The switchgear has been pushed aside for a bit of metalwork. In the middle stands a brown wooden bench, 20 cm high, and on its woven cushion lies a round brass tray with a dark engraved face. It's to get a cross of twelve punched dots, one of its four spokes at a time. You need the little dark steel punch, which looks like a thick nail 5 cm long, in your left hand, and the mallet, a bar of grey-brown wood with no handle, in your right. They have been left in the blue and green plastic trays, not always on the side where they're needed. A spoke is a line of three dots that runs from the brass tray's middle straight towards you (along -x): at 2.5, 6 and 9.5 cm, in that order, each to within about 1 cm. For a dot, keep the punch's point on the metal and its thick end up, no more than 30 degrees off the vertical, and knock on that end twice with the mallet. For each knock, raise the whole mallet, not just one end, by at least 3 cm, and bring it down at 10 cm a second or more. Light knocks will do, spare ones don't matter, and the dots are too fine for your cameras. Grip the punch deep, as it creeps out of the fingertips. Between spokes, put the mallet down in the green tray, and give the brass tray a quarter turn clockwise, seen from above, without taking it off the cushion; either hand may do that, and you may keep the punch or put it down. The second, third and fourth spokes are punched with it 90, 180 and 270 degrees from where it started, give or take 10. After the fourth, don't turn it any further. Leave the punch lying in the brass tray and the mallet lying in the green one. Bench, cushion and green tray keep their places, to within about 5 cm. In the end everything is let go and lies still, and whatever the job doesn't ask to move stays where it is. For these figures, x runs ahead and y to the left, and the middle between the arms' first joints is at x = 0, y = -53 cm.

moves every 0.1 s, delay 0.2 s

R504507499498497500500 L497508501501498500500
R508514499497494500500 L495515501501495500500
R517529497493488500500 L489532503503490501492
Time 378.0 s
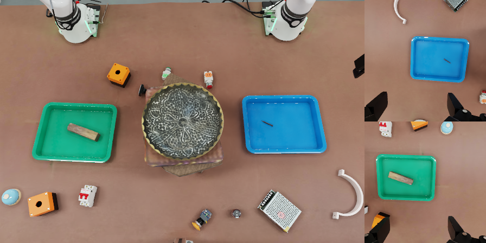C570 R354651333501600507400501499090e363595446 L621644334504600506400505496090e624594447

R524540499490483499500 L483546503504486501492
R534555501486476498494 L475564505505480503484
R540565505484471496494 L469577506506476504491
R545571508483469494492 L466584508507474505483
R547573510483468492500 L466587509507473505491
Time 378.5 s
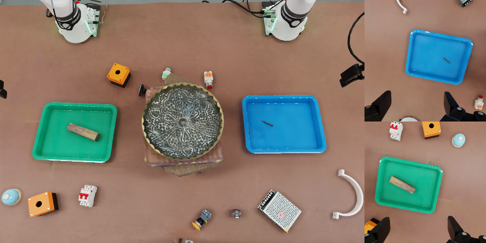C570 R363668327501600495403500476084e363594449 L616661335502599513403505478073e624594445

R546572510483468491494 L466586510507472506483
R545571508483468490500 L466585510506472506491
R544570505484468489494 L466583510506471507484
R543570502485468488500 L466583509505471507492
R542572497486469487495 L466582509505471507484
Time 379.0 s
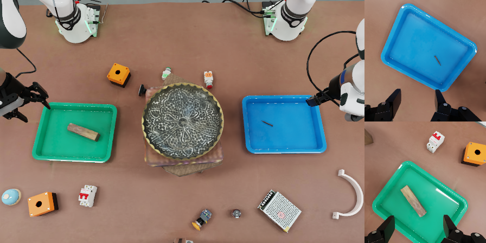C570 R381697328519596479422501437077e365594450 L604695338490597521416503446054e624596438

R540573493488470487500 L466583509505472507491
R527554491491479492500 L475557506503480505492
R527554489492479492500 L476556505503480505491
R532554486492477489500 L474558504502478506491
R530552486493480489500 L476557503501481506490
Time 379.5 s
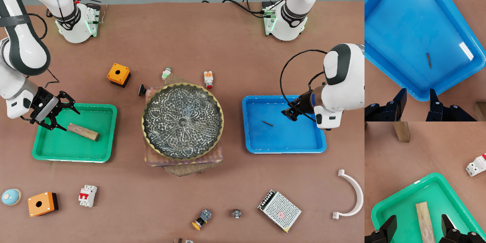C570 R395723330542588478450502413072e368598437 L595724342476594522436502423037e624600429

R524552486496485492500 L481557504501485504500
R514546486498492495500 L488549502501491502500
R509538487498496496500 L491541499500494501500
R505521489498499496500 L493524497500496501500
R503508490498500497500 L493511497
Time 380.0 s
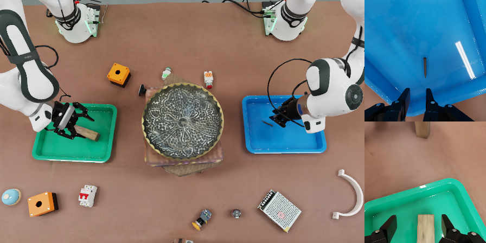C570 R403743328552584483468501405072e371605422 L590745343468593519450501413027e623605420

R502499491498501497500 L493501496
R502494492498501498500 L493497495
R502494493498500498500 L493496495
R502495494498500498500 L493496495
R502496495 L494496496
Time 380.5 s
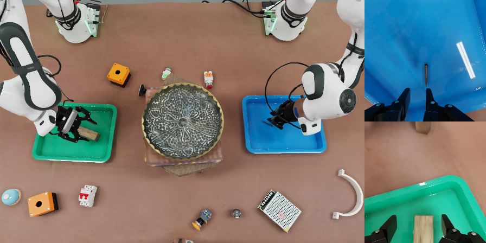C570 R403746327553583483468501405072e371608418 L590749344468593519451502413027e623607417

R501498497 L496497497
L498498499
hold
hold
hold
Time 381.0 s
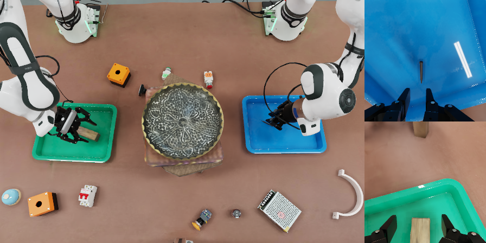C570 R403745326554582482468500405072e371609418 L588748342467593518452500412027e623607417

R500511501500502500500 L500509499
R498522501500504500500 L499518498
R497529501500503500500 L499522499
R495533501 L499525499
R496532500 L499525500
R497529497 L499523499
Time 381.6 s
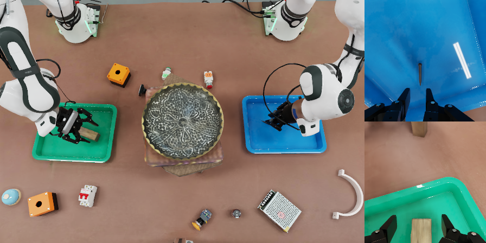C570 R404750327555581480466501406072e371610415 L588751342467593518453500412027e623608416

R498520496 L498518498
R498512495 L498512498
R497506496 L498508497
R497503496 L498506497
R497502497 L498506497
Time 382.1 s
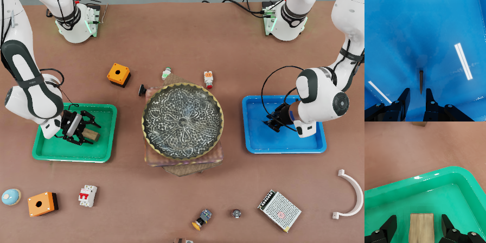C570 R404757327555581481466501406072e371614411 L588755343468593518454501411027e622610413

R497503498 L498506497
R498503499 L499506498
R499503500 L499505498
R499502500 L500503499
hold
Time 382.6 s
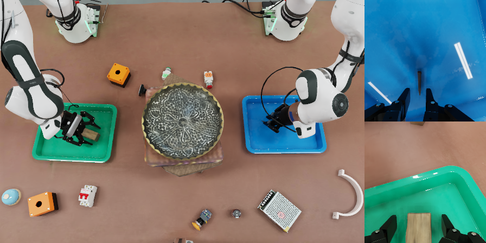C570 R403757326554582480465500406072e371614411 L588756342467593518452500412027e622611412

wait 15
L500502501500501500500
L501505501
L501508501500502500500
L501508501
L501511501
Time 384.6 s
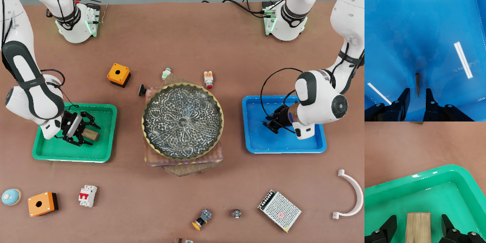C570 R403757326554582480465500406072e371614411 L588757342467593518452500413027e622611411

L501514501
L501516501
L501518500
L500519500
L500519500
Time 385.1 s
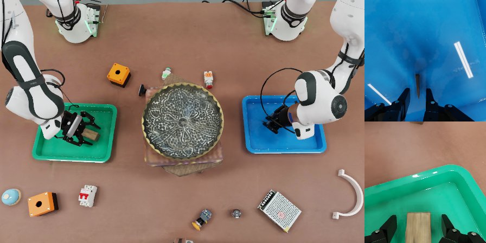C570 R403757326554582480465500406072e371614411 L588758342467593518451500413027e622612411

L499519499
L499519499
L500500500
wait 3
L500502500
L499504499
R500500500500501500460 L499504499500500500473
R500500500500500500460 L499504499500500500473
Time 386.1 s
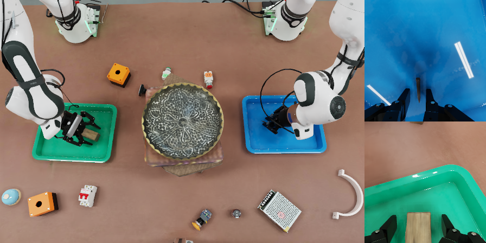C570 R403757326554582480465500406072e371614411 L588760342467593518451500413027e622613410

R500500500500500500460 L499504499500500500476
R500500500500500500460 L499505500500500500492
R500500500500500500461 L499505500
R500500500500500500463 L499505500
R500500500500500500463 L499505500
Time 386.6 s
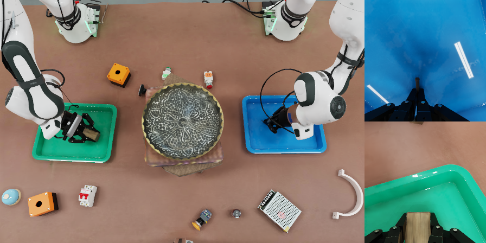C570 R403757326554582480465500406037e371614411 L588759342467593518451500413005e622612410

R500500500500500500463 L499505500
L500505500
L500505500
L500505500
L500504500
L500504500
L500504500
L500504500
L500504500
L500504500
L500504500
L500504500
L500504500
R501485500 L500490500
R501470500 L500475500500501499496
R515449501500498500490 L493455499498513497496
R530430504501496500490 L486435498496525494496
R546419508501494500490 L481424498494536491496
R556417512501492501490 L478422498492541489496
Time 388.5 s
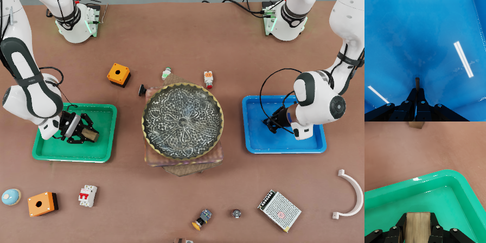C570 R405750324554582480467499406038e372611415 L586755341469593519443498418005e621611413

R558420516501491501490 L479426499490544489496
R557424517502491501490 L481432499489545489496
R555427515502491501490 L484435499488545490496
R555428511502491501490 L486436498488545491496
R555429508501492501490 L487435497487545493496
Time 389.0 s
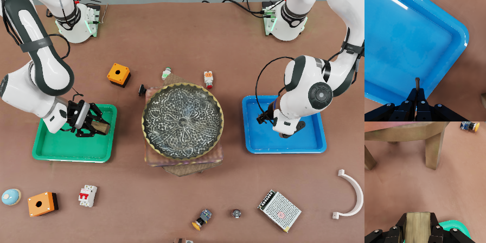C570 R428721325557581487478499402038e374603428 L574731339488598517409496460005e617604423

R556429507501492501490 L488434497486545494496
R556430507501492502490 L488433497486544495496
R557430507501491502490 L488432498485544496496
R560434506501492502490 L488432498485544497496
R564438505501493502490 L488432498485544498496
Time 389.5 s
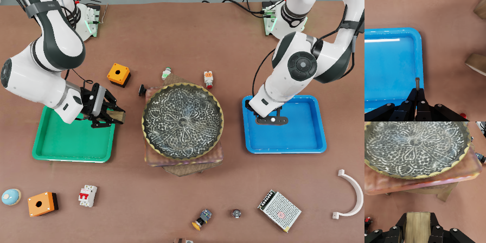C570 R450696327558581494491499400038e376600434 L563712336494600503402494517005e616599433

R570447504501495502490 L486434497485544500496
R576456502501496502490 L483436497485543503496
R578468499501497502490 L475441496485541508496
R578476496501498502490 L470446496485540512496
R563483494 L463455496484537517496
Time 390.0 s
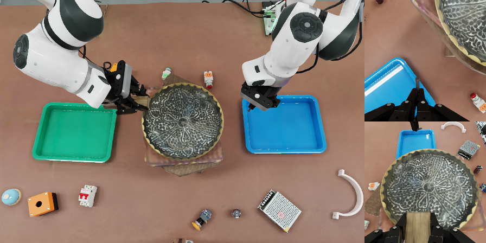C570 R476675331559581499499499400038e381602433 L554692334487599490428497569005e616595443

R549487493501499502490 L459463496484535521496
R528492493 L454475495484531526496
R514494494 L451485495485528529496
R505495495 L447497494487524532496
R502495498501502502490 L442505491489522534496
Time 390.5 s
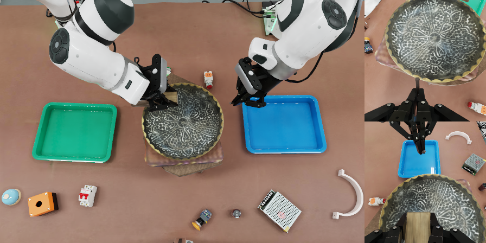C570 R493671330559581501502499400038e388607427 L536680331449585486468497595005e616595444

R501495499501502503490 L438511488491520535496
R501496499501502503490 L435511485493519535496
R502496500 L439511486496516528496
R503498500 L444510487498512521496
R502500500 L453508489499508513496
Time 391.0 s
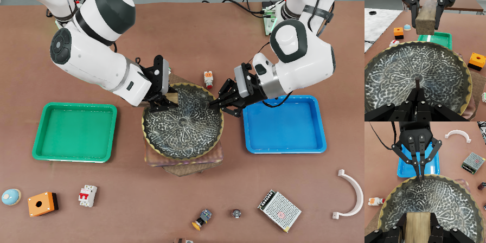C570 R493670329557582500501500400038e388608425 L515687330416554495493499600005e614600432

L460506493499505508496
L471497496499503505496
L481491497498502504496
L488486498498501502496
L492485498
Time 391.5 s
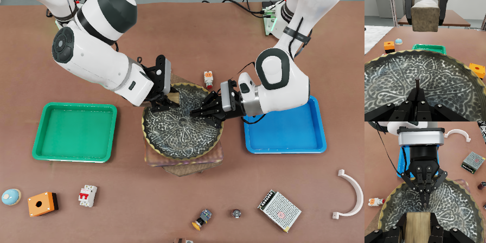C570 R494670329557582501501500400038e389608425 L504695327411545500499498600005e610607420

L493486499
L493486499
L494488500
L496492501
L499495501
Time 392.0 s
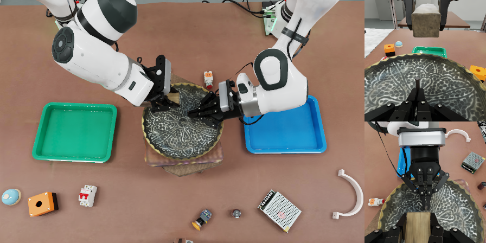C570 R494670329557582500501500400038e389608425 L502693327410544500499500600005e610607419

L502498501
L503499501
L503499501
L502499502
L501499503
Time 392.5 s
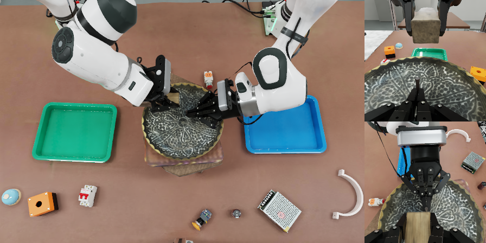C570 R494670329557582501501500400038e389608425 L502692326410544499499500600005e609607420

L501499503
L501500503
L501500503
L502501503
L502501503
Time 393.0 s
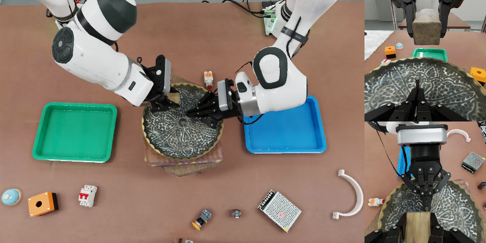C570 R494670329557582501501500400038e389608425 L501691326410544499499500600005e610607420

L501501503
L501500502
hold
hold
hold
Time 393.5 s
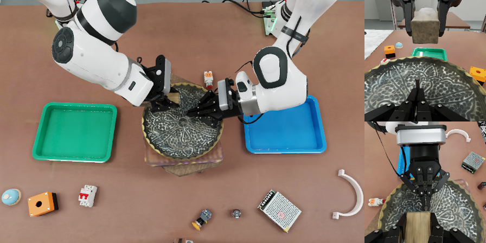C570 R494670329557582501501500400038e389608425 L502691327410544499499500600005e609607420

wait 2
L494506504
L487512509
R506508502 L484516510
R513515504 L484520509
R519523505 L488522502
R524530503 L492524497
R521533500 L494520494497500500496
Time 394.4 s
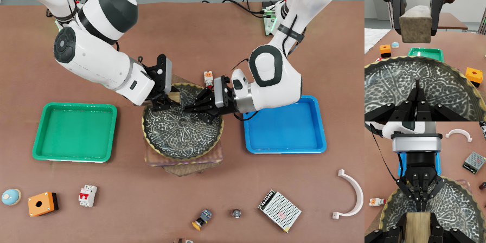C570 R495671331557582502502501400038e389608425 L499694332410544501500497600005e608607421

R515534497 L494516492497500500496
R506531495 L494511492497500500496
R500528494 L494508491497499501496
R500519495 L494507491497499501496
R501512495 L494507491497499500496
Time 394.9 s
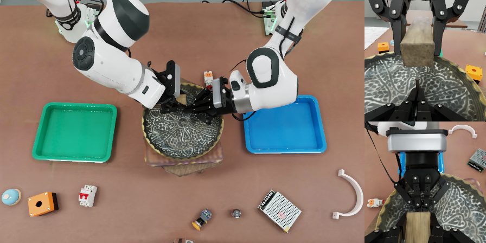C570 R499681333556583502501502400038e391610424 L499698332410544502500497600005e608608420

R502507495 L494507492
R503505495 L495504493
R503504495498500498490 L496501494
R503504495 L498499495
R503504496 L500498497
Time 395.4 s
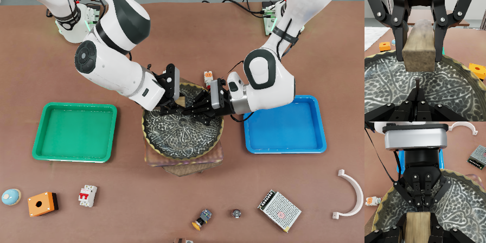C570 R498683332556583501501501400038e391610423 L497700331410545500500500600005e607609418

R503503498 L501498499
R504502499 L502499501
R504501500 L501499502
R503500500 L501500502
R502499500 L501500502
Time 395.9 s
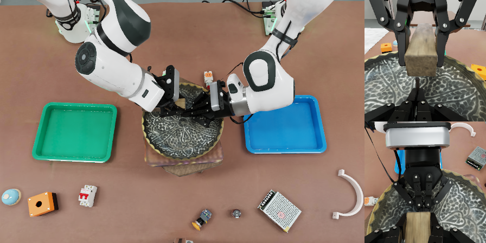C570 R499685331557582500501500400038e391610423 L497700330410544499499500600005e607610417

R502499500 L501500502
L501500502
L501500502
L501500502
L501500502
L501500502
L501500502
L501500502
L501500502
L501500502
L501500502
L501499502
L501499502
L501499501
L501499501
R499502500 L501501501
R499503500 L501505501
R499505501 L501507501
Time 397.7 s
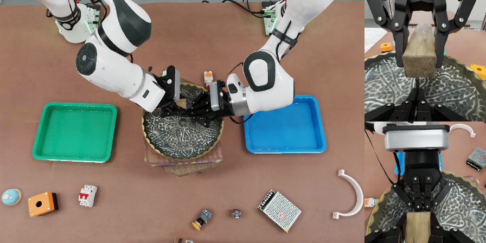C570 R499685331557582500501500400038e391610423 L497700330410544500499500600005e607610417

R499506501 L500509501
R499505501 L500508499
R499506501 L500508499
R499508500 L500508499
R499508500 L500508499
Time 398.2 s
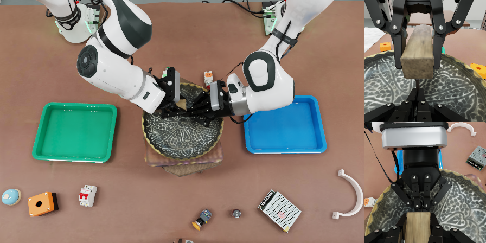C570 R499686331557582501501501400038e392611422 L497701331410544500500500600005e607610417

R498510501 L500508499
R498510501 L500508499
R500500500 L500500500
R500500500
hold
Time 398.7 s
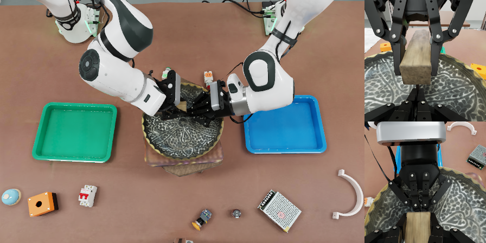C570 R499689330557582501501501400038e392612422 L497701331410544499499500600005e607610417

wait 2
R499502501
R498505501 L500501500
R498506502
R497509503
R497511504
R497511504
R496513505
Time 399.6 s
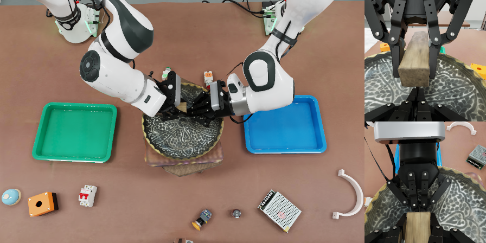C570 R500690330557582500501500400038e392612421 L497701331410544499499500600005e607610417

R495516506
R494517506
R500500500500500500490 L500500500
hold
hold
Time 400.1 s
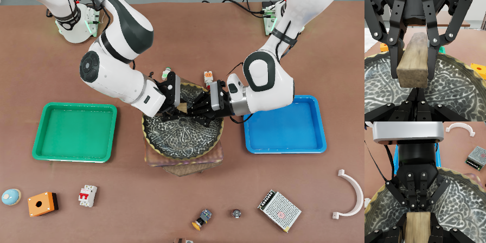C570 R500690330558581500500500400038e392612421 L497701331410544499499500600005e607610417

hold
R500506500
R500511500
R500511500
R500511500
R500511500 L500500500500500500514
R500511501 L500500500499500500510
R499511501 L500500500499500500510
R498511501
R497511501 L499498498
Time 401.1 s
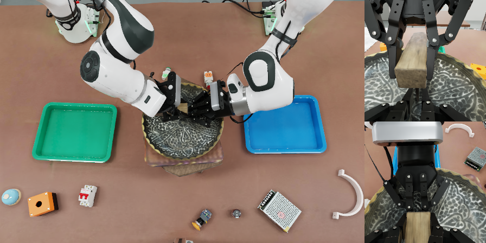C570 R501689329559581499500499400038e392612421 L497701331410544500499499600015e607609417

R497511501 L499497498
R497511501 L499497499
R497511501 L499497499
R496511501 L500497498
R497511501 L500497498
R497511501 L500497498
R497511501 L498498498500500502500
R497511501 L497500499500500503500
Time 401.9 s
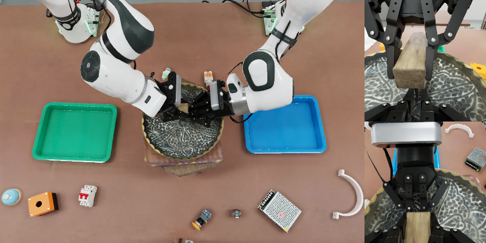C570 R501690329559581499500499400038e392612421 L497701331410544499499500600015e607610417

R497511501 L495501499500500505500
R497511501 L493502499501500506500
R497511501 L493503499501500506500
R497511501 L494503499502500506500
R497511501 L495501499502500505500
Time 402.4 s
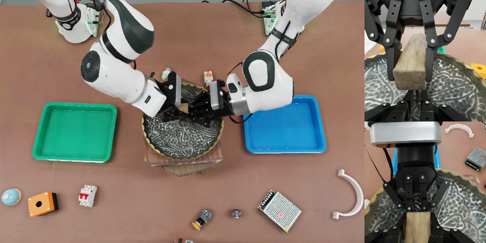C570 R501690329559581499500499400038e392612421 L497701331410543499500502600015e607610417

R497511501 L495500498502500505500
R497511501 L495499498502500505500
R496511501 L495499498502500505500
R496511501 L496500498501500504500
R497511501 L497500497
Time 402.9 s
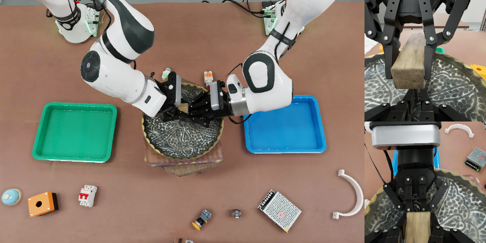C570 R501690329559581499500499400038e392612421 L496701331409541500500501600015e607610416

R497511501 L498500498
R497511501
R497511501
R497511501
R497511501
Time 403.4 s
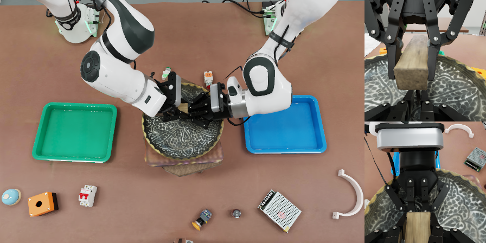C570 R501690329559581499500499400038e392612421 L495702330408538500500500600015e607611415

R497511501
R497511501
R497511501
R497511501
R497511501
R496511501
R496511501
R497511501
R497511501
R497511501
R497511501
R496511501
R497511501 L501500501500500499486
R497511501 L501500501500500499486
R497511501 L501500501500500499487
R496511502 L501500501500499499495
R496511502 L501500501500499499495
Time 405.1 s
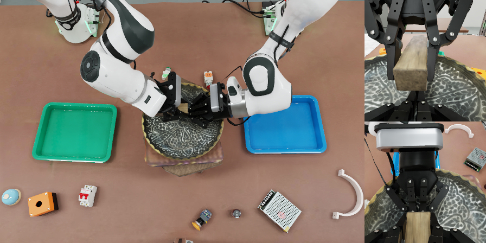C570 R501689329559581499500499400038e392612421 L495702330408538500500500600006e607611415

R496511502 L501500501500499499495
R496511502
R496511502
R496511502
R496511502
R497491505 L501503500
R497470508502499502490 L500506500
R500458508502499502490 L500506500
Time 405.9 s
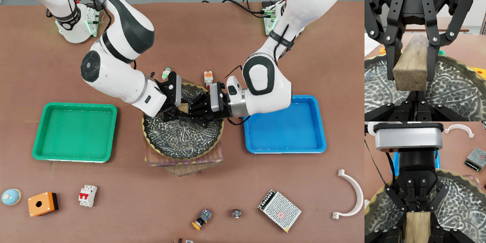C570 R501689329559581499500499400038e392612421 L495702330408539499500500600006e607611415

R502447507 L499506500
R496472505 L499507500
R489502505500501503490 L499507500
R484527505500501504490 L499507500
R481540504500501503490 L499507500
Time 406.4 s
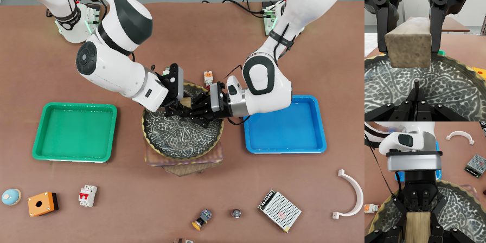C570 R503680330559580501501500400038e392612422 L495701330408539499499500600006e607611415

R481542503 L499507500
R482541502 L499506500
R491507504 L499506500
R495486506 L499506500
R501465506500499503490 L499506500
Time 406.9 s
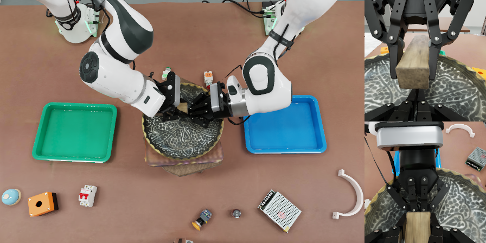C570 R500690330559581500500500400038e392612421 L495702330408539499499500600006e607611415

R506444506500499503490 L499506500
R501463506501500503490 L499506500
R493492506 L499506500
R485522505501501503490 L499506500
R481539504500501503490 L499506500
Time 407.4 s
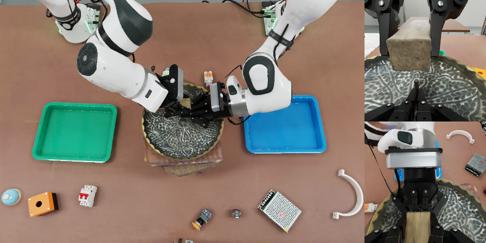C570 R503680330560580501501500400038e392612421 L495702330408539499499500600006e607611415

R481543502 L499506500
R483541503 L499506500
R491507505 L499506500
R495487507 L499506500
R500469507501499503490 L499500500
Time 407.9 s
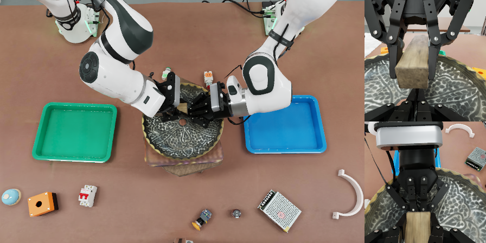C570 R500690329559580499500499400038e392612421 L495702330408539499499500600006e607611415

R504451507501499503490 L499494500
R506450521501500503490 L499490513
R505457534 L499486525
R498483535500501503490 L500490530
R490505530500501504490 L501494530
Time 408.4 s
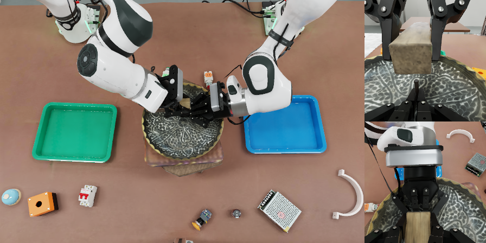C570 R503681331560580501501500400038e392611422 L495702331408539499499500600006e607611416

R485511520500501504490 L503494521
R485508511500502503490 L504494513
R488499507 L503494507
R490493506 L503494504
R490490506 L502494504
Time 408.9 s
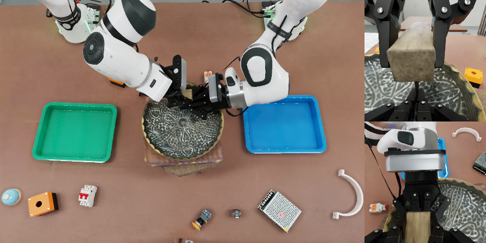C570 R504683338558581502501502400038e391608426 L495701338408539500499500600006e607608419

R490490506 L502494504
R491492505 L502494503
R492495504 L502494502
R495498502 L501494501
R498501500 L500494499
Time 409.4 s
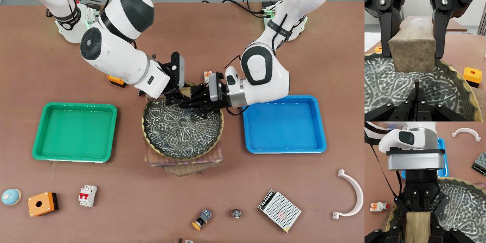C570 R502680340558582501501500400038e390607427 L495701339408540500499500600006e608607420

R500502498 L499494498
R501502497 L499495497
R502502497 L499496497
R502501497 L499498497
R502501498 L499499498
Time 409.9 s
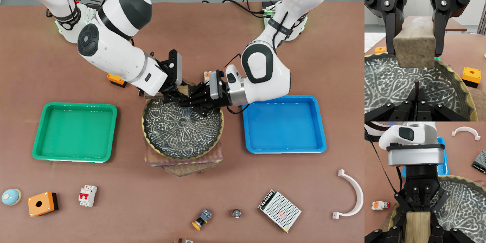C570 R501680340557582501500501400038e389606429 L495700340408540499500500600006e608607421

R502501498 L499499498
R502501498 L499499498
R502501498 L499499499
R502501498 L498499499
R503501498 L498499499
R503500498 L498499499
R503499498
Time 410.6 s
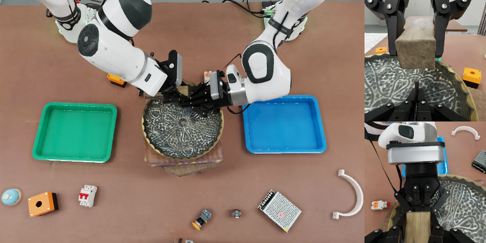C570 R501681340557582501500501400038e389606428 L496700339408539499499500600006e608607421

R502499499
R502499500
hold
hold
hold
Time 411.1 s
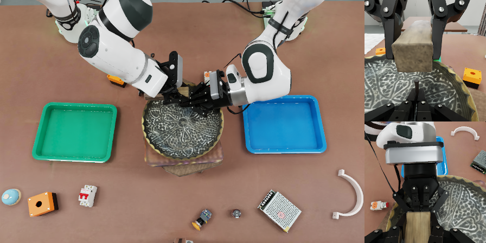C570 R501680339557582500500500400038e389607428 L495700339408539499499501600006e608607421

hold
R502490500 L500507499
R504480500 L500514499
R500497500 L500513499
R495518502 L500511499
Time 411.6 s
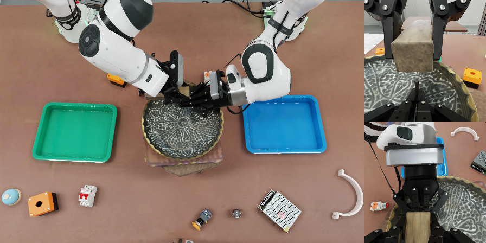C570 R502679339557582500500500400038e390607428 L495700339408539499499500600006e608607421

R489537502 L500507498
R486548502 L500506498
R485549501 L500506498
R484547502 L500506498
R494509503 L500506499
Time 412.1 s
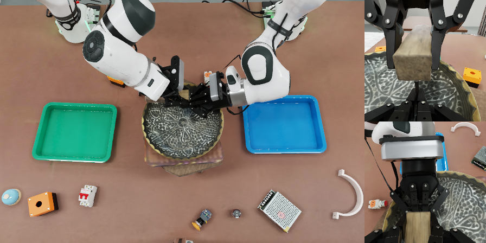C570 R500689339555583500500501400038e390608427 L495701339408539499499499600006e608607420

R498485506 L500505499
R504463507 L500505500
R509443507 L500505500
R503465507 L501505500
R494497507 L501505500
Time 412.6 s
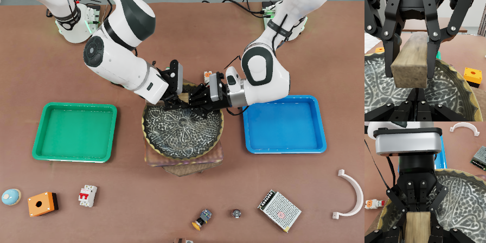C570 R502684338557582500500500400038e390608426 L495702339408538499499500600006e608608420

R486529507 L501505500
R483546506 L501505500
R483549504 L501505500
R484547504 L501505501
R494510504 L501505501
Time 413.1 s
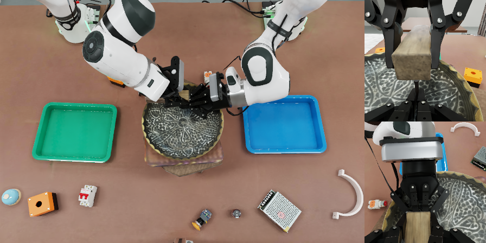C570 R501687339556583500499501400038e390608426 L495702339408538499499500600006e608608420

R499486507 L501505501
R503468507 L501499501
R507450507 L501494501
R506450522 L501488513
R503458537 L501483526
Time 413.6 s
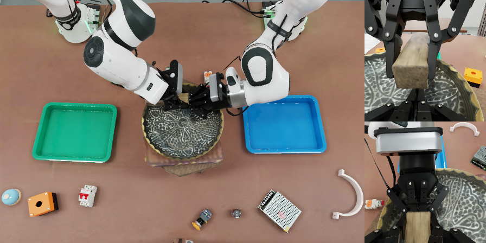C570 R502685338557582500500500400038e390608427 L495702339408538499499500600006e608608420

R496486538 L501486531
R488509533 L503489534
R485517522 L506490527
R486514513 L508491520
R489506509 L508492516
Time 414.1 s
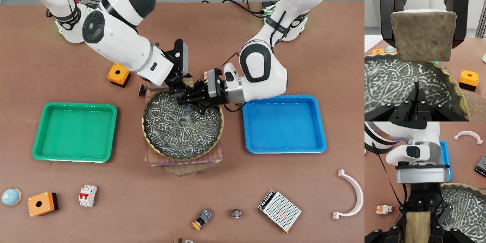C570 R504678346557582501501501400038e389605431 L493701344407537500500499600006e608606421

R491499508 L507492513
R492497507 L507493513
R492496507 L506493512
R493497507 L505494509
R494498506 L502495506
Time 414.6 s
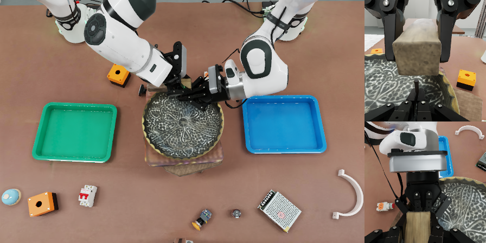C570 R503680347556583501500501400038e388604432 L495700346408538500500499600006e608605424

R497499504 L500496502
L499498498
L498498495
R503501499 L497498494
R503500498 L497498494
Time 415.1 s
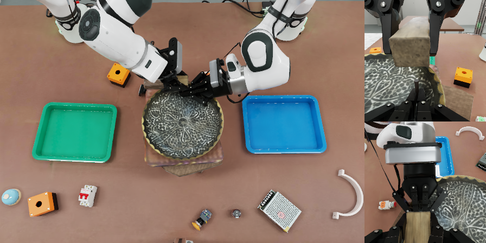C570 R501679349557582500500500400038e387602434 L496699349408540500500501600005e609603428

R502500498 L497498494
R502500498 L497498494
R502500498 L498498494
R502500498 L498499495
R502500498 L498501496
R502500498 L499502497
R502500498 L499503498
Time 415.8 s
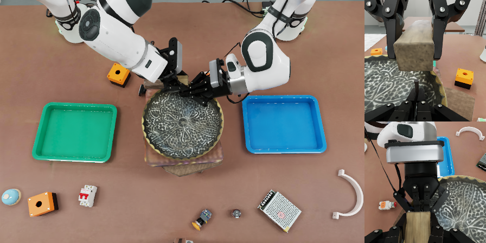C570 R501679349557582501500500400038e387602434 L496698348408539499499501600005e609603427

R502500498 L499503499
R502500498
R502501498
R502501499
hold
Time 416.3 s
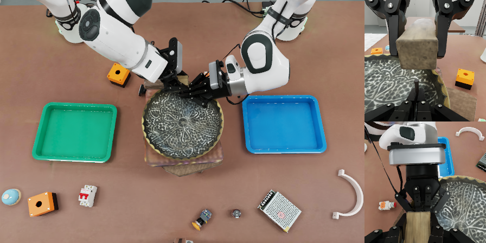C570 R501679348557582500500500400038e387603434 L495699347408539499499500600005e609603426

hold
hold
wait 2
R502490501 L501505501
R504480500 L501511501
R500497501 L501511501
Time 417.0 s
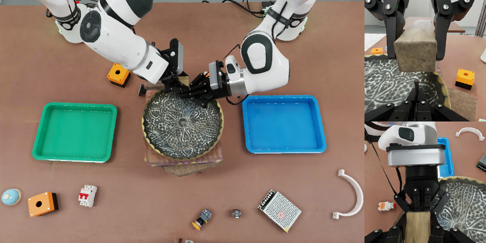C570 R502679348558582501500500400038e387603433 L495699347408539499499500600005e609603426

R493518502 L501510501
R488537503 L501509501
R485547502 L501509501
R484550501 L501508501
R484549502 L501508501
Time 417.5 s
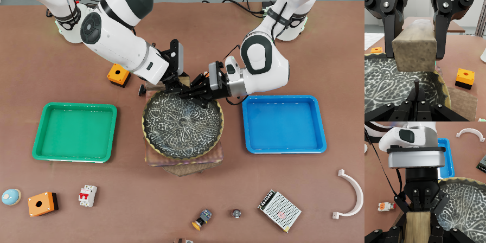C570 R501683348558582501501501400038e387603433 L495700347408539499499500600005e608604426

R493512503 L501507501
R499482504 L500503501
R504460505 L500502501
R508441505500500503490 L500503502
R501466505500500504490 L500503502
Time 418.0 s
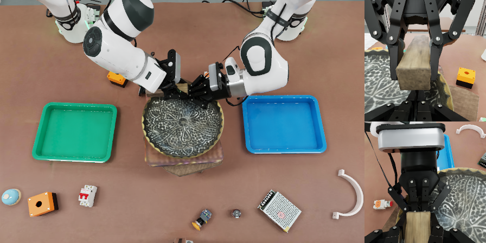C570 R502687347560580501501500400038e388604431 L495701347408539499499500600006e608604425

R492500505500501504490 L500503502
R484533505500501504490 L500503502
R480550504500502505490 L501503502
R480553502499501503490 L500503502
R482550502 L501503502
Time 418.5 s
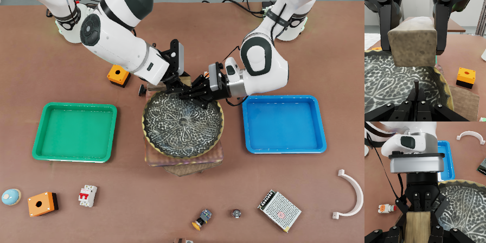C570 R502683348559581502502501400038e387604432 L495701347408539499499500600005e608604425

R491513502 L501503502
R498483504 L500502502
R497466505500500503490 L501492502
R495451505500501503490 L501483501
R477456505500501504490 L503479492
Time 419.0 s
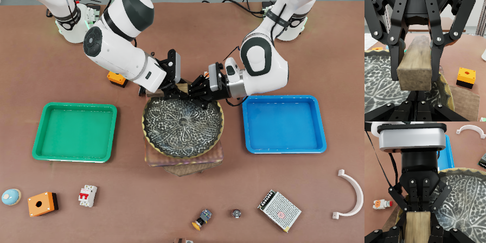C570 R501687347560580501502500400038e387604432 L495701347408539499499500600006e608604425

R458468504500501504490 L506477483
R430491499500501505490 L509478473
R409507496500500505490 L510479466
R396519497501499504490 L509482463
R392522499 L507486462503502500495
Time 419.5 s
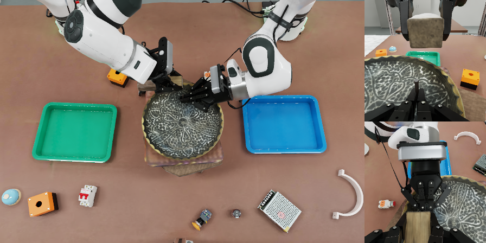C570 R490676344559581501502499400038e382601436 L497697340408539497498502600006e609605423

R394528501 L506489461503502500495
R399532503501499501490 L505489460503502500495
R407543505 L504489464502502500495
R414551506501498501490 L503488468502502500495
R423562507 L501489479502502499495
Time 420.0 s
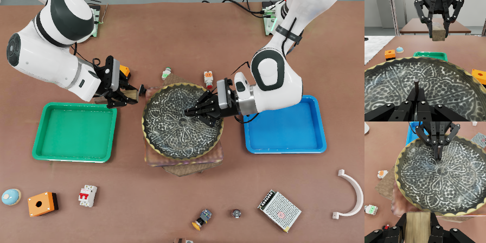C570 R456686339558582502504499400038e375597440 L500695327408539497498502600006e609608418

R430568506 L499490489503502499495
R437575503501499500490 L498490497503502499495
R440580499500499501490 L499490501503502499495
R441583497501499501490 L499490502502502499495
R442583496501499501490 L500490501502502499495
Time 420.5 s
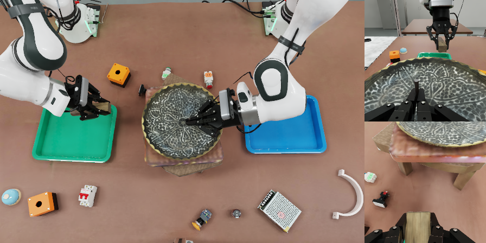C570 R426712338558582504507499400038e370599434 L501694320407538498498502600006e609611414

R443581496 L500491501
R443579495501499500490 L501493501
R456568496 L502496501
R468558495 L502498502
R483546495 L502499502
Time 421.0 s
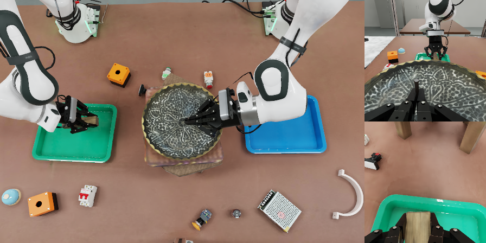C570 R404743337557582505509500400038e368608419 L500692320408538500500500600006e609611414

R493539497 L502499502
R498524499 L501499502
R500512500 L501499502
R500503501 L501499502
L501499502
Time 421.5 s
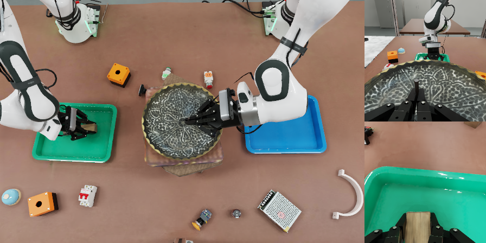C570 R400757335558581506509501400038e366615409 L500692320408538500500500600005e609611414

R498500502 L501500502
R498500503 L501500502
R498500503 L501501502
R498500504 L501501502
R498500504 L501501502
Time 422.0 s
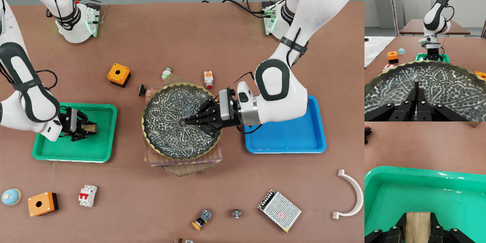C570 R400757334558581506509500400038e366616409 L500691320408538500500500600005e610611414

R499500504 L501501502
R499500504
R499499503
R499499503
R499499503
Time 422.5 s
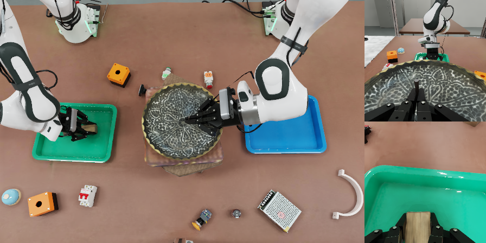C570 R400758335558582505509500400038e366616409 L501692321408539500500500600005e610611414

R499499503
R499499503
hold
hold
hold
R500499498
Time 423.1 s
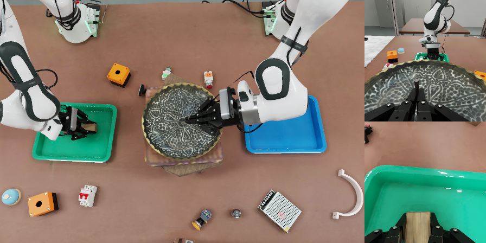C570 R400758336557582506509501400038e366615409 L501692321408539500500500600005e610611415

R500499498
R500499498
R501499498
R501499498
R501499498
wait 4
R500500499500499500521
R500499499500499500521
R500497499500499500521
R500496500500499500513
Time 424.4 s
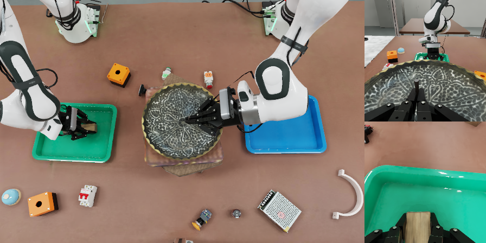C570 R400757336557582505509500400045e366615410 L501692321408539500500500600005e610611415

R500482502
R501468503
R516449505496492505500
R531436507493485510500
R548429511487478513494
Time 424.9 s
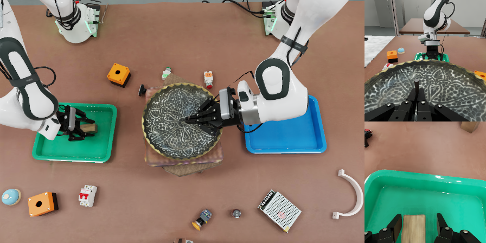C570 R401750333557582504511497401058e368612414 L501692321408539500500500600005e610611415

R560428514483473515494
R562431515479471514491
R560436513477470512500
R557439510475469509493
R554440507474468507500
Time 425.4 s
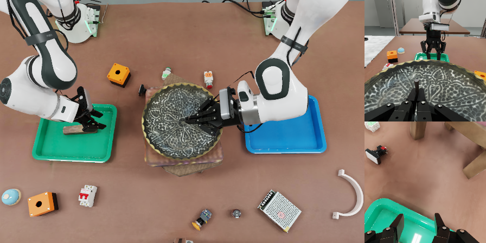C570 R425721334544590500546478414049e373602430 L501692321408539500500500600006e610611415

R553441504473465503493
R554440502473464501500
R553445499474465498494
R554450497476466496500
R544479494484477497500
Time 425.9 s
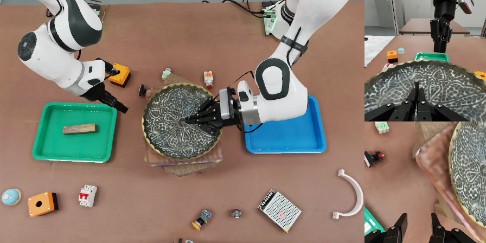C570 R449696336546588488576454454041e375597443 L501692321408539500500500600006e610611415

R534505492491487498500
R520517491496494499500
R512519490
R507514491
R506509492
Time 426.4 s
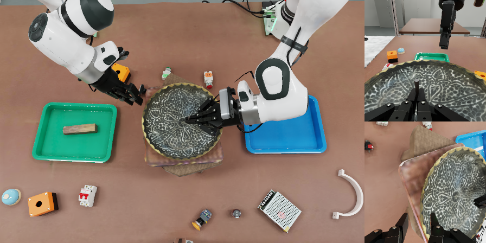C570 R461691336550585485582448477038e376596445 L501692321408539500500500600006e610611415

R506505493
R505504493
R504504495
R502503496
R500501498
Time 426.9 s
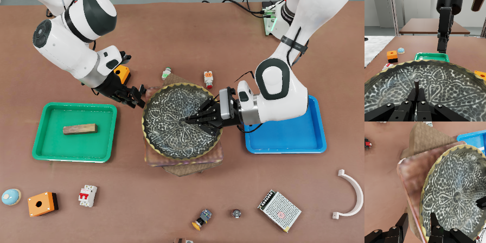C570 R462693335551585486582447478038e377597442 L501692321408539500500500600006e610611415

hold
R498499501
R499499502
R499499502
R499499502
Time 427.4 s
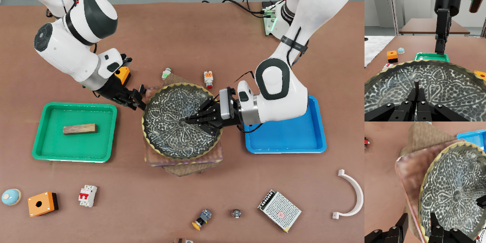C570 R462693333551585486582447477038e378598441 L501692321408539500500500600006e610611415

R499499502
R499499502
R499499502
R499499502
R499499502
R499499502
R499499502
R499499502
R498499502
R498500502
R498500502
R498501502
R498501502
R499501502
R505509500
R511518498
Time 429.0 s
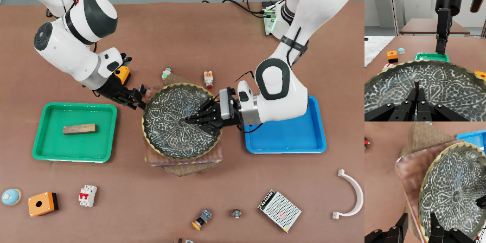C570 R462693334551585486582447478038e378598441 L501692321408539500500500600005e610611415

R517524495
R521529492
R519524490
R515517490
R512509489
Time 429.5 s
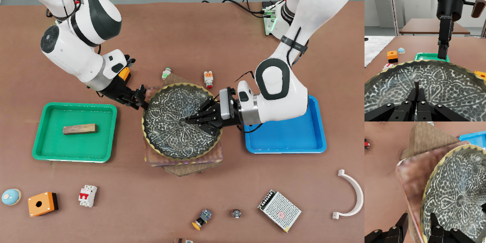C570 R465699335550585487582448478038e379598439 L501692321408539500500500600005e610611415

R510504489
R510502490
R510503490
R509504491
R507504493
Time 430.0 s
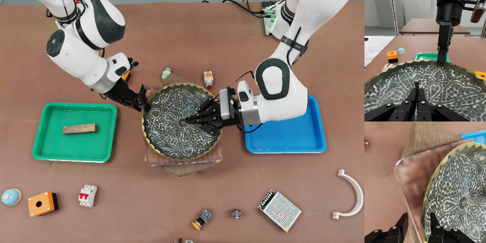C570 R466700334551585486582448478038e380599437 L501692321408539500500500600005e610611415

R504503495
R502501498
hold
R498498501
R498498502
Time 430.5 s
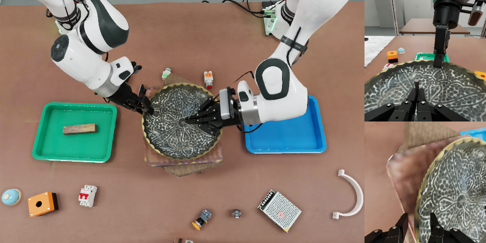C570 R468702332551585486582447478038e381601435 L501692321408539500500500600005e610611415

R497499502
R497499502
R498499502
R498499502
R498499502
R498499502
R498499502
R498499502
R498499502
R498500502
R498500502
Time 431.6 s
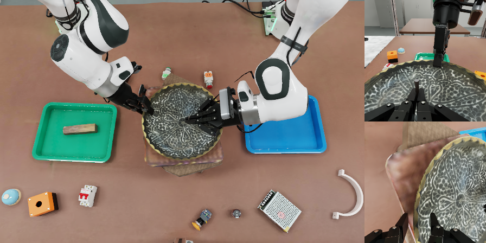C570 R468701332551585486582447477038e381601435 L501692321408539500500500600005e610611415

R498501502
R498501502
R499501501500500500462
R499500501500500500462
R500500500500500500464
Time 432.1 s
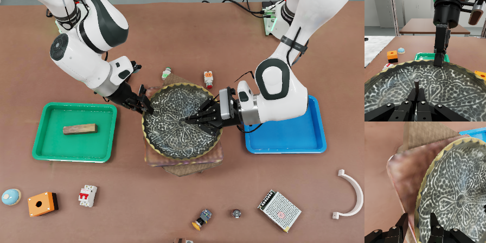C570 R468701333551585486582447477036e381600435 L501692321408539500500500600005e610611415

R500500500500500500480
R500500499500500500491
R500500499500500500491
R500500499500500500491
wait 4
R501501506500506500491
R502502513500512500491
R505502522500519500491
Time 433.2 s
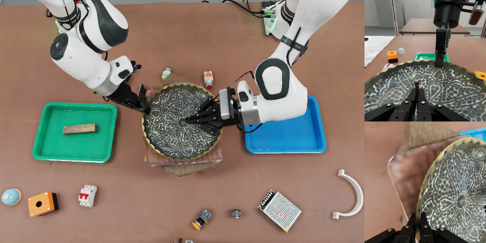C570 R468701333551585485581447476009e381600437 L501692321408539500500500600006e610611415

R508502531500524501491
R509503534500525501491
R508504532500524500491
R505504527500521500491
R503504522500519500491
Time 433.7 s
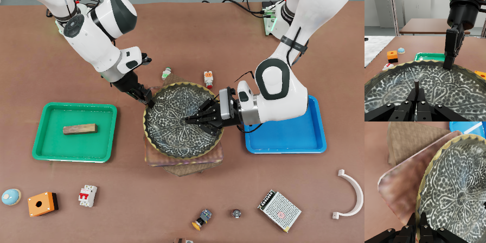C570 R472701341545585472572447455009e381598442 L501692321408539500500500600006e610611415

R503504519500518500491
R504504517500517500491
R505504515501516499491
R506504513501516499491
R508504512501516499491
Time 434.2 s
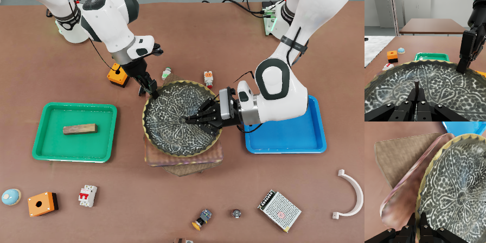C570 R475701348536585462560447440009e380597446 L501692321408539500500500600006e610611415

R510504513501517500491
R514504514501518500491
R518504514502520501491
R524504515502523501491
R529504514502525501491
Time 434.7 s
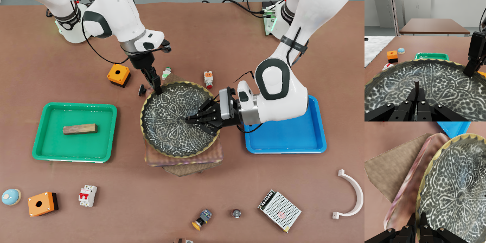C570 R478701352528584454544446428009e382597447 L501692321408539500500500600006e610611415

R534505508501529500491
R537505502501532500491
R540506495501535500491
R542506491501536501491
R543507485500537501491
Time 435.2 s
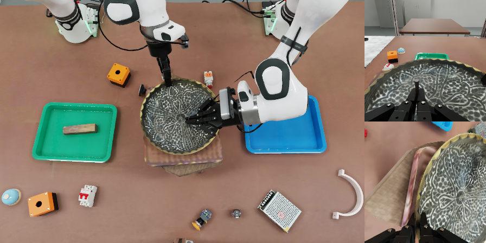C570 R488700359510585448516447417009e388599445 L501692321408539500500500600006e610611415

R543508482500537501491
R540509479500534501491
R537509478501531501491
R529509480501524500491
R523508484502518500491
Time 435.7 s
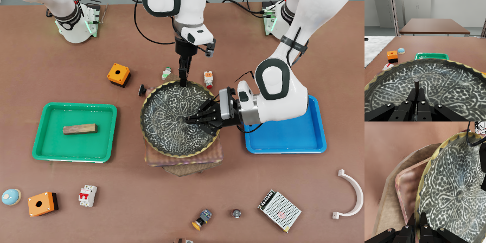C570 R501700357487584448480446418009e403608439 L501692321408539500500500600006e610611415

R515507489502511500491
R509506493503507500491
R506506496503504500491
R504506497503503500491
R503506498502502500491
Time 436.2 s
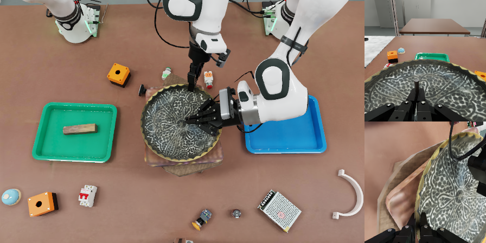C570 R506701353480584449469445422009e412616434 L501692321408539500500500600006e610611415

R503506498
R503506499
R502506499
R501506500
R501506500
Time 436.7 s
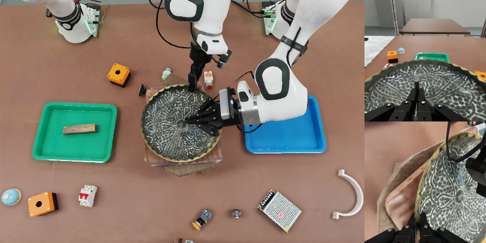C570 R506701353479584450468446422009e413617434 L501692321408539500500500600006e610611415

R500506500
R500505501
R500505501
R499505501
R499502501501499500529
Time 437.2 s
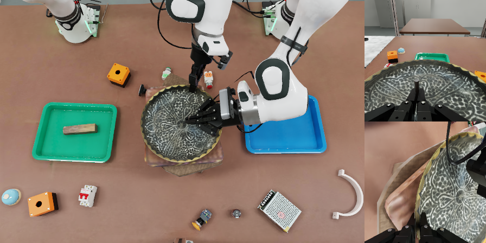C570 R507701352479584451467446422009e414618434 L501692321408539500500500600006e610611415

R500500501501499500529
R500500501501499500529
R501498502501498500517
R506485511501498500505
R509472519
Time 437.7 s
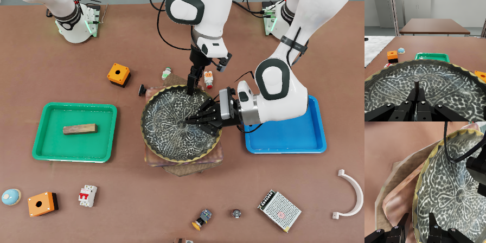C570 R506702351478585451466447422038e414618434 L501692321408539500500500600006e610611415

R497458520504493496500
R484449520507488492500
R456458504511482488505
R431471489514478485505
R413486480515476484508
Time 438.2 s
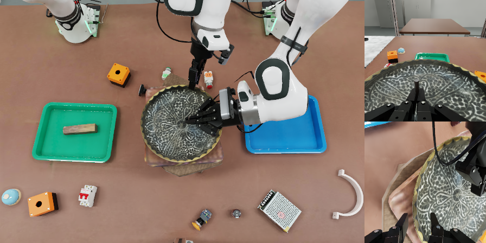C570 R506691354486589457468455417039e407614435 L501692321408539500500500600006e610611415

R404496479515475484500
R406503485515475485506
R411507490514475486500
R417512493512476487506
R420517493510478488500
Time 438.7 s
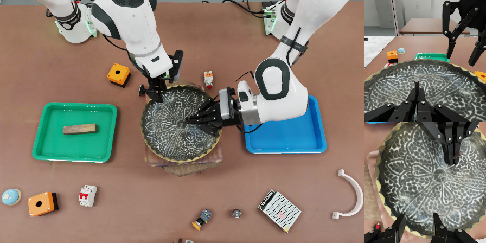C570 R477689341514597479484481403048e387602437 L501692321408539500500500600006e610611415

R422526495508482489506
R422532499508484490500
R425538504506488490506
R428544507505491490500
R432551509503494490506
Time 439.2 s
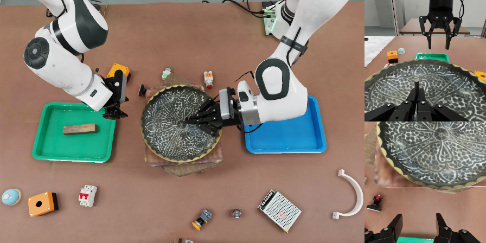C570 R443698333535594501507498400056e377600435 L501692321408539500500500600006e610611415

R435556512502496490500
R436559512501498490505
R436560511499499490500
R438560510499500491505
R439559510499500491500
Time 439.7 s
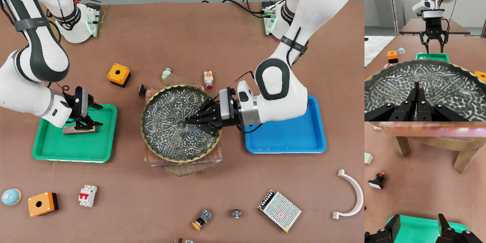C570 R417718333549587507510502401065e371602429 L501692321408539500500500600006e610611415

R455554509499500494500
R470550509499500496500
R488543509
R498539508
R502525507498498501500
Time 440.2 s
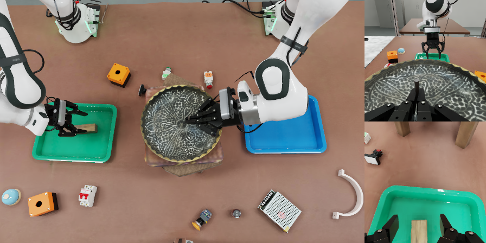C570 R399739334558581506508502400067e366607419 L501692321408539500500500600006e610611415

R503513505497498501500
R503504504497498501500
R503499504497498501500
R503499505498498501500
R503500506
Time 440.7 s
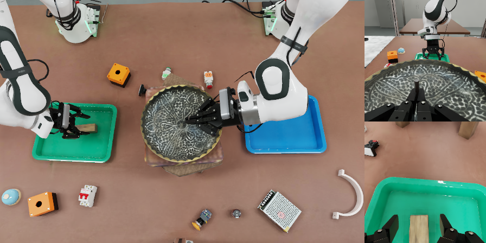C570 R399745334558581506508502400067e366610415 L501692321408539500500500600005e610611415

R502500506
R499500507
R497499507
R497498506
R497497504
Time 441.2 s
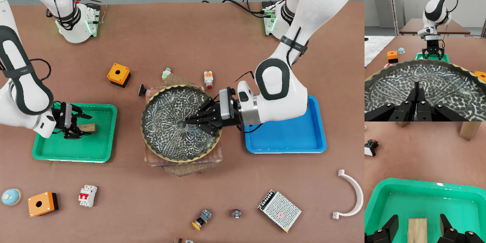C570 R401746335557582506510500400067e366610415 L501692321408539500500500600005e610611415

R499496503
R499497502
R500498501
hold
hold
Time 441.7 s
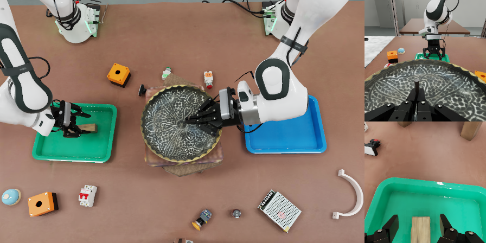C570 R400745336557582505509500400067e366609416 L501692321408539500500500600005e610611415

hold
hold
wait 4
R500512500500501500500
R501523499
R501530499
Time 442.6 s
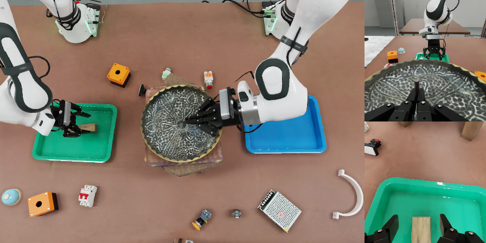C570 R400745336557582506510500400067e366609416 L501692321408539500500500600005e610611415

R502533497
R503532495
R504529493
R504520491499502497500
R504512489498502497500
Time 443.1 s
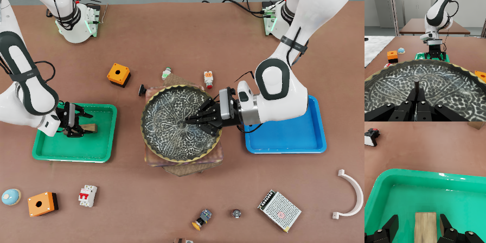C570 R399753338555583507510502401067e366612413 L501692321408539500500500600005e610611415

R504506488498502497500
R504503488498502497500
R505502489498502497500
R505503490498502497500
R503503492498501498500
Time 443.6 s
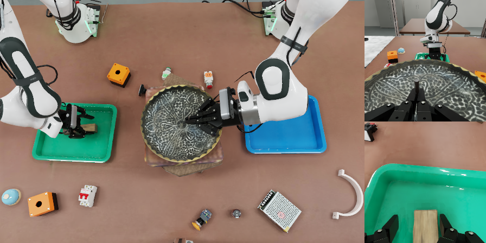C570 R399756338555583507509502400067e366614411 L501692321408539500500500600005e610611415

R502504495
R501503497
R501501499
hold
hold
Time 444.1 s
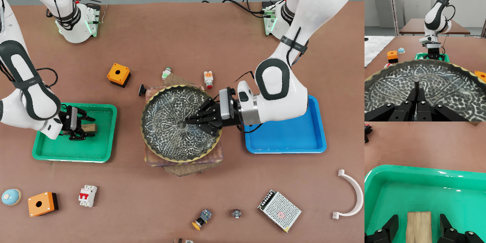C570 R400758336557582505508500400067e366615409 L501692321408539500500500600005e610611415

hold
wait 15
R500500502501500500460
R500500502501500500460
R500500501501500500460
R500500501501500500460
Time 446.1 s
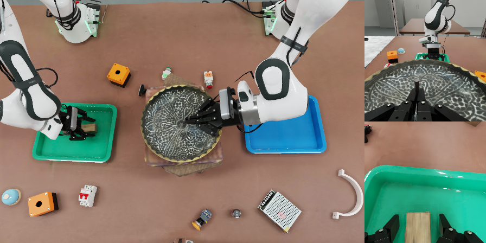C570 R400757336557582505509500400049e366615409 L501692321408539500500500600005e610611415

R500500501501500500463
R500500500501500500463
R500500500500500500463
hold
hold
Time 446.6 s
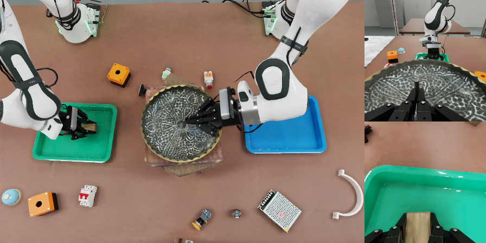C570 R400757336557582505509500400038e366614411 L501692321408539500500500600005e610611415

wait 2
R500484500
R500469500
R511444500
R520425501501501500490
R530414501
R537411503
R541414504500501502490
R541418503
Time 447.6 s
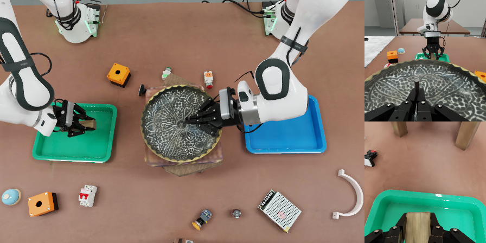C570 R407736334559581504507500400038e367607420 L501692321408539500500500600005e610611415

R542422502500501503490
R544424499501501502490
R551428495501502502490 L494503506
R557432492 L489507512
R566442490 L483510519
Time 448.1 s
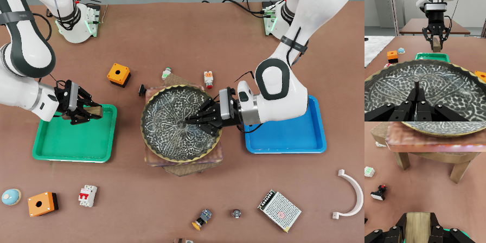C570 R426702335558581503505500400038e370598436 L500692321408539500500500600005e609611415

R572449488500501502490 L481513522
R579460486 L484515521
R583468484500501501490 L489516517
R588478480500502501490 L496517511
R591486475 L501517506
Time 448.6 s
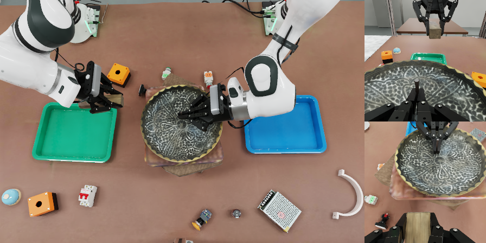C570 R454681336558582502504500400038e374598439 L493696327408539501501499600005e607612414

R593491473 L503512503
R595492472500502500490 L504508502
R585498472 L503503501
R575504473 L503500501
R557515475 L503500501
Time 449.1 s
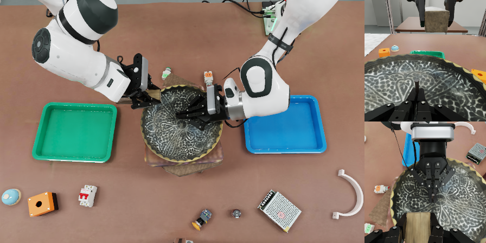C570 R486675334557582502503501400038e383603430 L493700329408539501501499600005e606613413

R545522478 L503500501
R529518480 L503500502
R518511483 L503500503
R511504484 L502499503
R508500486 L502498503
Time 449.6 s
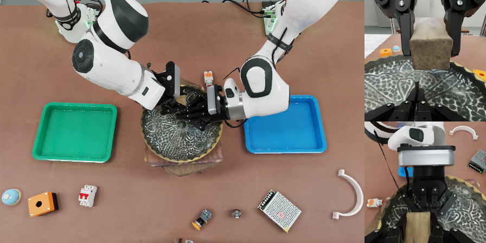C570 R500681332557582503503502400038e390611422 L493701328408539500500500600005e606613413

R507500487 L502497502
R507501488 L502497502
R507502490 L502497501
R506503493 L502497501
R504502496 L502498501
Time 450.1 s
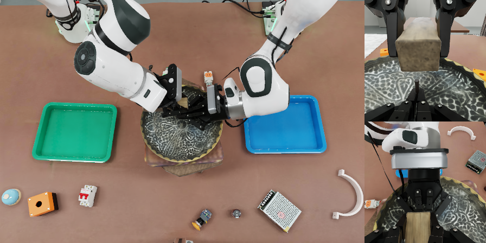C570 R501680330557582501502501400038e391612421 L493701329408539500500500600005e606613414

R502501498
hold
R499498501
R499499502
R499499502
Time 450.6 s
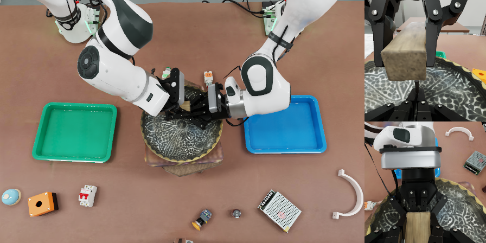C570 R502681328557582501501500400038e392614419 L494700329408539500500500600005e607612414

R498500502
R498500502
R498500502
R498500502
R498500502
R498500502
R498500502
R498500502
R498500502
R498500502
R498500502
R498500501
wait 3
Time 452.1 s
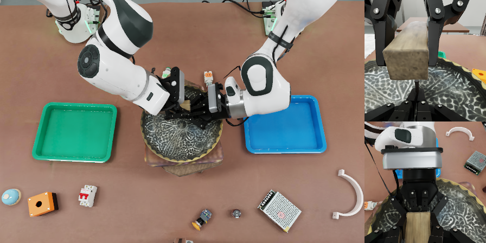C570 R502681328557582501501500400038e392613419 L494700329408539500500500600005e607612414

R502490499 L500506499
R505480499 L500512499
R501496499 L500512499
R497516500 L500512499
R493535500 L499509499
R491546499 L499507499
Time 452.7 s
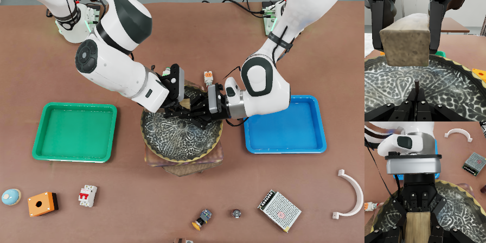C570 R502679329557582500501500400038e391613420 L494701329408539500499499600005e607612414

R490548497 L499507499
R492547497 L499507499
R503510497500499497490 L499507499
R508487500 L499506499
R513466500 L499506499
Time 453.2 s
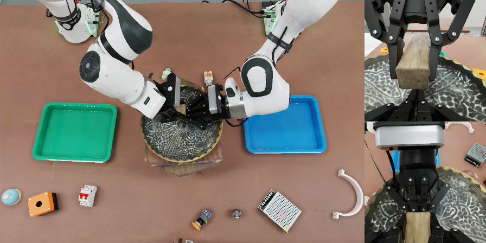C570 R499690328556583499499499400038e391613420 L494702329408539500499500600005e607612414

R518446500 L499506499
R512467500 L499506499
R504499499 L499506499
R496531498 L499506499
R492548497 L499506499
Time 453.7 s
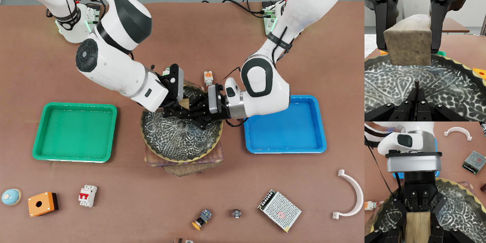C570 R502679329557582499500499400038e391612420 L494702329408538500500501600006e607612414

R492551495 L499506499
R493550495 L499506499
R503512496500498496490 L499506499
R508488499501498498490 L499506499
R513470500 L499500499
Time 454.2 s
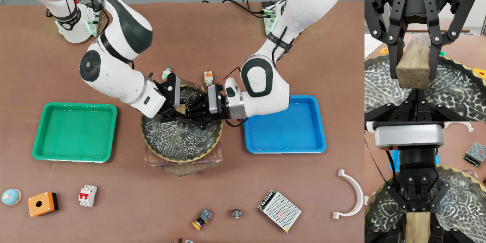C570 R499690328556583499499499400038e391612420 L494702329408538499500500600005e607612414

R517453500 L499495499
R513454516 L499491512
R508464533 L499487524
R500491534 L500491528
R494513529 L503494529
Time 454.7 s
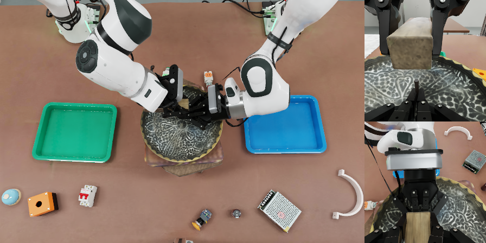C570 R502678331557582499500499400038e390611422 L493701330407538500500500600005e607612414

R493518517 L507494522
R496514507 L509494515500499497495
R500505502 L509494510500499497495
R503498500500499497490 L508494508500499497495
R504495500500499496490 L508494507
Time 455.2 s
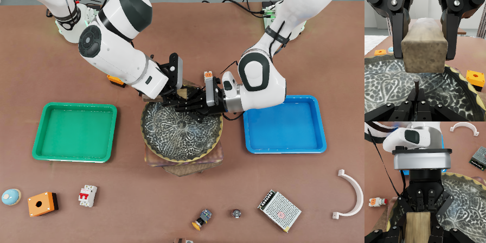C570 R500682338554584500500500400038e389607426 L492701336407537501501500600006e607610416

R503496500500499497490 L507494506
R502498500 L507494506
L505494505
L502495502
L500496500
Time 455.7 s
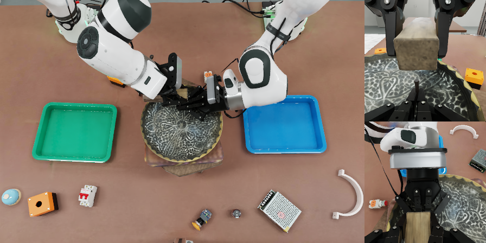C570 R500681338557582500500500400038e388607427 L493701338408539500500500600006e607609418

L499498498
L499500498
L499501498
L499501498
L499501498
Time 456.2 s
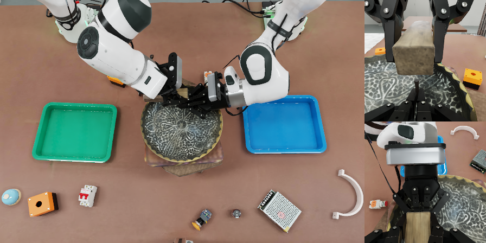C570 R501681338557582500501500400038e388607427 L494700338408539500500500600006e608608420

L499501498
L499501498
L499501498
L498501498
L498501498
L498501498
L498501498
L498501498
L498501499
L498502499
L498501500
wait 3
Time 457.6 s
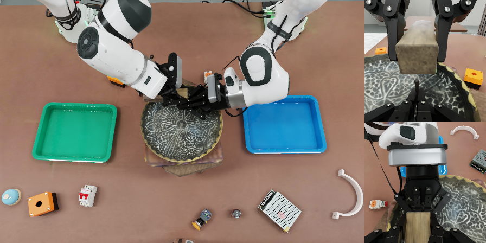C570 R500681338557582500501500400038e388607427 L494700337408539500500500600006e607608419

R503490499 L499505501
R505480499 L499512501
R501496499 L499511501
R495515500 L499509500
R490534501 L500506500
R488544500 L500506501
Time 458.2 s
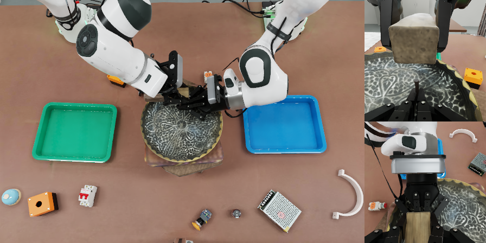C570 R501679338557582500501499400038e388607426 L493702337408539501500499600005e607609418

R488547500 L501506501
R489547500 L501506501
R499510500 L501506501
R503486502 L501505501
R509465503 L501505501
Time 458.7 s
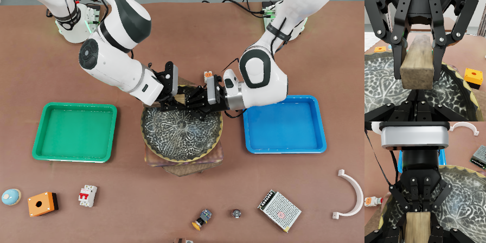C570 R498690337558581499500499400038e388607425 L493702337408539501500499600005e607609418

R513444503 L501505501
R506467502 L501505501
R497499502 L501505501
R489531501501500503490 L501505501
R485547501501500504490 L501505501
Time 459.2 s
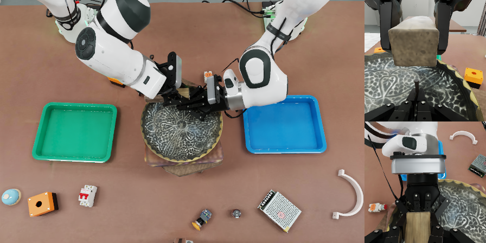C570 R502678338560580500501499400038e388607426 L493702337408539501501500600005e607609418

R485551498 L501505501
R487549498 L501505501
R498512499 L501505501
R503487501 L501505501
R507469502 L501499501
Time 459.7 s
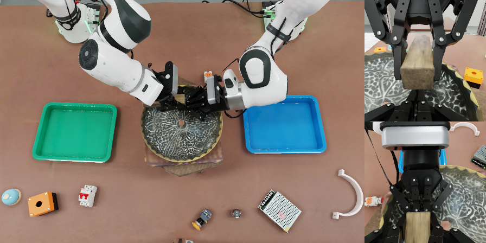C570 R498690338558581500500499400038e388607425 L493702337408539501501499600005e607609418

R512452502 L501494501
R510452517 L501488513
R506460532501501503490 L501483526
R498488532501501504490 L501486531
R491510527501501504490 L504489532
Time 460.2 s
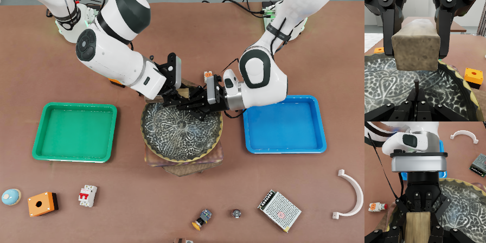C570 R503677340560580500501500400038e388606427 L492701338408539501501500600005e607609418

R487517517501501504490 L507491524
R489514508500502503490 L508492516499497500495
R493506504 L508493511499497500495
R495499502 L507493509499497500495
R496496502 L507493509
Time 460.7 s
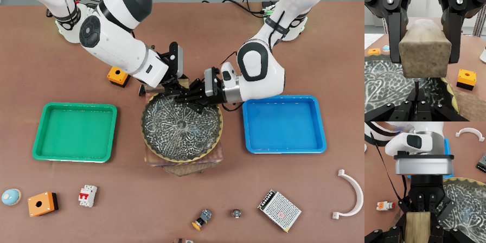C570 R501680346558582501501501400038e387604431 L492701344408539502502499600005e607607421

R496496502 L507493509
R496497502 L507493508
R496499502 L506494506
R497500501 L504496503
R498501500 L502497500
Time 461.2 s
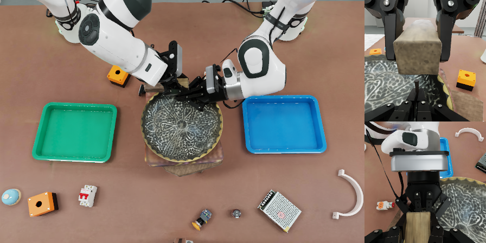C570 R501679347558582501501500400038e386603432 L493700346408539501500499600005e608605423

L500499497
L498499495
L498499495
L498499495
L497499495
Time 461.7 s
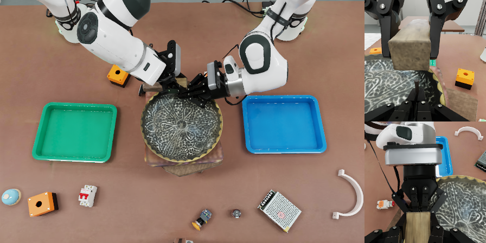C570 R500679347557582500500500400038e386603433 L494699347408540500500500600005e608604426

L497499496
L496499497
L496499497
L497500497
L497501498
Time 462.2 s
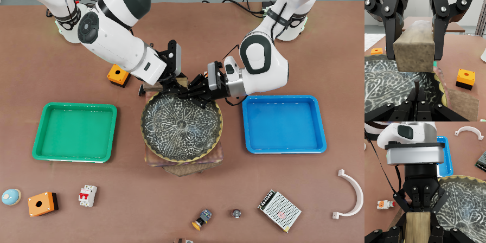C570 R500680347557582500500500400038e386603433 L494698347408539499499500600005e608604425

L498502498
L499503499
L499502500
hold
hold
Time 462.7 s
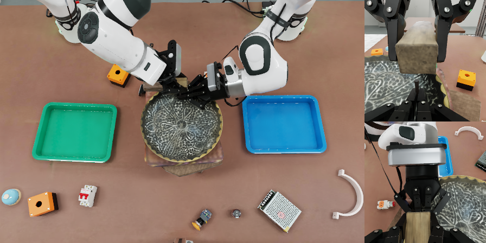C570 R500680347557582500500500400038e386603433 L493699346408539499499500600005e608604425

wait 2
R503490498 L500505500
R505480498 L500511500
R501498499 L500511500
R495519501 L500510500
R490538503 L501509501
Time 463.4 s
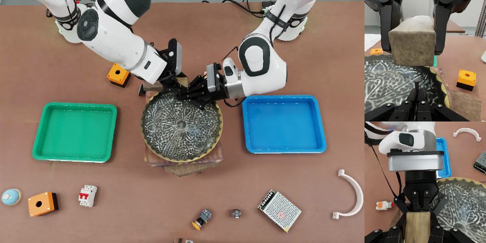C570 R501676346557582499500499400038e386603432 L493700346408539500499500600005e608605424

R488548502 L501509501
R488551501 L501508502
R488550501 L501508502
R497513501501498497490 L501508502
R502484503 L500503502
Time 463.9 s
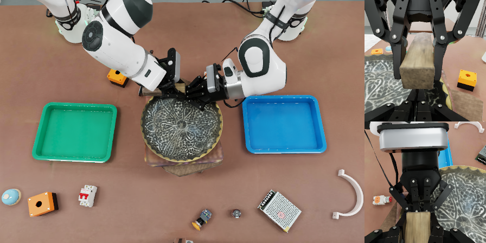C570 R498689346556583499499499400038e387604431 L493701345408539499499500600005e608605423

R508462504 L501502502
R513442504 L501503502
R506466504 L501503503
R497499505 L501503503
R490532506 L501503503
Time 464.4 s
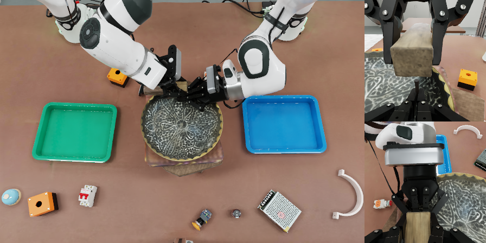C570 R501678345558582499500499400038e387604431 L493701345408538499499500600005e608606423

R486548505 L501503503
R486552503 L501503503
R487550502 L501503503
R497513502 L501503503
R500500500500500500490 L500500500
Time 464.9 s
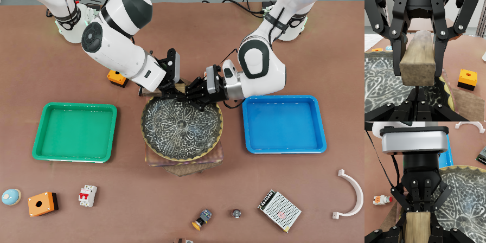C570 R498688346555583500500500400038e387604431 L493701345408538499499500600005e608606423

R500500500 L500500500500500500495
hold
hold
hold
hold
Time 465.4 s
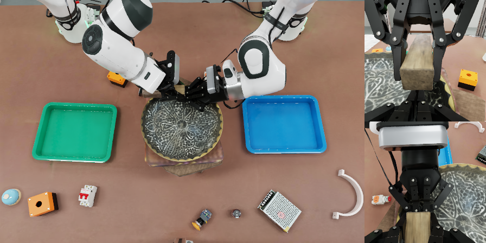C570 R498689346556583499500500400038e387604431 L493701345407538499499500600005e608606423

R501494502500499499490 L501503503
R503488504501499498490 L502505504501500499495
R502471504 L502496504
R500456505 L502486503
R483458506 L505482493
R465466505 L507478483
R436481501 L510479473
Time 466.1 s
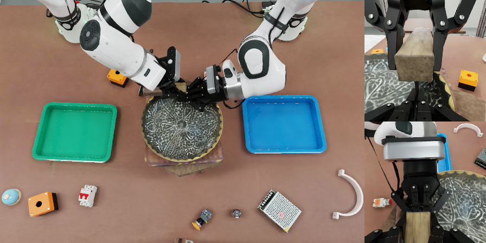C570 R499680345557582500500499400038e385603432 L493700344407538499499500600005e608606422

R416492499501498500490 L511480465
R403503499501497499490 L511483461
R398509500501496498490 L509487460
R405526503501496497490 L507490459
R414540505501497497490 L506491458
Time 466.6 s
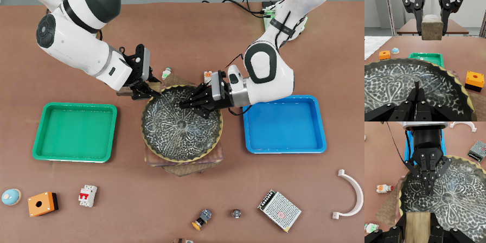C570 R471677340555584500501500400038e378599439 L497695333408538498498501600005e609607420

R426557506501497497490 L504490462
R435567507501497497490 L504490465
R441572504500497496490 L502491477
R443575499499497496490 L501491486
R444577496499498496490 L500492494
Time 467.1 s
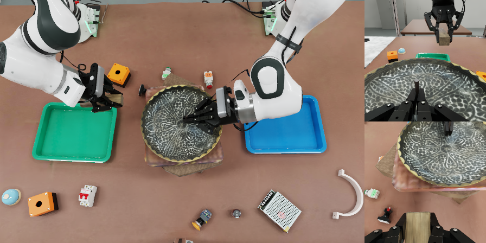C570 R440697340555584504504501400038e372597439 L499694321407537498498501600005e609612414

R444577493499498496490 L500491498502502498495
R444577492499498496490 L500491499502502498495
R445577492499498496490 L500491499502501498495
R446576491499498496490 L501492498
R447575491498498496490 L501495499
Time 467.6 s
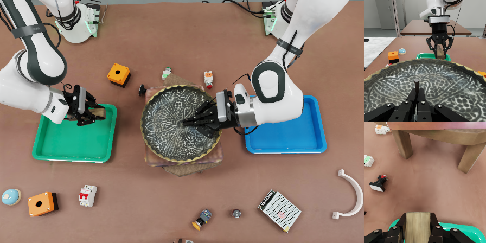C570 R416727338555584506508502400038e369602428 L498693319407538499500501600005e609613412

R460566491498499496490 L501498501
R473556491498500496490 L501499502
R489546491498500496490 L501500502
R499538492498500497490 L501500502
R505524493498500497490
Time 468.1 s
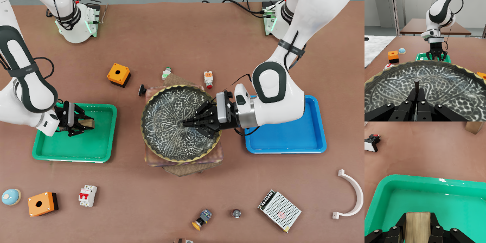C570 R400750337555583507509502400038e366610415 L499692319408538500499499600005e609613412

R506512494498500496490 L501500502
R507504495497501496490 L501499502
R506500496497501496490 L500500502
R506501498497501497490 L500499502
R505501499498501497490 L500500502
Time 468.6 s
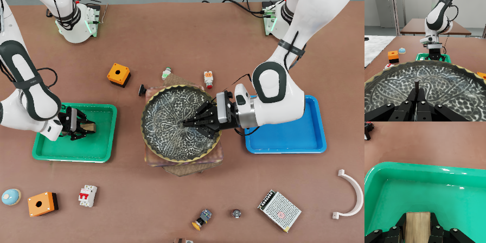C570 R399758336555583508510503401038e365615409 L499692319408538500499499600005e609613412

R504502500498500497490
R502502501
R500501502
R499502502
R499502502
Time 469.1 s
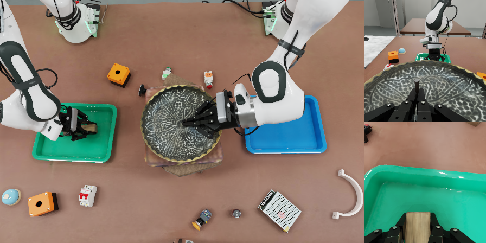C570 R400757335557582505510500400038e365616409 L498692319408539500500499600005e609613413

R499502502
R499502502
R499501502
R499501502
R499501502
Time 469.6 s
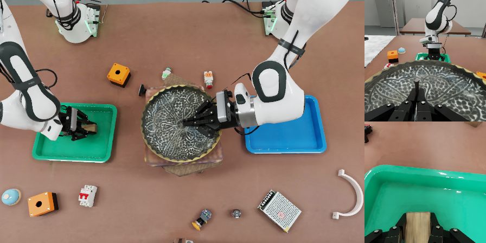C570 R400758335558582505510500400038e365616409 L499692319408539500500499600005e609613413

R499501502
R499501502
R499501502
R499501502
R499501502
R499501502
R499500502501500501521
R499500502501500501521
R499498502501500501521
R499495500500500501513
R500477496
R501461495
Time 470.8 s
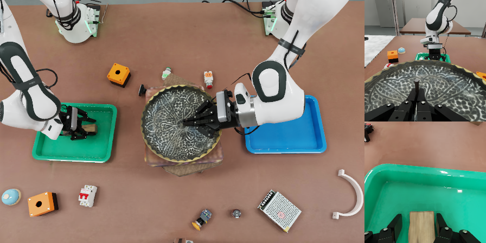C570 R400759337557582506509501400058e365615410 L499692319408539500500499600005e609612413

R517440495495492505500
R532423498491485509500
R551413501485477512494
R564411504481473514494
R568414506478470513491
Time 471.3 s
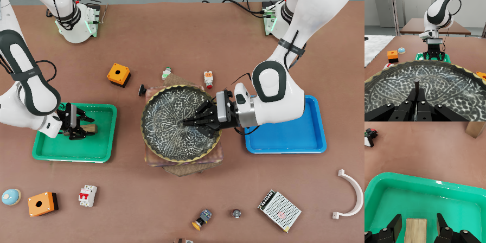C570 R406744333552585505522493403057e367609417 L499692319408539500500499600005e609612413

R565418504475469511500
R562422502474468508493
R558423500472467506500
R557424499471465502494
R558423497471464499500
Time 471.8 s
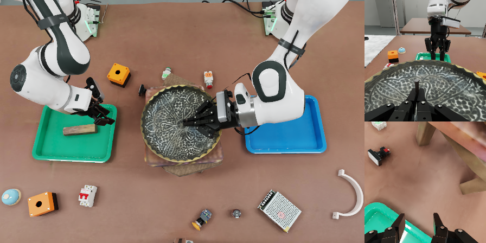C570 R433715335542591496559470425045e374600434 L499692319408539500499499600006e609612413

R558428496473464497494
R559433494475466495500
R549461492483476495500
R540488491490486496500
R525499492495494498500
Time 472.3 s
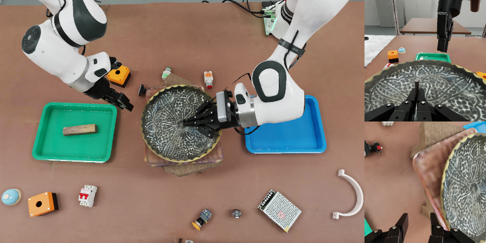C570 R454693335548587487581450471038e375597443 L499692319408539500499499600006e609612413

R518501491498497498500
R513496491
R511491492
R511488492
R511487493
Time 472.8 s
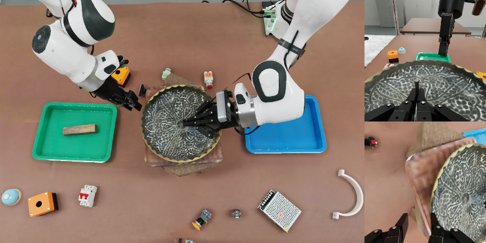C570 R458696334549586486583449476038e377597441 L499692319408539500499499600006e609612413

R510490495
R507494497
R504499499
hold
R499501501
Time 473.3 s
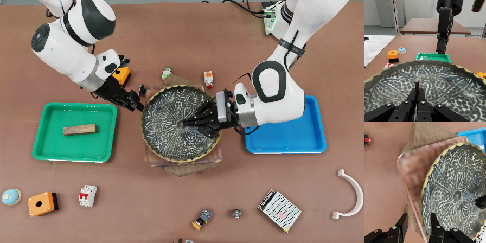C570 R461693332551585485582447477038e377598440 L499692319408539500499499600006e609612413

R498500502
R498499502
R499499502
R499499501
R499499501
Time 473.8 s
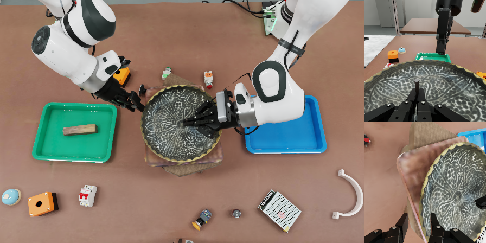C570 R461694332551585486582447477038e378598439 L499692319408539500499499600006e609612413

R499499501
R499499501
R499499501
R499499501
R499499501
R499499501
R499499501
R499499501
R499499501
R505508500
R512517498
R517524497
R520530494
R516526492
R512519491
R508510491
R507505491
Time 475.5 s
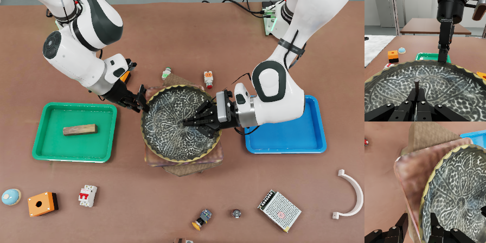C570 R465700333551585487582448478038e379599437 L499692319408539500499499600006e609612413

R506503492
R506504492
R505505494
R504505495
R502503497
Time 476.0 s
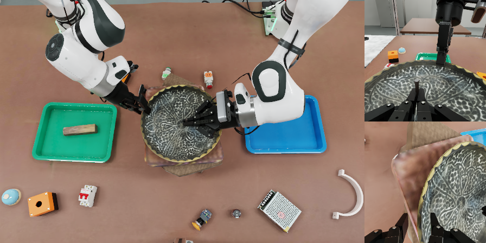C570 R466701332551585486582447478038e380600435 L499692319408539500499499600006e609612413

R500501498
hold
R498499500
R497499501
R497500501
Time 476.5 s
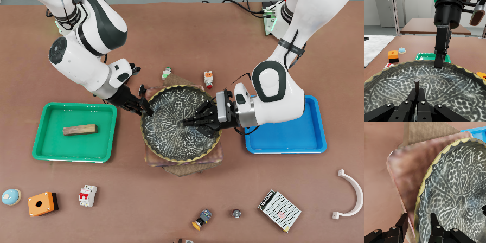C570 R467702331552585486581447477038e380601434 L499692319408539500499499600006e609612413

R498500501
R498500502
R499499502
R499499502
R499499502
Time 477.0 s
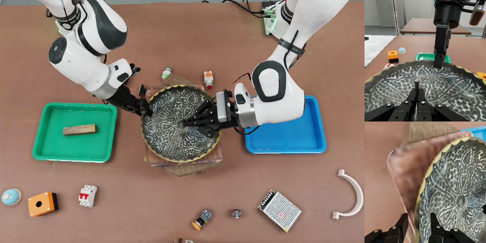C570 R467702331551585486582447477038e380601434 L499692319408539500499499600006e609612413

R499499502
R499499502
R499499502
R499499502
R499499502
R499499502
R499499502500500500462
R499500502500500500462
R499500502500500500464
R498501502500500500480
R499501501500500500491
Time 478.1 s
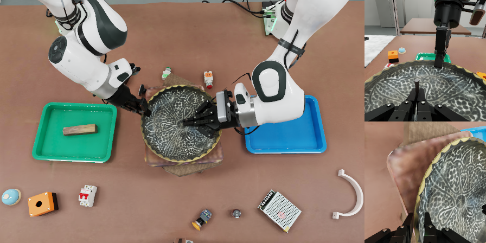C570 R467701331551585486582447477010e380601434 L499692319408539500499499600005e609612413

R499501501500500500491
R499501501500500500491
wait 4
R500502508500506500491
R501503514500512500491
R504503523500520500491
R505503528500525500491
R505503528500526501491
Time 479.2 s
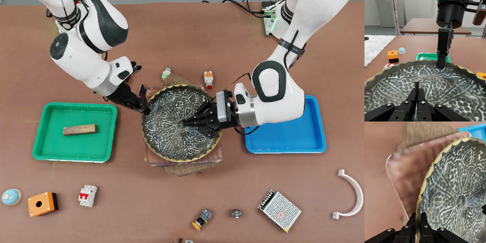C570 R468701334550585482579447471010e380600437 L499692319408539500499499600005e609612413

R503504526500525501491
R502504520500523500491
R501505515500521500491
R500504510500519500491
R500504507501518500491
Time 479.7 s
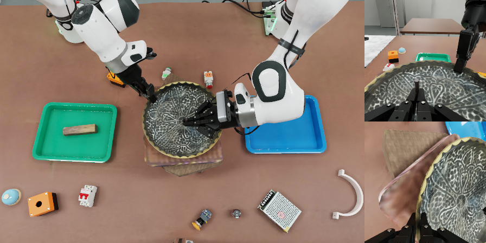C570 R472701344543585469569447451010e380597444 L499692319408539500499499600005e609612413

R502504506501517500491
R504504506501517500491
R506504505501518499491
R508504505501518499491
R512504506501519500491
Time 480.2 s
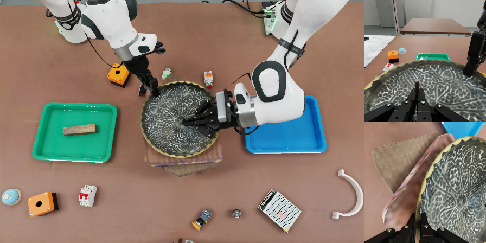C570 R475701349534585459556447436010e380597447 L499692319408539500499499600005e609612413

R515504507502520500491
R520504508502523501491
R525504508502525501491
R532504505502529500491
R537505501501531500491
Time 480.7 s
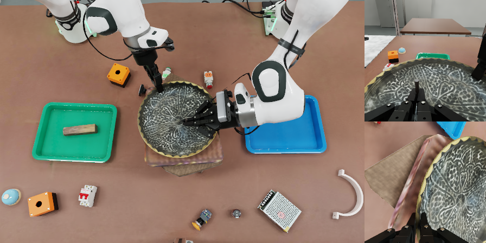C570 R479701355523584452538446425010e382597447 L499692319408539500499499600005e609612413

R541506495501534500491
R544506491501535500491
R546506486501536500491
R547507483500537500491
R544508480500534500491
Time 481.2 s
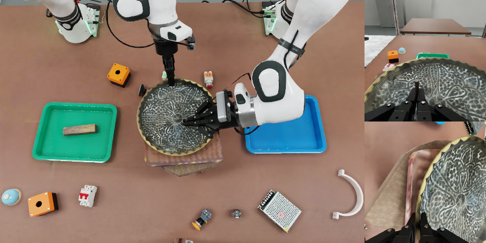C570 R491700359503585448505447415010e391601444 L499692319408539500499499600005e609612413

R541509479500531500491
R534508481500524500491
R527508483500519500491
R519507488500512500491
R513506491501508500491
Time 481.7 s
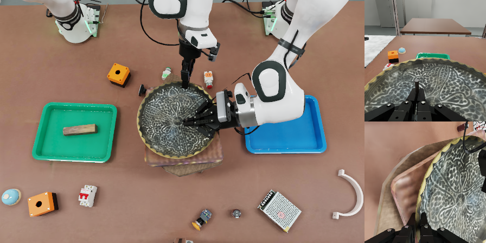C570 R502701355485585449477447419010e405610437 L499692319408539500499499600005e609612413

R510506494501505500491
R508505495501503500491
R508505495
R508505495
R507505496
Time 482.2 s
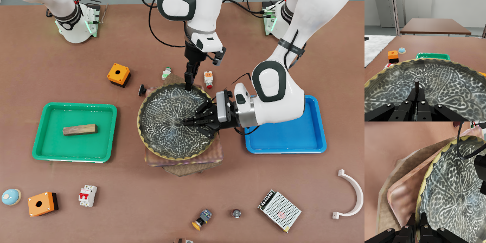C570 R503701354482584449473446420010e409614435 L499692319408539500499499600005e609612413

R507505496
R505505497
R504504498
R503504499
R502504499
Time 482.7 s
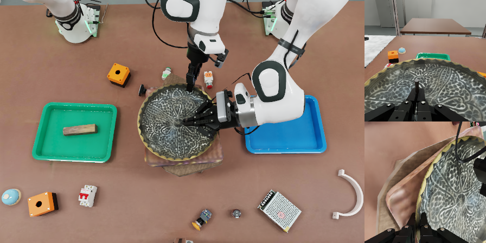C570 R504701353480584450471446421010e411615434 L499692319408539500499499600005e609612413

R502504500
R502504500
R500504500501497499491
R498504501501495499491
R495504502501492499491
R492504503501490499491
R490504503501488499491
R488503504501487499491
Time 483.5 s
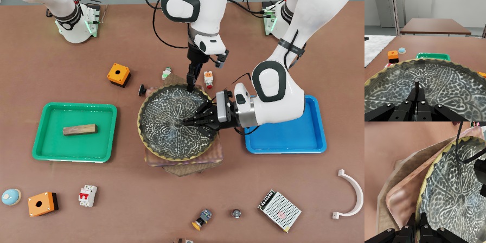C570 R505702353481584450472446420010e410615434 L499692319408539500499499600005e609612413

R488503504501488499491
R490504504500490500491
R491504504500492500491
R492504504500493500491
R492504504500493500491
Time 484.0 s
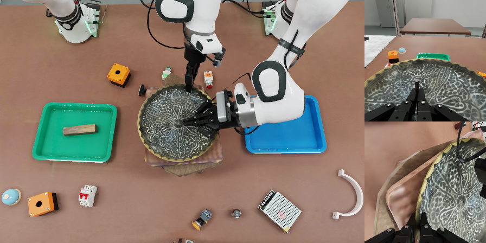C570 R503701353485585449476447419010e408613435 L499692319408539500499499600005e609612413

R492503504500493501491
R493503504500493501491
R493503504500493501491
R496502502500493501529
R500501500500493501529
R500501500500493501528
R501499501500494500516
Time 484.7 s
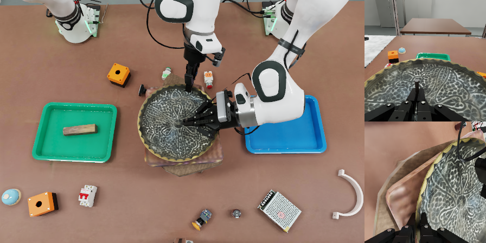C570 R503702353485585449476447418022e408613435 L499692319408539500499499600005e609612413

R504486509500494500500
R506472517500494499500
R494457519504491497500
R479446520508489495500
R452454503513484493505
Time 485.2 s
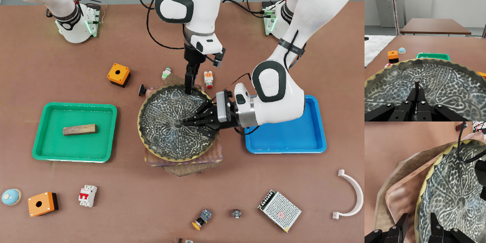C570 R505700354487586450478448417038e405611435 L499692319408539500499499600005e609613413

R430468487517481491505
R417484474519479490508
R412494470519478490500
R415501473518478491506
R420504477517478491500
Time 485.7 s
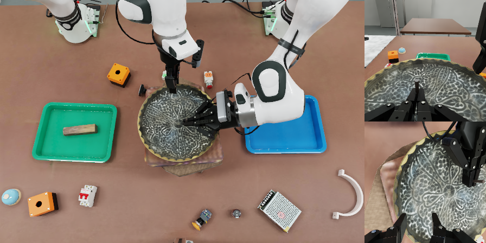C570 R484688345505596473489474404046e392604436 L499692319408539500499499600005e609613413

R423510482516480490506
R423515485515482491500
R423523491512485490507
R425530494510487489500
R429540500507491488506
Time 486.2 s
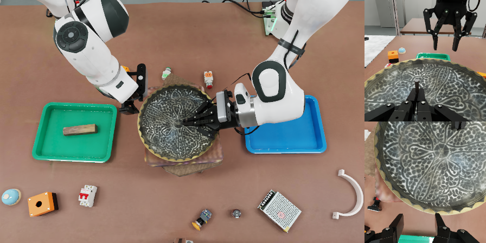C570 R453693333521598499508497400053e381602432 L499692319408539500499499600005e609613413

R431547504506493488500
R434553509503497487505
R436556511500499486500
R437559513498501486506
R437559515497502487500
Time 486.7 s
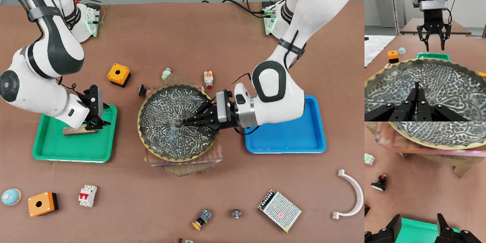C570 R427710330539592510514505401062e373603428 L499692319408539500499499600005e609613413

R439558515497503488506
R441556515497503488500
R456552513497502491500
R469548511497501494500
R486542509498500498500
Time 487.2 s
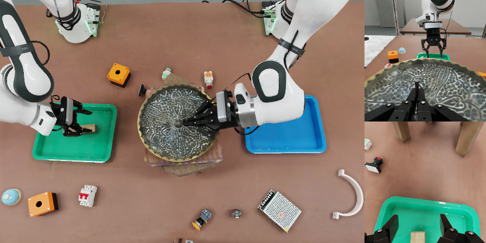C570 R404732333556583507509503400068e367606422 L499692319408539500499499600005e609613413

R497538508
R502524507497498501500
R503512506497498501500
R502502504497498501500
R501497504497498501500
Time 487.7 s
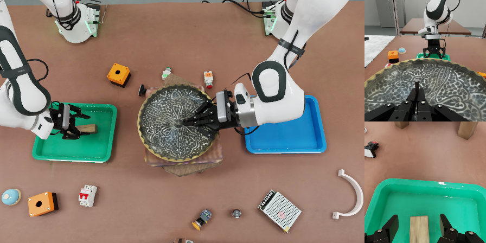C570 R400746334558581507508503400068e365610415 L499692319408539500499499600005e609613413

R501497504497498501500
R501498506497498501500
R501498506497499501500
R499498507
R498497507
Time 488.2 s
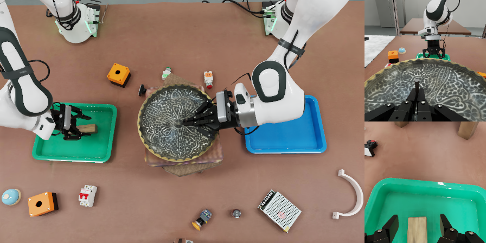C570 R401746333557582506509501400068e365610415 L499692319408539500499499600005e609613413

R497496506
R498495504
R499497502
hold
hold
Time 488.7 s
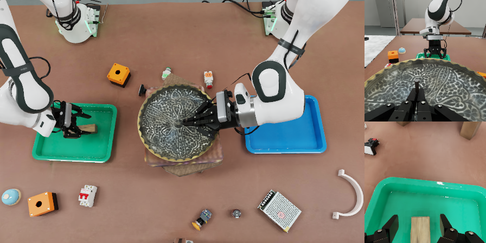C570 R400745335557582505509500400068e365609416 L499692319408539500499499600005e609613413

R501502499
R501502499
R500502498
R500502498
R500502498
R500502499
R500502499
R500502499
R500502499
R500502499
R500502499
R500512499
R500522499500499500500
R501528499
R501530498
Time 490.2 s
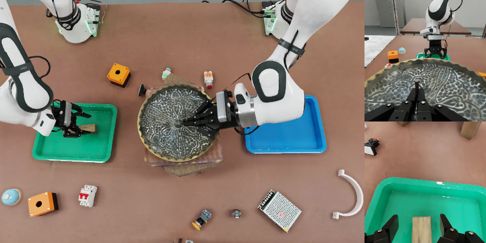C570 R400747336557582505509500400068e364610415 L499692319408539500499499600005e609613413

R502527496
R502524495
R502515494
R502508494
R502501495
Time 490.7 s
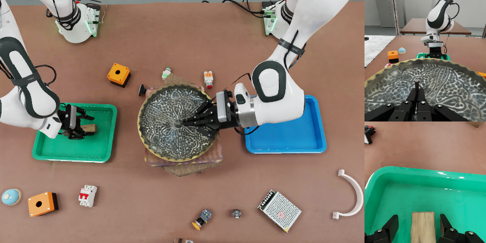C570 R400757337556582506510501400068e364614410 L499692319408539500499499600005e609613413

R502498495
R502497496
R502498496
R501498497
hold
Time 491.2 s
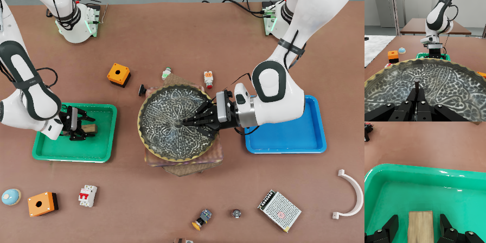C570 R400758336556582506510500400068e364615409 L499692319408539500499499600005e609613413

hold
hold
hold
hold
hold
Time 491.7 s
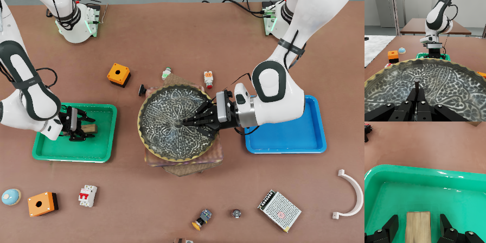C570 R400757335557582505510500400068e364615409 L499692319408539500499499600005e609613413

R501500501501500499460
R500500501501500499460
R500500501501500499460
R501500500500500500460
R501500500500500500463
R501500500500500500463
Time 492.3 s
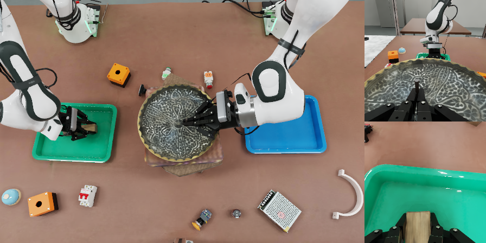C570 R400758335557582506510500400038e364616409 L499692319408539500499499600005e609613413

R501500500500500500463
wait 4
R500485500
R501470500
R513448500
R524428501500502501490
R536417502501502502490
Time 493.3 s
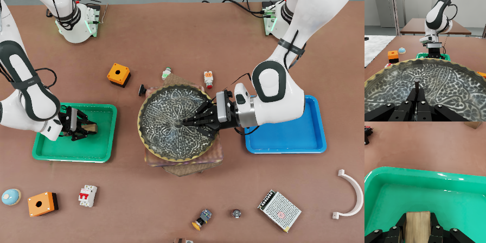C570 R402754334558581506510500401038e365614411 L499692319408539500499499600005e609613413

R544414506501502503490
R546417509501502504490
R545422510501503505490
R543425510501503505490
R542426508501503505490
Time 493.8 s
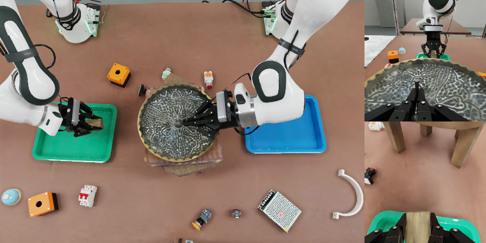C570 R420724331560580503507499400038e368605423 L499692319408539500499499600005e609613413

R543427505501503504490 L495503508
R545428503501503504490 L489506516
R550433501501503504490 L484509524
R555438500501503504490 L482512529
R562447499501503504490 L485516527
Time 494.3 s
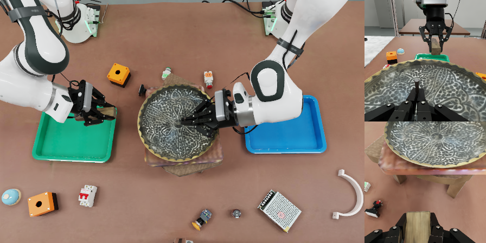C570 R441698332560580502504499400038e372600434 L496693322407538501501499600005e608613413

R567454497501503504490 L488517525
R572464495501503504490 L495518517
R576473492501502504490 L499519510
R579481488500502504490 L502515505
R581485484500502503490 L503511503
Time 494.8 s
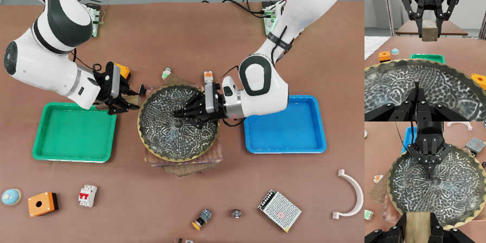C570 R468679334560580502503500400038e377601434 L490698329407538501501499600005e607613413

R572494482499503503490 L502507502
R562501482499503502490 L502504502
R547512483499503502490 L502502502
R535518486498503502490 L502502502
R521514488498503503490 L502502503
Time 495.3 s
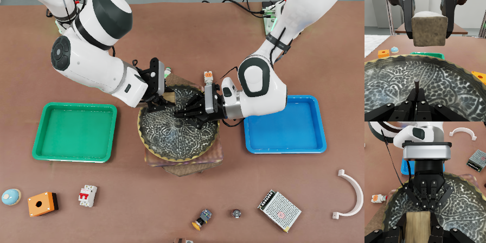C570 R494677332559581504503502400038e386607424 L491700329407538501501499600005e606613413

R511506490498503503490 L502502504
R505498492498503503490 L502500503
R501494493497503502490 L502499503
R500495494497503503490 L502497502
R500497495497503503490 L503497501
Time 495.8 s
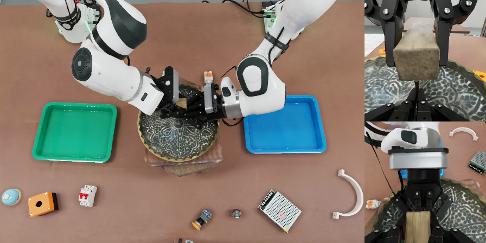C570 R500682330559581504503502400038e389612420 L490701330408538500499499600005e606613413

R501497497498502502490 L502497501
R501498499 L502498501
hold
hold
hold
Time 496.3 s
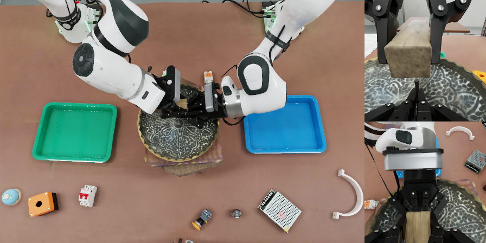C570 R500681329557582501501500400038e390612420 L491700330408539499499500600005e606612414

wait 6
R501490500 L499506499
R504480500 L499512499
R500496501 L499512499
R495516503 L499511499
R491535504 L498508498
R488546503 L498508498
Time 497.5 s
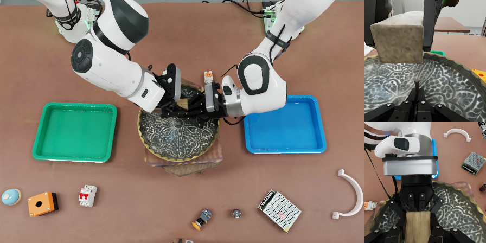C570 R500679328558582500500500400038e390612420 L492702330408539499499499600005e606612414

R488549502 L498508498
R489548501 L498508498
R499511501501499497490 L498508498
R505486504 L498507498
R510465505 L498507498
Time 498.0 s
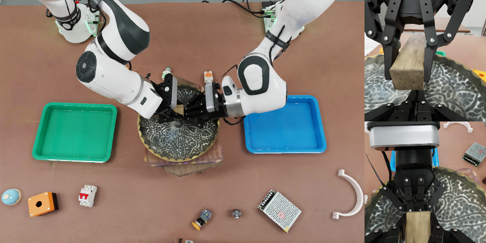C570 R497690328557582499499499400038e389612420 L492702330408539499499499600005e606612414

R516444505 L498507498
R510466505 L498507498
R501499504 L498507498
R493531503 L498507498
R489548503 L498507498
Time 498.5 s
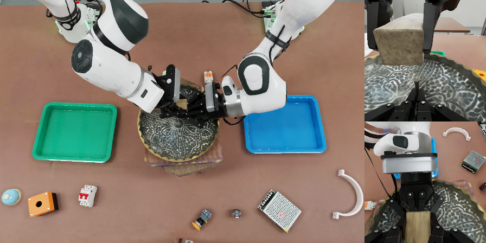C570 R500678328558582499499499400038e389611420 L492702330408539499499500600005e606612414

R489551501 L498507498
R490550501 L498507498
R500512501500498498490 L498507498
R505487504501497499490 L498507498
R510469505501497499490 L498501498
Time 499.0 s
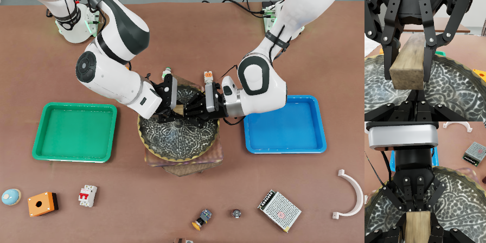C570 R497690328557582498498499400038e389612420 L492702330408539499499500600005e606612414

R514452505501497499490 L498496498
R510454521 L498492510
R504464538 L498488523
R497491539 L498492528
R490514535 L500495530
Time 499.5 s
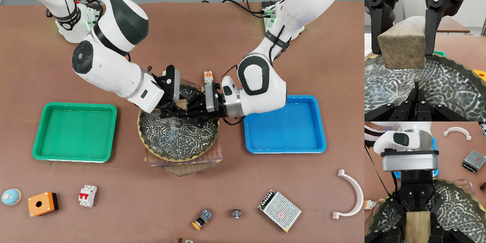C570 R500679329558582499500499400038e389611421 L491702331408538499499500600005e606612414

R490519523 L504495523
R493515513 L506495516
R497506508 L507495511
R500499506501499497490 L506495508
R500496505501499497490 L505495506
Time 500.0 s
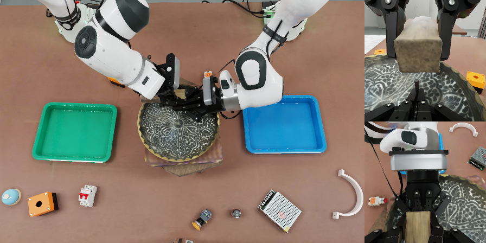C570 R498682338555584500500499400038e387606427 L490701337407537500500499600005e606610417

R500496505 L504495504
R499498504 L502495501
R499499503 L501496499
L500496497
L499498496
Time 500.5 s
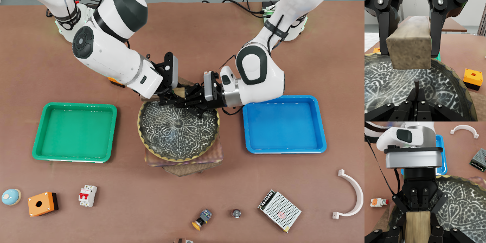C570 R498680339557582501501500400038e387606427 L491701339408540500500500600005e607608419

L499498497
L498499498
L498499498
L498499498
L498499498
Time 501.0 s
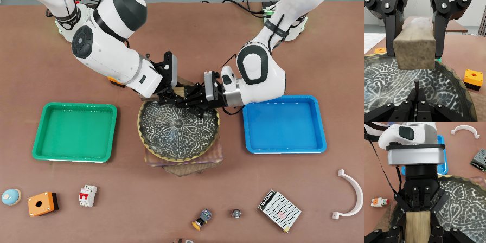C570 R498681339557582501501500400038e386606428 L492700339408539499499500600005e607608419

L498499498
L498499498
L498500498
L498500499
L498501499
L498501499
L498501499
L499501500
L499502500
L499502500
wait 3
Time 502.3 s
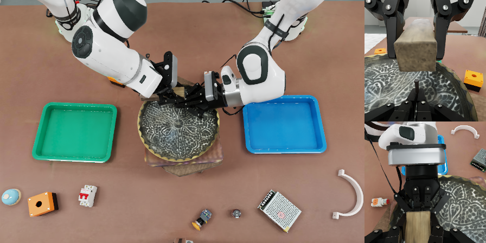C570 R498681339557582501501500400038e386606428 L491700339408539499499499600005e607608419

R504490499 L500506500
R506480498 L500512500
R502497499 L500511500
R496518501 L500508499
R491537502 L501507500
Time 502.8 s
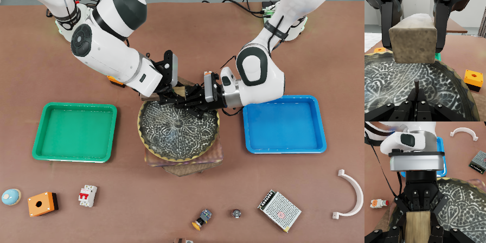C570 R499677338558581500501499400038e386606427 L491701338408538500499498600005e607609418

R488547501 L501507500
R487550500 L501507501
R487549501 L501507501
R496512502 L502507501
R502485504 L502506501
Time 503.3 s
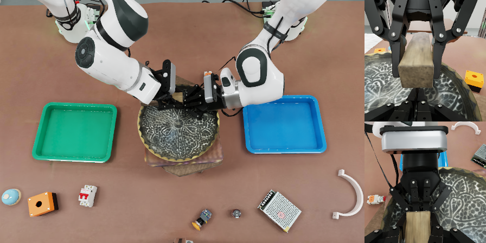C570 R496690338558581500500500400038e387607426 L491702338407538500499499600005e607609418

R507464505 L502506501
R511443505 L502506501
R504467504501500503490 L502506501
R495500504500500504490 L502506501
R487533503501501504490 L502506501
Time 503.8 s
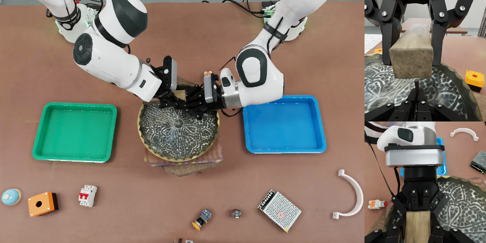C570 R500679338560580500501500400038e387607426 L491702338407538500499499600005e607610417

R483550503501501505490 L502506501
R482554500500500503490 L502506501
R484551500 L502506501
R494514501 L502506501
R500486503 L502506501
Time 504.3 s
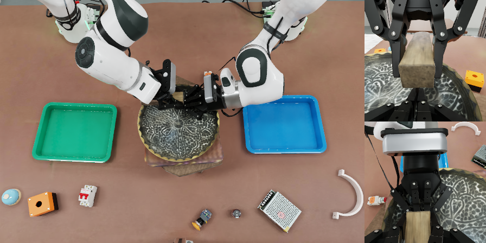C570 R496690338559581500500500400038e386607426 L491702338407538500499499600005e607610417

R505468504 L502500501
R509451504500500503490 L502495501
R507452519500500504490 L502489513
R504461534501500504490 L502484526
R496489535501500504490 L502487531
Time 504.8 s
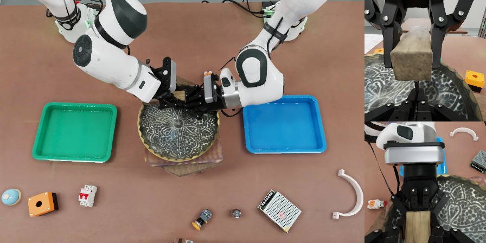C570 R499680338560580500501500400038e386606427 L490702338407538500499499600005e607609418

R489512529501501505490 L505491533
R485520519501501505490 L508492525498500497495
R487517510500502504490 L510493517498499497495
R491508506 L510494513498499497495
R493501504 L509495511499499497495
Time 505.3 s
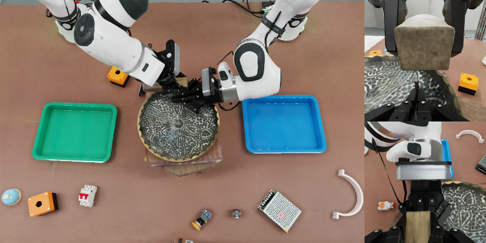C570 R500679347558581502502501400038e385603432 L489700344407537501500498600005e607608420

R494499504 L509495510499499497495
R494499504 L509495510499499497495
R494499504 L508495510499500497495
R495500503 L506496508
R496501501 L503497505
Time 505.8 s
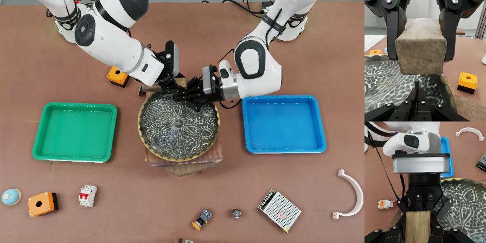C570 R499679347558582501502500400038e385603433 L490700346407538500500499600005e607606422

R498501500 L501498501
R499502498 L499499499
R500501498 L497500497
R501501498 L497500496
R502501499 L497500496
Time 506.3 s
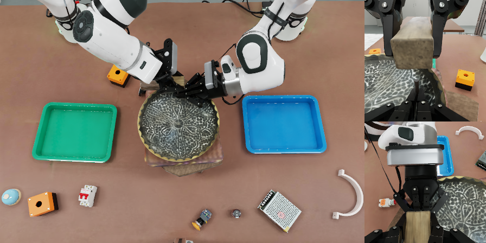C570 R498679348557582500501500400038e384602434 L492699348408539500500500600005e608604425

R502500499 L497500496
R502500499 L497500496
R501500499 L497500496
R501500498 L497500496
R501500498 L498500496
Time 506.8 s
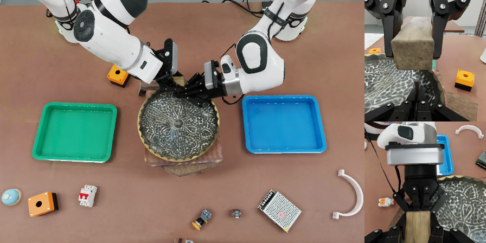C570 R498679348557582500501500400038e384602434 L492699348408539500500499600005e608604425

R501500499 L498501497
R502500499 L498502498
R502500499 L499502499
R502500499
R502500499
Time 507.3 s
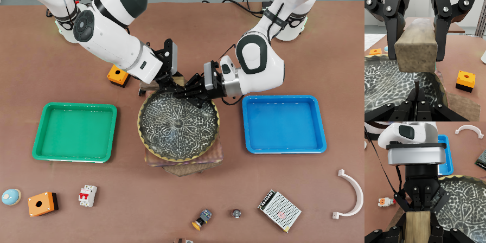C570 R498679348557582500500500400038e384602434 L491699347408539500500499600005e608605424

R502500499
hold
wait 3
R503491499 L500505501
R505480500 L500511500
R500496501 L500511500
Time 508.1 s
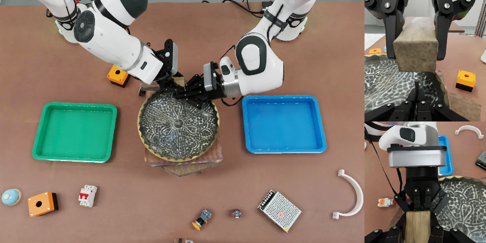C570 R498679347557582500501500400038e385602434 L491699347408539500500499600005e607605424

R494517502 L500511500
R489537503 L500510501
R486547503 L501510501
R484549502 L501509501
R484547503 L501509501
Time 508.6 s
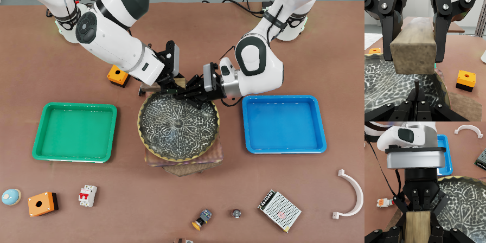C570 R498684347556583500500500400038e385603432 L491700347408539500500499600005e607606423

R492509504 L501509501
R497481505 L500504501
R503460506 L500503502
R508440507 L501504502
R501464508 L501504503
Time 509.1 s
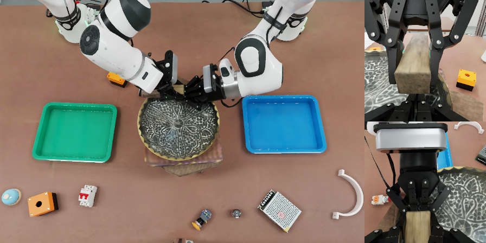C570 R498687346557582499500499400038e386604431 L491701346408539500500499600006e607606423

R493497509 L501504503
R485529508 L501504503
R482545508 L501504503
R482549505 L501504503
R483547504 L501504503
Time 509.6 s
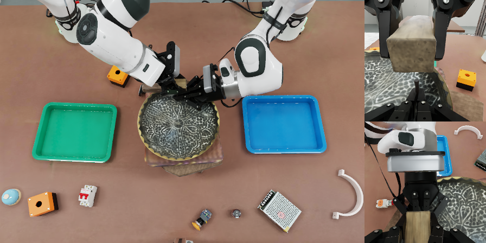C570 R498684347556583500500500400038e386603432 L491701346408539500500499600006e607606423

R492511504 L501504503
R498482506 L501503502
R497465506 L501493502
R495450507 L501484502
R479454507 L504481492
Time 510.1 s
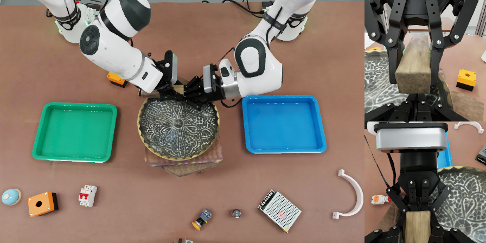C570 R498688346557582499500499400038e385603432 L491701346408539500500499600005e607606422

R461465507 L506478483
R435489503 L509478473
R417507501 L509478465
R406523501 L508480461
R402530503501498499490 L507484459
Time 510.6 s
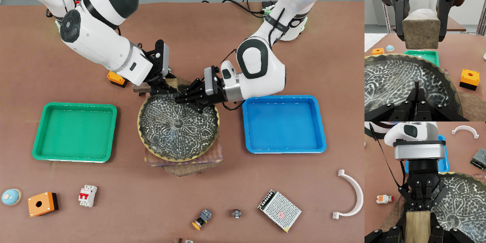C570 R487677343556583499500499400038e381600436 L493698340409541499500501600005e607607421

R406538505501498498490 L506486458
R412544507501497498490 L506486457
R421552509501497498490 L505485460502500502495
R429557509501497497490 L504485464
R434561508501497497490 L502485476
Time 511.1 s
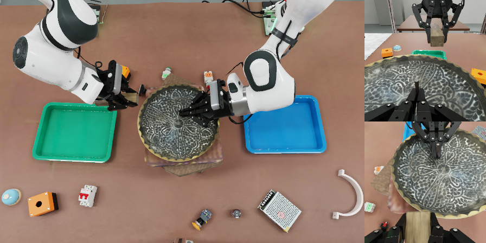C570 R452694338555584501502500400038e374598438 L496696326409541499500501600005e608610416

R437564503500498497490 L500486486
R438567499499498497490 L499487493
R439569497499498497490 L500487497
R440569496499498496490 L500486498
R440569495499498496490 L500486498
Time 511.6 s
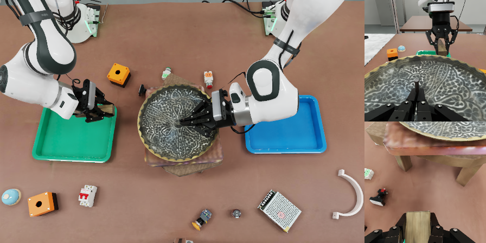C570 R427719338554584504507501400038e371601432 L496696320409540499499501600005e607613413

R441567494499499496490 L501488498
R443565494499499497490 L502491499
R458556494499499496490 L502495500
R473547494499500496490 L501497502
R489538495499500496490 L500499502
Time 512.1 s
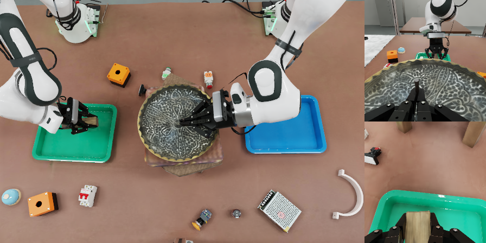C570 R403745337554584507510502400038e366609418 L496693319408539500500500600005e608613412

R498533496498501497490 L500499503
R503520497498501497490 L500500502
R504509498498501497490
R504499499498501497490
R500500500500500500490 L500500500
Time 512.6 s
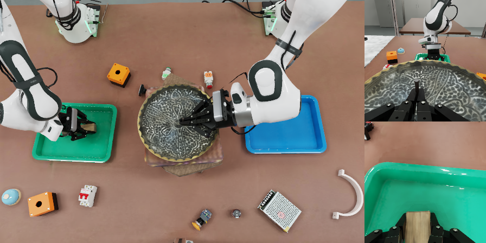C570 R399758335555583508510502401038e364616409 L496692320408539500500499600005e608613412

R500500500
hold
hold
R499500503
R499500504
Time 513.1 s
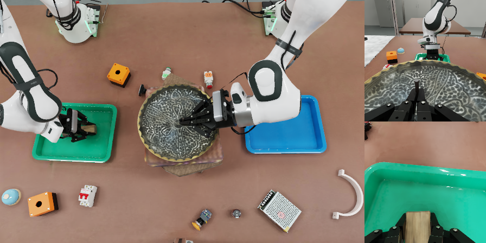C570 R399758334555583507511502401038e364616408 L496692320408539500500499600005e608613412

R499500504
R499499504501500500521
R499499504501500500521
R499497504500500500521
R499495504500500500513
R499480504
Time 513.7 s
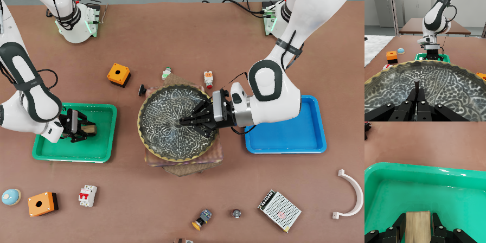C570 R399758334554584508510502401057e364616408 L496692320408539500500499600005e608613412

R500465504
R515444505495493504500
R530427506490486507500
R548418509484478510494
R561417513480473511494
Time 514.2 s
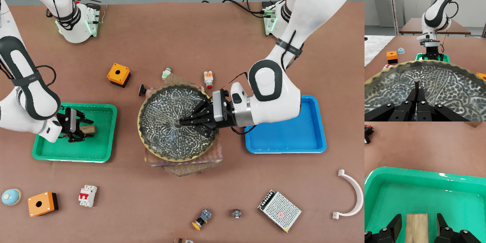C570 R401749332551586508516499401058e366612414 L496692320408539500500500600005e608613412

R565420515477471510491
R562424514474470508500
R558428512473468505493
R555430509472467503500
R554430507471465500493
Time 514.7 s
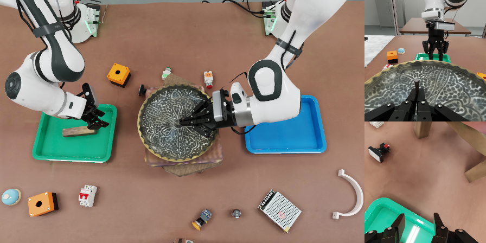C570 R425721334540592501548480415048e373601430 L496692320408539500500500600005e608613413

R554431506471464497500
R553437506473464495494
R554442504475465493500
R545470500483476493500
R536495496490486494500
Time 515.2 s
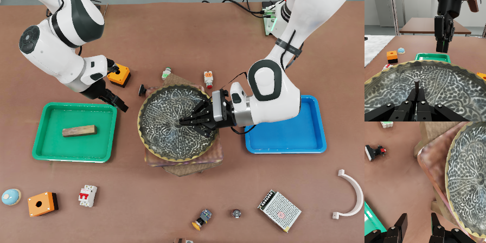C570 R450694336544589486580454460039e375596444 L496692320408539500500500600005e608613413

R522507495495493496500
R514509494498496496500
R509505494499498496500
R507500494499498496500
R507496495499498496500
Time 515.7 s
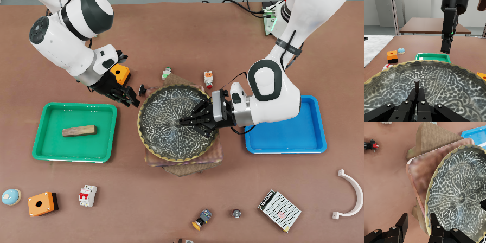C570 R457694336547587485582450473039e376596445 L496692320408539500500500600005e608613413

R507495495499499496500
R506497496499499497500
R504499497
R502501498
hold
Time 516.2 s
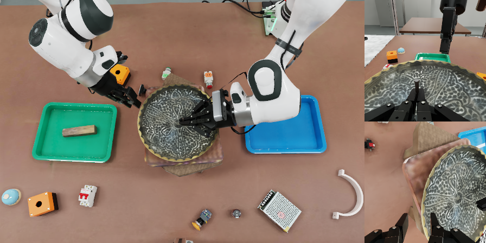C570 R458693335550585485581447474039e376597444 L496692320408539500500500600005e608613413

hold
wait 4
R505508499
R512517497
R517524496
R519528494
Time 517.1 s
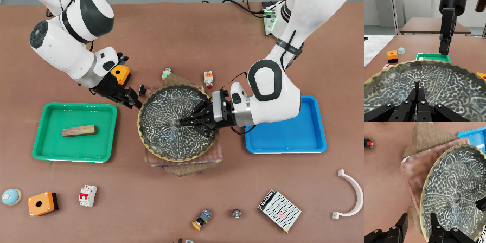C570 R460694335551585484581447475039e377597442 L496692320408539500500500600005e608613413

R515521495
R510512496
R506504498
R503499500
R502498501
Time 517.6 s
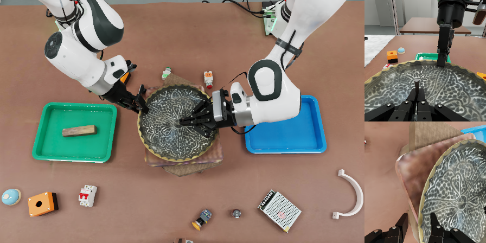C570 R464702333551585485581447474039e379599437 L496692320408539500500500600005e608613413

R501499502
hold
R498501500
R497501500
R497500500
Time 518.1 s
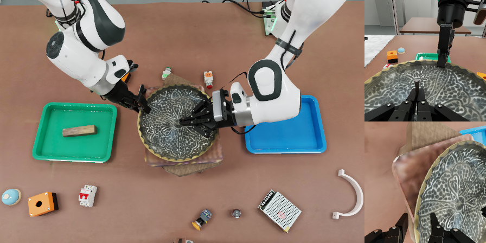C570 R465701333551585485581447475039e379599437 L496692320408539500500500600005e608613413

R498500500
hold
hold
hold
R499500501500500500462
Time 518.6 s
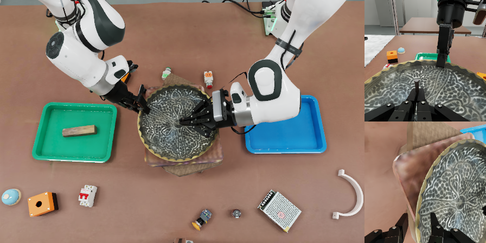C570 R465701333551585485581447475039e379599437 L496692320408539500500500600005e608613413

R499500501500500500462
R499500501500500500464
R499500501500500500480
R499500501500500500491
R499500501500500500491
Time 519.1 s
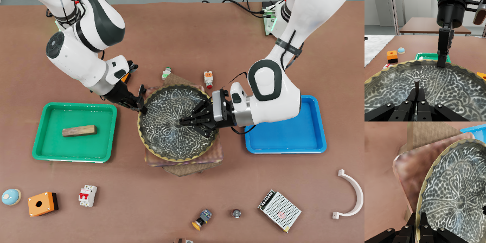C570 R465701333551585484581447474010e379599437 L496692320408539500500500600005e608613413

R499500501500499500491
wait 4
R502501507500505500491
R504502513500511500491
R509502521500519501491
R513503528500525501491
R515504530500526500491
R514504527500525500491
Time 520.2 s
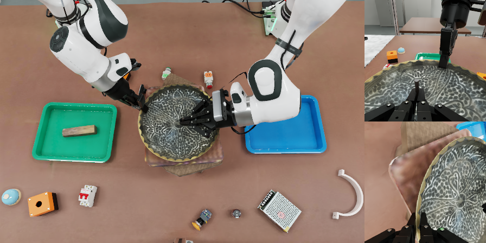C570 R467701336547585478577448464009e379599439 L496692320408539500500500600005e608613413

R511504522500523499491
R510504518501521499491
R510504515501520499491
R510504513501519499491
R510504512501519499491
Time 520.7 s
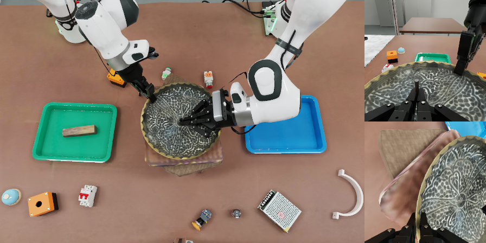C570 R473701345539585465565448445009e380597445 L496692320408539500500500600005e608613413

R510504511501518498491
R512504511501519498491
R513504511501520498491
R517504512502523499491
R521504513502524499491
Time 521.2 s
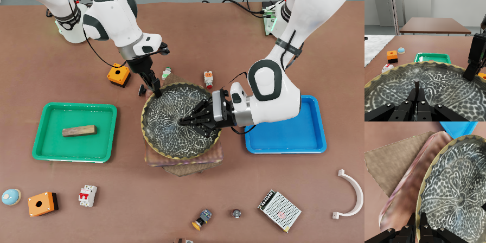C570 R477701349531584456551446433009e381597446 L496692320408539500500500600005e608613413

R527504512502528500491
R532505510502531500491
R537505505502535500491
R541506501501537499491
R543507496501539499491
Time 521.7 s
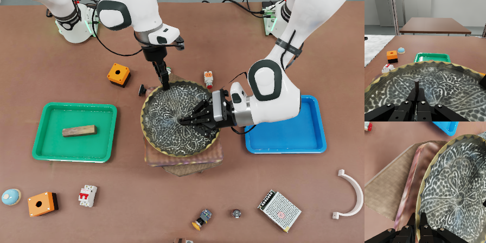C570 R486700357516585449527447420009e386599445 L496692320408539500500500600005e608613413

R545508492501540499491
R542508488501537499491
R539509486500534500491
R531509486500526499491
R524508487501520499491
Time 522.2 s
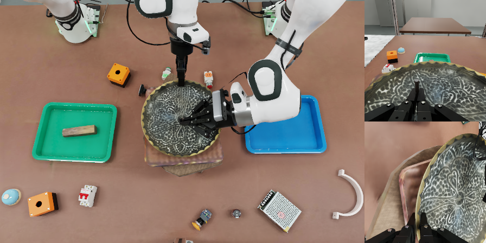C570 R500700358493585447490447416009e399606440 L496692320408539500500500600005e608613413

R515507490501514499491
R509507493501509499491
R505506495501506499491
R503506496502505499491
R503506496502504499491
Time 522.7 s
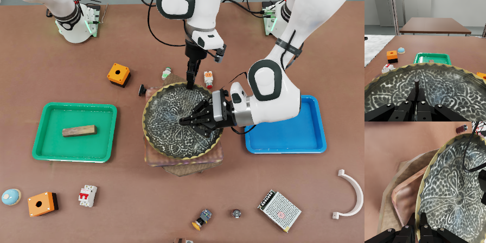C570 R505701355485584448478446419009e408613436 L496692320408539500500500600005e608613413

R503506496502504499491
R502506497501504500491
R501506498501503500491
R500506499
R499506500
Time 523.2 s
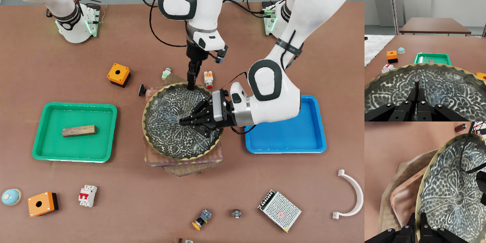C570 R506701355484584449476446419009e409614435 L496692320408539500500500600006e608613413

R499506500
R499506500
R499505500
R499503502502500500529
R499500504502500500529
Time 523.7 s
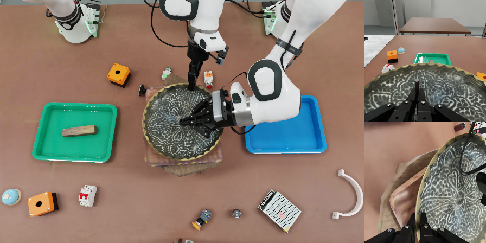C570 R506701354484584449475446419009e410614435 L496692320408539500500500600005e608613413

R499500504501500500529
R502499505501499499517
R507486514
R509474522
R497460523504494496500
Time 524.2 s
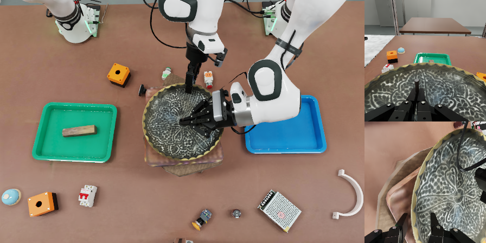C570 R504701354483585450474447420038e409613435 L496692320408539500500500600005e608613413

R484450523508490493500
R457459506513484489505
R434472490516480486505
R418488477517477484508
R410497475517477484500
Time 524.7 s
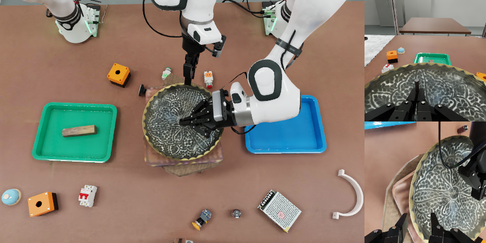C570 R500689355495592460476460411043e400608437 L496692320408539500500500600005e608613413

R412504479516477485506
R418507483515477486500
R422513486513479487506
R425518487511481487500
R426527491509483488507
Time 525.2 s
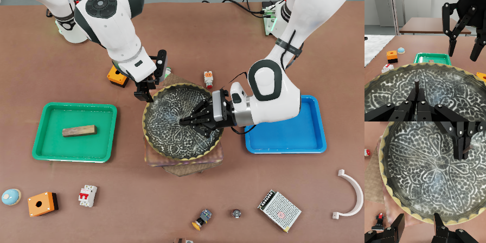C570 R466690341522597488495489401050e382599439 L496692320408539500500500600005e608613413

R427532494508486489500
R430539498505489489506
R433545501504492489500
R436552503502495489505
R437555505501497489500
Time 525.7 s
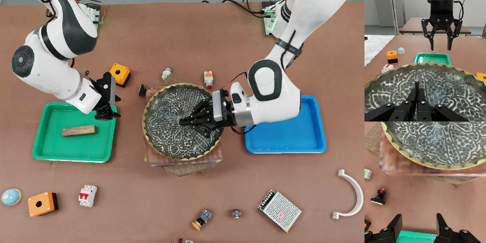C570 R437702334538593504508501400059e375600435 L496692320408539500500500600005e608613413

R438557505499498489505
R437558503498499490500
R439557503498499490505
R440557502498500491500
R456553502498499493500
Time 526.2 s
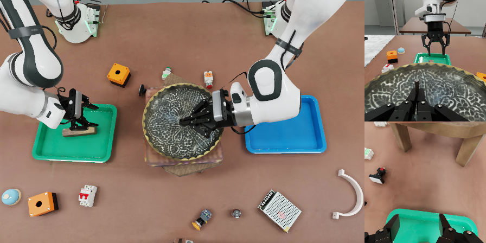C570 R411723335551585507509503400065e370602427 L496692320408539500500500600005e608613413

R471549503498499495500
R489543503498498498500
R499538502497498499500
R504525500496498500500
R504514499496498500500
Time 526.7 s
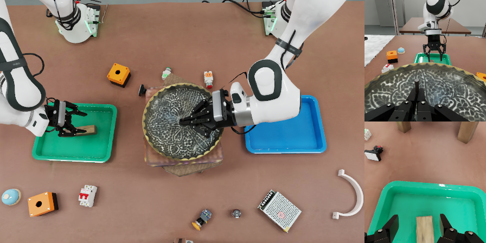C570 R398741335557582507508504400067e366608418 L496692320408539500500500600005e608613413

R504505499496498500500
R503500499497498500500
R503499500497498501500
R503500501497498501500
R502500502497499501500
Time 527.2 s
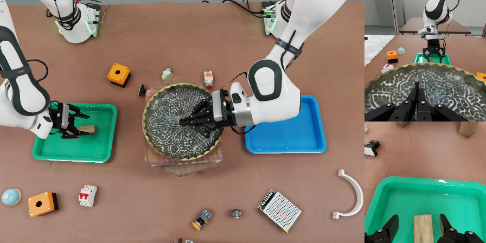C570 R399745335558581507508503400067e366610415 L496692320408539500500500600005e608613413

R501500503
R499500504
R498499505
R498498504
R499497503
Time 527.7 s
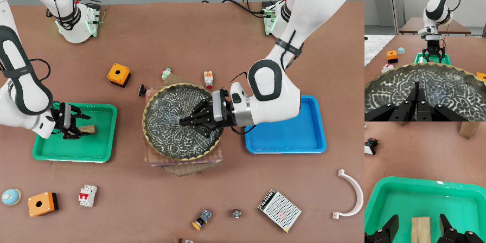C570 R399746334557582506510501400067e366610415 L496692320408539500500500600005e608613413

R500496502
R501496501
R501498501
hold
hold
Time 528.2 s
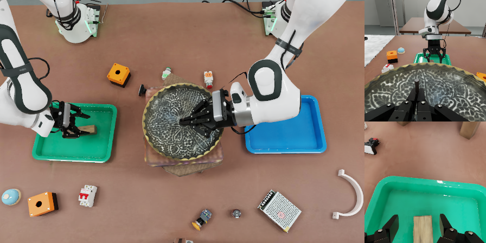C570 R399745335557582505509500400067e366609416 L496692320408539500500500600005e608613413

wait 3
R501511497500499500500
R502522495
R502530495
R502535495
R501535494
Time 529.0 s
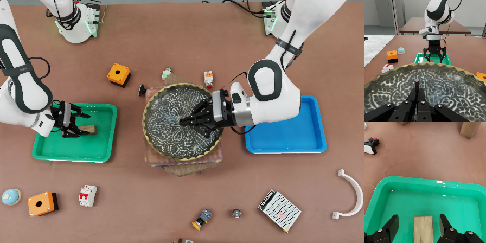C570 R399747335557582505509500400067e366610415 L496692320408539500500500600005e608613413

R501533493
R501524491
R501516490
R501509490
R501505490
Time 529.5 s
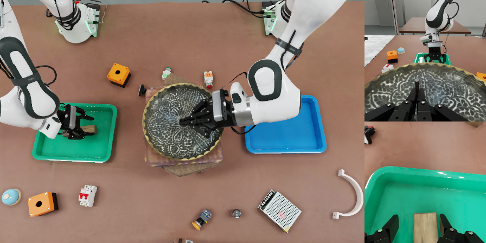C570 R399756336556583506509501400067e366614411 L496692320408539500500500600005e608613413

R501505491
R501505492
R501506494
R501505496
R501504498
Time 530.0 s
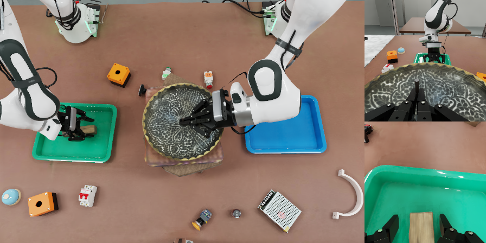C570 R399757334556583505510500400067e366615409 L496692320408539500500500600005e608613413

hold
hold
R501497502
R500496502
R500497502
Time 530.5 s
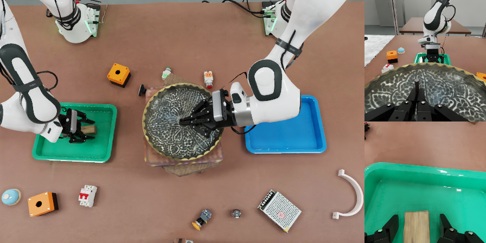C570 R400758334557582506510500400067e366617408 L496692320408539500500500600005e608613413

R500497502
R500497502
R500497502
R499497501
R499497501
R499497501
R499498502
R499499502
R499500502
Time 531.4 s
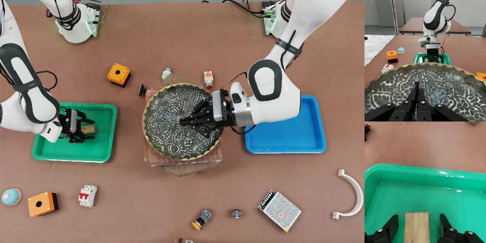C570 R400757333557582506510500401067e366616408 L496692320408539500500500600005e608613413

R499501503
R499501503
R499501502501499500460
R499500501500499500460
R499500501500499500460
R499500500500499500460
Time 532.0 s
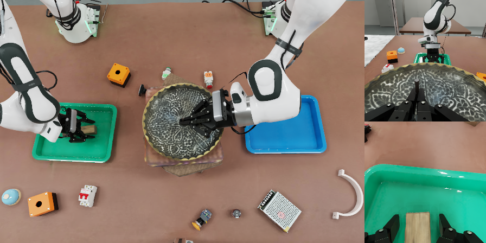C570 R400757334557582506510500401049e366616408 L496692320408539500500500600005e608613413

R499500500500499500463
R499500500500500500463
R499500500500500500463
hold
hold
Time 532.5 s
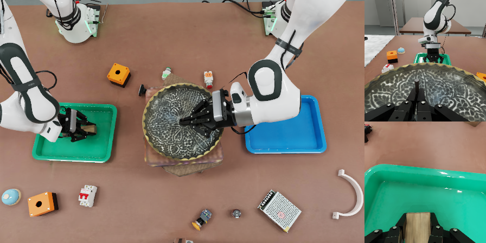C570 R400757334557582506510500401038e366615410 L496692320408539500500500600005e608613413

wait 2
R501485500
R501470500
R514448499
R527431500501502501490
R541423501501503502490
R552422503501504503490
R557425505501504503490
R558428505501504503490
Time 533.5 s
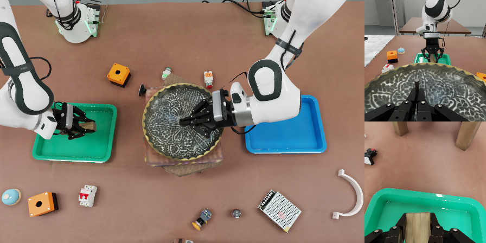C570 R409734332559581505509499400038e367608419 L496692320408539500500500600005e608613413

R556430504501504503490
R554431501501504502490
R556431498501504502490
R558432495501504501490
R564437493501504501490 L499504511
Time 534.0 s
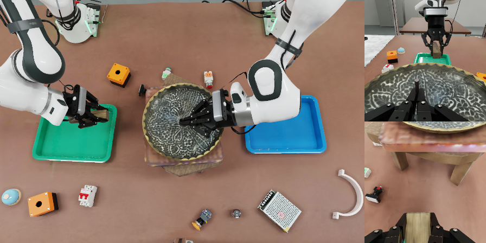C570 R431707334558581503506499400038e371600433 L496692320408539500500500600005e608613413

R570442492501504501490 L499508523
R577451490501504502490 L499514532
R582457490501503501490 L499518538
R588467488501503501490 L501521531
R592476485 L503523521
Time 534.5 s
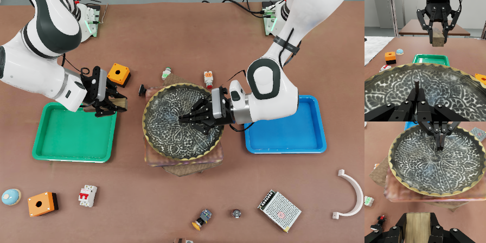C570 R456684334558582501503499400038e375599437 L495694325407537501500499600005e608612414

R595484481 L504518512
R598488478 L503512506
R589496477501503499490 L502507504
R579504477501503499490 L501505502
R562514479500503499490 L501505502
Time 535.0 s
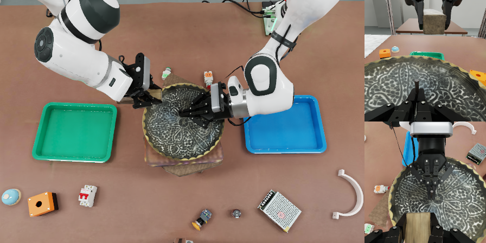C570 R483676335556583502503500400038e382603431 L495699330407538501501499600005e608611415

R550521480500503499490 L501505502
R535517483500503499490 L501504503
R524510486500503499490 L500503503
R517503488499503499490 L501501502
R514499489499503499490
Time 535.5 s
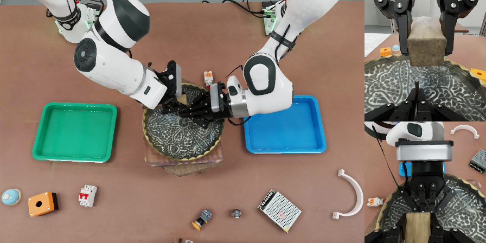C570 R501681332556583503504502400038e391611422 L495700330408539500500499600005e608611415

R513499491499503499490 L501498500
R513500491499503499490 L501498500
R512502493499503499490
R509503495
R506503497
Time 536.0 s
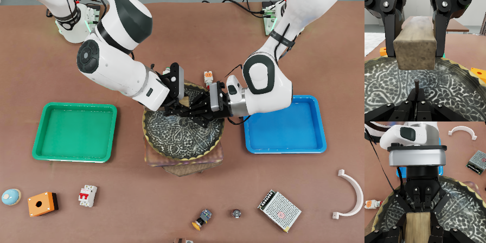C570 R503680330557582501501500400038e392612421 L495700330408540500500500600005e608611415

R502501498
hold
R498498500
R498498501
R498499502
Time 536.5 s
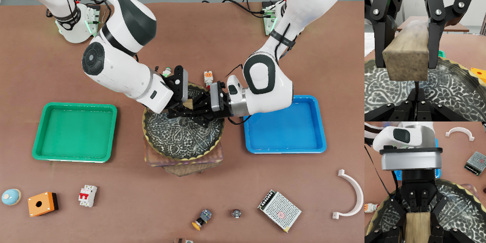C570 R505681329557582500500500400038e393614420 L496700330408540500500500600005e608611415

R498500502
R497500502
R497500502
R498500502
R498500502
R498500502
R498500502
R497500502
R498500502
R498500502
R498500502
R498500501
R498499501
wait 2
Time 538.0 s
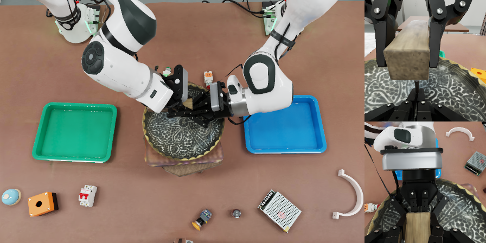C570 R504681330557582500500500400038e393613420 L495700330408540500500500600005e608611415

hold
R503490499 L500506500
R505481499 L500512500
R502497499 L500512500
R498516500 L499511499
R495535499 L498508497
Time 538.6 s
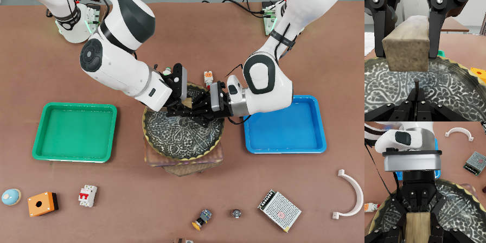C570 R504678330557582500500500400038e392613420 L496701331408540500500499600005e608611415

R492545498 L498506497
R493548497 L498506497
R495547497500499497490 L498506497
R506511498500499496490 L498506497
R511486500501498498490 L498506497
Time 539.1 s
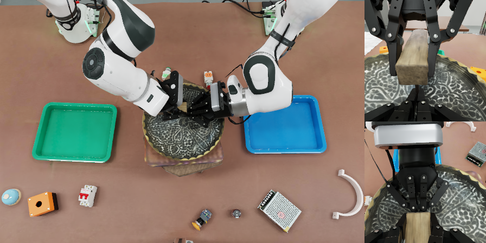C570 R500690329556583499499500400038e392612420 L496702331408539500499499600005e608611415

R516465500 L498506497
R521444500 L498506497
R514467499 L498506497
R506499498 L498506497
R498531498 L498506498
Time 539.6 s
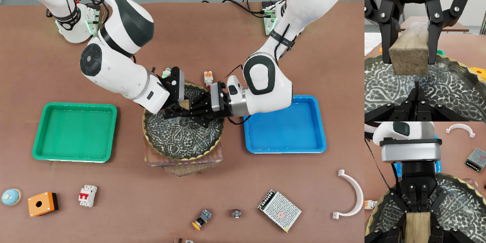C570 R503679330557582500500500400038e391612420 L496702331408539500500500600005e608611415

R494548497 L499506498
R494551495 L499506498
R495550495 L499506498
R505512496500499496490 L499506498
R510487499 L499506498
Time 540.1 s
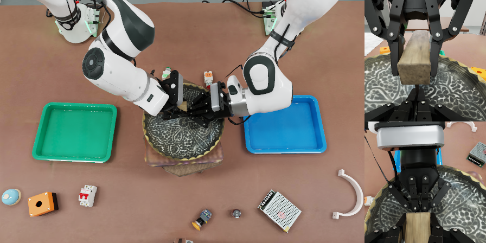C570 R500690330555583500499500400038e391612420 L496702331408539500500500600005e608611415

R515469499 L499500498
R519452499 L499495498
R515454515 L499491510
R509464532 L498487523
R502491533 L499490528
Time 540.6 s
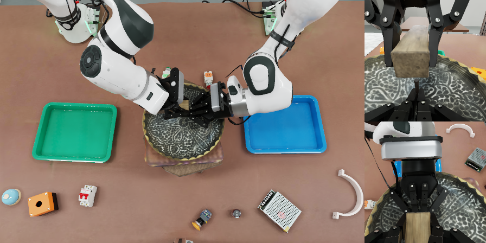C570 R503680330557582500500500400038e391611421 L496702331408539500500500600005e608611415

R495513529 L502494529
R494518516 L506494522
R498514507 L508494515
R502505502 L509494511
R504498499500500497490 L508494509
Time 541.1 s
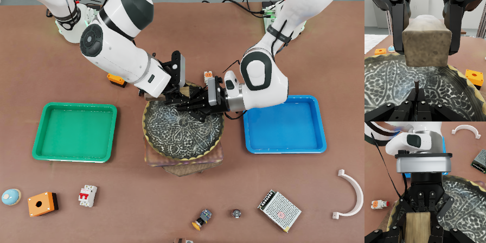C570 R501681340555584501501501400038e389607426 L493701337407537501501499600005e608609417

R505495499499500497490 L507494507
R505495499499500497490 L505494505
R505496500500500497490 L502494502
R504498500 L500496499
R502500500 L499498498
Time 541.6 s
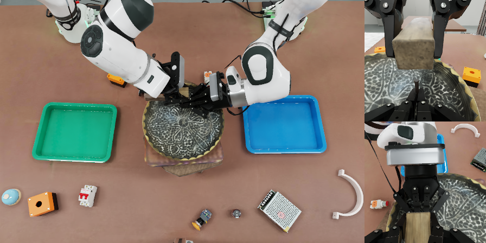C570 R502681339556583501500501400038e389607427 L496700339408540500500500600005e609607420

L498500497
L498501497
L498501497
L498501497
L498501497
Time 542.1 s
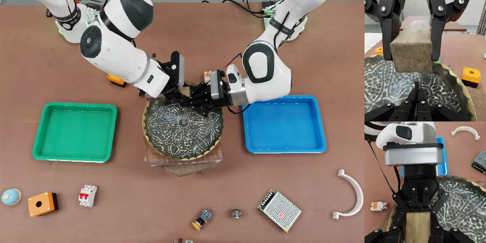C570 R502681340557582501500501400038e389607427 L496700339408540500500500600005e609607421

L498501498
L498501498
L498501498
L498501498
L498501498
L498500498
L498500498
L498500498
hold
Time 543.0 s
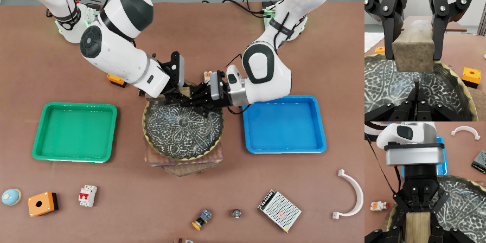C570 R502681339557582501500501400038e389607427 L496700339408540500499500600005e609607421

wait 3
L500499502
R503490500 L500505502
R506480499 L500512501
R501496499 L500511501
R495516500 L500509501
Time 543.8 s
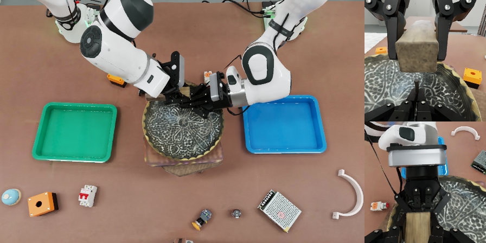C570 R503679339557582500500500400038e389607427 L495701338408539500499499600005e609607420

R489535501 L500506500
R487545501 L500506501
R487548500 L500506501
R487548500 L500506501
R496511500 L500506501
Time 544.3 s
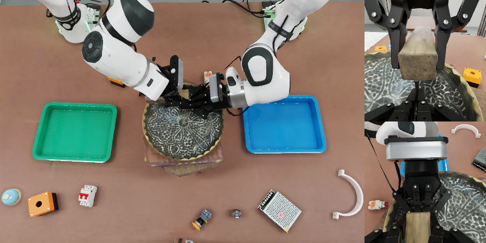C570 R501689339557582501500501400038e389607426 L495702339408539500499499600005e608608419

R501485502 L500505501
R506464503 L500505501
R511444503 L500505501
R505467503 L501505501
R496499503501500503490 L501505501
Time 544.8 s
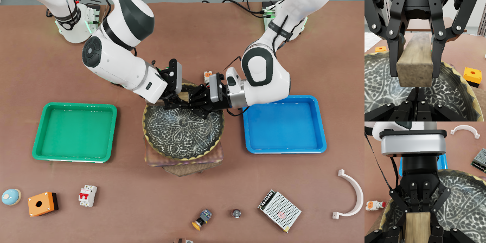C570 R503684339559581500500500400038e389608426 L495702338408539500500499600005e608608419

R488531502501500504490 L501505501
R484548501501500504490 L501505501
R484552499 L501505501
R485550499 L501505501
R495513500 L501505501
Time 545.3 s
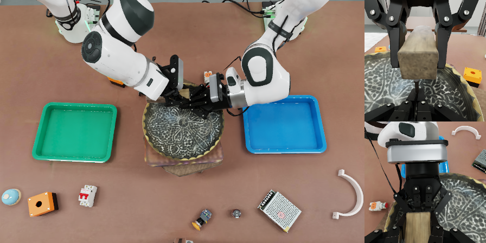C570 R501689339557582501500501400038e389607426 L495702338408539500500499600005e608608419

R500500500500500500490 L500500500
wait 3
R500494501 L500503501
R501488503500499501490 L501506501
R505470503 L501500502
R509453503 L501494502
R507453518 L501489514
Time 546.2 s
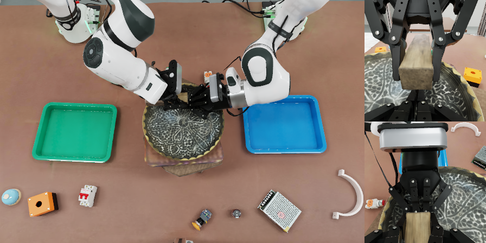C570 R501689339558581500500500400038e389608426 L495702338408539500500499600005e608608419

R503461532 L501483526
R495488532500501504490 L501486531
R489511527500501504490 L504490532
R486518517501501504490 L507491525
R488515508501502503490 L509492517
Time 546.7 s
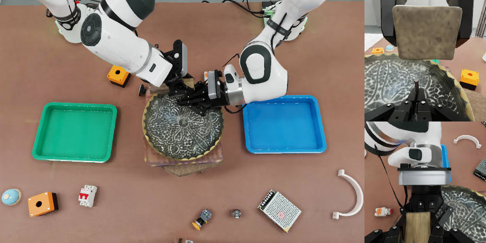C570 R505676346559580501502500400038e389605430 L493701343408538501501498600005e608607420

R492507504 L509493512
R494500503 L508494510
R495498502 L508494509
R495498502 L508494509
R495498502 L507494508
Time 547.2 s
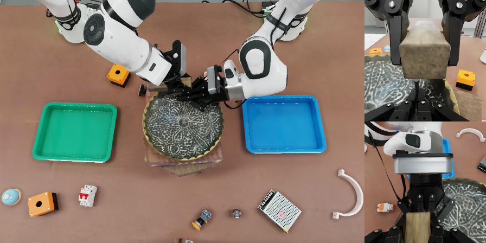C570 R504680348558582501501500400038e388604432 L493700345408538501500499600005e609605423

R496499502 L506495507
R497499502 L503496504
R499500502 L501498501
L499499498
L497499496
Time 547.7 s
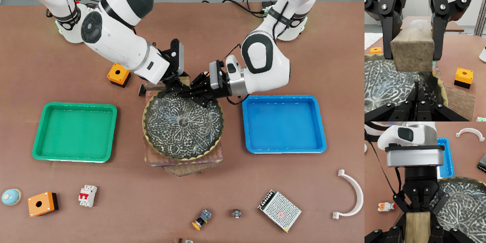C570 R502679348558582501501501400038e387603433 L496699348408540500500500600005e609603426

L497499496
R499501498 L497499496
R499501498 L497499496
L497499496
L497499496
L497500497
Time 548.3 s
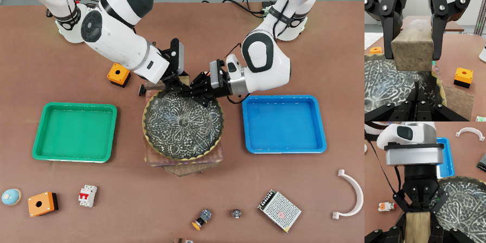C570 R502679348557582501500501400038e387603433 L496699348408540500500500600005e609603427

L497501497
L498502498
L498503499
L498503499
L499502499
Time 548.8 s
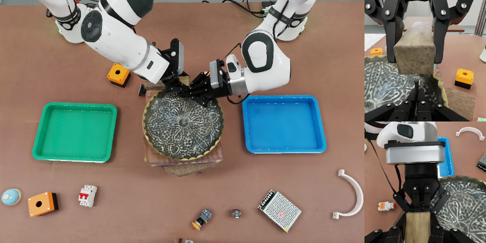C570 R502680348557582501500500400038e387603433 L496698348408540500500500600005e609603427

hold
hold
hold
hold
hold
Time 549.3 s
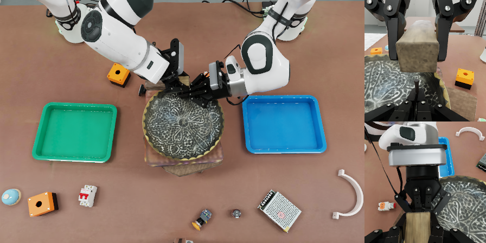C570 R502680348557582501500500400038e387603433 L495699347408539500500500600005e609604426

R504490499 L500506501
R506480499 L500512500
R502496499 L500512500
R497516501 L500510500
R491534502 L501509501
R489545501 L501508501
R489548500 L501508502
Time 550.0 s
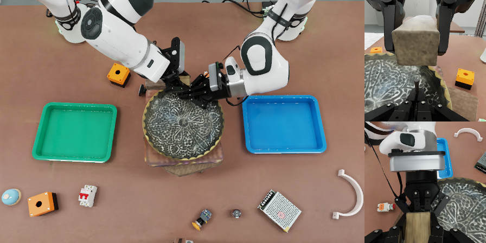C570 R502681348557582500499500400038e387603433 L495700347408539500499499600005e609604425

R491546501 L501507502
R500509501500498497490 L501507502
R506482503 L500502502
R511461503 L501502502
R515442504 L501503503
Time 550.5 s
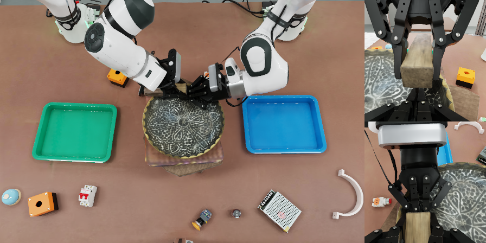C570 R500689347557582499499499400038e387604432 L495701347408539499499500600005e609605424

R508465504 L501503503
R499497504 L501503503
R491529504 L501503503
R488545504 L501503503
R488549501 L501503503
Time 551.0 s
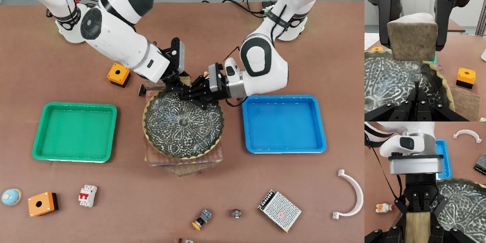C570 R502680348557582499499500400038e387603433 L495701347408539499499500600005e609605424

R489548500 L501503503
R499511501 L501503503
R505483502 L501502503
R504466503 L501492502
R502451504 L502483502
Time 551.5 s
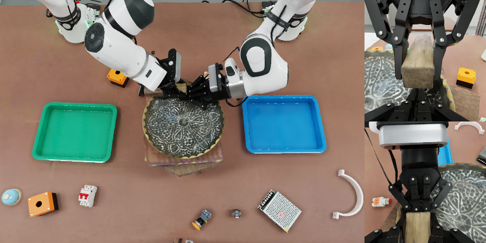C570 R500689347557582499499499400038e387603432 L495701346408539499499500600005e609605424

R484455504 L504480492
R466466503 L507477483
R438487499 L510478473
R418503496501498501490 L512479465
R405514496501497500490 L512482461
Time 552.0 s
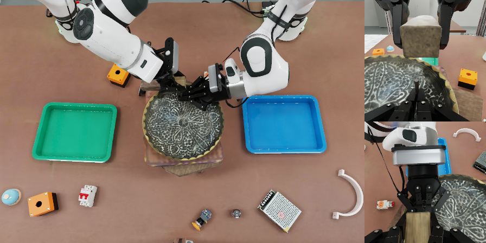C570 R495676346557582499499499400038e383601436 L495698343408539498499501600005e609605423

R400518498501496499490 L510485459
R402523500501496498490 L509487458503502501495
R407527502501496497490 L508488458503502501495
R416537503501496497490 L507488462502502501495
R422545503501496496490 L507488466
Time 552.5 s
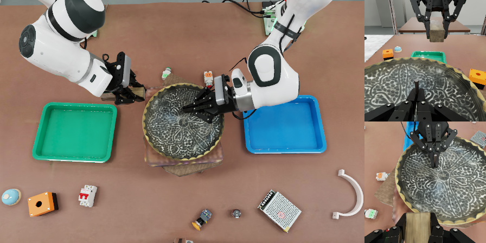C570 R458686340554584500502499400038e375597441 L499695329408539498498502600005e610608419

R432556502501496496490 L505489477503502500495
R439563501501496495490 L503489487503502500495
R446569498500497495490 L502490494503502499495
R449575493500497496490 L503490498502502499495
R450578490499497496490 L503489500502502499495
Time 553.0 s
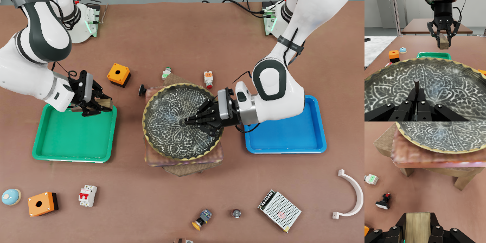C570 R428708340554584504505501400038e371598438 L500695320408538498498502600005e610612414

R450579489499498496490 L503489500502502499495
R451577488499498496490 L503490499
R451576488499498496490 L504493499
R463565488499498496490 L504496501
R475555486498499496490 L503498502
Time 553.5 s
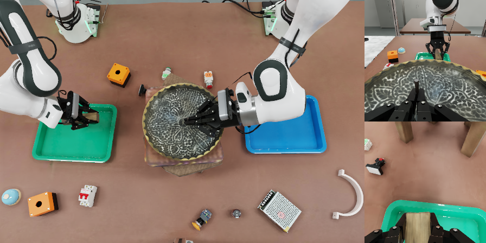C570 R406738339554584506508502400038e368605423 L500692320408539500500501600005e610612413

R490545486498500496490 L501499503
R500538488498500496490 L501499503
R505524490498500497490 L501499503
R506512491497500497490 L501499503
R506503492497500497490 L501500503
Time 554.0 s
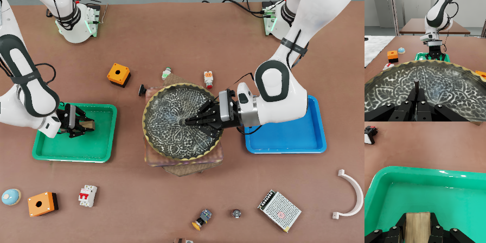C570 R399757338555583508509503400038e365613411 L500692320408539500500500600005e610612413

R506499492497500497490 L501500503
R505499494497500497490 L501501503
R505499494497500497490 L501502503
R504500496498500498490 L501501502
R502501497
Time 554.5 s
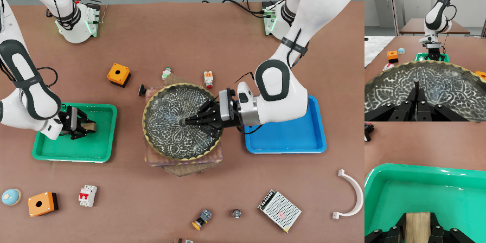C570 R400757336556583506509501400038e366615410 L501692320408539500500500600005e610611414

R501501498
hold
hold
hold
hold
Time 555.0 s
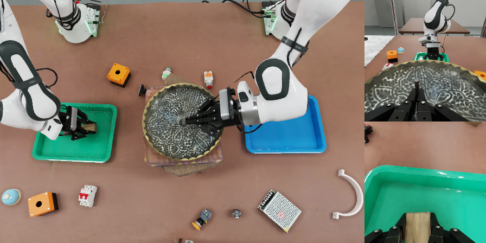C570 R400757335557582505509500400038e366615409 L501692321408539500500500600005e610611414

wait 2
R499500501500500500521
R499499501500500500521
R499497501500500500521 L499500500500501494495
R499495501500500500513 L499499502500504487495
R500481501 L499495502499506478495
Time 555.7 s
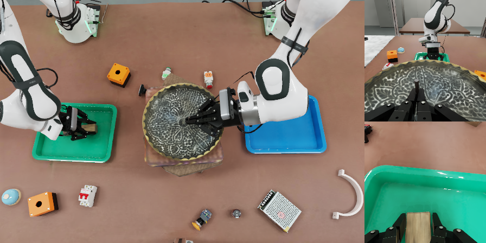C570 R400757335557582505509500400057e366615410 L501692321408540501501500600005e610611415

R500466501 L496490501498507472495
R498449503 L494488499496508469495
R495436506 L492488499495509469495
R482424510 L492492500495510469495
R470418513503499501500 L494496499495511469495
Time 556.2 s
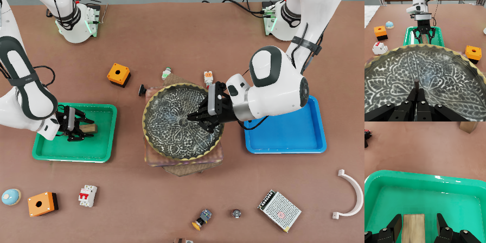C570 R400751333558582503509498400058e366613412 L503691324427568508510500599005e607609418

R461418516503500502500 L494500498495511468495
R457421517503500502500 L492505495494511468495
R463438517503500502500 L489511493493511469495
R472454517504500502500 L487516492492511469495
R483475515504500503500 L487519492491511469495
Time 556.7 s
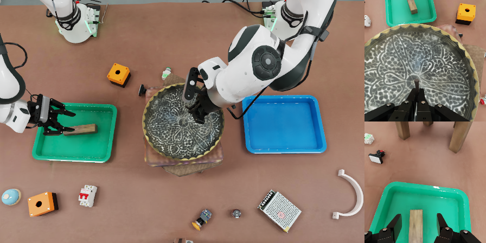C570 R389720332559581502509496401058e363603426 L505687328469595508525500597005e597612419

R490489513504500503500 L487520492490511469495
R493497512504499503500 L487521492489511471495
R494499512504499503500 L487521493490510474495
R494499512504499503500 L487525493493507482495
R494499512504500503500 L489527493495505488495
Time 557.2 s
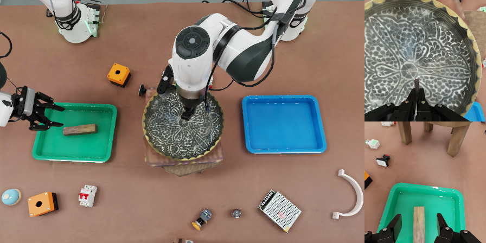C570 R387714332559580502509496400058e362600432 L505691328509600497538500593005e585621417

R495498509504500503500 L492529492498503494495
R497496507 L495528493499502497495
R499496504 L494524494
R500496502 L492521495
R501498501 L492521496
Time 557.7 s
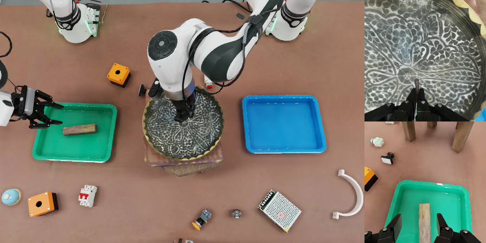C570 R385714335557582506510500400058e362600432 L504698328518598493540499592005e578628417

L492521497
L493519498
L493516498
L493513498
L493512498
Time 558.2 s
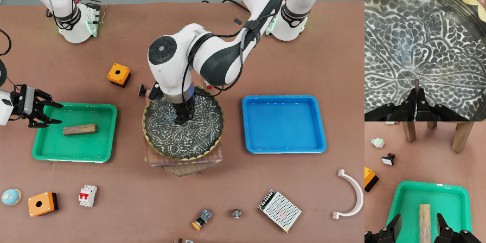C570 R385713335557582506510501400058e362600433 L504702327519598493540499592005e578628416

L493511497
L493511497
L494511498
L495508499
L496504500
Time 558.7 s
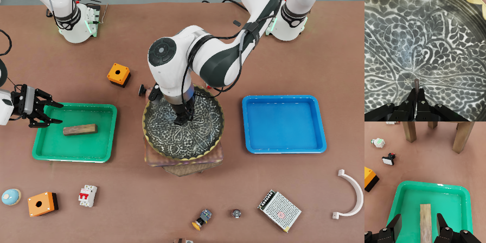C570 R385713336557582506510501400058e362600433 L503704327518598492541500591005e578629416

L497499500
L498499500
L498499500500501500522
L498499499500501500522
L498499499500501500522
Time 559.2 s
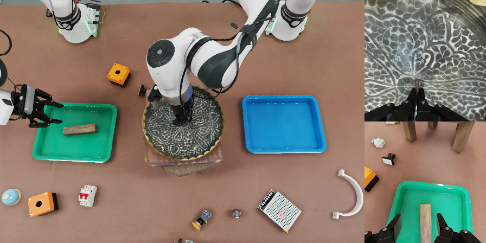C570 R385713336557582506510501400058e362600433 L503705327519598492541500591005e577630416

L499500499501501500509
hold
hold
hold
L502499501
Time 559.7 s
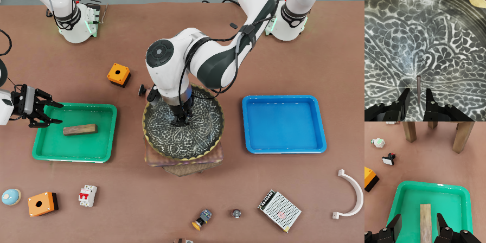C570 R385713336557582506510501400058e362600433 L502705326518598491542500591027e577630416

L502499502
L502499502
L502499501
L501486501
L501472501
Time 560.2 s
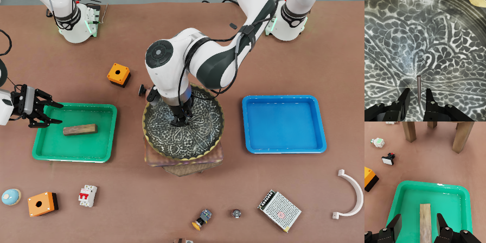C570 R385713335557582506509501400058e362600433 L502705326519598492542500591027e577631416

L506458502
L511449504
L534454512
L556460520
L577468529
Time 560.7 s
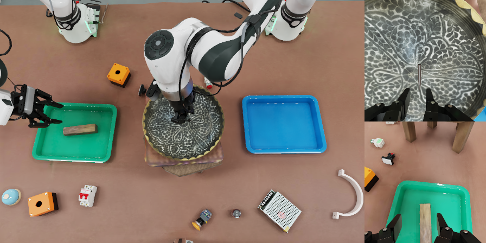C570 R385713335557582506509501400058e362600433 L503694326519598492542499591027e578629416

L590474537
L590480542
L585485544
L566492539
L549497532
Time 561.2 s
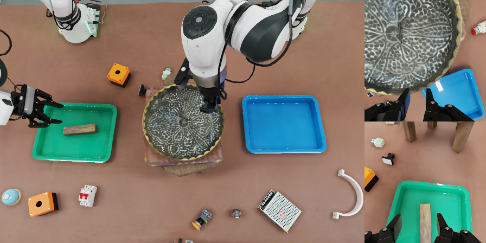C570 R385713335557582506509501400058e362600433 L530680331519598493542498591027e594609426

L530503523
L517506516
L510507511
L507506508
L506504506
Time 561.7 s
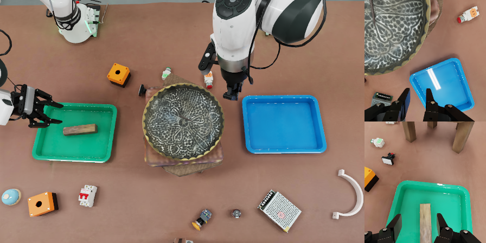C570 R385713335557582506509501400058e362600433 L540679338520598494542498591027e604601435

L507503507
L508503508
L508505507
L505506504
L502505501
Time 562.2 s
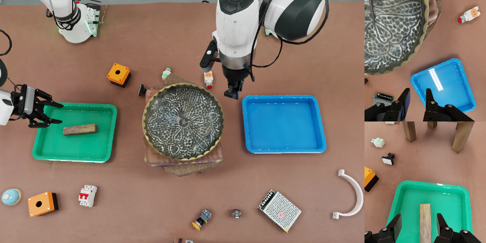C570 R385713335557582506509501400058e362600433 L541678339518598492543500590027e606599437

L500503499
L499501498
L498500497
L498500497
L498500497
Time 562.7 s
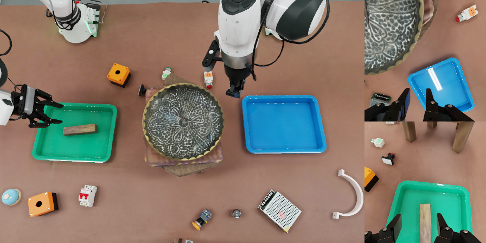C570 R385713335557582506510501400058e362600433 L543679340518598492542500591027e606599438

L498500498
L498500498
L497500498
L497500498
L497500498
L498500498
L498500498
L498501499
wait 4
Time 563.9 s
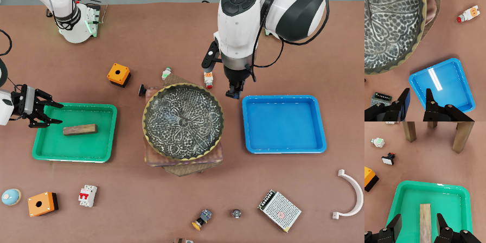C570 R385713335557582506510501400058e362600433 L542680339518598492542500591027e606599438

L501499502
L501499502
L501499501
L502499501
L502499501
L502499501
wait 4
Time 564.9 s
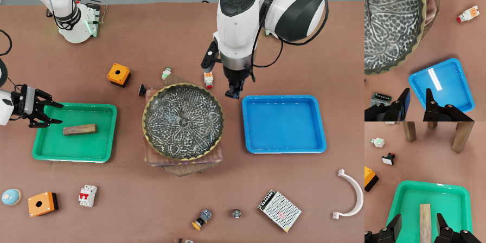C570 R385713335557582506510501400058e362600433 L542680339518598492542499591027e606599437

hold
hold
hold
hold
hold
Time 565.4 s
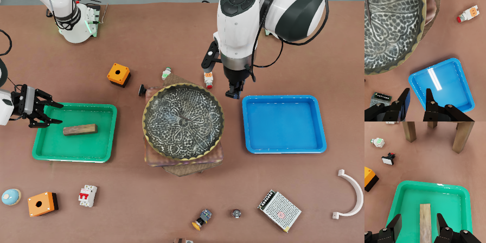C570 R385713335557582506510501400058e362600433 L542680339518598492542499591027e606599437

done
